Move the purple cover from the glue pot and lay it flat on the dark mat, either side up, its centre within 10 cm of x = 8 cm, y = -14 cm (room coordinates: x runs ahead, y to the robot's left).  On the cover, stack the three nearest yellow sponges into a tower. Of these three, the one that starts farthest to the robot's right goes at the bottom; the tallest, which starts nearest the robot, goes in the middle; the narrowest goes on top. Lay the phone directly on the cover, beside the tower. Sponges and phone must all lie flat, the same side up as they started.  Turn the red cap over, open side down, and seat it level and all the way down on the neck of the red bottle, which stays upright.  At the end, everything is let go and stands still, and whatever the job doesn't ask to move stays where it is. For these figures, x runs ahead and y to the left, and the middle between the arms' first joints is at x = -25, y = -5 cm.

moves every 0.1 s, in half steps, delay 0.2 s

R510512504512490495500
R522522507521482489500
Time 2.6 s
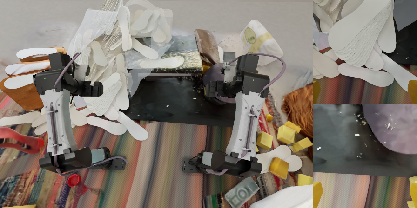C562 R571649347501588547600501496094 L423648351501589546600500498094

R526524503531472484500
R520514499537466480500
R514512497537462476500
R512516499535460474500
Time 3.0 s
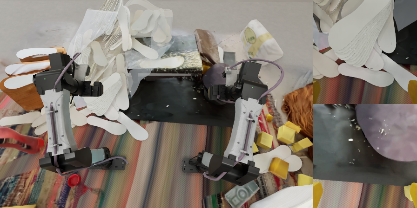C562 R577655349504582557600494502094 L423648351501589546600500498094

R512520501533462472500
R512520501531462470500
R510520502530464466500
R510520502530464464500
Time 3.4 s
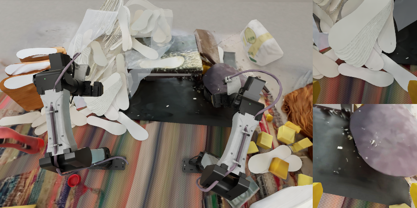C562 R583661349506569572596476515094 L423648351501589546600500498094

R510522502530466463500
R510524502528468461500
R508524500526470461500
R508526500524472459500
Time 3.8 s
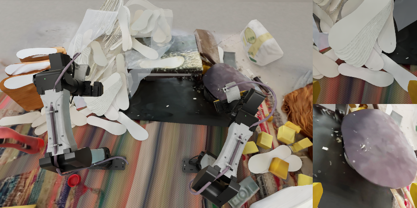C562 R588667350509557581588457520094 L423648351501589546600500498094

R510526500524474457500
R510528498522474457500
R510530498520476455500
R510530498520476453500
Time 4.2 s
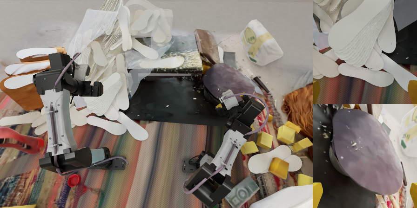C562 R593674350513543589572434521094 L423648351501589546600500498094

R510534498518478453500
R510540498514480455500
R508546496512482455500
R510546496510482455500
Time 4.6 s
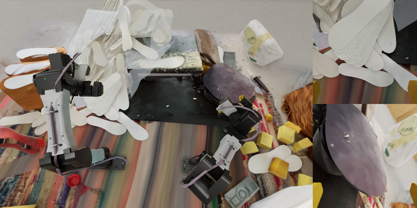C562 R598680350516529594551416517094 L423648351501589546600500498094

R510548496508484456500
R510548496508484454500
R510548498506486456500
R510550500504488458500
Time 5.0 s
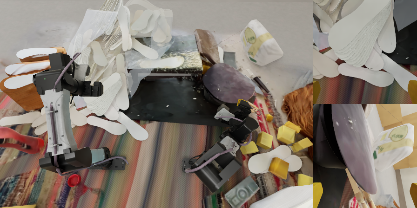C562 R601686350518518597529405512094 L423648351501589546600500498094

R507538518503490470500
R506530534499492482500
R508512546500494490500
R515494553504496490500
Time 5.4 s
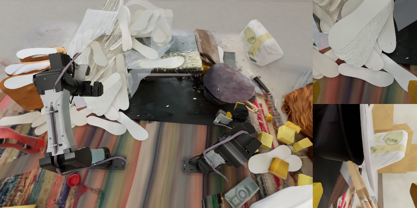C562 R603695352516515598513402513094 L423648351501589546600500498094

R523478553507500488500
R522478537506502490500
R520480533506502492500
R518480533506502492500
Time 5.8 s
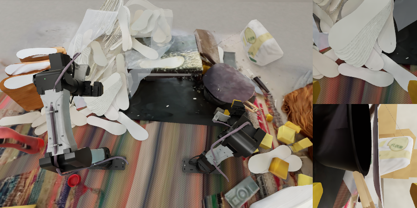C562 R604696357514515598511402513094 L423648351501589546600500498094

R516484533504502494500
R516480531506502494500
R518480531506502494500
R518484531506502496500
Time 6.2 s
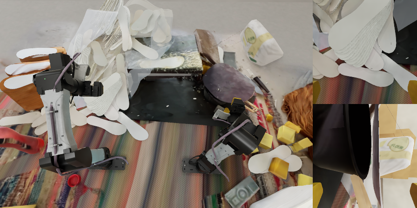C562 R605696360515515598510401513094 L423648351501589546600500498094

R516482531506500496500
R513480525506500496500
R511478519506500496500
R509480516506500496500
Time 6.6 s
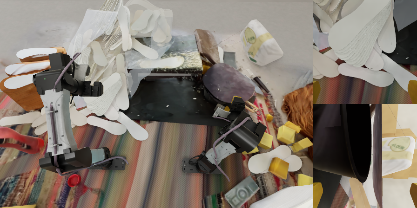C562 R606696363515515598510401513094 L423648351501589546600500498094

R509480516506500496500
R509482516506500496500
R509482516506500496500
R509480516506500496500
R509480516506500496500
R509480516506500496500
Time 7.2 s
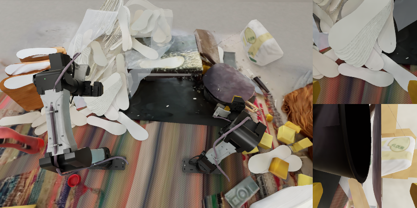C562 R606697363515515598510401514094 L423648351501589546600500498094

R509478516506500496500
R509478516506500496500
R509478516506500496500
R509478516506500496500
R509478516506500496500
R507484512
R504490506
R502494504
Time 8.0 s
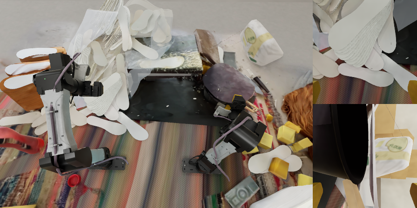C562 R607695364515513598508401512094 L423648351501589546600500498094

R502494504
R502494502
R502496502
R502496502
R502496502
R502496502
R502496502
R502496502
R502496502502500500491
R500496502502500500491
R500498502500500500482
R500498502500500500482
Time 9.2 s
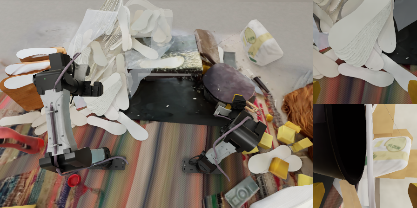C562 R607694364515513598508401512086 L423648351501589546600500498094

R500496502502500500482
R500498500502500500482
R500498500500500500482
R500498500500500500482
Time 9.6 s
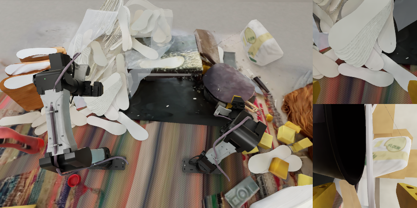C562 R607694365515513598508401512053 L423648351501589546600500498094

R500498500500500500482
R500498500502500500482
R500498500502500500482
R500498500500500500482
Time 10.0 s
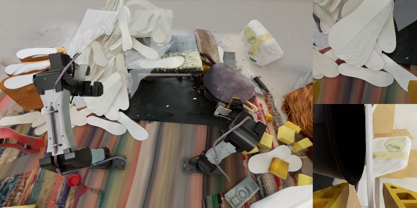C562 R607694365515513598508401512028 L423648351501589546600500498094

R500500500500500502486
R498502500500500502489
R496506498498500502492
R498506498498500502493
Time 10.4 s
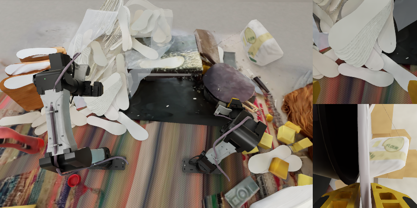C562 R607693365515511598507401510009 L423648351501589546600500498094

R498506498498500502495
R498506498498500502495
R496506498
R496506498
R498506498
R498506498
R498506498
R496506498
R498506498
R498506498
R496506498
R498506498
R498506498
R496506498
R496506498
R498506498
R496506498
R496506498
R496506498
R498506498
R498506498
R498506498
R496506498
R498506498
R498506498
R498506498
R498506498
R498458490
R497412484
R497366478
R501342480510500492493
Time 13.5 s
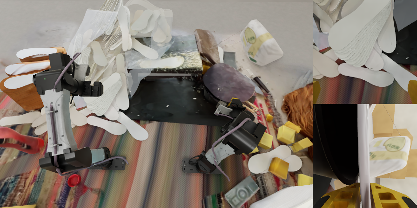C562 R606689363515519597513402517008 L423648351501589546600500498094

R501324484517500485493
R502356494519498481493
R492364490517496483493
R465404488512496489493
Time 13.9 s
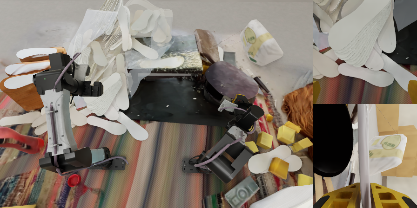C562 R605671361516519597513402516008 L423648351501589546600500498094

R441408483513496485493
R433414485517498483493
R429436485513500485493
R427460481510504490493
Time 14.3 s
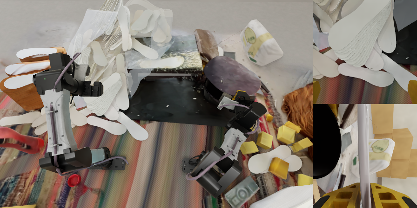C562 R595661358513515598509401514009 L423648351501589546600500498094

R427478479506506492493
R453486482506508496493
R459488480506510496493
R451492476504512496493
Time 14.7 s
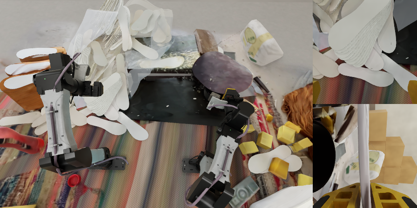C562 R582657357511513599505401513009 L423648351501589546600500498094

R435490473504510496493
R461484480506512496493
R471488475506516498493
R464494470504516498493
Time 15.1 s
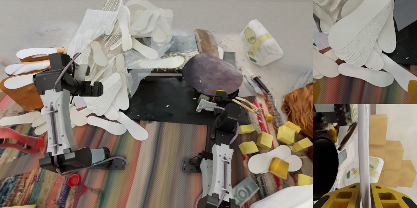C562 R569656354510515598503401514009 L423648351501589546600500498094

R446490465504514498493
R473486473508516500493
R483488471506522500493
R476490463504524502493
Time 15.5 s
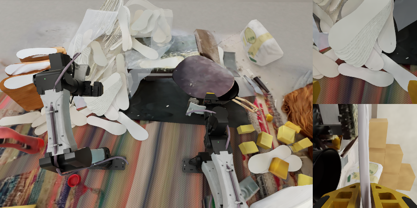C562 R557657350507516598501401516009 L423648351501589546600500498094

R458488456504520502493
R486478469508524504493
R492470466510528508493
R482468461510526508493
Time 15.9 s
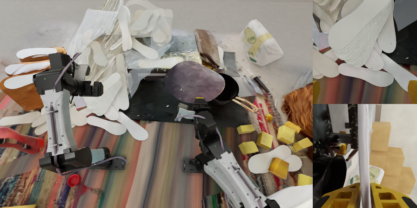C562 R546660343509519598498402519009 L423648351501589546600500498094

R462466456508522510493
R480468469509522512493
R477474471509522514493
R464480466509520516493
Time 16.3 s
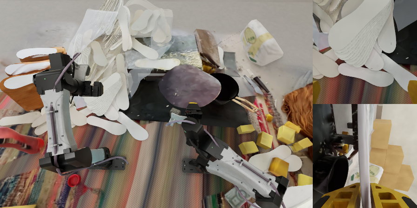C562 R539659337512520597496402521008 L423648351501589546600500498094

R446484463509518520493
R459486478511516527493
R453506484514514543493
R453512480514512547493
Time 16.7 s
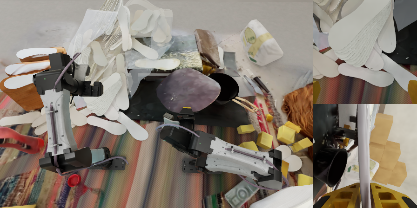C562 R532661331519523595483405526008 L423648351501589546600500498094

R451506482516512547493
R460524492518510549493
R470540499518508547493
R480556499514506531493
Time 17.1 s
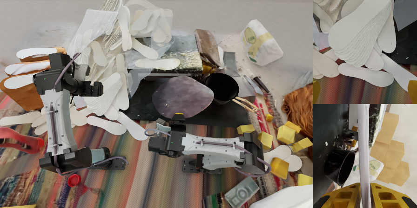C562 R526667328522525594490404527008 L423648351501589546600500498094

R492574500509502514493
R492580502508502510493
R498580502506500504493
R500556502
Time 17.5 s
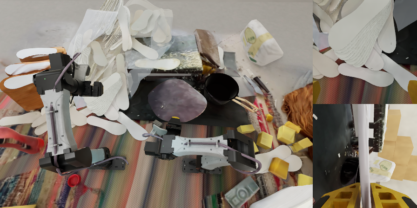C562 R522680328521525595505403524009 L423648351501589546600500498094

R504554508
R501562514506500498493
R509554514505500488493
R517550517505500480493
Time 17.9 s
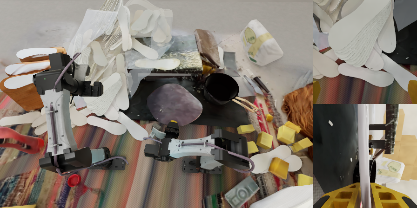C562 R520690328519526595512404524009 L423648351501589546600500498094

R515542521505500486493
R517536523505500482493
R521520515505498474493
R521518513503500474493
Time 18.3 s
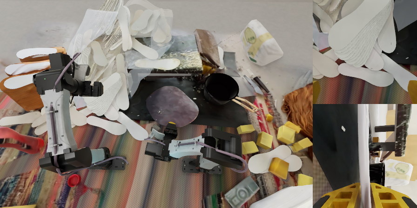C562 R520700331518525595514404523009 L423648351501589546600500498094

R519516513505500478493
R517518513505502484493
R520516509505502482493
R520514509503502482493
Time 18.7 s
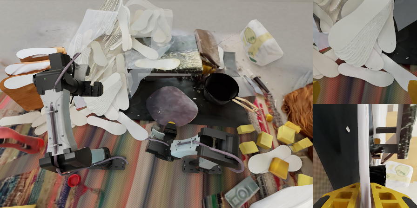C562 R519703333517524595511403523009 L423648351501589546600500498094

R520516509501502484493
R520518509501502486493
R520518507501502486493
R520514505499502486493
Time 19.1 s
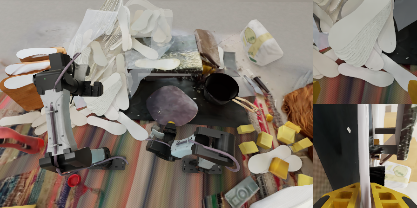C562 R520705334518521596509402520009 L423648351501589546600500498094

R520510503497502486493
R518508501498504490493
R518508501498504492493
R514508501
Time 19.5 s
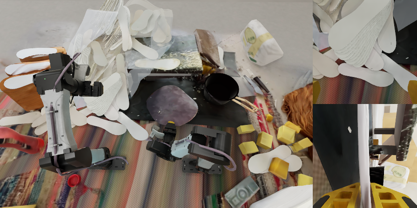C562 R520706334518521596505402520008 L423648351501589546600500498094

R510506504
R510506504
R510506504
R510506504
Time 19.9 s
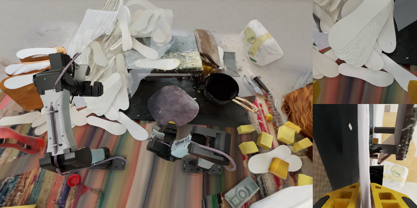C562 R521706334519521596504402520008 L423648351501589546600500498094

R510506504
R510506504
R510506504
R510506502
R508506502
R506506500
R508506500
R506506500
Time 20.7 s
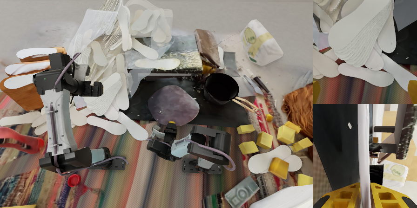C562 R521706335520521596505402520008 L423648351501589546600500498094

R506504500
R506504500
R506504500
R506504500
R506504500
R506504500
R506504500
R506504500
R506506500494500498540
R506506500490500498540
R500504498488500505540
R492494500491500512540
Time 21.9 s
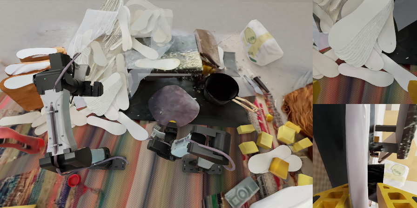C562 R524709334522525594499403526051 L423648351501589546600500498094

R482486503493500520539
R478486505491500520520
R473494489487498517505
R469492473487496517500
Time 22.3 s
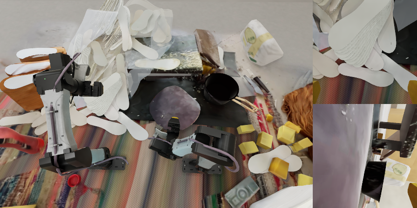C562 R525707334524527593500404527093 L423648351501589546600500498094

R464482456491498524500
R457470444496500532500
R458446458496510550500
R463430474495520564500
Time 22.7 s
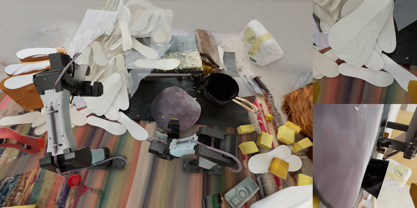C562 R526706327525535590488409539094 L423648351501589546600500498094

R481424489489528565500
R492424496483530561500
R512438505480534545500
R529450511479538529500
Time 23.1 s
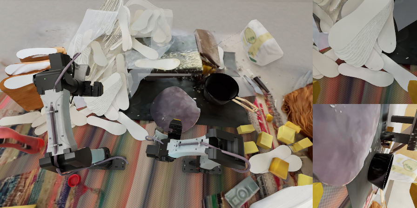C562 R527694325529548583516412545094 L423648351501589546600500498094

R539458512479540519500
R541460514479540519500
R541458514479538521500
R543456512479536521500
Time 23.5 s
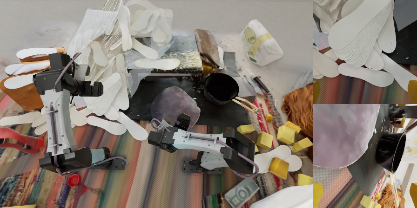C562 R536690326544558568528419551094 L423648351501589546600500498094

R545456510479534519500
R547458510479534519500
R547460510481532521500
R546462508481532523500
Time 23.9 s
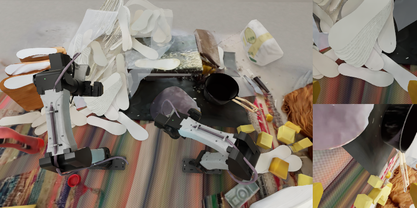C562 R548685327556569546546428551094 L423648351501589546600500498094

R548464508483530525500
R548464508485530527500
R551468510487528529500
R553470509489528531500
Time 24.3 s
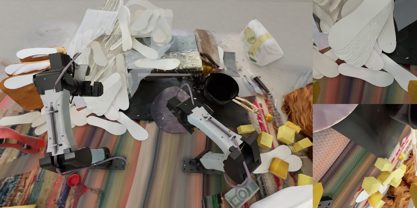C562 R559682328558578522565439545094 L423648351501589546600500498094

R557474511491526530500
R559478511493524530500
R563486515495522530500
R565490515498522532500
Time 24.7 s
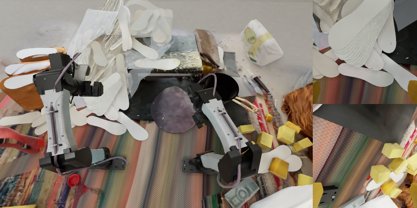C562 R572679327550587504582452531094 L423648351501589546600500498094

R539490520501510524500
R539492524507508522500
R551496526511512523500
R553494523511514519500
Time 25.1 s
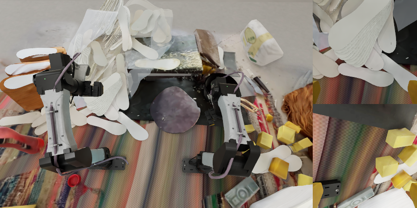C562 R582680326537592493592465519094 L423648351501589546600500498094

R557496521513512519500
R563498521515512519500
R567498521517514517500
R569500517519512515500
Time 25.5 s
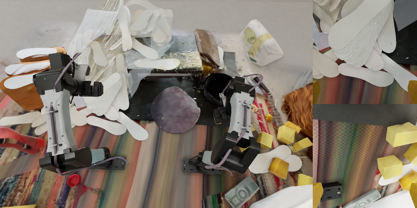C562 R594683326526596489597474503094 L423648351501589546600500498094

R571500517521512515500
R577502514521512513500
R553496519518504507500
R553496515518502505500
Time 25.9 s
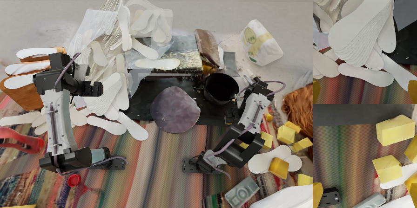C562 R607686323516598491598483487094 L423648351501589546600500498094

R565496511520506505500
R582502504522512505500
R559498511518506503500
R557498509520504501500
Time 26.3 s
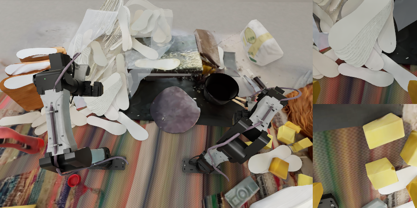C562 R618690320509599495597490476094 L423648351501589546600500498094

R566496505522506499500
R584502494524510499500
R562496503518504499500
R558496501518502497500
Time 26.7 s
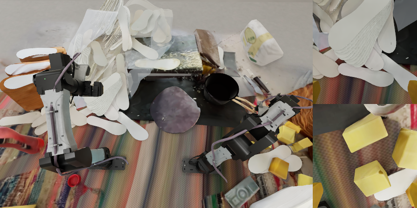C562 R627693316506600501594494467094 L423648351501589546600500498094

R566496497520504495500
R578500488522508495500
R564498495518504495500
R554494501518502495500
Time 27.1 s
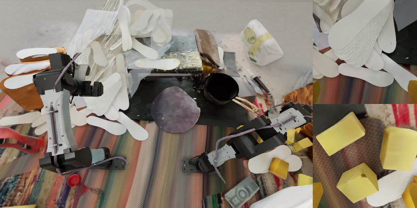C562 R635695312505600506592497460094 L423648351501589546600500498094

R550490504516500493500
R550490504516500491500
R546490504514500491500
R540488508514498491500
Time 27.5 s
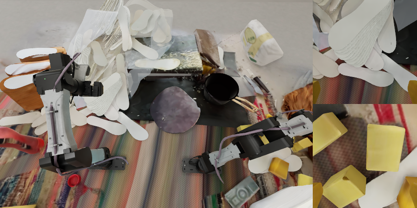C562 R641698308505599511589501455094 L423648351501589546600500498094

R539486510512498491500
R537486512512498491500
R537486510510498492500
R537486510510498490500
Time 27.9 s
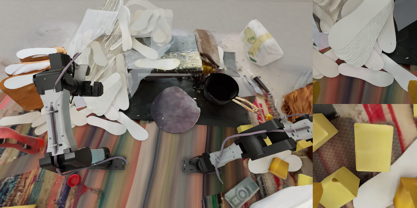C562 R644699306505599513588502453094 L423648351501589546600500498094

R537486510510498490500
R533484512510496490500
R527484515508496492500
R525482519508494492500
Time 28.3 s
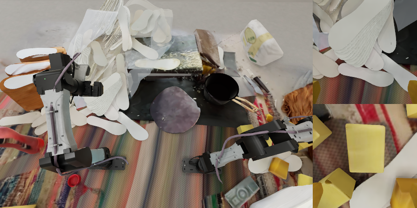C562 R646699305505599514588502452094 L423648351501589546600500498094

R525480519508494492500
R523482519508494492500
R521482517508496492500
R521482517506496492500
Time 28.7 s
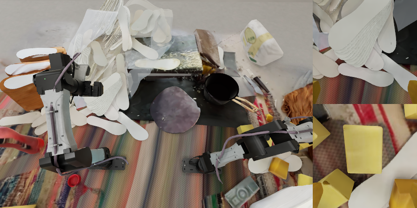C562 R646699305506599515588502452094 L423648351501589546600500498094

R521482517506496492500
R521482517506496492500
R521482517506496492500
R521482517506496492500
R521482517506496492500
R515486513506496494500
R508492510504496496500
R504498506
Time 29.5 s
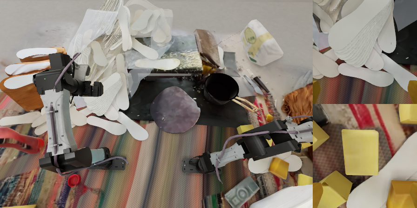C562 R648698306508598516588501452094 L423648351501589546600500498094

R504498506
R504498504
R504498504
R504498504
R504498504
R504498504
R502498504
hold
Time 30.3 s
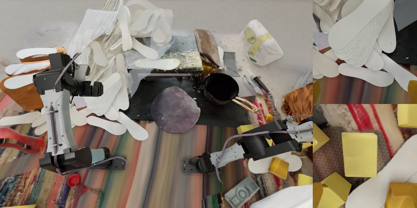C562 R649697306508598517588501453094 L423648351501589546600500498094

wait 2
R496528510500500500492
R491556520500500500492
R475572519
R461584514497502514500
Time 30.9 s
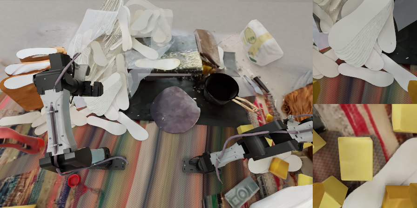C562 R652698308515597519589495454087 L423648351501589546600500498094

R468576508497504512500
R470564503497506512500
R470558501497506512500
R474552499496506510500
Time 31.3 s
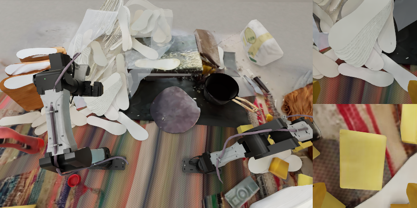C562 R651709311513597519589497455087 L423648351501589546600500498094

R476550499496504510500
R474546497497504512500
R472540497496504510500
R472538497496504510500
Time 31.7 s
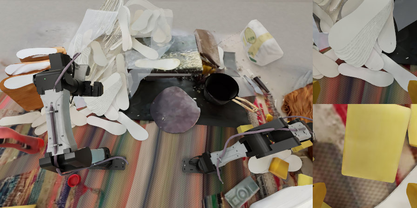C562 R651713312513597519589497455087 L423648351501589546600500498094

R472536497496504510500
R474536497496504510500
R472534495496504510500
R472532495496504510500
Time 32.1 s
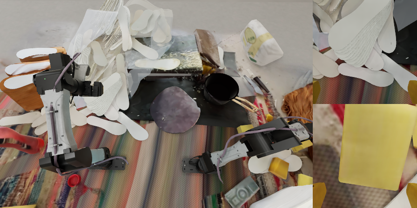C562 R652715312513597519589497455087 L423648351501589546600500498094

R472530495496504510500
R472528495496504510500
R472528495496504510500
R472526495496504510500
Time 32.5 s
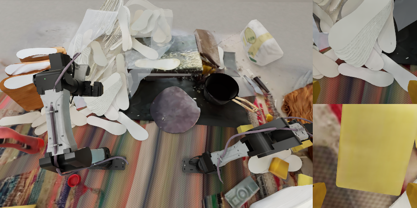C562 R652716312513597519589497455087 L423648351501589546600500498094

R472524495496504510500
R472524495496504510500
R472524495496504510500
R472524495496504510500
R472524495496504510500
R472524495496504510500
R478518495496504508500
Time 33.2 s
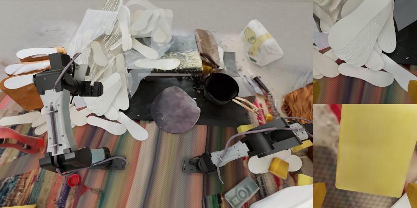C562 R651717312512597519589498455087 L423648351501589546600500498094

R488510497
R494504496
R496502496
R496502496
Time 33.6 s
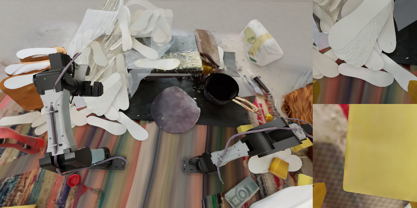C562 R649719312510598518588500453087 L423648351501589546600500498094

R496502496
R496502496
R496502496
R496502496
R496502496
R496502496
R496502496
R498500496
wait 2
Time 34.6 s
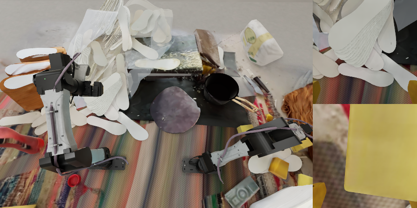C562 R648719312509598518588501453087 L423648351501589546600500498094

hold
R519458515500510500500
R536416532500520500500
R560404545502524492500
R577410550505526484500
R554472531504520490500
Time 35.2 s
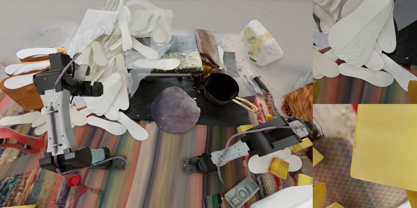C562 R649711315506599515585503448087 L423648351501589546600500498094

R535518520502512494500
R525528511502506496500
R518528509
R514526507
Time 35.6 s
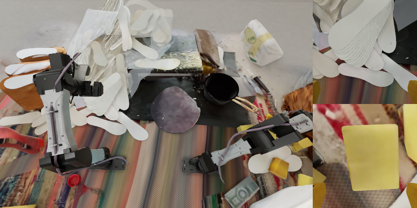C562 R655711319510598516581501442087 L423648351501589546600500498094

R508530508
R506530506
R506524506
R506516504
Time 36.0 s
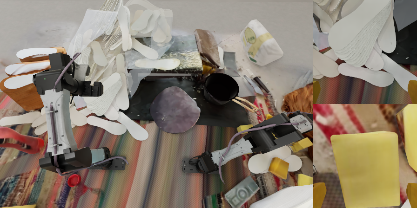C562 R656715320510598516581501442087 L423648351501589546600500498094

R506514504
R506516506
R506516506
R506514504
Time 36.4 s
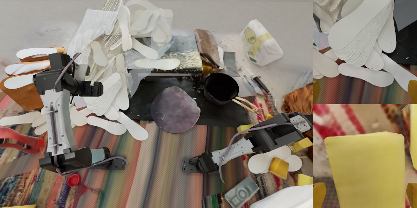C562 R656717320511598516581501441087 L423648351501589546600500498094

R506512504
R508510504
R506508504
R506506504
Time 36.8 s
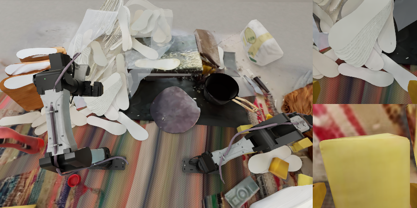C562 R656719320510598516581501441087 L423648351501589546600500498094

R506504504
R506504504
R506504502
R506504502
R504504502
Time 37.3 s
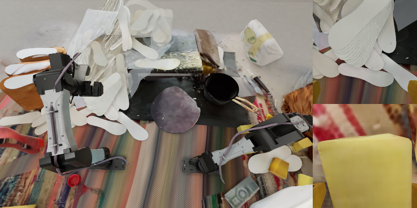C562 R657719321511598516581501441087 L423648351501589546600500498094

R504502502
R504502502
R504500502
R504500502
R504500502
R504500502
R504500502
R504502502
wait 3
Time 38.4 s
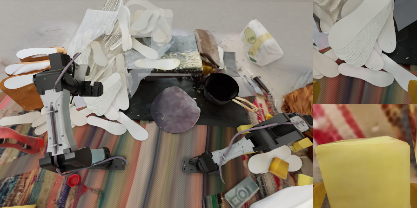C562 R657719321511598516581501441087 L423648351501589546600500498094

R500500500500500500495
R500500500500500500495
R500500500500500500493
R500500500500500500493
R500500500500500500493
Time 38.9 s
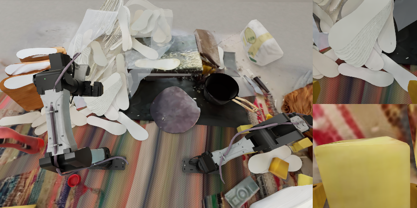C562 R657719321511598516581501441078 L423648351501589546600500498094

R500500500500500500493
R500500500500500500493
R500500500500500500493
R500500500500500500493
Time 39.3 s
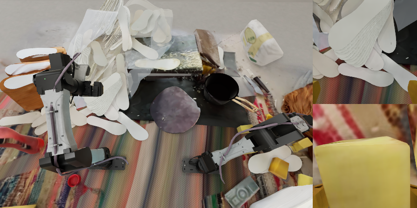C562 R657719321511598516581501441068 L423648351501589546600500498094

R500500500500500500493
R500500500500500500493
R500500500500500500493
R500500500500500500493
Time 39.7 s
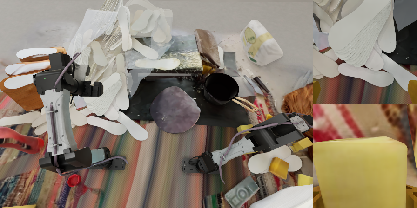C562 R657719321511598516581501441058 L423648351501589546600500498094

R500500500500500500493
R500500500500500500493
R500500500500500500495
R500500500500500500506
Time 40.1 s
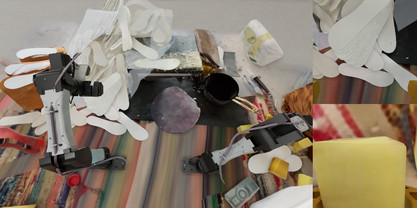C562 R657719321511598516581501441056 L423648351501589546600500498094

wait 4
R510474504500500496500
R518450507502500494500
R518406505502500494500
R522366507504500490500
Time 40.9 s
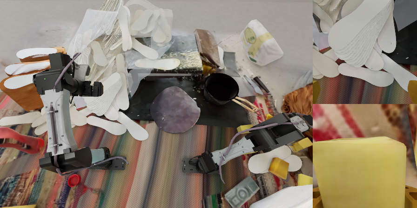C562 R656719320509598515581501441056 L423648351501589546600500498094

R500370506505502486500
R474386503507504484500
R464406502505504486500
R440432495504504492500
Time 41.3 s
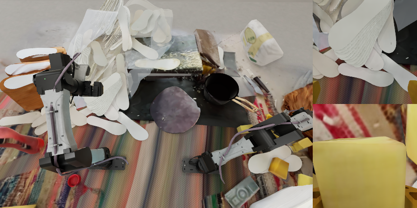C562 R655706321509598515581501441056 L423648351501589546600500498094

R425458490502504496500
R413466488502506498500
R446462495504504494500
R450460496504506492500
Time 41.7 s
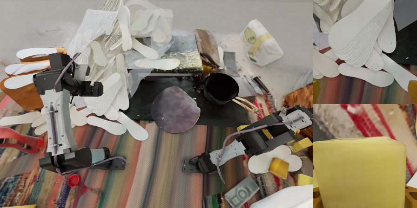C562 R641701320508599515580502440056 L423648351501589546600500498094

R440464493504506494500
R422466492502506496500
R448464495504506492500
R446468497504508494500
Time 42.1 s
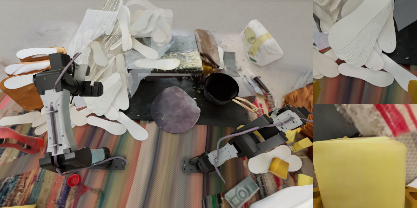C562 R631699319508599514579503439056 L423648351501589546600500498094

R432474495502508498500
R418474498502510498500
R442472497502508496500
R442474499502512498500
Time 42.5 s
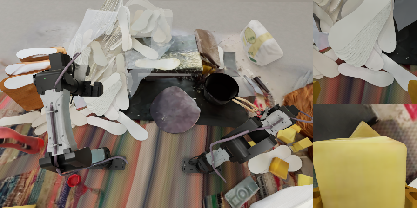C562 R621698319507599514578503437056 L423648351501589546600500498094

R432480501500514500500
R414482504498514502500
R444480501500514498500
R446482507500518498500
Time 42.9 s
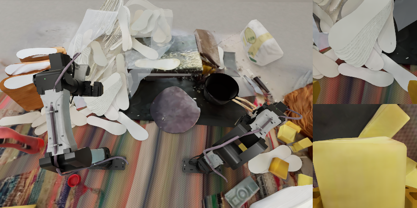C562 R609697321506599513576504435056 L423648351501589546600500498094

R439486513498520498500
R421488520498522500500
R448486510500520498500
R457488518500524498500
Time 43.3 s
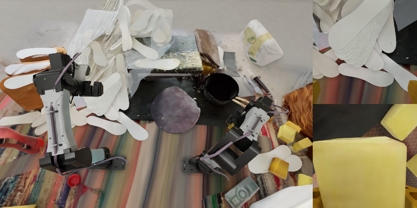C562 R597697325505599510573503431056 L423648351501589546600500498094

R453492530498524498500
R440494543496526498500
R461494528498524498500
R470492536498526496500
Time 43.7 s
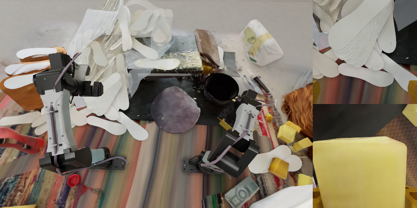C562 R587698331505600507568502427056 L423648351501589546600500498094

R470488549500524494500
R459488568502522494500
R479482553504520494500
R479480555506522492500
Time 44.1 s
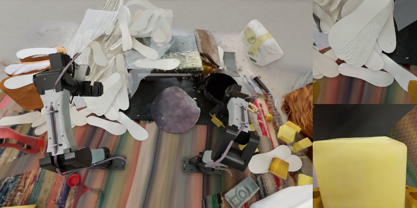C562 R580700336505600502563499423056 L423648351501589546600500498094

R471480563508522492500
R458484574506520492500
R475482555508518494500
R475482553508518492500
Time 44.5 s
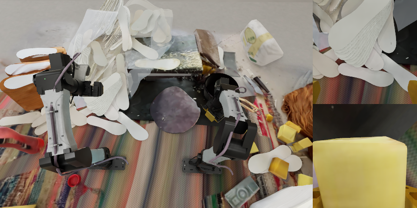C562 R572701346506600500558496418056 L423648351501589546600500498094

R467482560508518492500
R451484572508518492500
R468484552508516494500
R468482548508516492500
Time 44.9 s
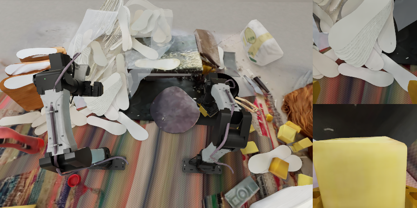C562 R564702354509600500553495415056 L423648351501589546600500498094

R460482552510516492500
R445484565510516492500
R464484546508514494500
R462484544508516494500
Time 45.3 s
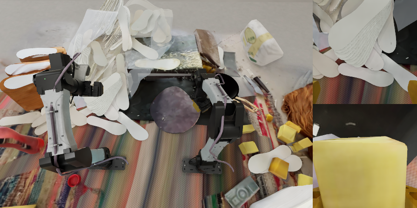C562 R556703360511599500549495413056 L423648351501589546600500498094

R454482546508516492500
R437486555510514492500
R458484542510512494500
R460484538510514494500
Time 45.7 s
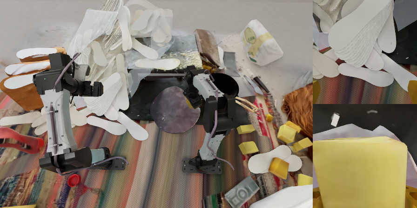C562 R545705367513599501545495411056 L423648351501589546600500498094

R452482540510514494500
R432486547512512493500
R452486534510510494500
R453486530510512494500
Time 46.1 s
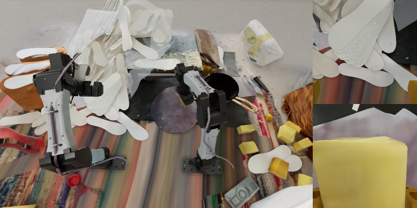C562 R535705371515599501541495409056 L423648351501589546600500498094

R448484533510514494500
R430486537512514493500
R451486528512510495500
R465500524510510496500
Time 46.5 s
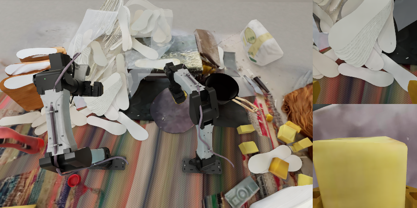C562 R525707374517598502538495408056 L423648351501589546600500498094

R477508525510510496500
R483508523510508496500
R489512517508504498500
R497510518510504498500
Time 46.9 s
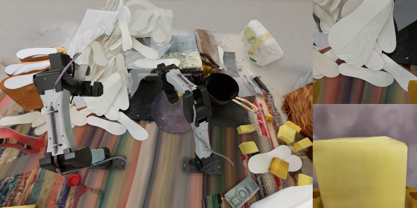C562 R520710375519598502534495406056 L423648351501589546600500498094

R505514514506502498500
R510520504
R512522499
R512520499
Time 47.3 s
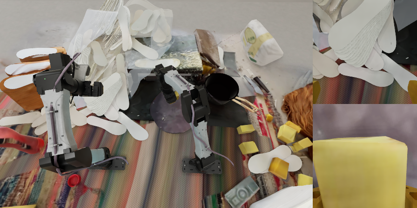C562 R519712377517598505534499406056 L423648351501589546600500498094

R510518502
R510514502
R512512499
R512510501
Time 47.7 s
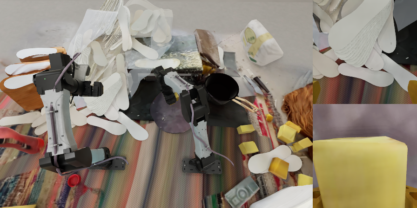C562 R519715377518598505534499406056 L423648351501589546600500498094

R510508502
R510504502
R510504502
R510502502
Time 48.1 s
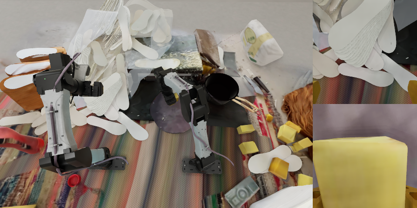C562 R519716377518598505534499406056 L423648351501589546600500498094

R510502502
R510502502
R510500502
R510500502
R510500502
R510500502
R510500502
R510500502
R508500502
R506500500
R504500500
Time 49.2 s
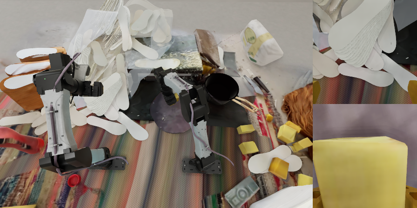C562 R519717377519598505534499406056 L423648351501589546600500498094

R504500500
R504500500
hold
R502500500500500498540
R502498500500500498540
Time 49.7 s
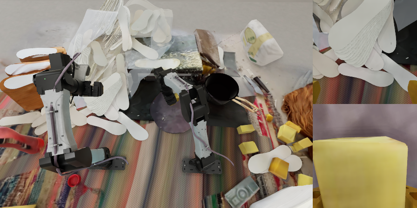C562 R520717377519598505534499406065 L423648351501589546600500498094

R504498500500500500520
R502496500
R498484506502500502500
R495468516506500504500
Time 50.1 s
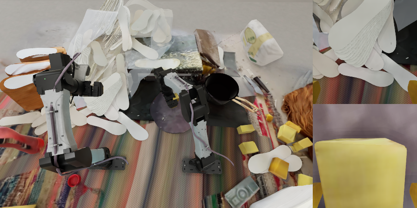C562 R520717377520598505534498406094 L423648351501589546600500498094

R493422516506500504500
R493376518506500504500
R511368519510500506500
R531382517512500507500
R558416501508500508500
R574426500510498510500
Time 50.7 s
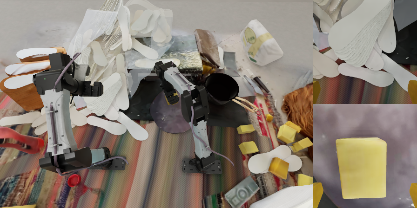C562 R523704376522598501533494406094 L423648351501589546600500498094

R582438490508496510500
R556454489504492510500
R551464484502490508500
R557468477502490510500
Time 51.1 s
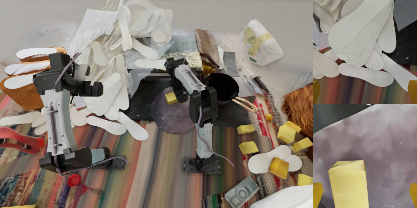C562 R536699375521598501530494405094 L423648351501589546600500498094

R567464471503492512500
R549460482507494512500
R547462480506492510500
R549468472504490510500
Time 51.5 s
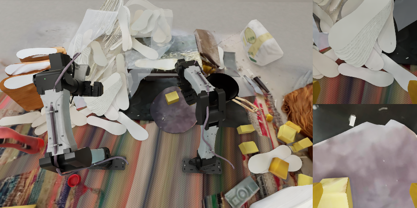C562 R548699371520598498531492405094 L423648351501589546600500498094

R560468463503490512500
R547466476506492510500
R543466474506490510500
R544470466507490512500
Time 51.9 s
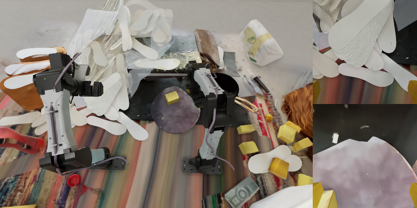C562 R558698365518598495532490406094 L423648351501589546600500498094

R558472457505492512500
R543470472508492510500
R537470468508490510500
R540472460508490510500
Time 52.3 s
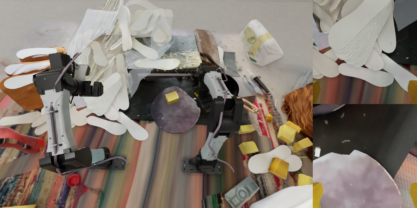C562 R567698359516598493532488406094 L423648351501589546600500498094

R552472449507490512500
R536472466508492510500
R530474464508488510500
R532478454508488510500
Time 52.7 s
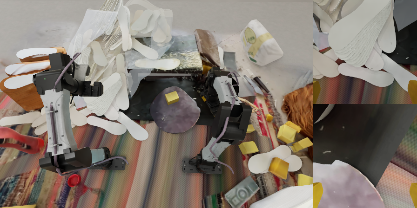C562 R576697351513599492533488406094 L423648351501589546600500498094

R543476442508490510500
R530474463510490508500
R526476461510488510500
R528480451510488510500
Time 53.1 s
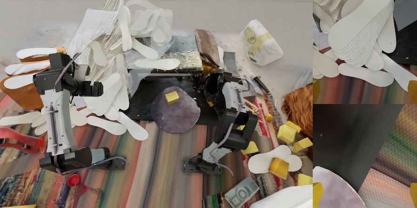C562 R583696342511599491533488407094 L423648351501589546600500498094

R535480436510490510500
R522478459512490507500
R518480459512488507500
R517484447510488510500
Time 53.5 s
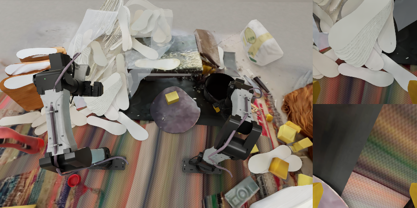C562 R590696333508599491534489407094 L423648351501589546600500498094

R525484433510488510500
R514480455512488505500
R510482451512484505500
R507484440512486507500
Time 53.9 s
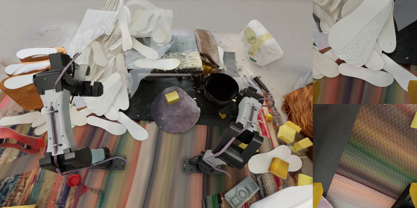C562 R595695323505600492535491407094 L423648351501589546600500498094

R514484425512486507500
R506484452512486505500
R500486452512482505500
R499488442512484505500
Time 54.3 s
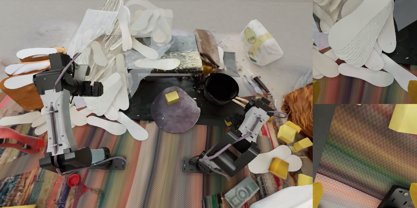C562 R599695310503600494536494407094 L423648351501589546600500498094

R503486428514486505500
R500484452514484503500
R496486454516480501500
R495488446518482501500
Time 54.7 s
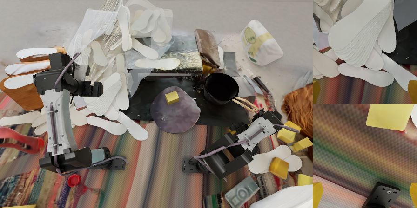C562 R600695299500600495536495407094 L423648351501589546600500498094

R497486432518482499500
R496486458516480497500
R494488458516478495500
R492490448518480495500
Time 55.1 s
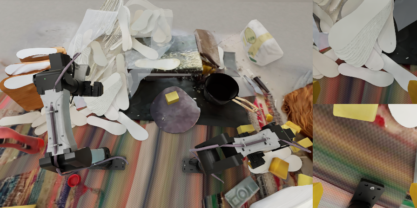C562 R601694287499600499537499407094 L423648351501589546600500498094

R493488434518482493500
R494488460516478491500
R494488462516476489500
R492488452517478487500
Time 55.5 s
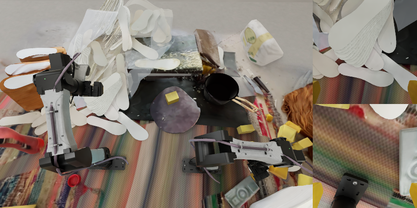C562 R601694274500600503539503408094 L423648351501589546600500498094

R491486438515480485500
R496486464513478485500
R496486464511476481500
R494486452511480479500
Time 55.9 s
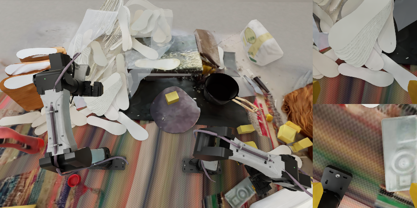C562 R599694264502600506541504409094 L423648351501589546600500498094

R491486442509482480500
R500486460507480482500
R504484468505478480500
R508480468503482478500
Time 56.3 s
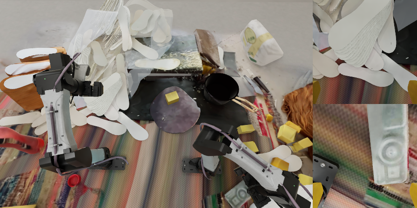C562 R595695254505599510544507410094 L423648351501589546600500498094

R508478466501484478500
R513476469499486478500
R517474473499488478500
R521472475497490478500
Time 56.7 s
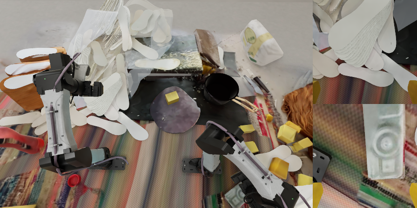C562 R592696249506599512546507412094 L423648351501589546600500498094

R521474477497490478500
R521474479497492478500
R521474479497492480500
R521472479497492480500
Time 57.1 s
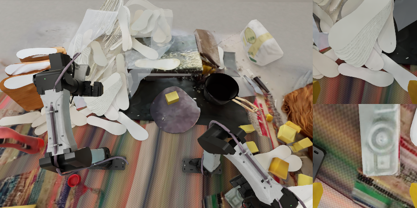C562 R590696246509599512548506413094 L423648351501589546600500498094

R523472481497494480500
R523472487497494480500
R526474491497494482500
R526474491497496482500
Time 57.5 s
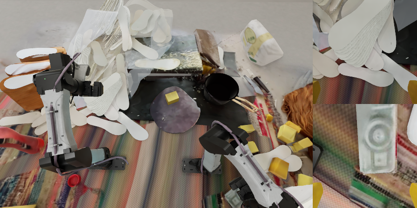C562 R590695245510599512549506413094 L423648351501589546600500498094

R526474491497496484500
R526474491497496484500
R526474491495498484500
R526474493495498484500
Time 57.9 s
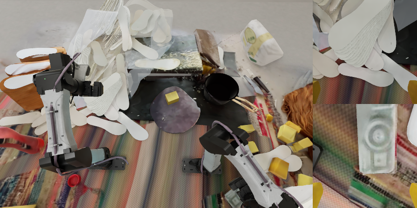C562 R590695244510599513550506414094 L423648351501589546600500498094

R524474493495498484500
R524474493497498484500
R524474493497498484500
R524474493495498484500
R524474493495498484500
R524474493497498484500
R524474493497498484500
R524474493495498484500
R524474493495498484500
R524474493497498484500
R524474493497498484500
R524474493497498484500
R524474493497498484500
R524474493497498484500
R524474493497498484500
R524474493497498484500
R520478497497498486500
R512486499498498490500
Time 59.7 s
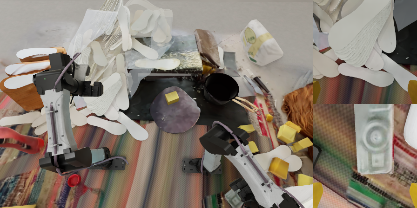C562 R592694243514598512550503414094 L423648351501589546600500498094

R506490500498498494500
R504492500
R504492498
R504492498
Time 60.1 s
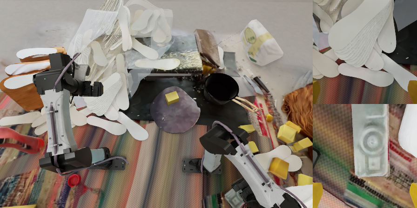C562 R593693244515598512551503414094 L423648351501589546600500498094

R504522498498498494500
R504552496500496490500
R498580504506496492500
R493566516510494496500
R495568518512494497500
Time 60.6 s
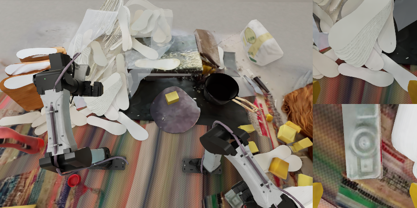C562 R594699241521598509551497414094 L423648351501589546600500498094

R499570516510494496500
R495574520512494497500
R495554524512494497500
R495544522510496500500
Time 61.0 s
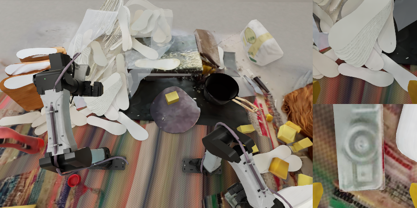C562 R594709240522597510552497415094 L423648351501589546600500498094

R493542520508498500500
R493544520508498502500
R493540522508498502500
R491536522508498502500
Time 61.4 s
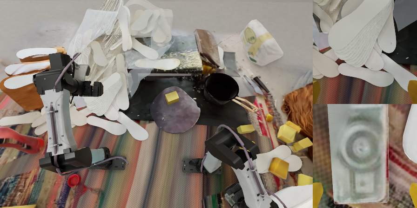C562 R595714240524596511553497415094 L423648351501589546600500498094

R491534520508498502500
R491532520508498504500
R491528520508498504500
R491524522508500502500
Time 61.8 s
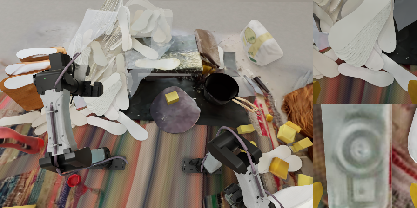C562 R595717240524596512553497415094 L423648351501589546600500498094

R491524520506500502500
R491522522506498502500
R491520522508498504500
R491518522508498504500
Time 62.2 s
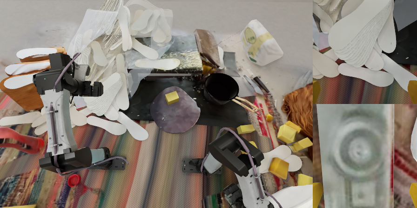C562 R595719240524596512553497415094 L423648351501589546600500498094

R491516520508500504500
R491514520506500502500
R491514520506500502500
R491514520506500502500
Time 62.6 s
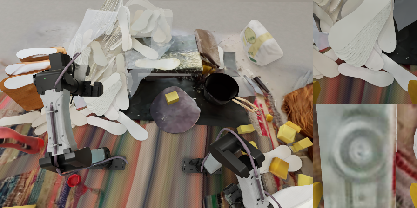C562 R595719240524596512553498415094 L423648351501589546600500498094

R491514520506500502500
R491514520506500502500
R491514520506500504500
R489514521506500504500
R489514521506500504500
R489514521506500504500
R489514521506500504500
R489514521506500504500
R493510516
R496506508
R498502504
R498502504
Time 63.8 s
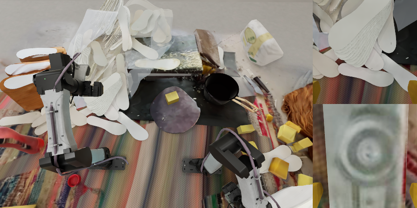C562 R594721242523596514553500415094 L423648351501589546600500498094

R498502504
R498502504
R498502504
R498502504
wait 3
R500500502500500500491
R500500502500500500491
R500500500500500500482
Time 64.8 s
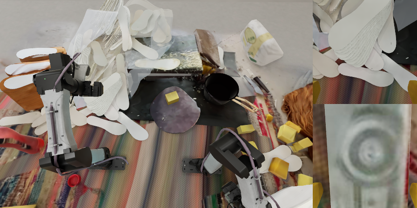C562 R594721242522596515553501415088 L423648351501589546600500498094

R500500500500500500482
R500500500500500500482
R500500500500500500491
R500500500500500500491
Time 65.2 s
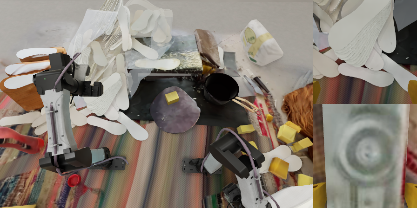C562 R594721242522596515553501415080 L423648351501589546600500498094

R500500502500500500491
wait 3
R508482506498500498490
R518462509496500496490
R528430539494500496490
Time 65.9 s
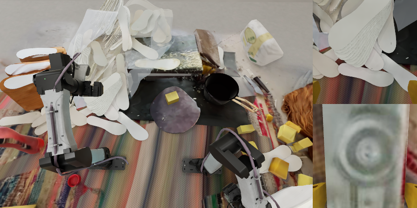C562 R594721243522596516554501416080 L423648351501589546600500498094

R535404558492502494490
R543394570492506498490
R551394570492512502490
R548398576492518510490
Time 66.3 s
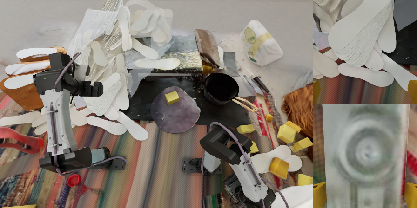C562 R595711256518597519559505419080 L423648351501589546600500498094

R542402582493524514490
R532412573490528510490
R525422561488530505490
R519430555486528503490
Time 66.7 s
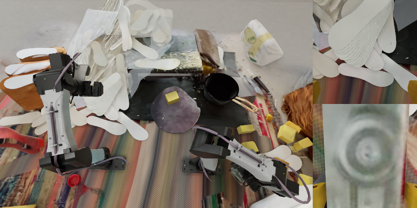C562 R599699273505598519559512420080 L423648351501589546600500498094

R522442533488524499490
R518446537488522497490
R510446548486520497490
R507442564486518499490
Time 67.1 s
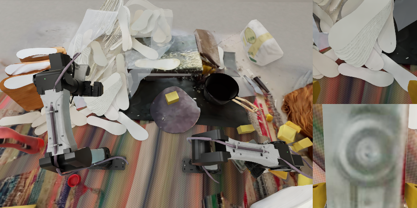C562 R599693283500599515553513416080 L423648351501589546600500498094

R512452541490520496490
R510456544490522492490
R501458552486518493490
R495454568486516493490
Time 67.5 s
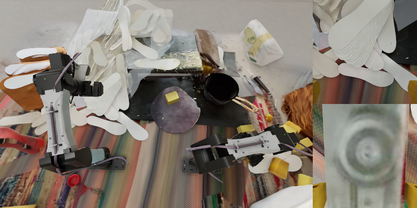C562 R596688294495600509551510415080 L423648351501589546600500498094

R504460548490518490490
R502466548489522486490
R493470554489520484490
R483470569489518484490
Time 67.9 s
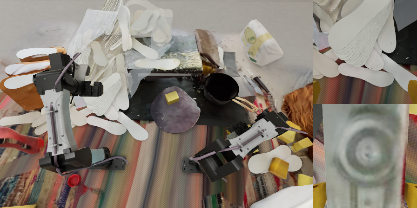C562 R592685303494600503549506413080 L423648351501589546600500498094

R494472550493520484490
R492476548493520482490
R487480553493518480490
R477482567495516478490
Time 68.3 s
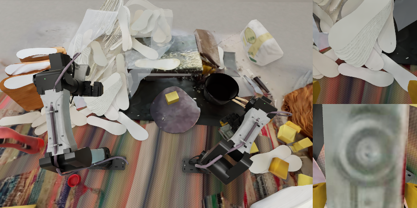C562 R585685314494600497548500412080 L423648351501589546600500498094

R490480551497518480490
R491484553501520478490
R483488559503518474490
R471492569505514474490
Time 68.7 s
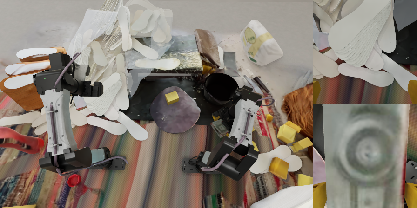C562 R578686320496600491545494411080 L423648351501589546600500498094

R487488555507514478490
R485490553509516476490
R475492557511514475490
R461498566511512475490
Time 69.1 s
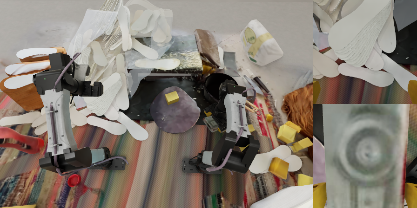C562 R571689327502599489543489411080 L423648351501589546600500498094

R479492553511514477490
R474492551513514477490
R467494554517514477490
R453500560519512477490
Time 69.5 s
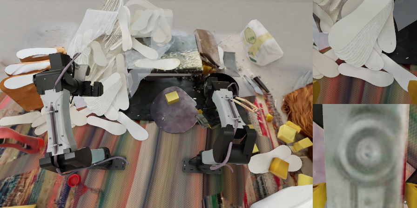C562 R560693333508599488542486410080 L423648351501589546600500498094

R470494549517512479490
R468494546517512481490
R460496550521512479490
R445502555523510481490
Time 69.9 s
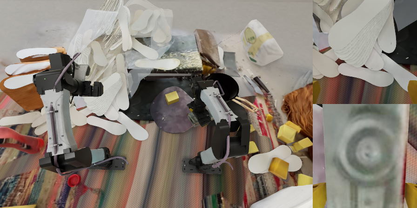C562 R551697336513599489539485409080 L423648351501589546600500498094

R462496546521510483490
R462496542521510483490
R452496542523510483490
R436502545525508485490
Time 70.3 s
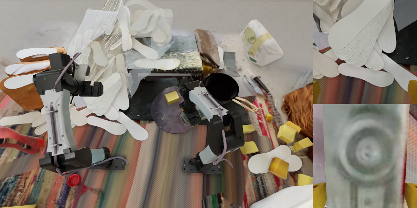C562 R541701339517598492538486409080 L423648351501589546600500498094

R456496542523510487490
R456496538525510487490
R448498539527508487490
R430504537527506489490
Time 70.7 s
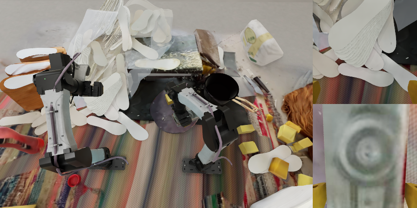C562 R531705339521598496537488408080 L423648351501589546600500498094

R452496536526508491490
R466506536524508491490
R476512537524508491490
R480514535522506491490
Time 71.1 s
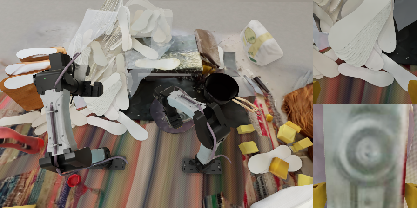C562 R522709340522598500535492407080 L423648351501589546600500498094

R493516528518504491490
R503516526516504491490
R511520519512502489490
R515520513509500488490
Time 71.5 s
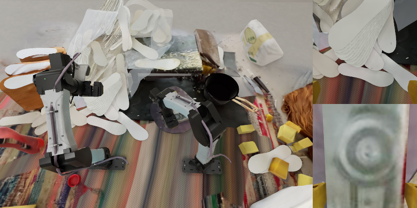C562 R518713342521598504534497406080 L423648351501589546600500498094

R515516515509500488490
R513506517509500488490
R511506517510500490490
R511508517510500490490
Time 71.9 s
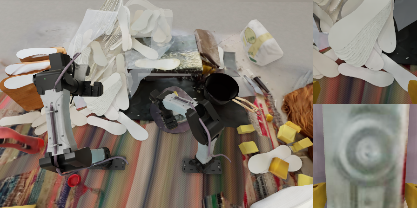C562 R519717342522597504533496406080 L423648351501589546600500498094

R511510516510500492490
R511512514508498492490
R511512514506498492490
R511510512506498492490
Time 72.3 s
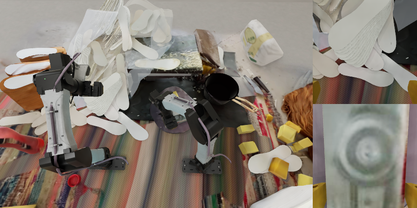C562 R519717342523597506532498405080 L423648351501589546600500498094

R509510512504498492490
R508510510504498492490
R508508510504498494490
R509508512504500494490
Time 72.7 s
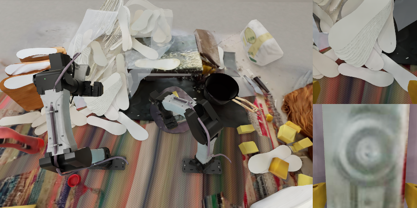C562 R519718343524597506533498406080 L423648351501589546600500498094

R508506510504498494490
R508506510504498494490
R508506510504498494490
R508506510504500494490
R508506510504500494490
R509506512504498494490
R509506512504498494490
R508506510504498494490
R508506510504498494490
R508506510504500494490
R508506510504498494490
R508506510504498494490
R508506510504498494490
R508506510504500494490
R508506510504500494490
R506504510502498494490
R506504510
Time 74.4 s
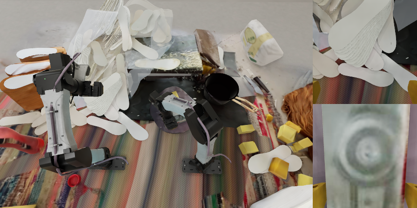C562 R519718343524597507533498406080 L423648351501589546600500498094

R506504510
R506502508
R506502508
R506502508
R506502508
R506502510502500496515
R506500508502498496515
R504498508502498496510
R502490510
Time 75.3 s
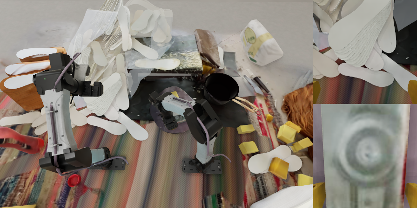C562 R520720343525597506533497406094 L423648351501589546600500498094

R497480518508500500500
R489470527510500502500
R489424527510500502500
R487378527510500504500
R505366526514500507500
R523368527519500511500
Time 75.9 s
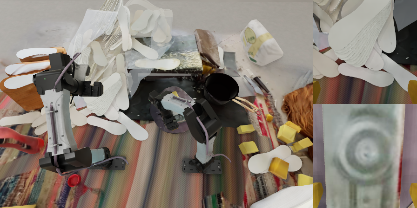C562 R520714342528596502533492406094 L423648351501589546600500498094

R551402518517500511500
R567436511513500511500
R580460498508498510500
R560476489504496506500
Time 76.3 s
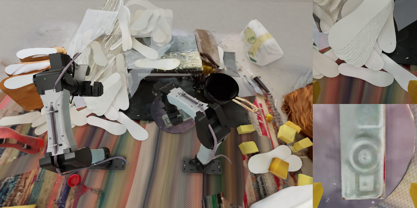C562 R527700344524597506531499405094 L423648351501589546600500498094

R555480485504494506500
R559480481504494508500
R575478474504496508500
R551478484506496508500
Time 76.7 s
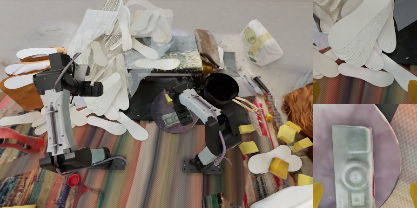C562 R541699341523597504530497405094 L423648351501589546600500498094

R549480478506494508500
R557484471506494508500
R570482463508496508500
R547482478508494506500
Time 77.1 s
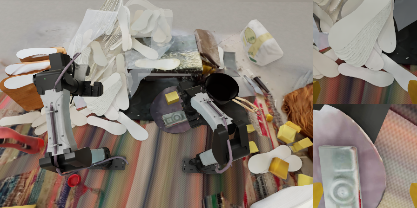C562 R551698336521598505529498404094 L423648351501589546600500498094

R545484474508492506500
R552488465506492506500
R566484457508494504500
R545484472510492504500
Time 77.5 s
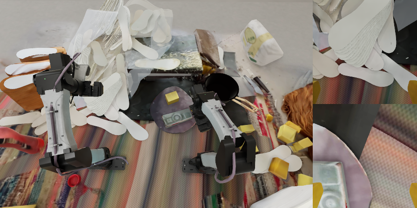C562 R561698330519598506527501404094 L423648351501589546600500498094

R545486468508490502500
R550490462508490502500
R562486455510492500500
R543486470510488500500
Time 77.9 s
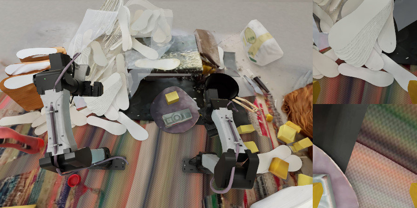C562 R570697325518598508527503404094 L423648351501589546600500498094

R545488474510486496500
R553490469508488494500
R566488461510490492500
R545488476508488494500
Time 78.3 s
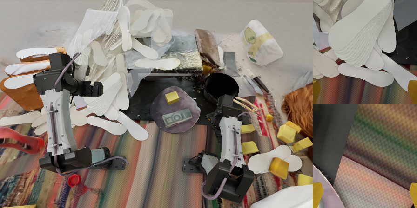C562 R581696318520597511525506403094 L423648351501589546600500498094

R545490476506484492500
R555490475506486490500
R568488467507488486500
R545488478506486490500
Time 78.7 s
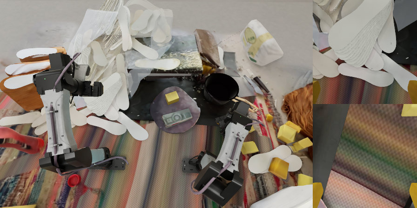C562 R590696313523597512525506403094 L423648351501589546600500498094

R543490476503484488500
R553488471503486486500
R562488465501490484500
R545490474501488488500
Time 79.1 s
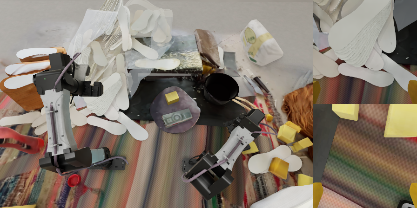C562 R602695307531594513526505404094 L423648351501589546600500498094

R535492478500486490500
R529494481500488492500
R529494483500490492500
R523494485500492494500
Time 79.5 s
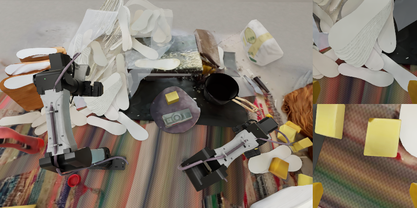C562 R608695302535593512528502404094 L423648351501589546600500498094

R519492489502492494500
R518490493502494494500
R516490495504494494500
R516490495504496494500
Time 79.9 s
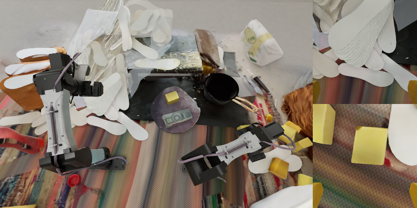C562 R612695299536593510529499404094 L423648351501589546600500498094

R516488497504496494500
R516488497504496494500
R512488499504496494500
R508486504504496494500
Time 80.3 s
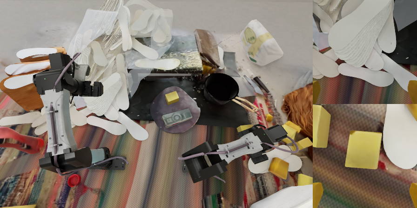C562 R614695297537592510529498404094 L423648351501589546600500498094

R504486506506496496500
R504488506506498496500
R504488508506498496500
R504488508506498496500
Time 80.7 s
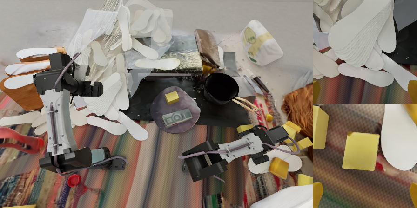C562 R614695296537592510530498405094 L423648351501589546600500498094

R504488508506498496500
R504486508506498496500
R504486508506498496500
R504486508506498496500
R504486508506498496500
R504486508506498494500
R504486506504498494500
R504488504504498496500
R504488504
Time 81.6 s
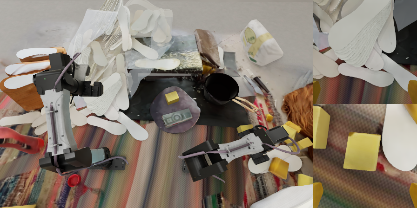C562 R615695297537592511530499405094 L423648351501589546600500498094

R504488504
R504488502
R504488502
R504488502
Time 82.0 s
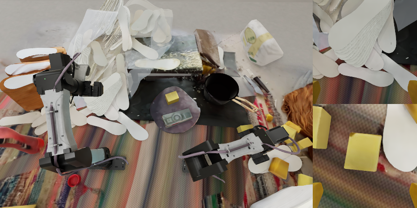C562 R615695297537592512531500405094 L423648351501589546600500498094

R504488502
R504488502
R504488502
R504488502
R504488502
R504488502
R504488502
R504488502
R504490502
R504492502
R504492502
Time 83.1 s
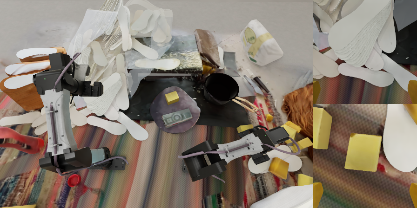C562 R615695297538592512531500405094 L423648351501589546600500498094

R514520509500510496491
R525548515500518496491
R519572513498522504495
R502596500495524514500
R502586496493522512500
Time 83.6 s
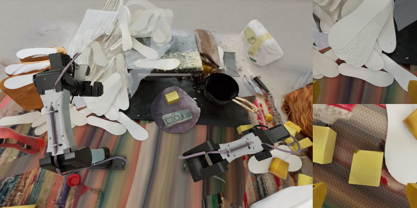C562 R620697301544589514528502404085 L423648351501589546600500498094

R498572494492518510500
R496566490492512510500
R493560488492510508500
R491554488492508508500
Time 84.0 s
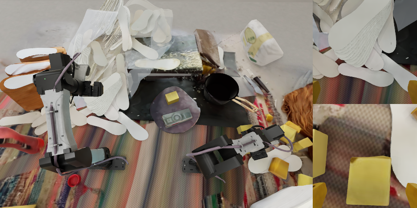C562 R623706302544589512522502402085 L423648351501589546600500498094

R489550488492506508500
R489544488492506508500
R487544487492506508500
R487544487492506508500
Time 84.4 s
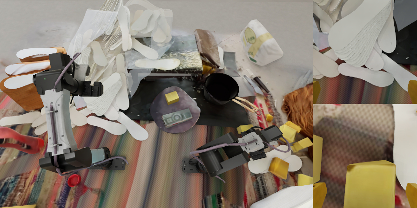C562 R625710302544589511521502402085 L423648351501589546600500498094

R485542487492506508500
R485538485492506508500
R485536485492506508500
R485534485492506508500
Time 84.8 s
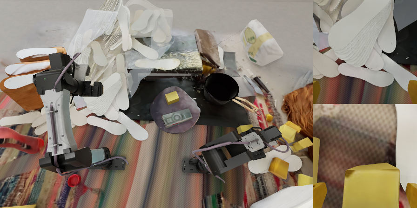C562 R626712303544589511521502402085 L423648351501589546600500498094

R483534485492506508500
R481532485492506508500
R481530485492504508500
R483530485492506508500
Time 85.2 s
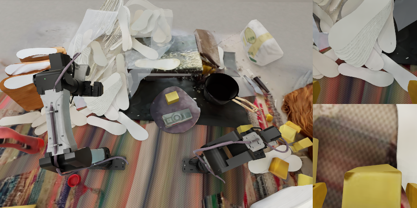C562 R626713303543589511521502402085 L423648351501589546600500498094

R483530487492504508500
R483528487492504508500
R483526487492504506500
R483526487494504506500
R483526485494506506500
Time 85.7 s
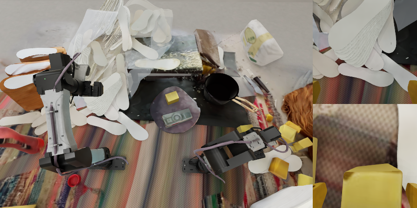C562 R626713303543590511521502402085 L423648351501589546600500498094

R483526487492506508500
R483526487492504508500
R483526487494506506500
R483524487494506506500
R483524487494506506500
R483524485492506506500
R483524487492506506500
R483524485494506506500
R483524485494506506500
R483524487494506508500
R483524487494504508500
R483524487494504506500
R483524487494504506500
R483524487494504506500
R483524487494504508500
R483524487494504508500
R485520489494504506500
R487520489494504506500
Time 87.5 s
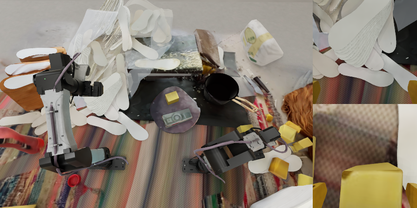C562 R625714303543590511521502402085 L423648351501589546600500498094

R487520489494504506500
R487520489494504506500
R487520489494504506500
R487520489494504506500
R490516490496504504500
R494508494
R498504498
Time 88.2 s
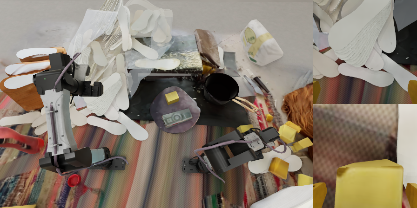C562 R624716301541591509520500402085 L423648351501589546600500498094

hold
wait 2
R500500500500502500495
R500500500500500500495
R500500500500500500493
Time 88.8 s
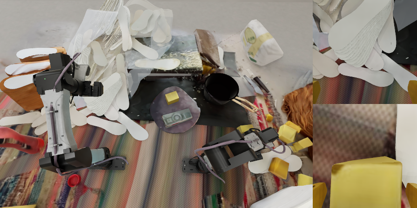C562 R624716301541591508519500402083 L423648351501589546600500498094

R500500500500500500493
R500500500500500500493
R500500500500500500493
R500500500500500500493
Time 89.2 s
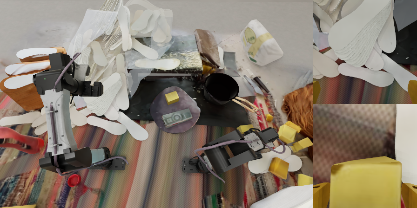C562 R624716301541591508519500402072 L423648351501589546600500498094

R500500500500500500493
R500500500500500500493
R500500500500500500493
R500500502500500500493
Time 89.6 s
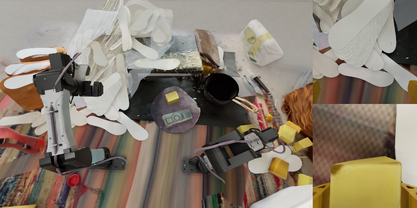C562 R624716301541591508519500402062 L423648351501589546600500498094

R500500500500500500493
R500500500500500500493
R500500500500500500493
R500500500500500500493
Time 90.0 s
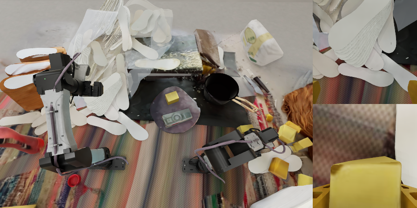C562 R624716301541591508519500402055 L423648351501589546600500498094

R500500500500500500495
R500500500500500500506
hold
hold
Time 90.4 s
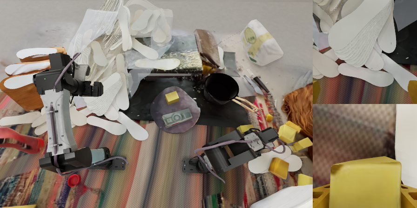C562 R624716301541591508519500402054 L423648351501589546600500498094

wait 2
R508476504500500498500
R518452507502500494500
R520406509504500492500
R529360515505500488500
R518360537507488482500
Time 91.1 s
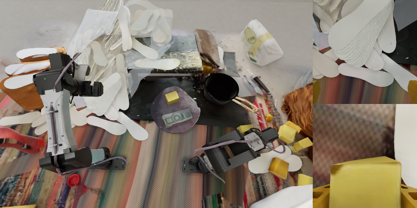C562 R621712300535593505519499402054 L423648351501589546600500498094

R501386558509476482500
R490432547505478488500
R478452551506474492500
R467458560506468492500
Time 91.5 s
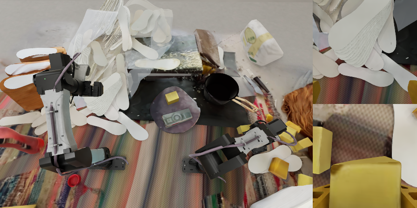C562 R620700305538592509526499403054 L423648351501589546600500498094

R467458560508468492500
R461460560508464492500
R451464562506460494500
R457468554506464494500
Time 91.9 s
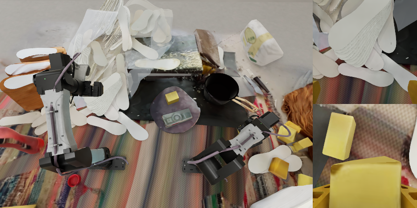C562 R613698314537592516542499409054 L423648351501589546600500498094

R453470554506462496500
R443472559506458498500
R450474550506464498500
R450472550506462496500
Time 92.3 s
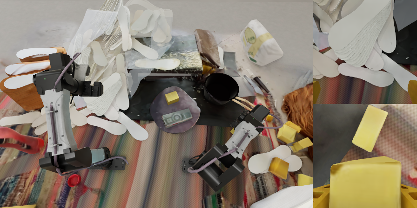C562 R606697321534592522557499418054 L423648351501589546600500498094

R445470557506458498500
R452472548506464498500
R453468554508462498500
R447466563508458498500
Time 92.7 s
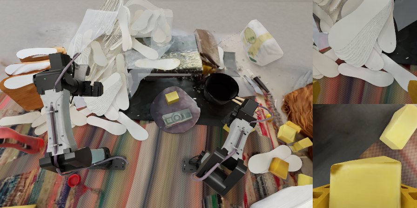C562 R597697328529592527572498431054 L423648351501589546600500498094

R453466558508462498500
R451466562508462500500
R445468569508460500500
R449468567508462500500
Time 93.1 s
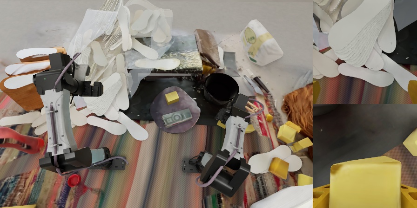C562 R589696335523592532584498445054 L423648351501589546600500498094

R447468569508462502500
R441466573510462502500
R440466575510462502500
R436466575510462502500
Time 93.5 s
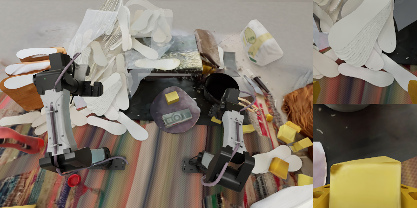C562 R580695344517592534592498461054 L423648351501589546600500498094

R434466577510462502500
R430466577510462502500
R426466576510462502500
R423466574510462502500
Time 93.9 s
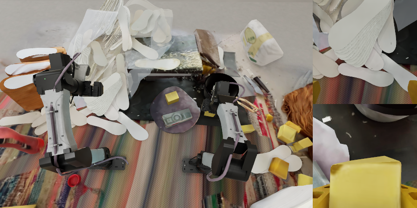C562 R571695352511593536597498476054 L423648351501589546600500498094

R421466574510464504500
R443468557510472504500
R439470555508474504500
R429468558508472504500
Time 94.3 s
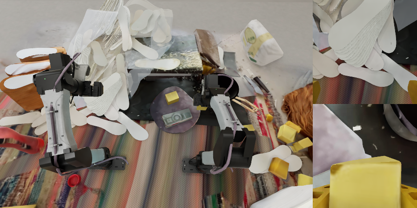C562 R560694361505592538600498493054 L423648351501589546600500498094

R415468564508466504500
R436472547508474504500
R434472543506474504500
R424470546506472504500
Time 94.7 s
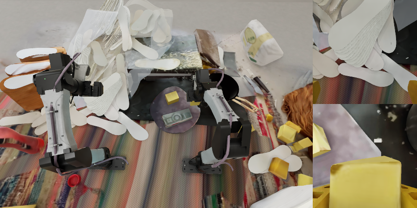C562 R551693368500592538600498505054 L423648351501589546600500498094

R408470552506468504500
R432474535506476506500
R429476531504476506500
R422474534504474506500
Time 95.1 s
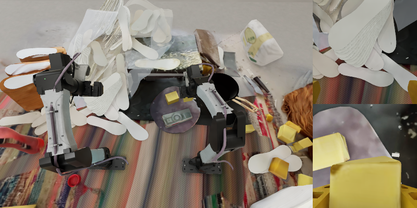C562 R540693373496592538599498516054 L423648351501589546600500498094

R404474541504470504500
R427476528504476504500
R441492523504480506500
R451502520504482506500
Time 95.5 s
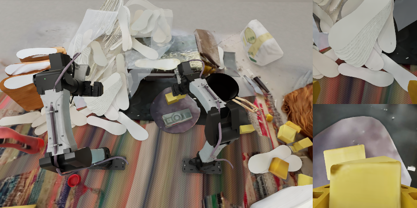C562 R530692377492592538597498525054 L423648351501589546600500498094

R453500520504484506500
R463506516504486506500
R473504515506490506500
R481510511504490506500
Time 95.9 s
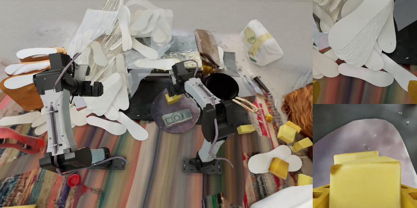C562 R526696379490592537596498529054 L423648351501589546600500498094

R484522499500490504500
R486528493496492502500
R486522493496492502500
R486518495498492502500
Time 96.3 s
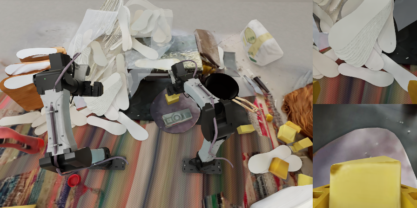C562 R525698381489591540596498530054 L423648351501589546600500498094

R486516497498492502500
R486516495498492502500
R486516495498492502500
R486514495498492502500
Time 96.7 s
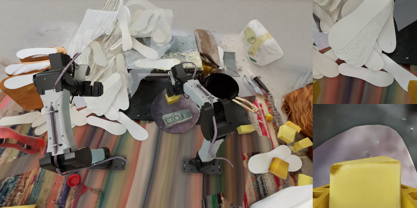C562 R525700381489591540596498530054 L423648351501589546600500498094

R486512495496492502500
R486510495498492502500
R486508495498492502500
R486506495498492502500
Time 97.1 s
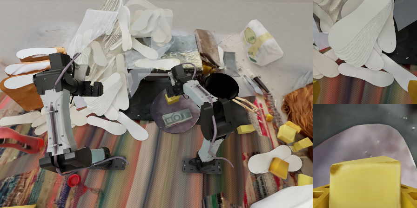C562 R525701381489591540596498530054 L423648351501589546600500498094

R486504497498492502500
R486504495498492502500
R486504495498492502500
R486504495498492502500
R486504497498492502500
R486504497498492502500
R488504497498492502500
R488502497498494502500
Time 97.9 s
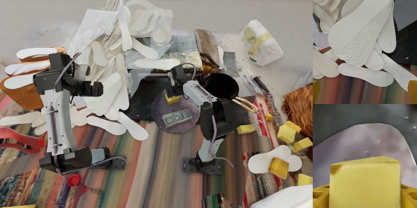C562 R525701380489591540595498530054 L423648351501589546600500498094

R488502497498494502500
R488502497498494502500
R490502496498494502500
R490502496498494502500
R490502496498494502500
R490502496498494502500
R490502496498494502500
R490502498
R492500498
hold
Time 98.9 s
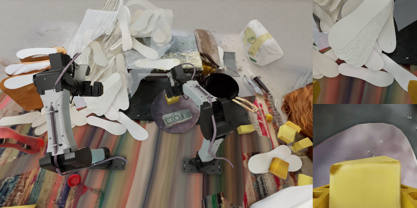C562 R524702380488591539595499532054 L423648351501589546600500498094

R498496500
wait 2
R500496502
hold
R500496502500500502540
R500494502500500500540
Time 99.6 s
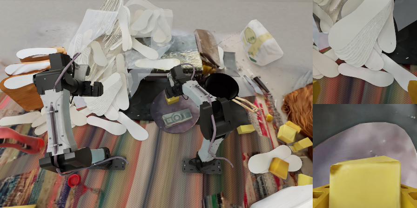C562 R524702380487591538594499533054 L423648351501589546600500498094

R500494502500500500521
R500492502
R497480512504500502500
R495468520508500504500
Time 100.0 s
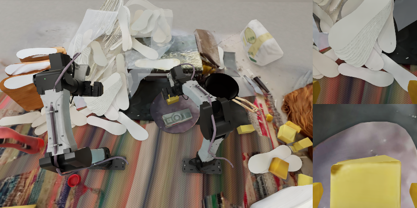C562 R524702380487592538594500533094 L423648351501589546600500498094

R495422520508500504500
R495376520508500504500
R509360520512500503500
R525366513514500505500
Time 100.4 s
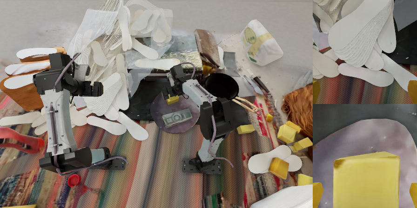C562 R524697378488593534594500534094 L423648351501589546600500498094

R552406494510500506500
R573428486510502506500
R581444478510500506500
R555460477506498504500
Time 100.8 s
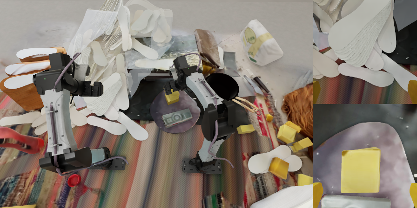C562 R530685378487593534594501533094 L423648351501589546600500498094

R552476465502496504500
R560484457500496504500
R574484448
R554478463504496504500
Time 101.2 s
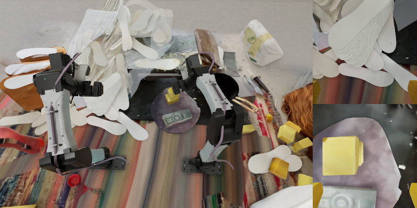C562 R540684374486593533594503533094 L423648351501589546600500498094

R548478462504494504500
R554484453502494506500
R565488443502496506500
R548482460506496506500
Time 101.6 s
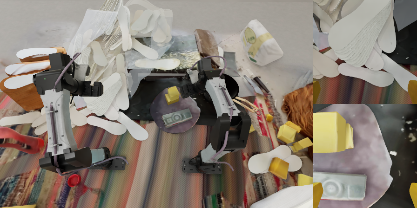C562 R551685366484594530594506533094 L423648351501589546600500498094

R542482458506494506500
R548488450504494508500
R559492437504496508500
R540486456506496506500
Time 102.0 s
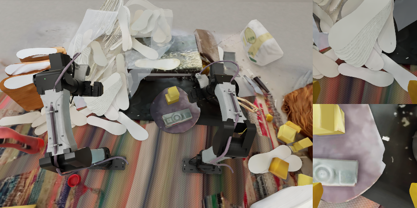C562 R559685360481594529594508533094 L423648351501589546600500498094

R536486456508494508500
R540492450508494510500
R553496435508496510500
R534490456510494508500
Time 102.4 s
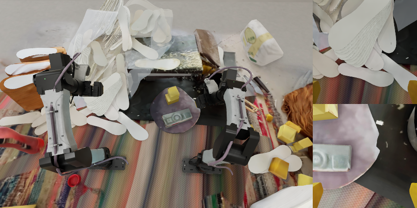C562 R568686352478593529594512532094 L423648351501589546600500498094

R532492458514494507500
R538498452516496509500
R549502440517498511500
R530496459514494507500
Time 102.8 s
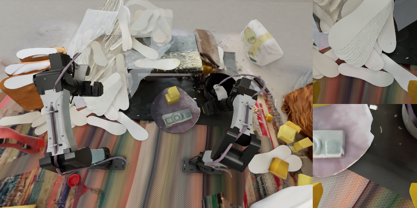C562 R578688343473591532594517530094 L423648351501589546600500498094

R530498466520494507500
R540502464522496509500
R554510453525500511500
R533504470520496507500
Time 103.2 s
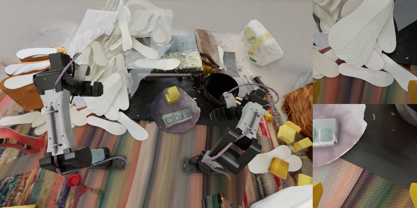C562 R585690337471588537594519529094 L423648351501589546600500498094

R533512476522496507500
R543516476526500507500
R559524469528504507500
R541516482524500503500
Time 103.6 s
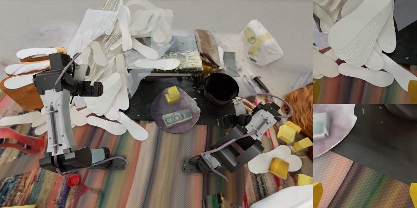C562 R593693331469583546594520528094 L423648351501589546600500498094

R543512486528502499500
R555514485532506496500
R569520479534510498500
R543514486526504499500
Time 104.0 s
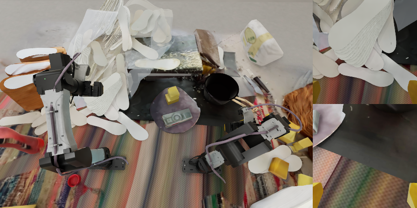C562 R605698326471576558595517525094 L423648351501589546600500498094

R545510486526506495500
R559508483530510491500
R569514477530514493500
R553508485524510493500
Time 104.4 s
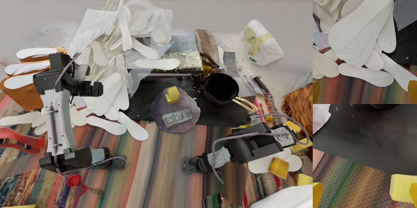C562 R612701323474570567596513523094 L423648351501589546600500498094

R548500490523508489500
R548494490521508487500
R549494488519508489500
R546492490517508489500
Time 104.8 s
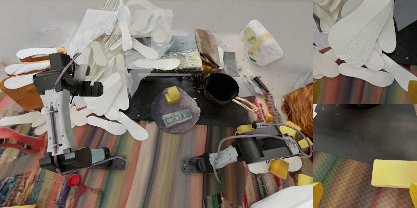C562 R619706319480563575598510518094 L423648351501589546600500498094

R544490492515506487500
R542486492513506487500
R540486494512506489500
R540486494512506489500
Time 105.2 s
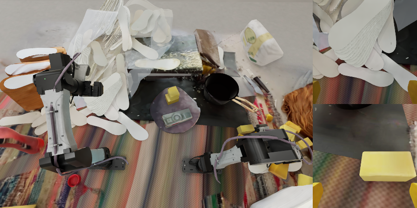C562 R622707317483560578598507516094 L423648351501589546600500498094

R538488494512508489500
R538488492512508489500
R530486495510506492500
R524486497508504494500
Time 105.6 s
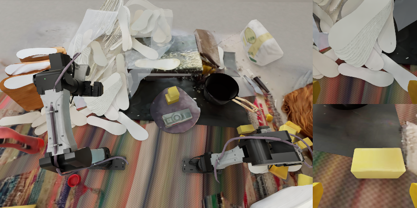C562 R625708316486558580599505514094 L423648351501589546600500498094

R524484499506504494500
R524484499506504494500
R524484499506504494500
R524484499506504494500
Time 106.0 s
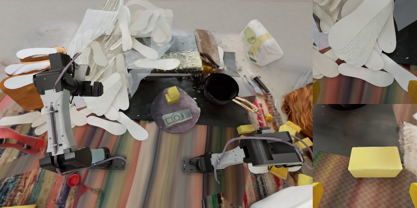C562 R625708316486557581599505514094 L423648351501589546600500498094

R524484499504504494500
R524484499504504494500
R518486499504502496500
R514490499
R514490499
R512490497
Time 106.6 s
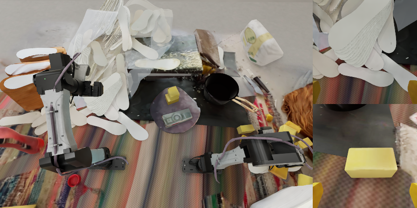C562 R627707316487557581599503514094 L423648351501589546600500498094

R512490497
R512490497
R512490499
R512490499
R512490499
R510490500
R512490499
R510492500
R508492498
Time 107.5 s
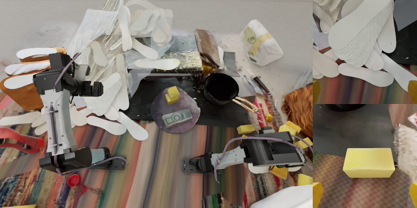C562 R627707316488557581599502514094 L423648351501589546600500498094

R506494498
R508494498
R506494500
R506494500
R501512520510502500500
R494526536516502501500
R480536545520502509500
R466528538515500517500
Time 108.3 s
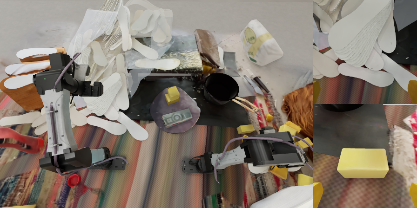C562 R630709319492554584599494513094 L423648351501589546600500498094

R472520533513502517500
R477518529513502513500
R475520529513502515500
R473520525509502518500
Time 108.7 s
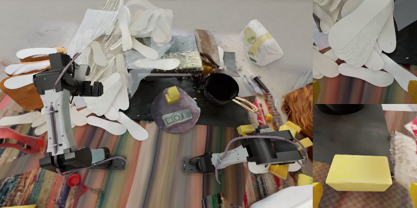C562 R629713324491548587599494514094 L423648351501589546600500498094

R477516521509502518500
R479510515505502516500
R479512513505502514500
R479512515505502512500
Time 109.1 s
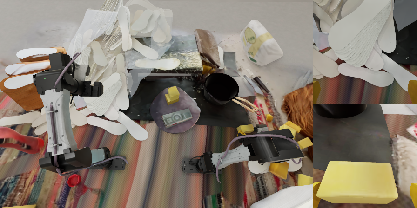C562 R629715327490545589599496513094 L423648351501589546600500498094

R479512513505502514500
R477512511505502516500
R479510511505502514500
R478510509503500512500
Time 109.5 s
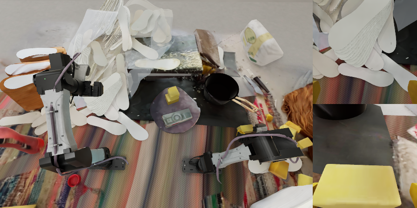C562 R629716328490543590599496513094 L423648351501589546600500498094

R478508507503500514500
R480508505501500512500
R480506505500500510500
R482504505500500510500
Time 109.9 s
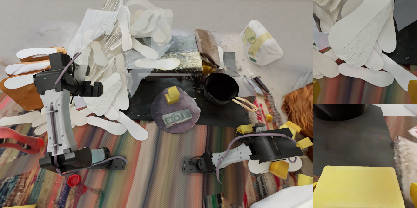C562 R628716329490542590599497513094 L423648351501589546600500498094

R482504503500500510500
R482504503500500510500
R482504503500500510500
R482504503500500510500
R482504503500500510500
R484504503500500508500
R488504503500500506500
R492502500
R494502500
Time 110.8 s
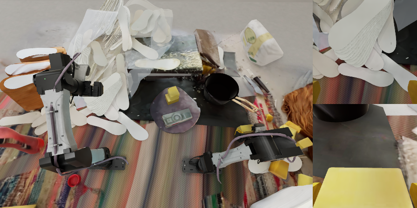C562 R627717329488542590599500513094 L423648351501589546600500498094

R496502500
R496502500
R496502500
R496502500
R496502500
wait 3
R498500500500500500495
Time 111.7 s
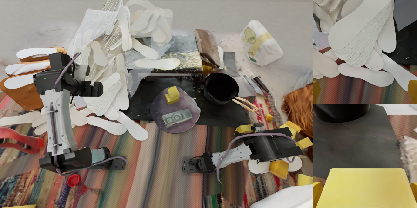C562 R626717329488541590599501513093 L423648351501589546600500498094

R500500500500500500495
R500500500500500500493
R502498500500500500493
R502498500500500500493
R502498500500500498493
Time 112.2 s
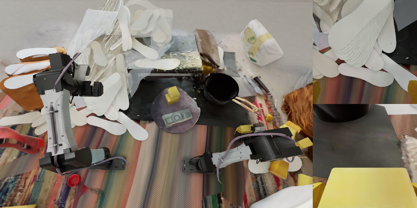C562 R626717329488541590599501513084 L423648351501589546600500498094

R504498500500500498493
R502498500500500498493
R502498500500500498493
R502498500500500500493
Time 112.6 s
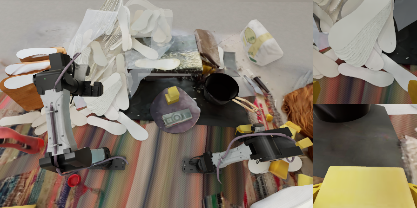C562 R626717329488541590599501513075 L423648351501589546600500498094

R502498500500500500493
R502498500500500498495
R504498500500500498506
hold
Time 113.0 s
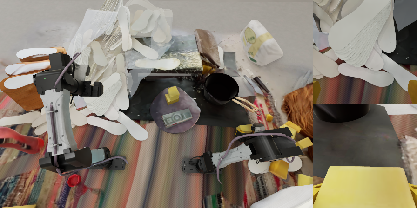C562 R626717329488541590599501513073 L423648351501589546600500498094

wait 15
R512474501498500494500
R522448503494500490500
R524408503485500487500
R522374503477500483500
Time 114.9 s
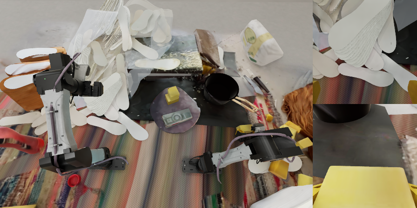C562 R626714329486543589599504513073 L423648351501589546600500498094

R492390496477498481500
R461426488477498483500
R453466484480498491500
R435488481482496497500
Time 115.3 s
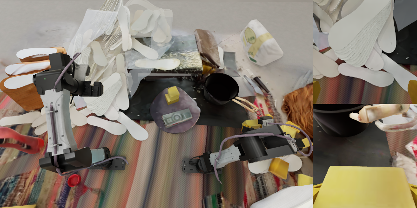C562 R624696329488551585599498515073 L423648351501589546600500498094

R419502480482494499500
R405502481482492497500
R435500487488492495500
R436498497486490493500
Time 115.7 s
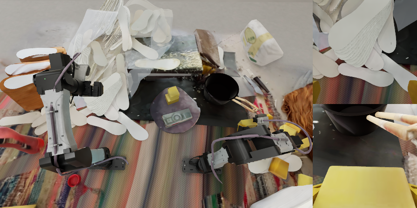C562 R612694327486557581598500518073 L423648351501589546600500498094

R426500504484490493500
R410496508482488493500
R438498501484494497500
R444502511484498499500
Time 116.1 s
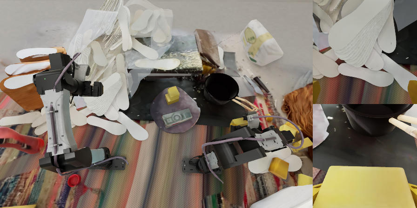C562 R601691329483562576596495526073 L423648351501589546600500498094

R439504523482498497500
R428496534484498493500
R453498518486504497500
R459504522488508501500
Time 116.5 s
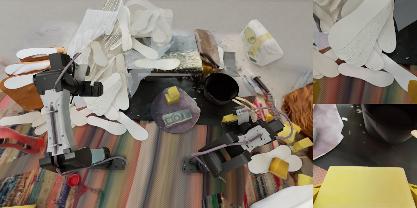C562 R591688335480566572594492534073 L423648351501589546600500498094

R460506534488508499500
R446500547490506498500
R465502526492512500500
R469506526492514502500
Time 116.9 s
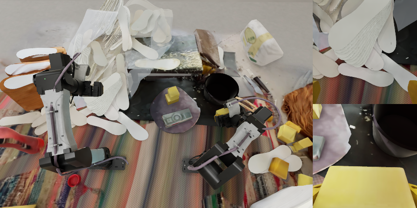C562 R583686343479568570592489537073 L423648351501589546600500498094

R464504536496514500500
R452500546498510498500
R469506526496514500500
R471506525498516502500
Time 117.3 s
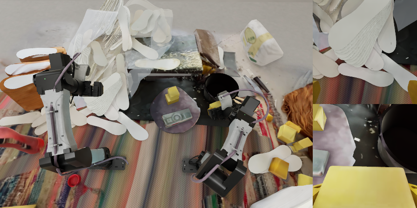C562 R576684351479567571591488539073 L423648351501589546600500498094

R466502536502514500500
R452500544504512502500
R471508525498514502500
R471514523498516504500
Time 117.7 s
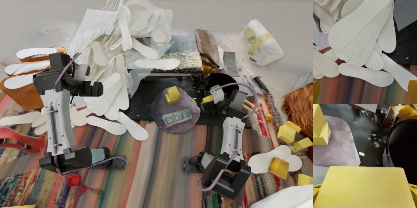C562 R567681358479564574591485538073 L423648351501589546600500498094

R464512534500516504500
R450508542502512506500
R473516525498514506500
R473512525500516506500
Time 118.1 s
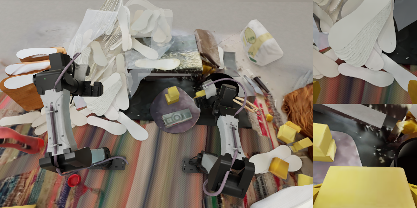C562 R558679365477560576591486538073 L423648351501589546600500498094

R461502532506514508500
R444504539506512510500
R469512524500514506500
R469512522500514508500
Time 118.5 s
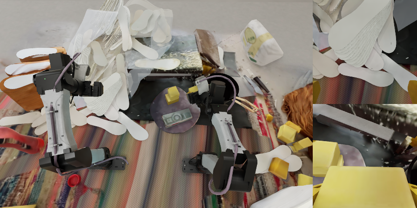C562 R548678371475555579592488538073 L423648351501589546600500498094

R461500528506514510500
R442498533509512512500
R465504522504512508500
R467500522504514510500
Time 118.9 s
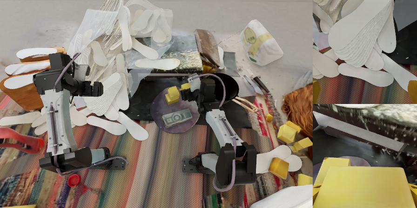C562 R537678376470551581592493539073 L423648351501589546600500498094

R457492526509514514500
R439492527509510516500
R465496520505512512500
R479508519504514510500
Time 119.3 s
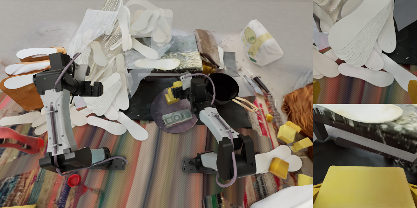C562 R527677378467546582592497539073 L423648351501589546600500498094

R483510521508514510500
R489516513504512506500
R504538504498510502500
R514544499498512500500
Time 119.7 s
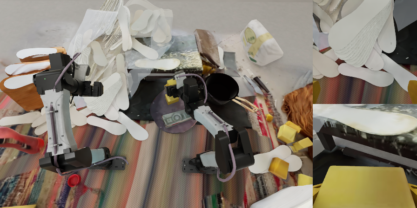C562 R521677381465541584593500538073 L423648351501589546600500498094

R514550497496510498500
R516548495494510498500
R514540495496510498500
R514536495498508498500
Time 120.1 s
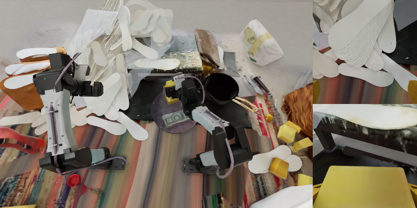C562 R521682382466541585593501537073 L423648351501589546600500498094

R514536495498508498500
R514534495498508498500
R514530495498508498500
R514528495498508498500
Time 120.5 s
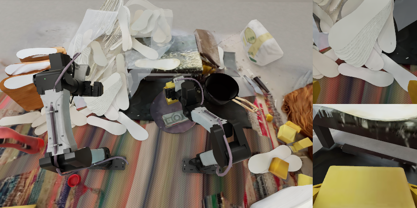C562 R521685382466541585593501537073 L423648351501589546600500498094

R514524495496508498500
R514524495496508496500
R514520495498508498500
R514520495498508498500
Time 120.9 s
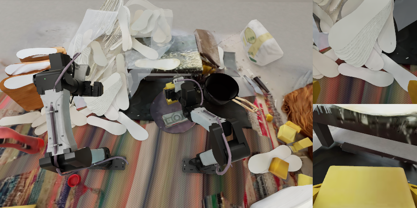C562 R521686382466541585593501537073 L423648351501589546600500498094

R514520495498508498500
R514518495498508498500
R514518495498508498500
R514518495498508498500
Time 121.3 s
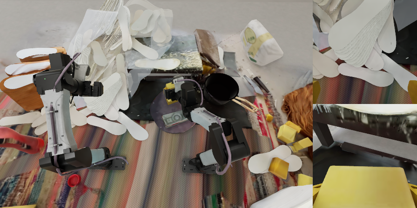C562 R521686382466541585593501537073 L423648351501589546600500498094

R514518495498508498500
R514518495498508498500
R514518495498508498500
R512514497496508498500
R508508500498506498500
R504502500
hold
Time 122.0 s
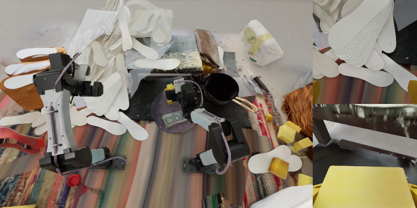C562 R523688381468542585594501534073 L423648351501589546600500498094

hold
hold
hold
R500502498500500500522
R500500500500500500522
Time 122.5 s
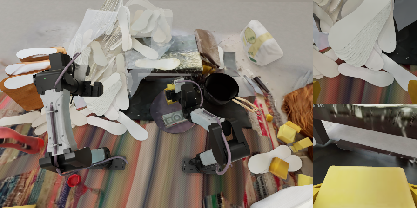C562 R523688381469542586594500534078 L423648351501589546600500498094

R500498500500500500512
hold
R505486488498500498500
R509478474494500498500
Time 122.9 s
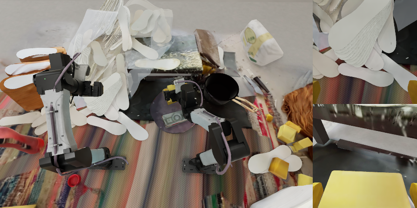C562 R523689381469543585594500534094 L423648351501589546600500498094

R520438449494500498500
R525396431498500498500
R528372425500500500500
R529358431504500500500
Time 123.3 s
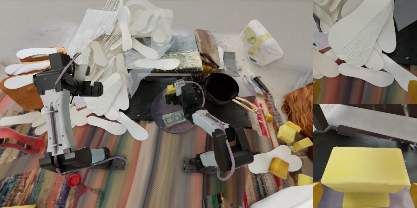C562 R526689371472555578594501534094 L423648351501589546600500498094

R516378467512500503500
R506408498518500505500
R500446510512500503500
R500462506508500502500
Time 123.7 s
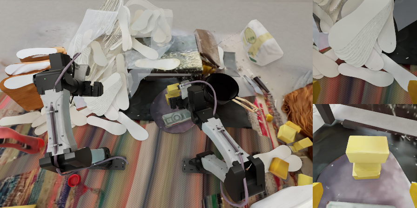C562 R529676361472557577594501534094 L423648351501589546600500498094

R500460508508500502500
R502460510510500504500
R502458510510500504500
R500458510510500504500
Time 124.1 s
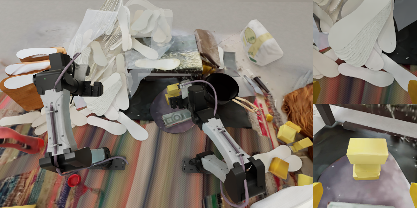C562 R529676361472558577594501534094 L423648351501589546600500498094

R498458510510500504500
R500458510510500504500
R500458510510500504500
R500458510510500504500
R500458510510500504500
R500458510510500504500
R500458510510500504500
R500464508508500502500
R500476504506500502500
R502486500
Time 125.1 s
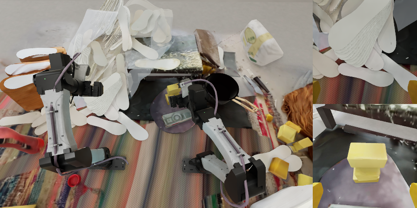C562 R529672362472555578594501534094 L423648351501589546600500498094

R502490500
R502490500
R502490500
R502490500
R502490500
R502490500
R500492500
hold
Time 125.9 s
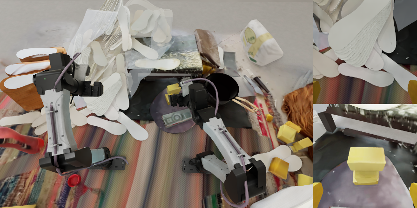C562 R529671362472555579594501533094 L423648351501589546600500498094

hold
hold
L487506475500490500500
L471512447500480500500
L460516426502472500500
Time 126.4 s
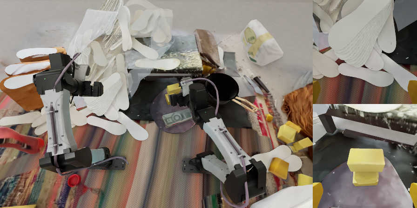C562 R530671362472554579594501533094 L423649350501589546600500499094

L471508445502480500500
L471514447500478500500
L463526444496472498500
L463528442496470498500
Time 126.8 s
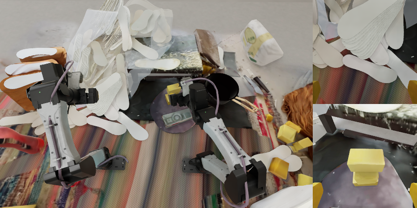C562 R530671362472554579594501533094 L417649341494588548599500511094

L461526438498466500500
L459530432498460500500
L468524450498468498500
L466524452498466500500
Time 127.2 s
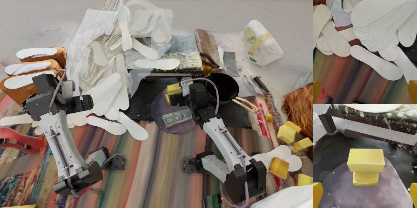C562 R530671362472554579594501533094 L411653330486588546596500530094

L459530446498462500500
L455536438498454500500
L455532438500452500500
L457534440500452500500
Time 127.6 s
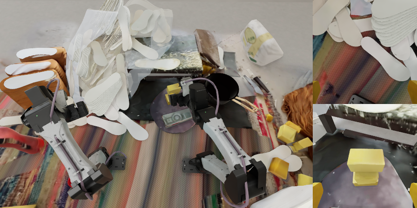C562 R530671362472554579594501533094 L405657321476588542587500549094

L459534440500450500500
L461536440500450500500
L463534438500450500500
L465534438500450500500
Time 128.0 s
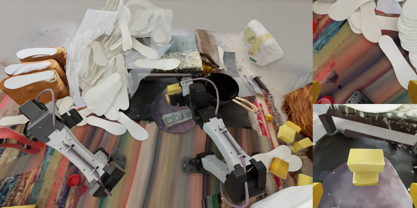C562 R530671362472554579594501533094 L397662310463587534568500573094

L467534438498452500500
L471536435498452500500
L473536433498450500500
L475534433500450500500
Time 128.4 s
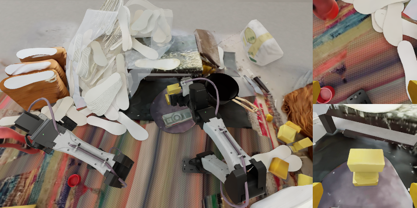C562 R530671362472554579594501533094 L392666301455586524547500588094

L477534433500450500500
L483534431500450500500
L487536429500450498500
L490534426500450498500
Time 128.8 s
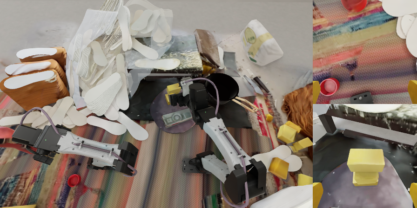C562 R530671362472554579594501533094 L388671290449585512521499598094

L493536428500450500500
L499534432498454500500
L503530440498458498500
L505526448500464498500
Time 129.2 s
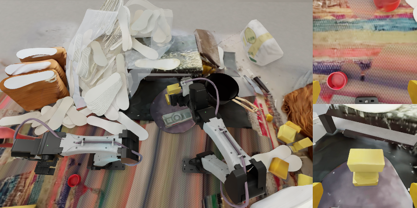C562 R530671362472554579594501533094 L386675280447585500498499600094

L504518466500476500500
L505518472500480500500
L505516474498482500500
L505518474498482498500
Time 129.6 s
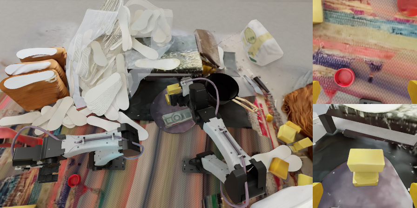C562 R530671362472554579594501533094 L386677274448585492484499599094

L507516476498482498500
L507514476500484498500
L507514476500484498500
L505514476500484500500
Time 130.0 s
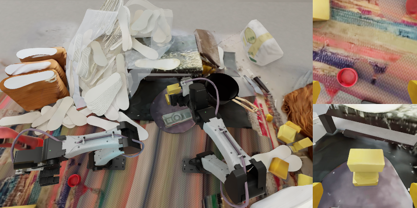C562 R530671362472554579594501533094 L387679271449585488476499597094

L503516482500488500500
L503512488500492498500
L504510494500494498500
L504508496
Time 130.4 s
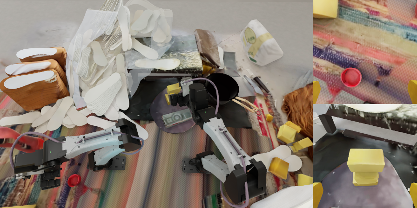C562 R530671362472554579594501533094 L387680268449585485471499596094

L504508496
L504508496
L504508496
L504508496
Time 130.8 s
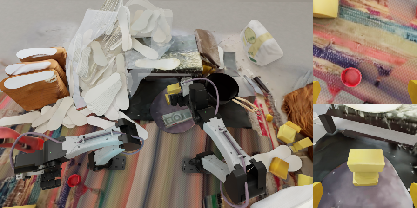C562 R530671362472554579594501533094 L387680268449585485470499595094

L504508496
L504508496
L502508496
L502506496
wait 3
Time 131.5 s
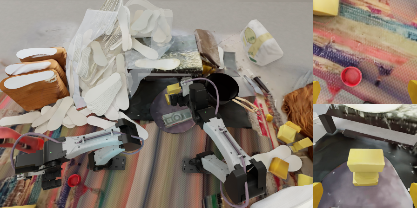C562 R530671362472554579594501533094 L387681268450585485470499595094

L504522492505494486500
L509544488513492471500
L511562485518490459500
L513568487520492455500
L514566491520492455500
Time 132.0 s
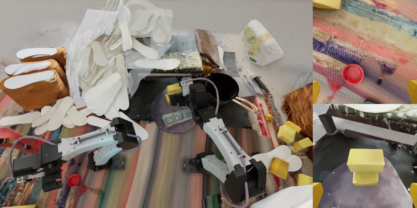C562 R530671362472554579594501533094 L388686265461591486464499593094

L516564491522494457500
L516562491522492457500
L514560491522492457500
L512556491522494459500
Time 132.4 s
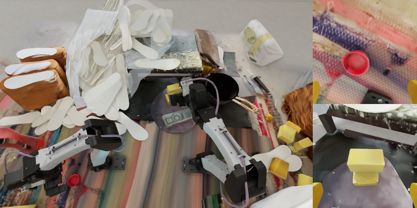C562 R530671362472554579594501533094 L390698262488599495457499590094

L507552488520492461500
L503548486518494465500
L497542486515494471500
L491526488509498482500
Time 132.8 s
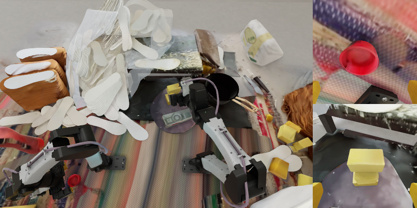C562 R530671362472554579594501533094 L394710262514599509452499588094

L487520489506500490500
L483518489502500496500
L486520491502500496500
L488518493502500496500
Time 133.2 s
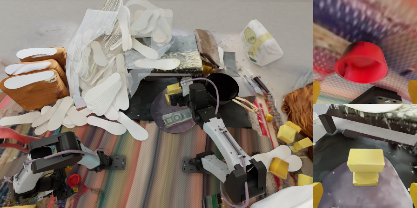C562 R530671362472554579594501533094 L396716261525596515450499587094

L492516494502500494500
L492510494
L492508494502500496500
L492510494
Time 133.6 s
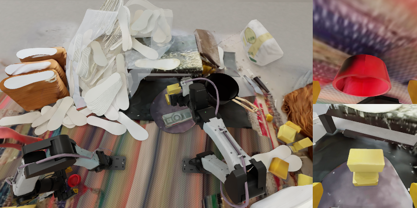C562 R530671362472554579594501533094 L395719261528595516450500587094

L492510494
L492508496502500498500
L496508498
L496508498
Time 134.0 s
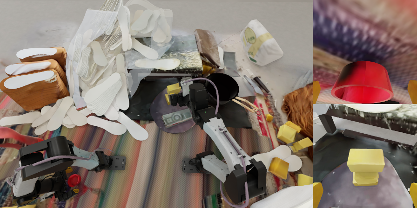C562 R530671362472554579594501533094 L395721261529594517450500587094

L494504496
L496502498
L496502498
L496502498
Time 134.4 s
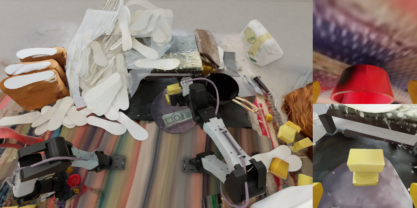C562 R530671362472554579594501533094 L395721261529594517450500587094

L496502498
L496502498
L496500498
L494498496
L494498496
L494498496
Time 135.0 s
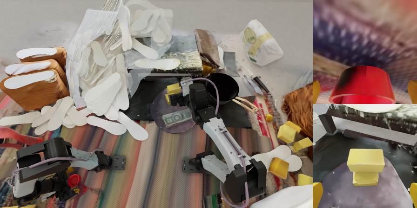C562 R530671362472554579594501533094 L395722261530594518450500587094

L492498496
L492498496
L492498496
L492498496
L492496496
L492496496
L492496496
L492496496
L492496496
L494498496
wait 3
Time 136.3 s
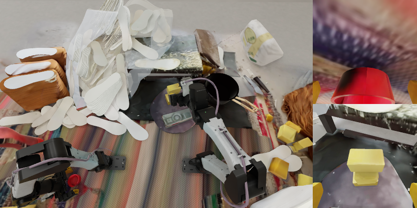C562 R530671362472554579594501533094 L395722261529594517450500587094

L498500500500500500495
L500500500500500500495
L500500500500500500492
L500500500500500500492
L500500500500500500492
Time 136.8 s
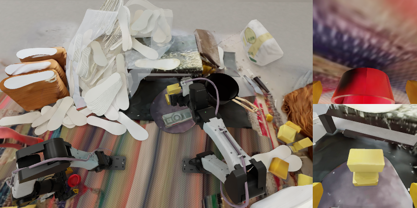C562 R530671362472554579594501533094 L394722261529594517450500587085

L500500500500500500492
L500500500500500500492
L500500500500500500492
L500500500500500500492
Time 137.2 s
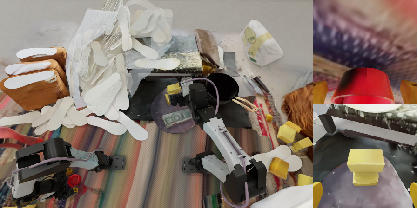C562 R530671362472554579594501533094 L394722261529594517450500587075

L500500500500500500492
L500500502500500500492
L500500502500500500492
L500500500500500500492
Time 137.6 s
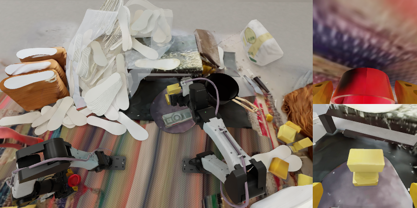C562 R530671362472554579594501533094 L394722261529594517450500587063

L500500500500500500492
L500500500500500500492
L500500500500500500495
L500500500500500500495
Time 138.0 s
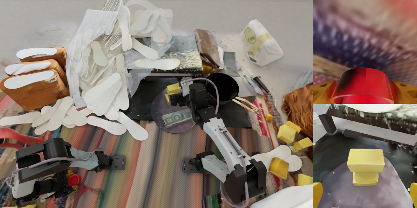C562 R530671362472554579594501533094 L394722261529594517450500587056

L500500500500500500506
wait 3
L494478498496500508500
L490456494491500516500
L484442495483502531500
L482440497478504541500
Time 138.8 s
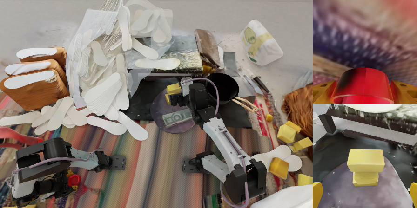C562 R530671362472554579594501533094 L394720260528595516450500587056

L482462501476508541500
L488488511480510537500
L489504515482512533500
L489506517484512533500
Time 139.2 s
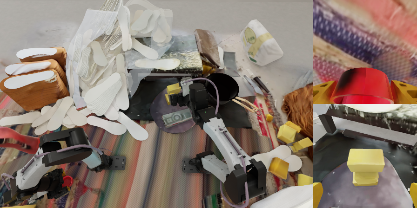C562 R530671362472554579594501533094 L388711258499600500452499588056

L483506515484512535500
L481506515484512535500
L477508515484512535500
L475510515484512533500
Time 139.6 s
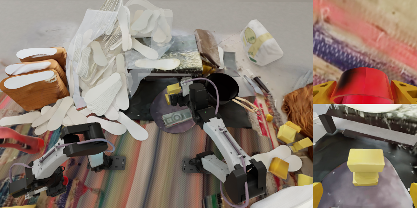C562 R530671362472554579594501533094 L382710258477597490456499590056

L473510513486510533500
L471512513486510533500
L465512512486510535500
L463514512488510535500
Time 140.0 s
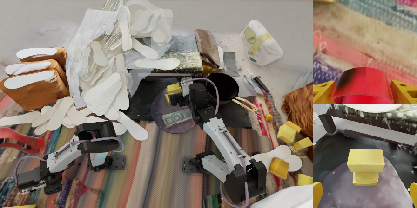C562 R530671362472554579594501533094 L374709258453586481462499592056

L459516512490510533500
L457518514490510533500
L453524518489510531500
L455530518491510528500
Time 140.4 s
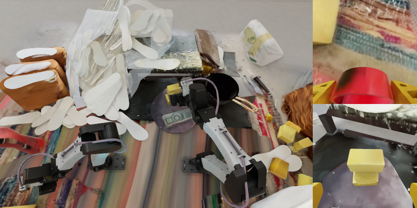C562 R530671362472554579594501533094 L361706257430567476467500594056

L459534518493510524500
L469534518495508518500
L479536519499508512500
L491542518500506506500
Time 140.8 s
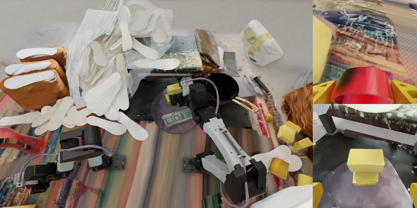C562 R530671362472554579594501533094 L349706257415547475472500596056

L501548518502504500500
L509550518502504496500
L513544515502502496500
L515534515
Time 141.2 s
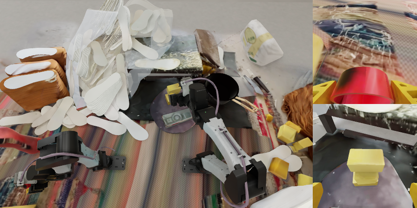C562 R530671362472554579594501533094 L345710258412540476474500597056

L517534515504502494500
L517530513
L519528511
L519528513504502494500
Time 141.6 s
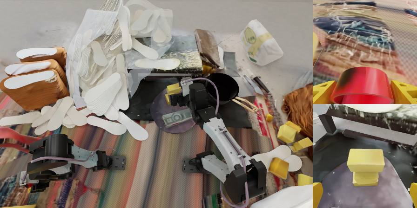C562 R530671362472554579594501533094 L344713258412540476474500597056

L519524511
L519522511
L519520513
L519516511
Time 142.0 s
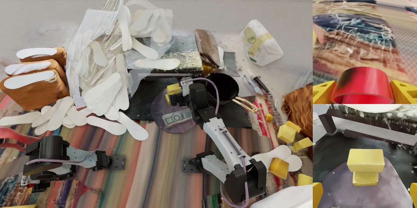C562 R530671362472554579594501533094 L345715258412541476474500597056

L519516511
L519514511
L519514511
L517514511
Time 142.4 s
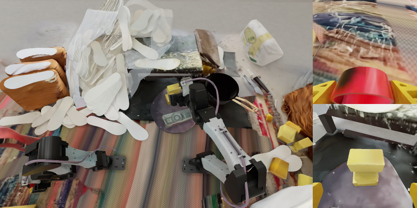C562 R530671362472554579594501533094 L345715258412541476474500597056

L519514511
L519514511
L519514511
L517514511
L517514511
L517512511
L517512511
L517512511
L517512511
L517512511
L517512511
L517512511
L512508509
L508506508
L506506506
L506506506
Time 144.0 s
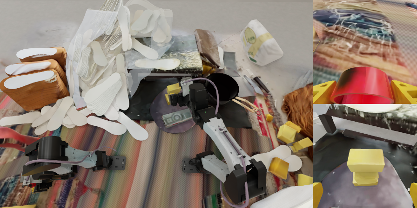C562 R530671362472554579594501533094 L346716259412541477474499597056

L506506506
L506506504
L506506504
L506506504
L506506504500500498517
L506506504500500498517
L504504504500500498510
L502504504
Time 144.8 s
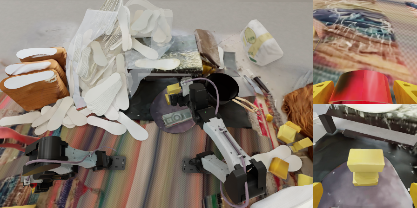C562 R530671362472554579594501533094 L347716259412542477474499597072

L502502504
L502502502
L498506500502500496500
L494510498502500492500
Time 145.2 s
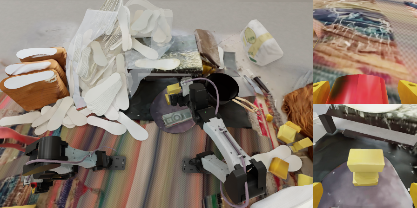C562 R530671362472554579594501533094 L347716259412542477475499597072

L490508496503500486500
L480494495503500486500
L472472491503500486500
L474468493505500478500
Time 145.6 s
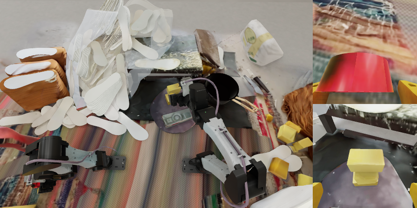C562 R530671362472554579594501533094 L349722260419554479474499597072

L478468493507500474500
L478468495507500474500
L478468495507500474500
L478468493507500472500
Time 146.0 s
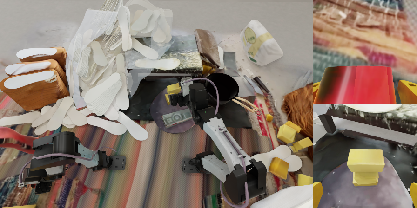C562 R530671362472554579594501533094 L349723260433573483474499597072

L476468493507500472500
L474468493507502472500
L472474493509502472500
L476480495508502468500
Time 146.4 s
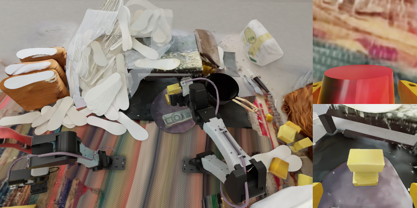C562 R530671362472554579594501533094 L350721260456589488474500596072

L478482493508500468500
L476482493509500470500
L476484493509502470500
L478486493508502468500
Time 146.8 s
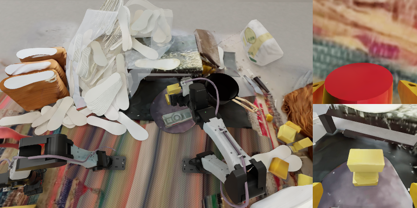C562 R530671362472554579594501533094 L350720260480598495473500596072

L478486495508502468500
L478486495508502468500
L480488495508502466500
L482492493508502466500
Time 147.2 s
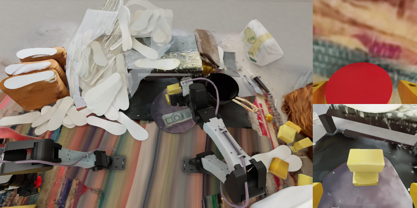C562 R530671362472554579594501533094 L350720260501600500473500596072

L482494493510502465500
L484494495510502465500
L482494495507502478500
L482496495503502488500
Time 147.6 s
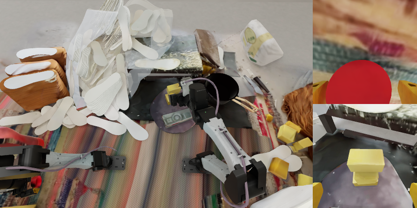C562 R530671362472554579594501533094 L350719260527596507473501596072

L486494495502502494500
L490494494
L492496496502502498500
L494496496
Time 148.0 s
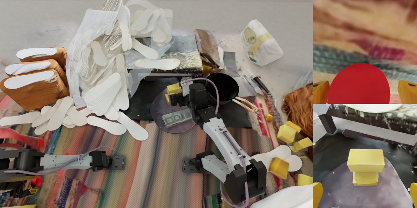C562 R530671362472554579594501533094 L349719260533594509473501596072

L492496496
L494496496
L492496496
L492496496
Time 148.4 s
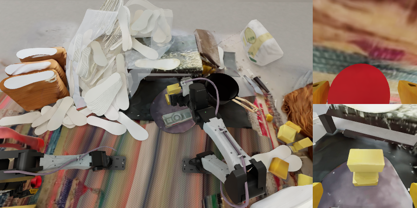C562 R530671362472554579594501533094 L349719260533594509473501596072

L494496496
L494496496
L494496498
L494496498
L494496496
L494496496
L494496496
L494496496
L494496496
L496498498
hold
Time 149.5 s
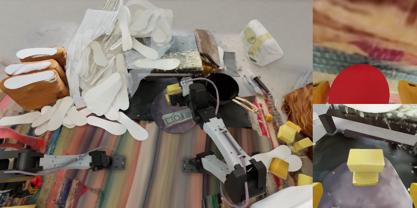C562 R530671362472554579594501533094 L348719260533594509473501596072

hold
hold
L500498500500500500495
L500498500500500500495
L498498500500500500492
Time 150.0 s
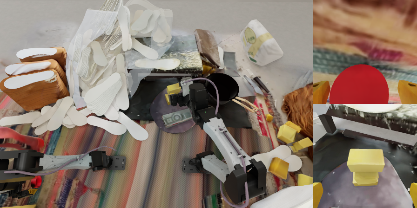C562 R530671362472554579594501533094 L348719260533594509474500597071

L498500500500500500492
L498500500500500500492
L500500500500500500492
L500500498500500500492
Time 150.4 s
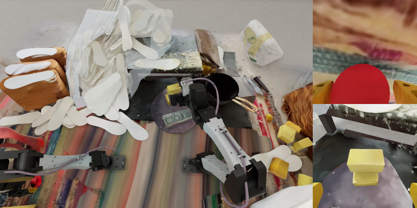C562 R530671362472554579594501533094 L348719260533594509474500597058

L500500498500500500492
L500500500500500500492
L500500500500500500495
L500500500500500500495
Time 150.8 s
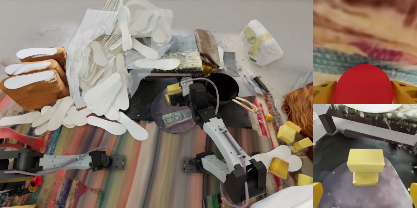C562 R530671362472554579594501533094 L348719260533594509474500597055

L500500500500500500506
hold
hold
hold
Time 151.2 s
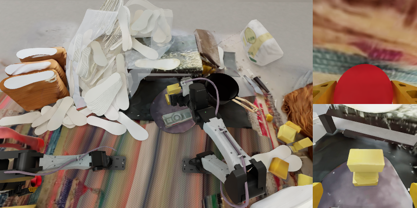C562 R530671362472554579594501533094 L348719260533594509474500597055

L496472500498500508500
L494446498495500518500
L494416508491504530500
L497388520490506543500
L498384532488510549500
L496396544490514547500
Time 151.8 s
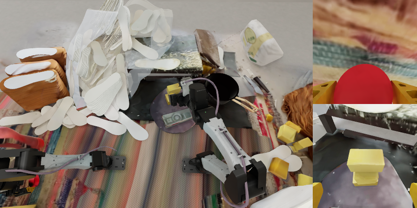C562 R530671362472554579594501533094 L347707261519598505475500597055

L500410548492516544500
L502418548492514542500
L506414548494514542500
L508410548494514544500
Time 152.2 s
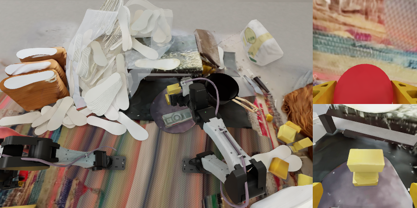C562 R530671362472554579594501533094 L344692268493600499484500599055

L512410547496514544500
L516410547496514544500
L520410547498514544500
L522410547498514544500
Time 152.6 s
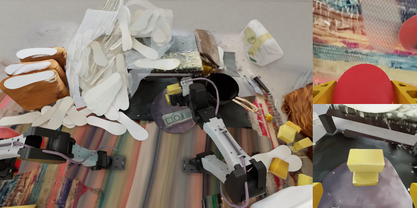C562 R530671362472554579594501533094 L344679275471596497491500600055

L526408547500514546500
L528408545500514546500
L530410545502514544500
L528414545502514542500
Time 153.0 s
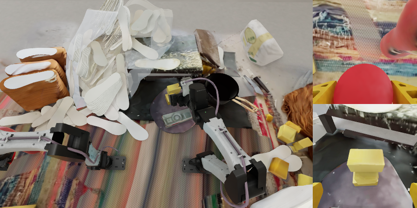C562 R530671362472554579594501533094 L346660283443582500501500600055

L518424543504514542500
L508430544504514542500
L492446546506514542500
L478458549506514540500
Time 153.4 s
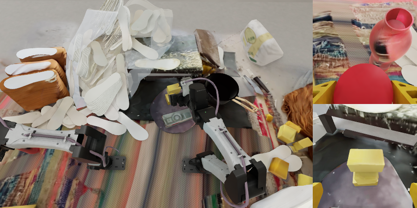C562 R530671362472554579594501533094 L346645290423564507509500600055

L484484535505510526500
L493500522503506514500
L501506512502502506500
L504502510502502506500
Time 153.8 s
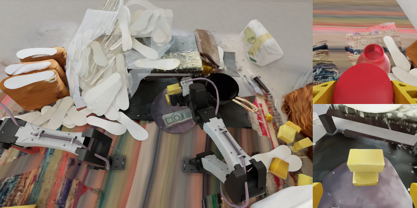C562 R530671362472554579594501533094 L342640296415552513515500599055

L504500508502502506500
L504502506
L506504506
L506504504
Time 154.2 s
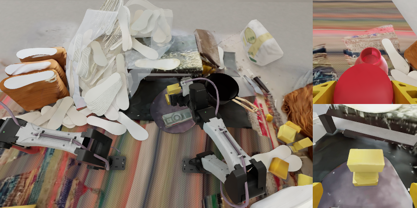C562 R530671362472554579594501533094 L341640297414550514516500599055

L506506504
L506506504
L506506502
L506506502
L506506502
L506506502
L506506502
L508504502
L506498502
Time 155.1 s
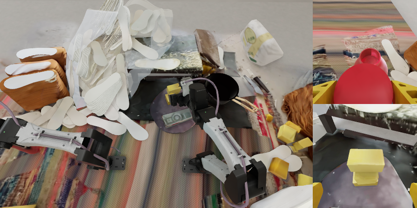C562 R530671362472554579594501533094 L341640297414550514516500599055

L506496502
L504498502
hold
hold
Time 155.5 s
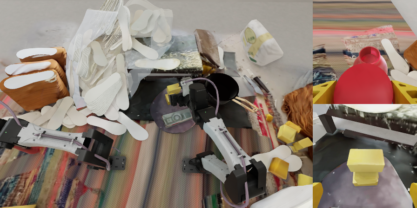C562 R530671362472554579594501533094 L342640297414549514516500599055

hold
hold
hold
hold
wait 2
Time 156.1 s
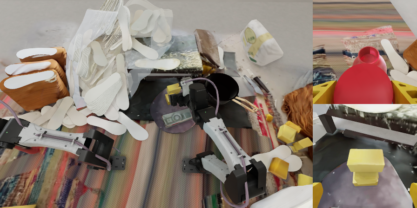C562 R530671362472554579594501533094 L341640298413547515516500599055

L470498507502500510500
L443498515505502520500
L441508517505502516500
L445528517502502508500
L451524514502502506500
L457518512502500506500
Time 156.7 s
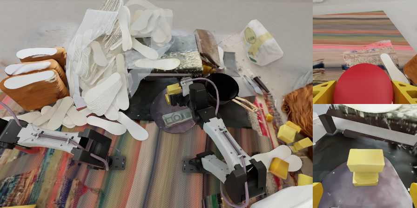C562 R530671362472554579594501533094 L332638300407534516517499599055

L462518510502500504500
L468518510502500504500
L472520507
L480518505500500498500
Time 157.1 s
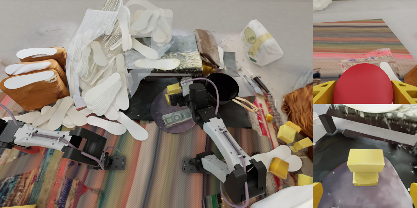C562 R530671362472554579594501533094 L327637302406528517518499598055

L480518505500502500500
L478514505
L480518505500500498500
L482520503500500498500
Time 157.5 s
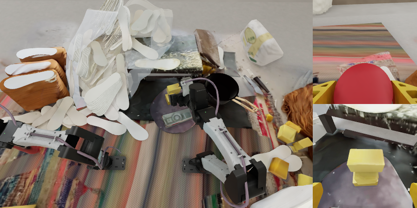C562 R530671362472554579594501533094 L324638302405525518518498598055

L484514503
L486514503
L488518503
L490514502
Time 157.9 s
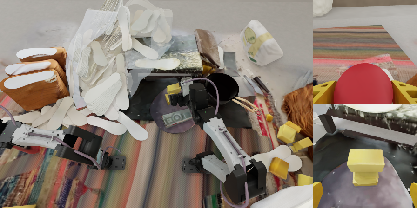C562 R530671362472554579594501533094 L323638303405524518518498598055

L490512502
L490510502
L490510500
L492510502
L492510502
L492510500
L492510500
L492510500
L492510500
L492510500
L492508500
L496502500
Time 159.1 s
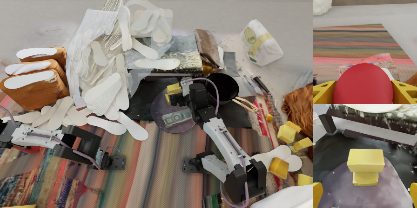C562 R530671362472554579594501533094 L322639303405525518518498598055

L498498500
L498496500
L498496500
L498496500
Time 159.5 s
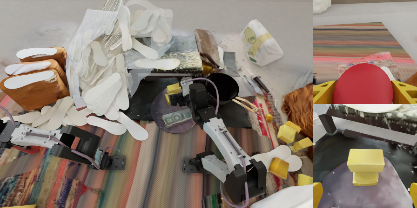C562 R530671362472554579594501533094 L321640303405526518518498598055

L498496500
L498496500
L500496500
L500494500
L500494500
L500494500
L500494500
L500494500
L500500500
L500506500
L502512498498500498500
L504522498
L504530498498500492500
L504532498498500492500
L504534498498500492500
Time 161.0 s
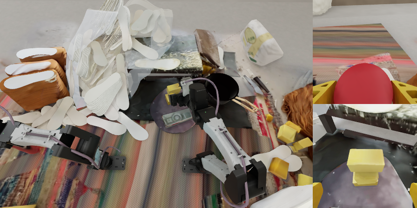C562 R530671362472554579594501533094 L321640303405525518518498598055

L506540498498500490500
L506538498498500490500
L506536498498500492500
L506538498498500490500
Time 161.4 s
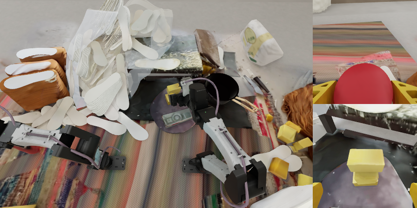C562 R530671362472554579594501533094 L322642303405527518518498598055

L506538498498500490500
L506534498498500492500
L506540498498500490500
L506538498498500490500
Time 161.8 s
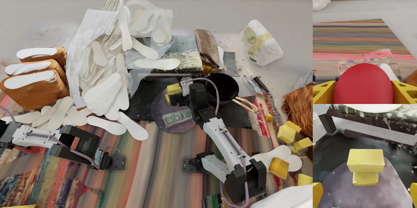C562 R530671362472554579594501533094 L322644303406529518518498598055

L506536498498500490500
L508540498498500490500
L508540498498500490500
L508542498498500490500
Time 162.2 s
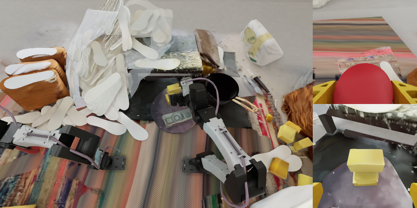C562 R530671362472554579594501533094 L322647303406530518518498598055

L508538498498500490500
L508536498498500490500
L508536498498500492500
L508540498498500490500
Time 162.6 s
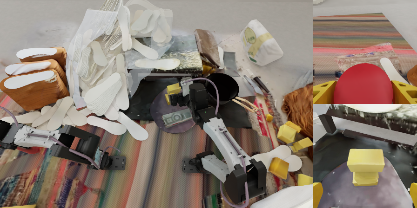C562 R530671362472554579594501533094 L323650303407533518518498598055

L508540498498500490500
L508534498498500492500
L510538498498500490500
L510538498498500490500
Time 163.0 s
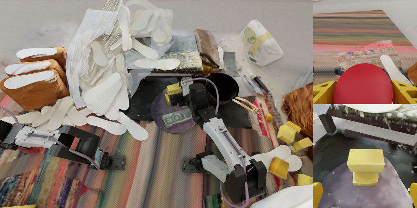C562 R530671362472554579594501533094 L323652303408535517518498598055

L510538498498500490500
L510544498498500490500
L512546497497500488500
L514552497497500486500
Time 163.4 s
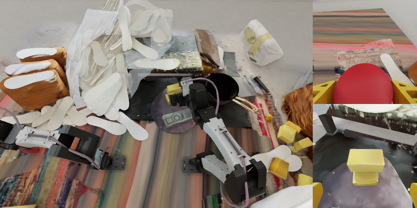C562 R530671362472554579594501533094 L323653303408535517518498598055

L516558495495500484500
L516560495495500484500
L500500500500500500500
hold
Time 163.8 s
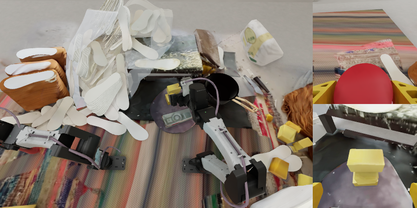C562 R530671362472554579594501533094 L323653303408534517518498598055

hold
hold
L500502500500500498539
L500500500500500498539
L500498500500500500520
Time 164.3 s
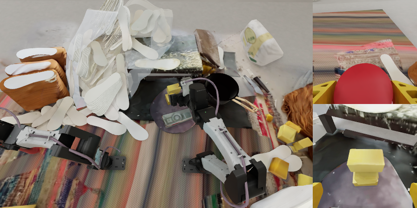C562 R530671362472554579594500533094 L323653303408535517518498598083

L500494500
L514488497
L528482495
L556472489500500500500
L573462486
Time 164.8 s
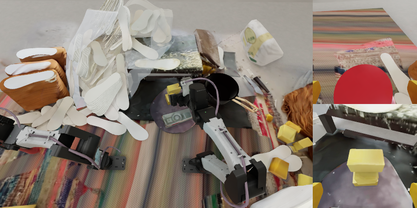C562 R530671362472554579594500533094 L325654302409537517518498598093

L567466487500500502500
L558486489
L550504490498500494500
L546508492498500494500
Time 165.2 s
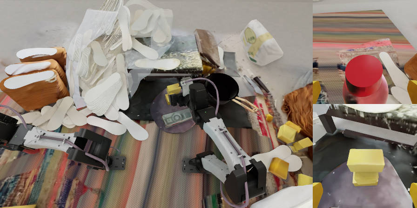C562 R530671362472554579594500533094 L334647301408535517518498598093

L540504492
L534504494498500496500
L530508495
L528508495
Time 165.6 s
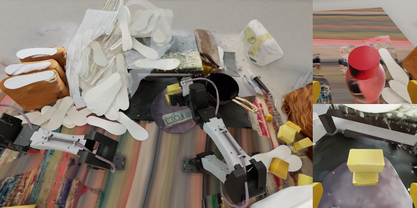C562 R530671362472554579594500533094 L340646300409537517518498598093

L526504497
L526506495498502498500
L526510495
L520514497
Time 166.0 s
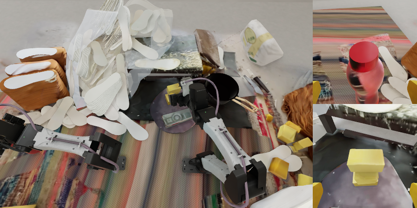C562 R530671362472554579594500533094 L343645299409537517518498598093

L514514497
L510514498
L508516498
L508516498
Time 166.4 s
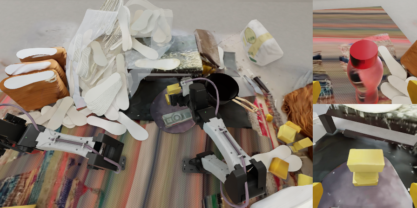C562 R530671362472554579594500533094 L345645299409537517518498598093

L508516498
L508516498
L508516498
L508510498
L506504498
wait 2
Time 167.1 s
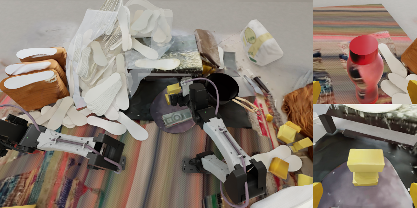C562 R530671362472554579594500533094 L345646299409539517518498598093

hold
hold
hold
hold
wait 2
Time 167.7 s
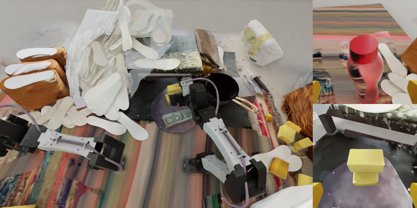C562 R530671362472554579594500533094 L346647299409539517518499598093

hold
hold
hold
hold
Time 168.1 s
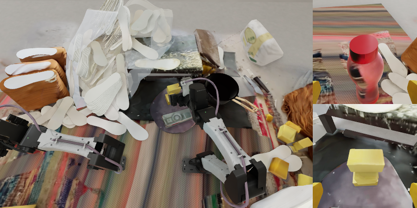C562 R530671362472554579594500533094 L346647299409539517518499598093

hold
hold
hold
hold
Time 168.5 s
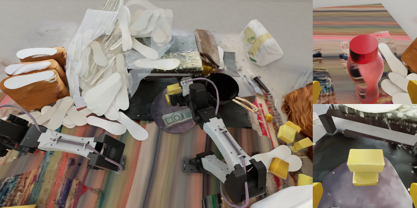C562 R530671362472554579594500533094 L346647299409539517518499598093

hold
hold
hold
hold
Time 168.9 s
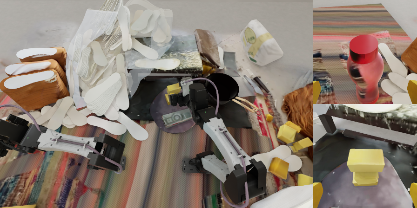C562 R530671362472554579594500533094 L346647299409539517518499598093

done
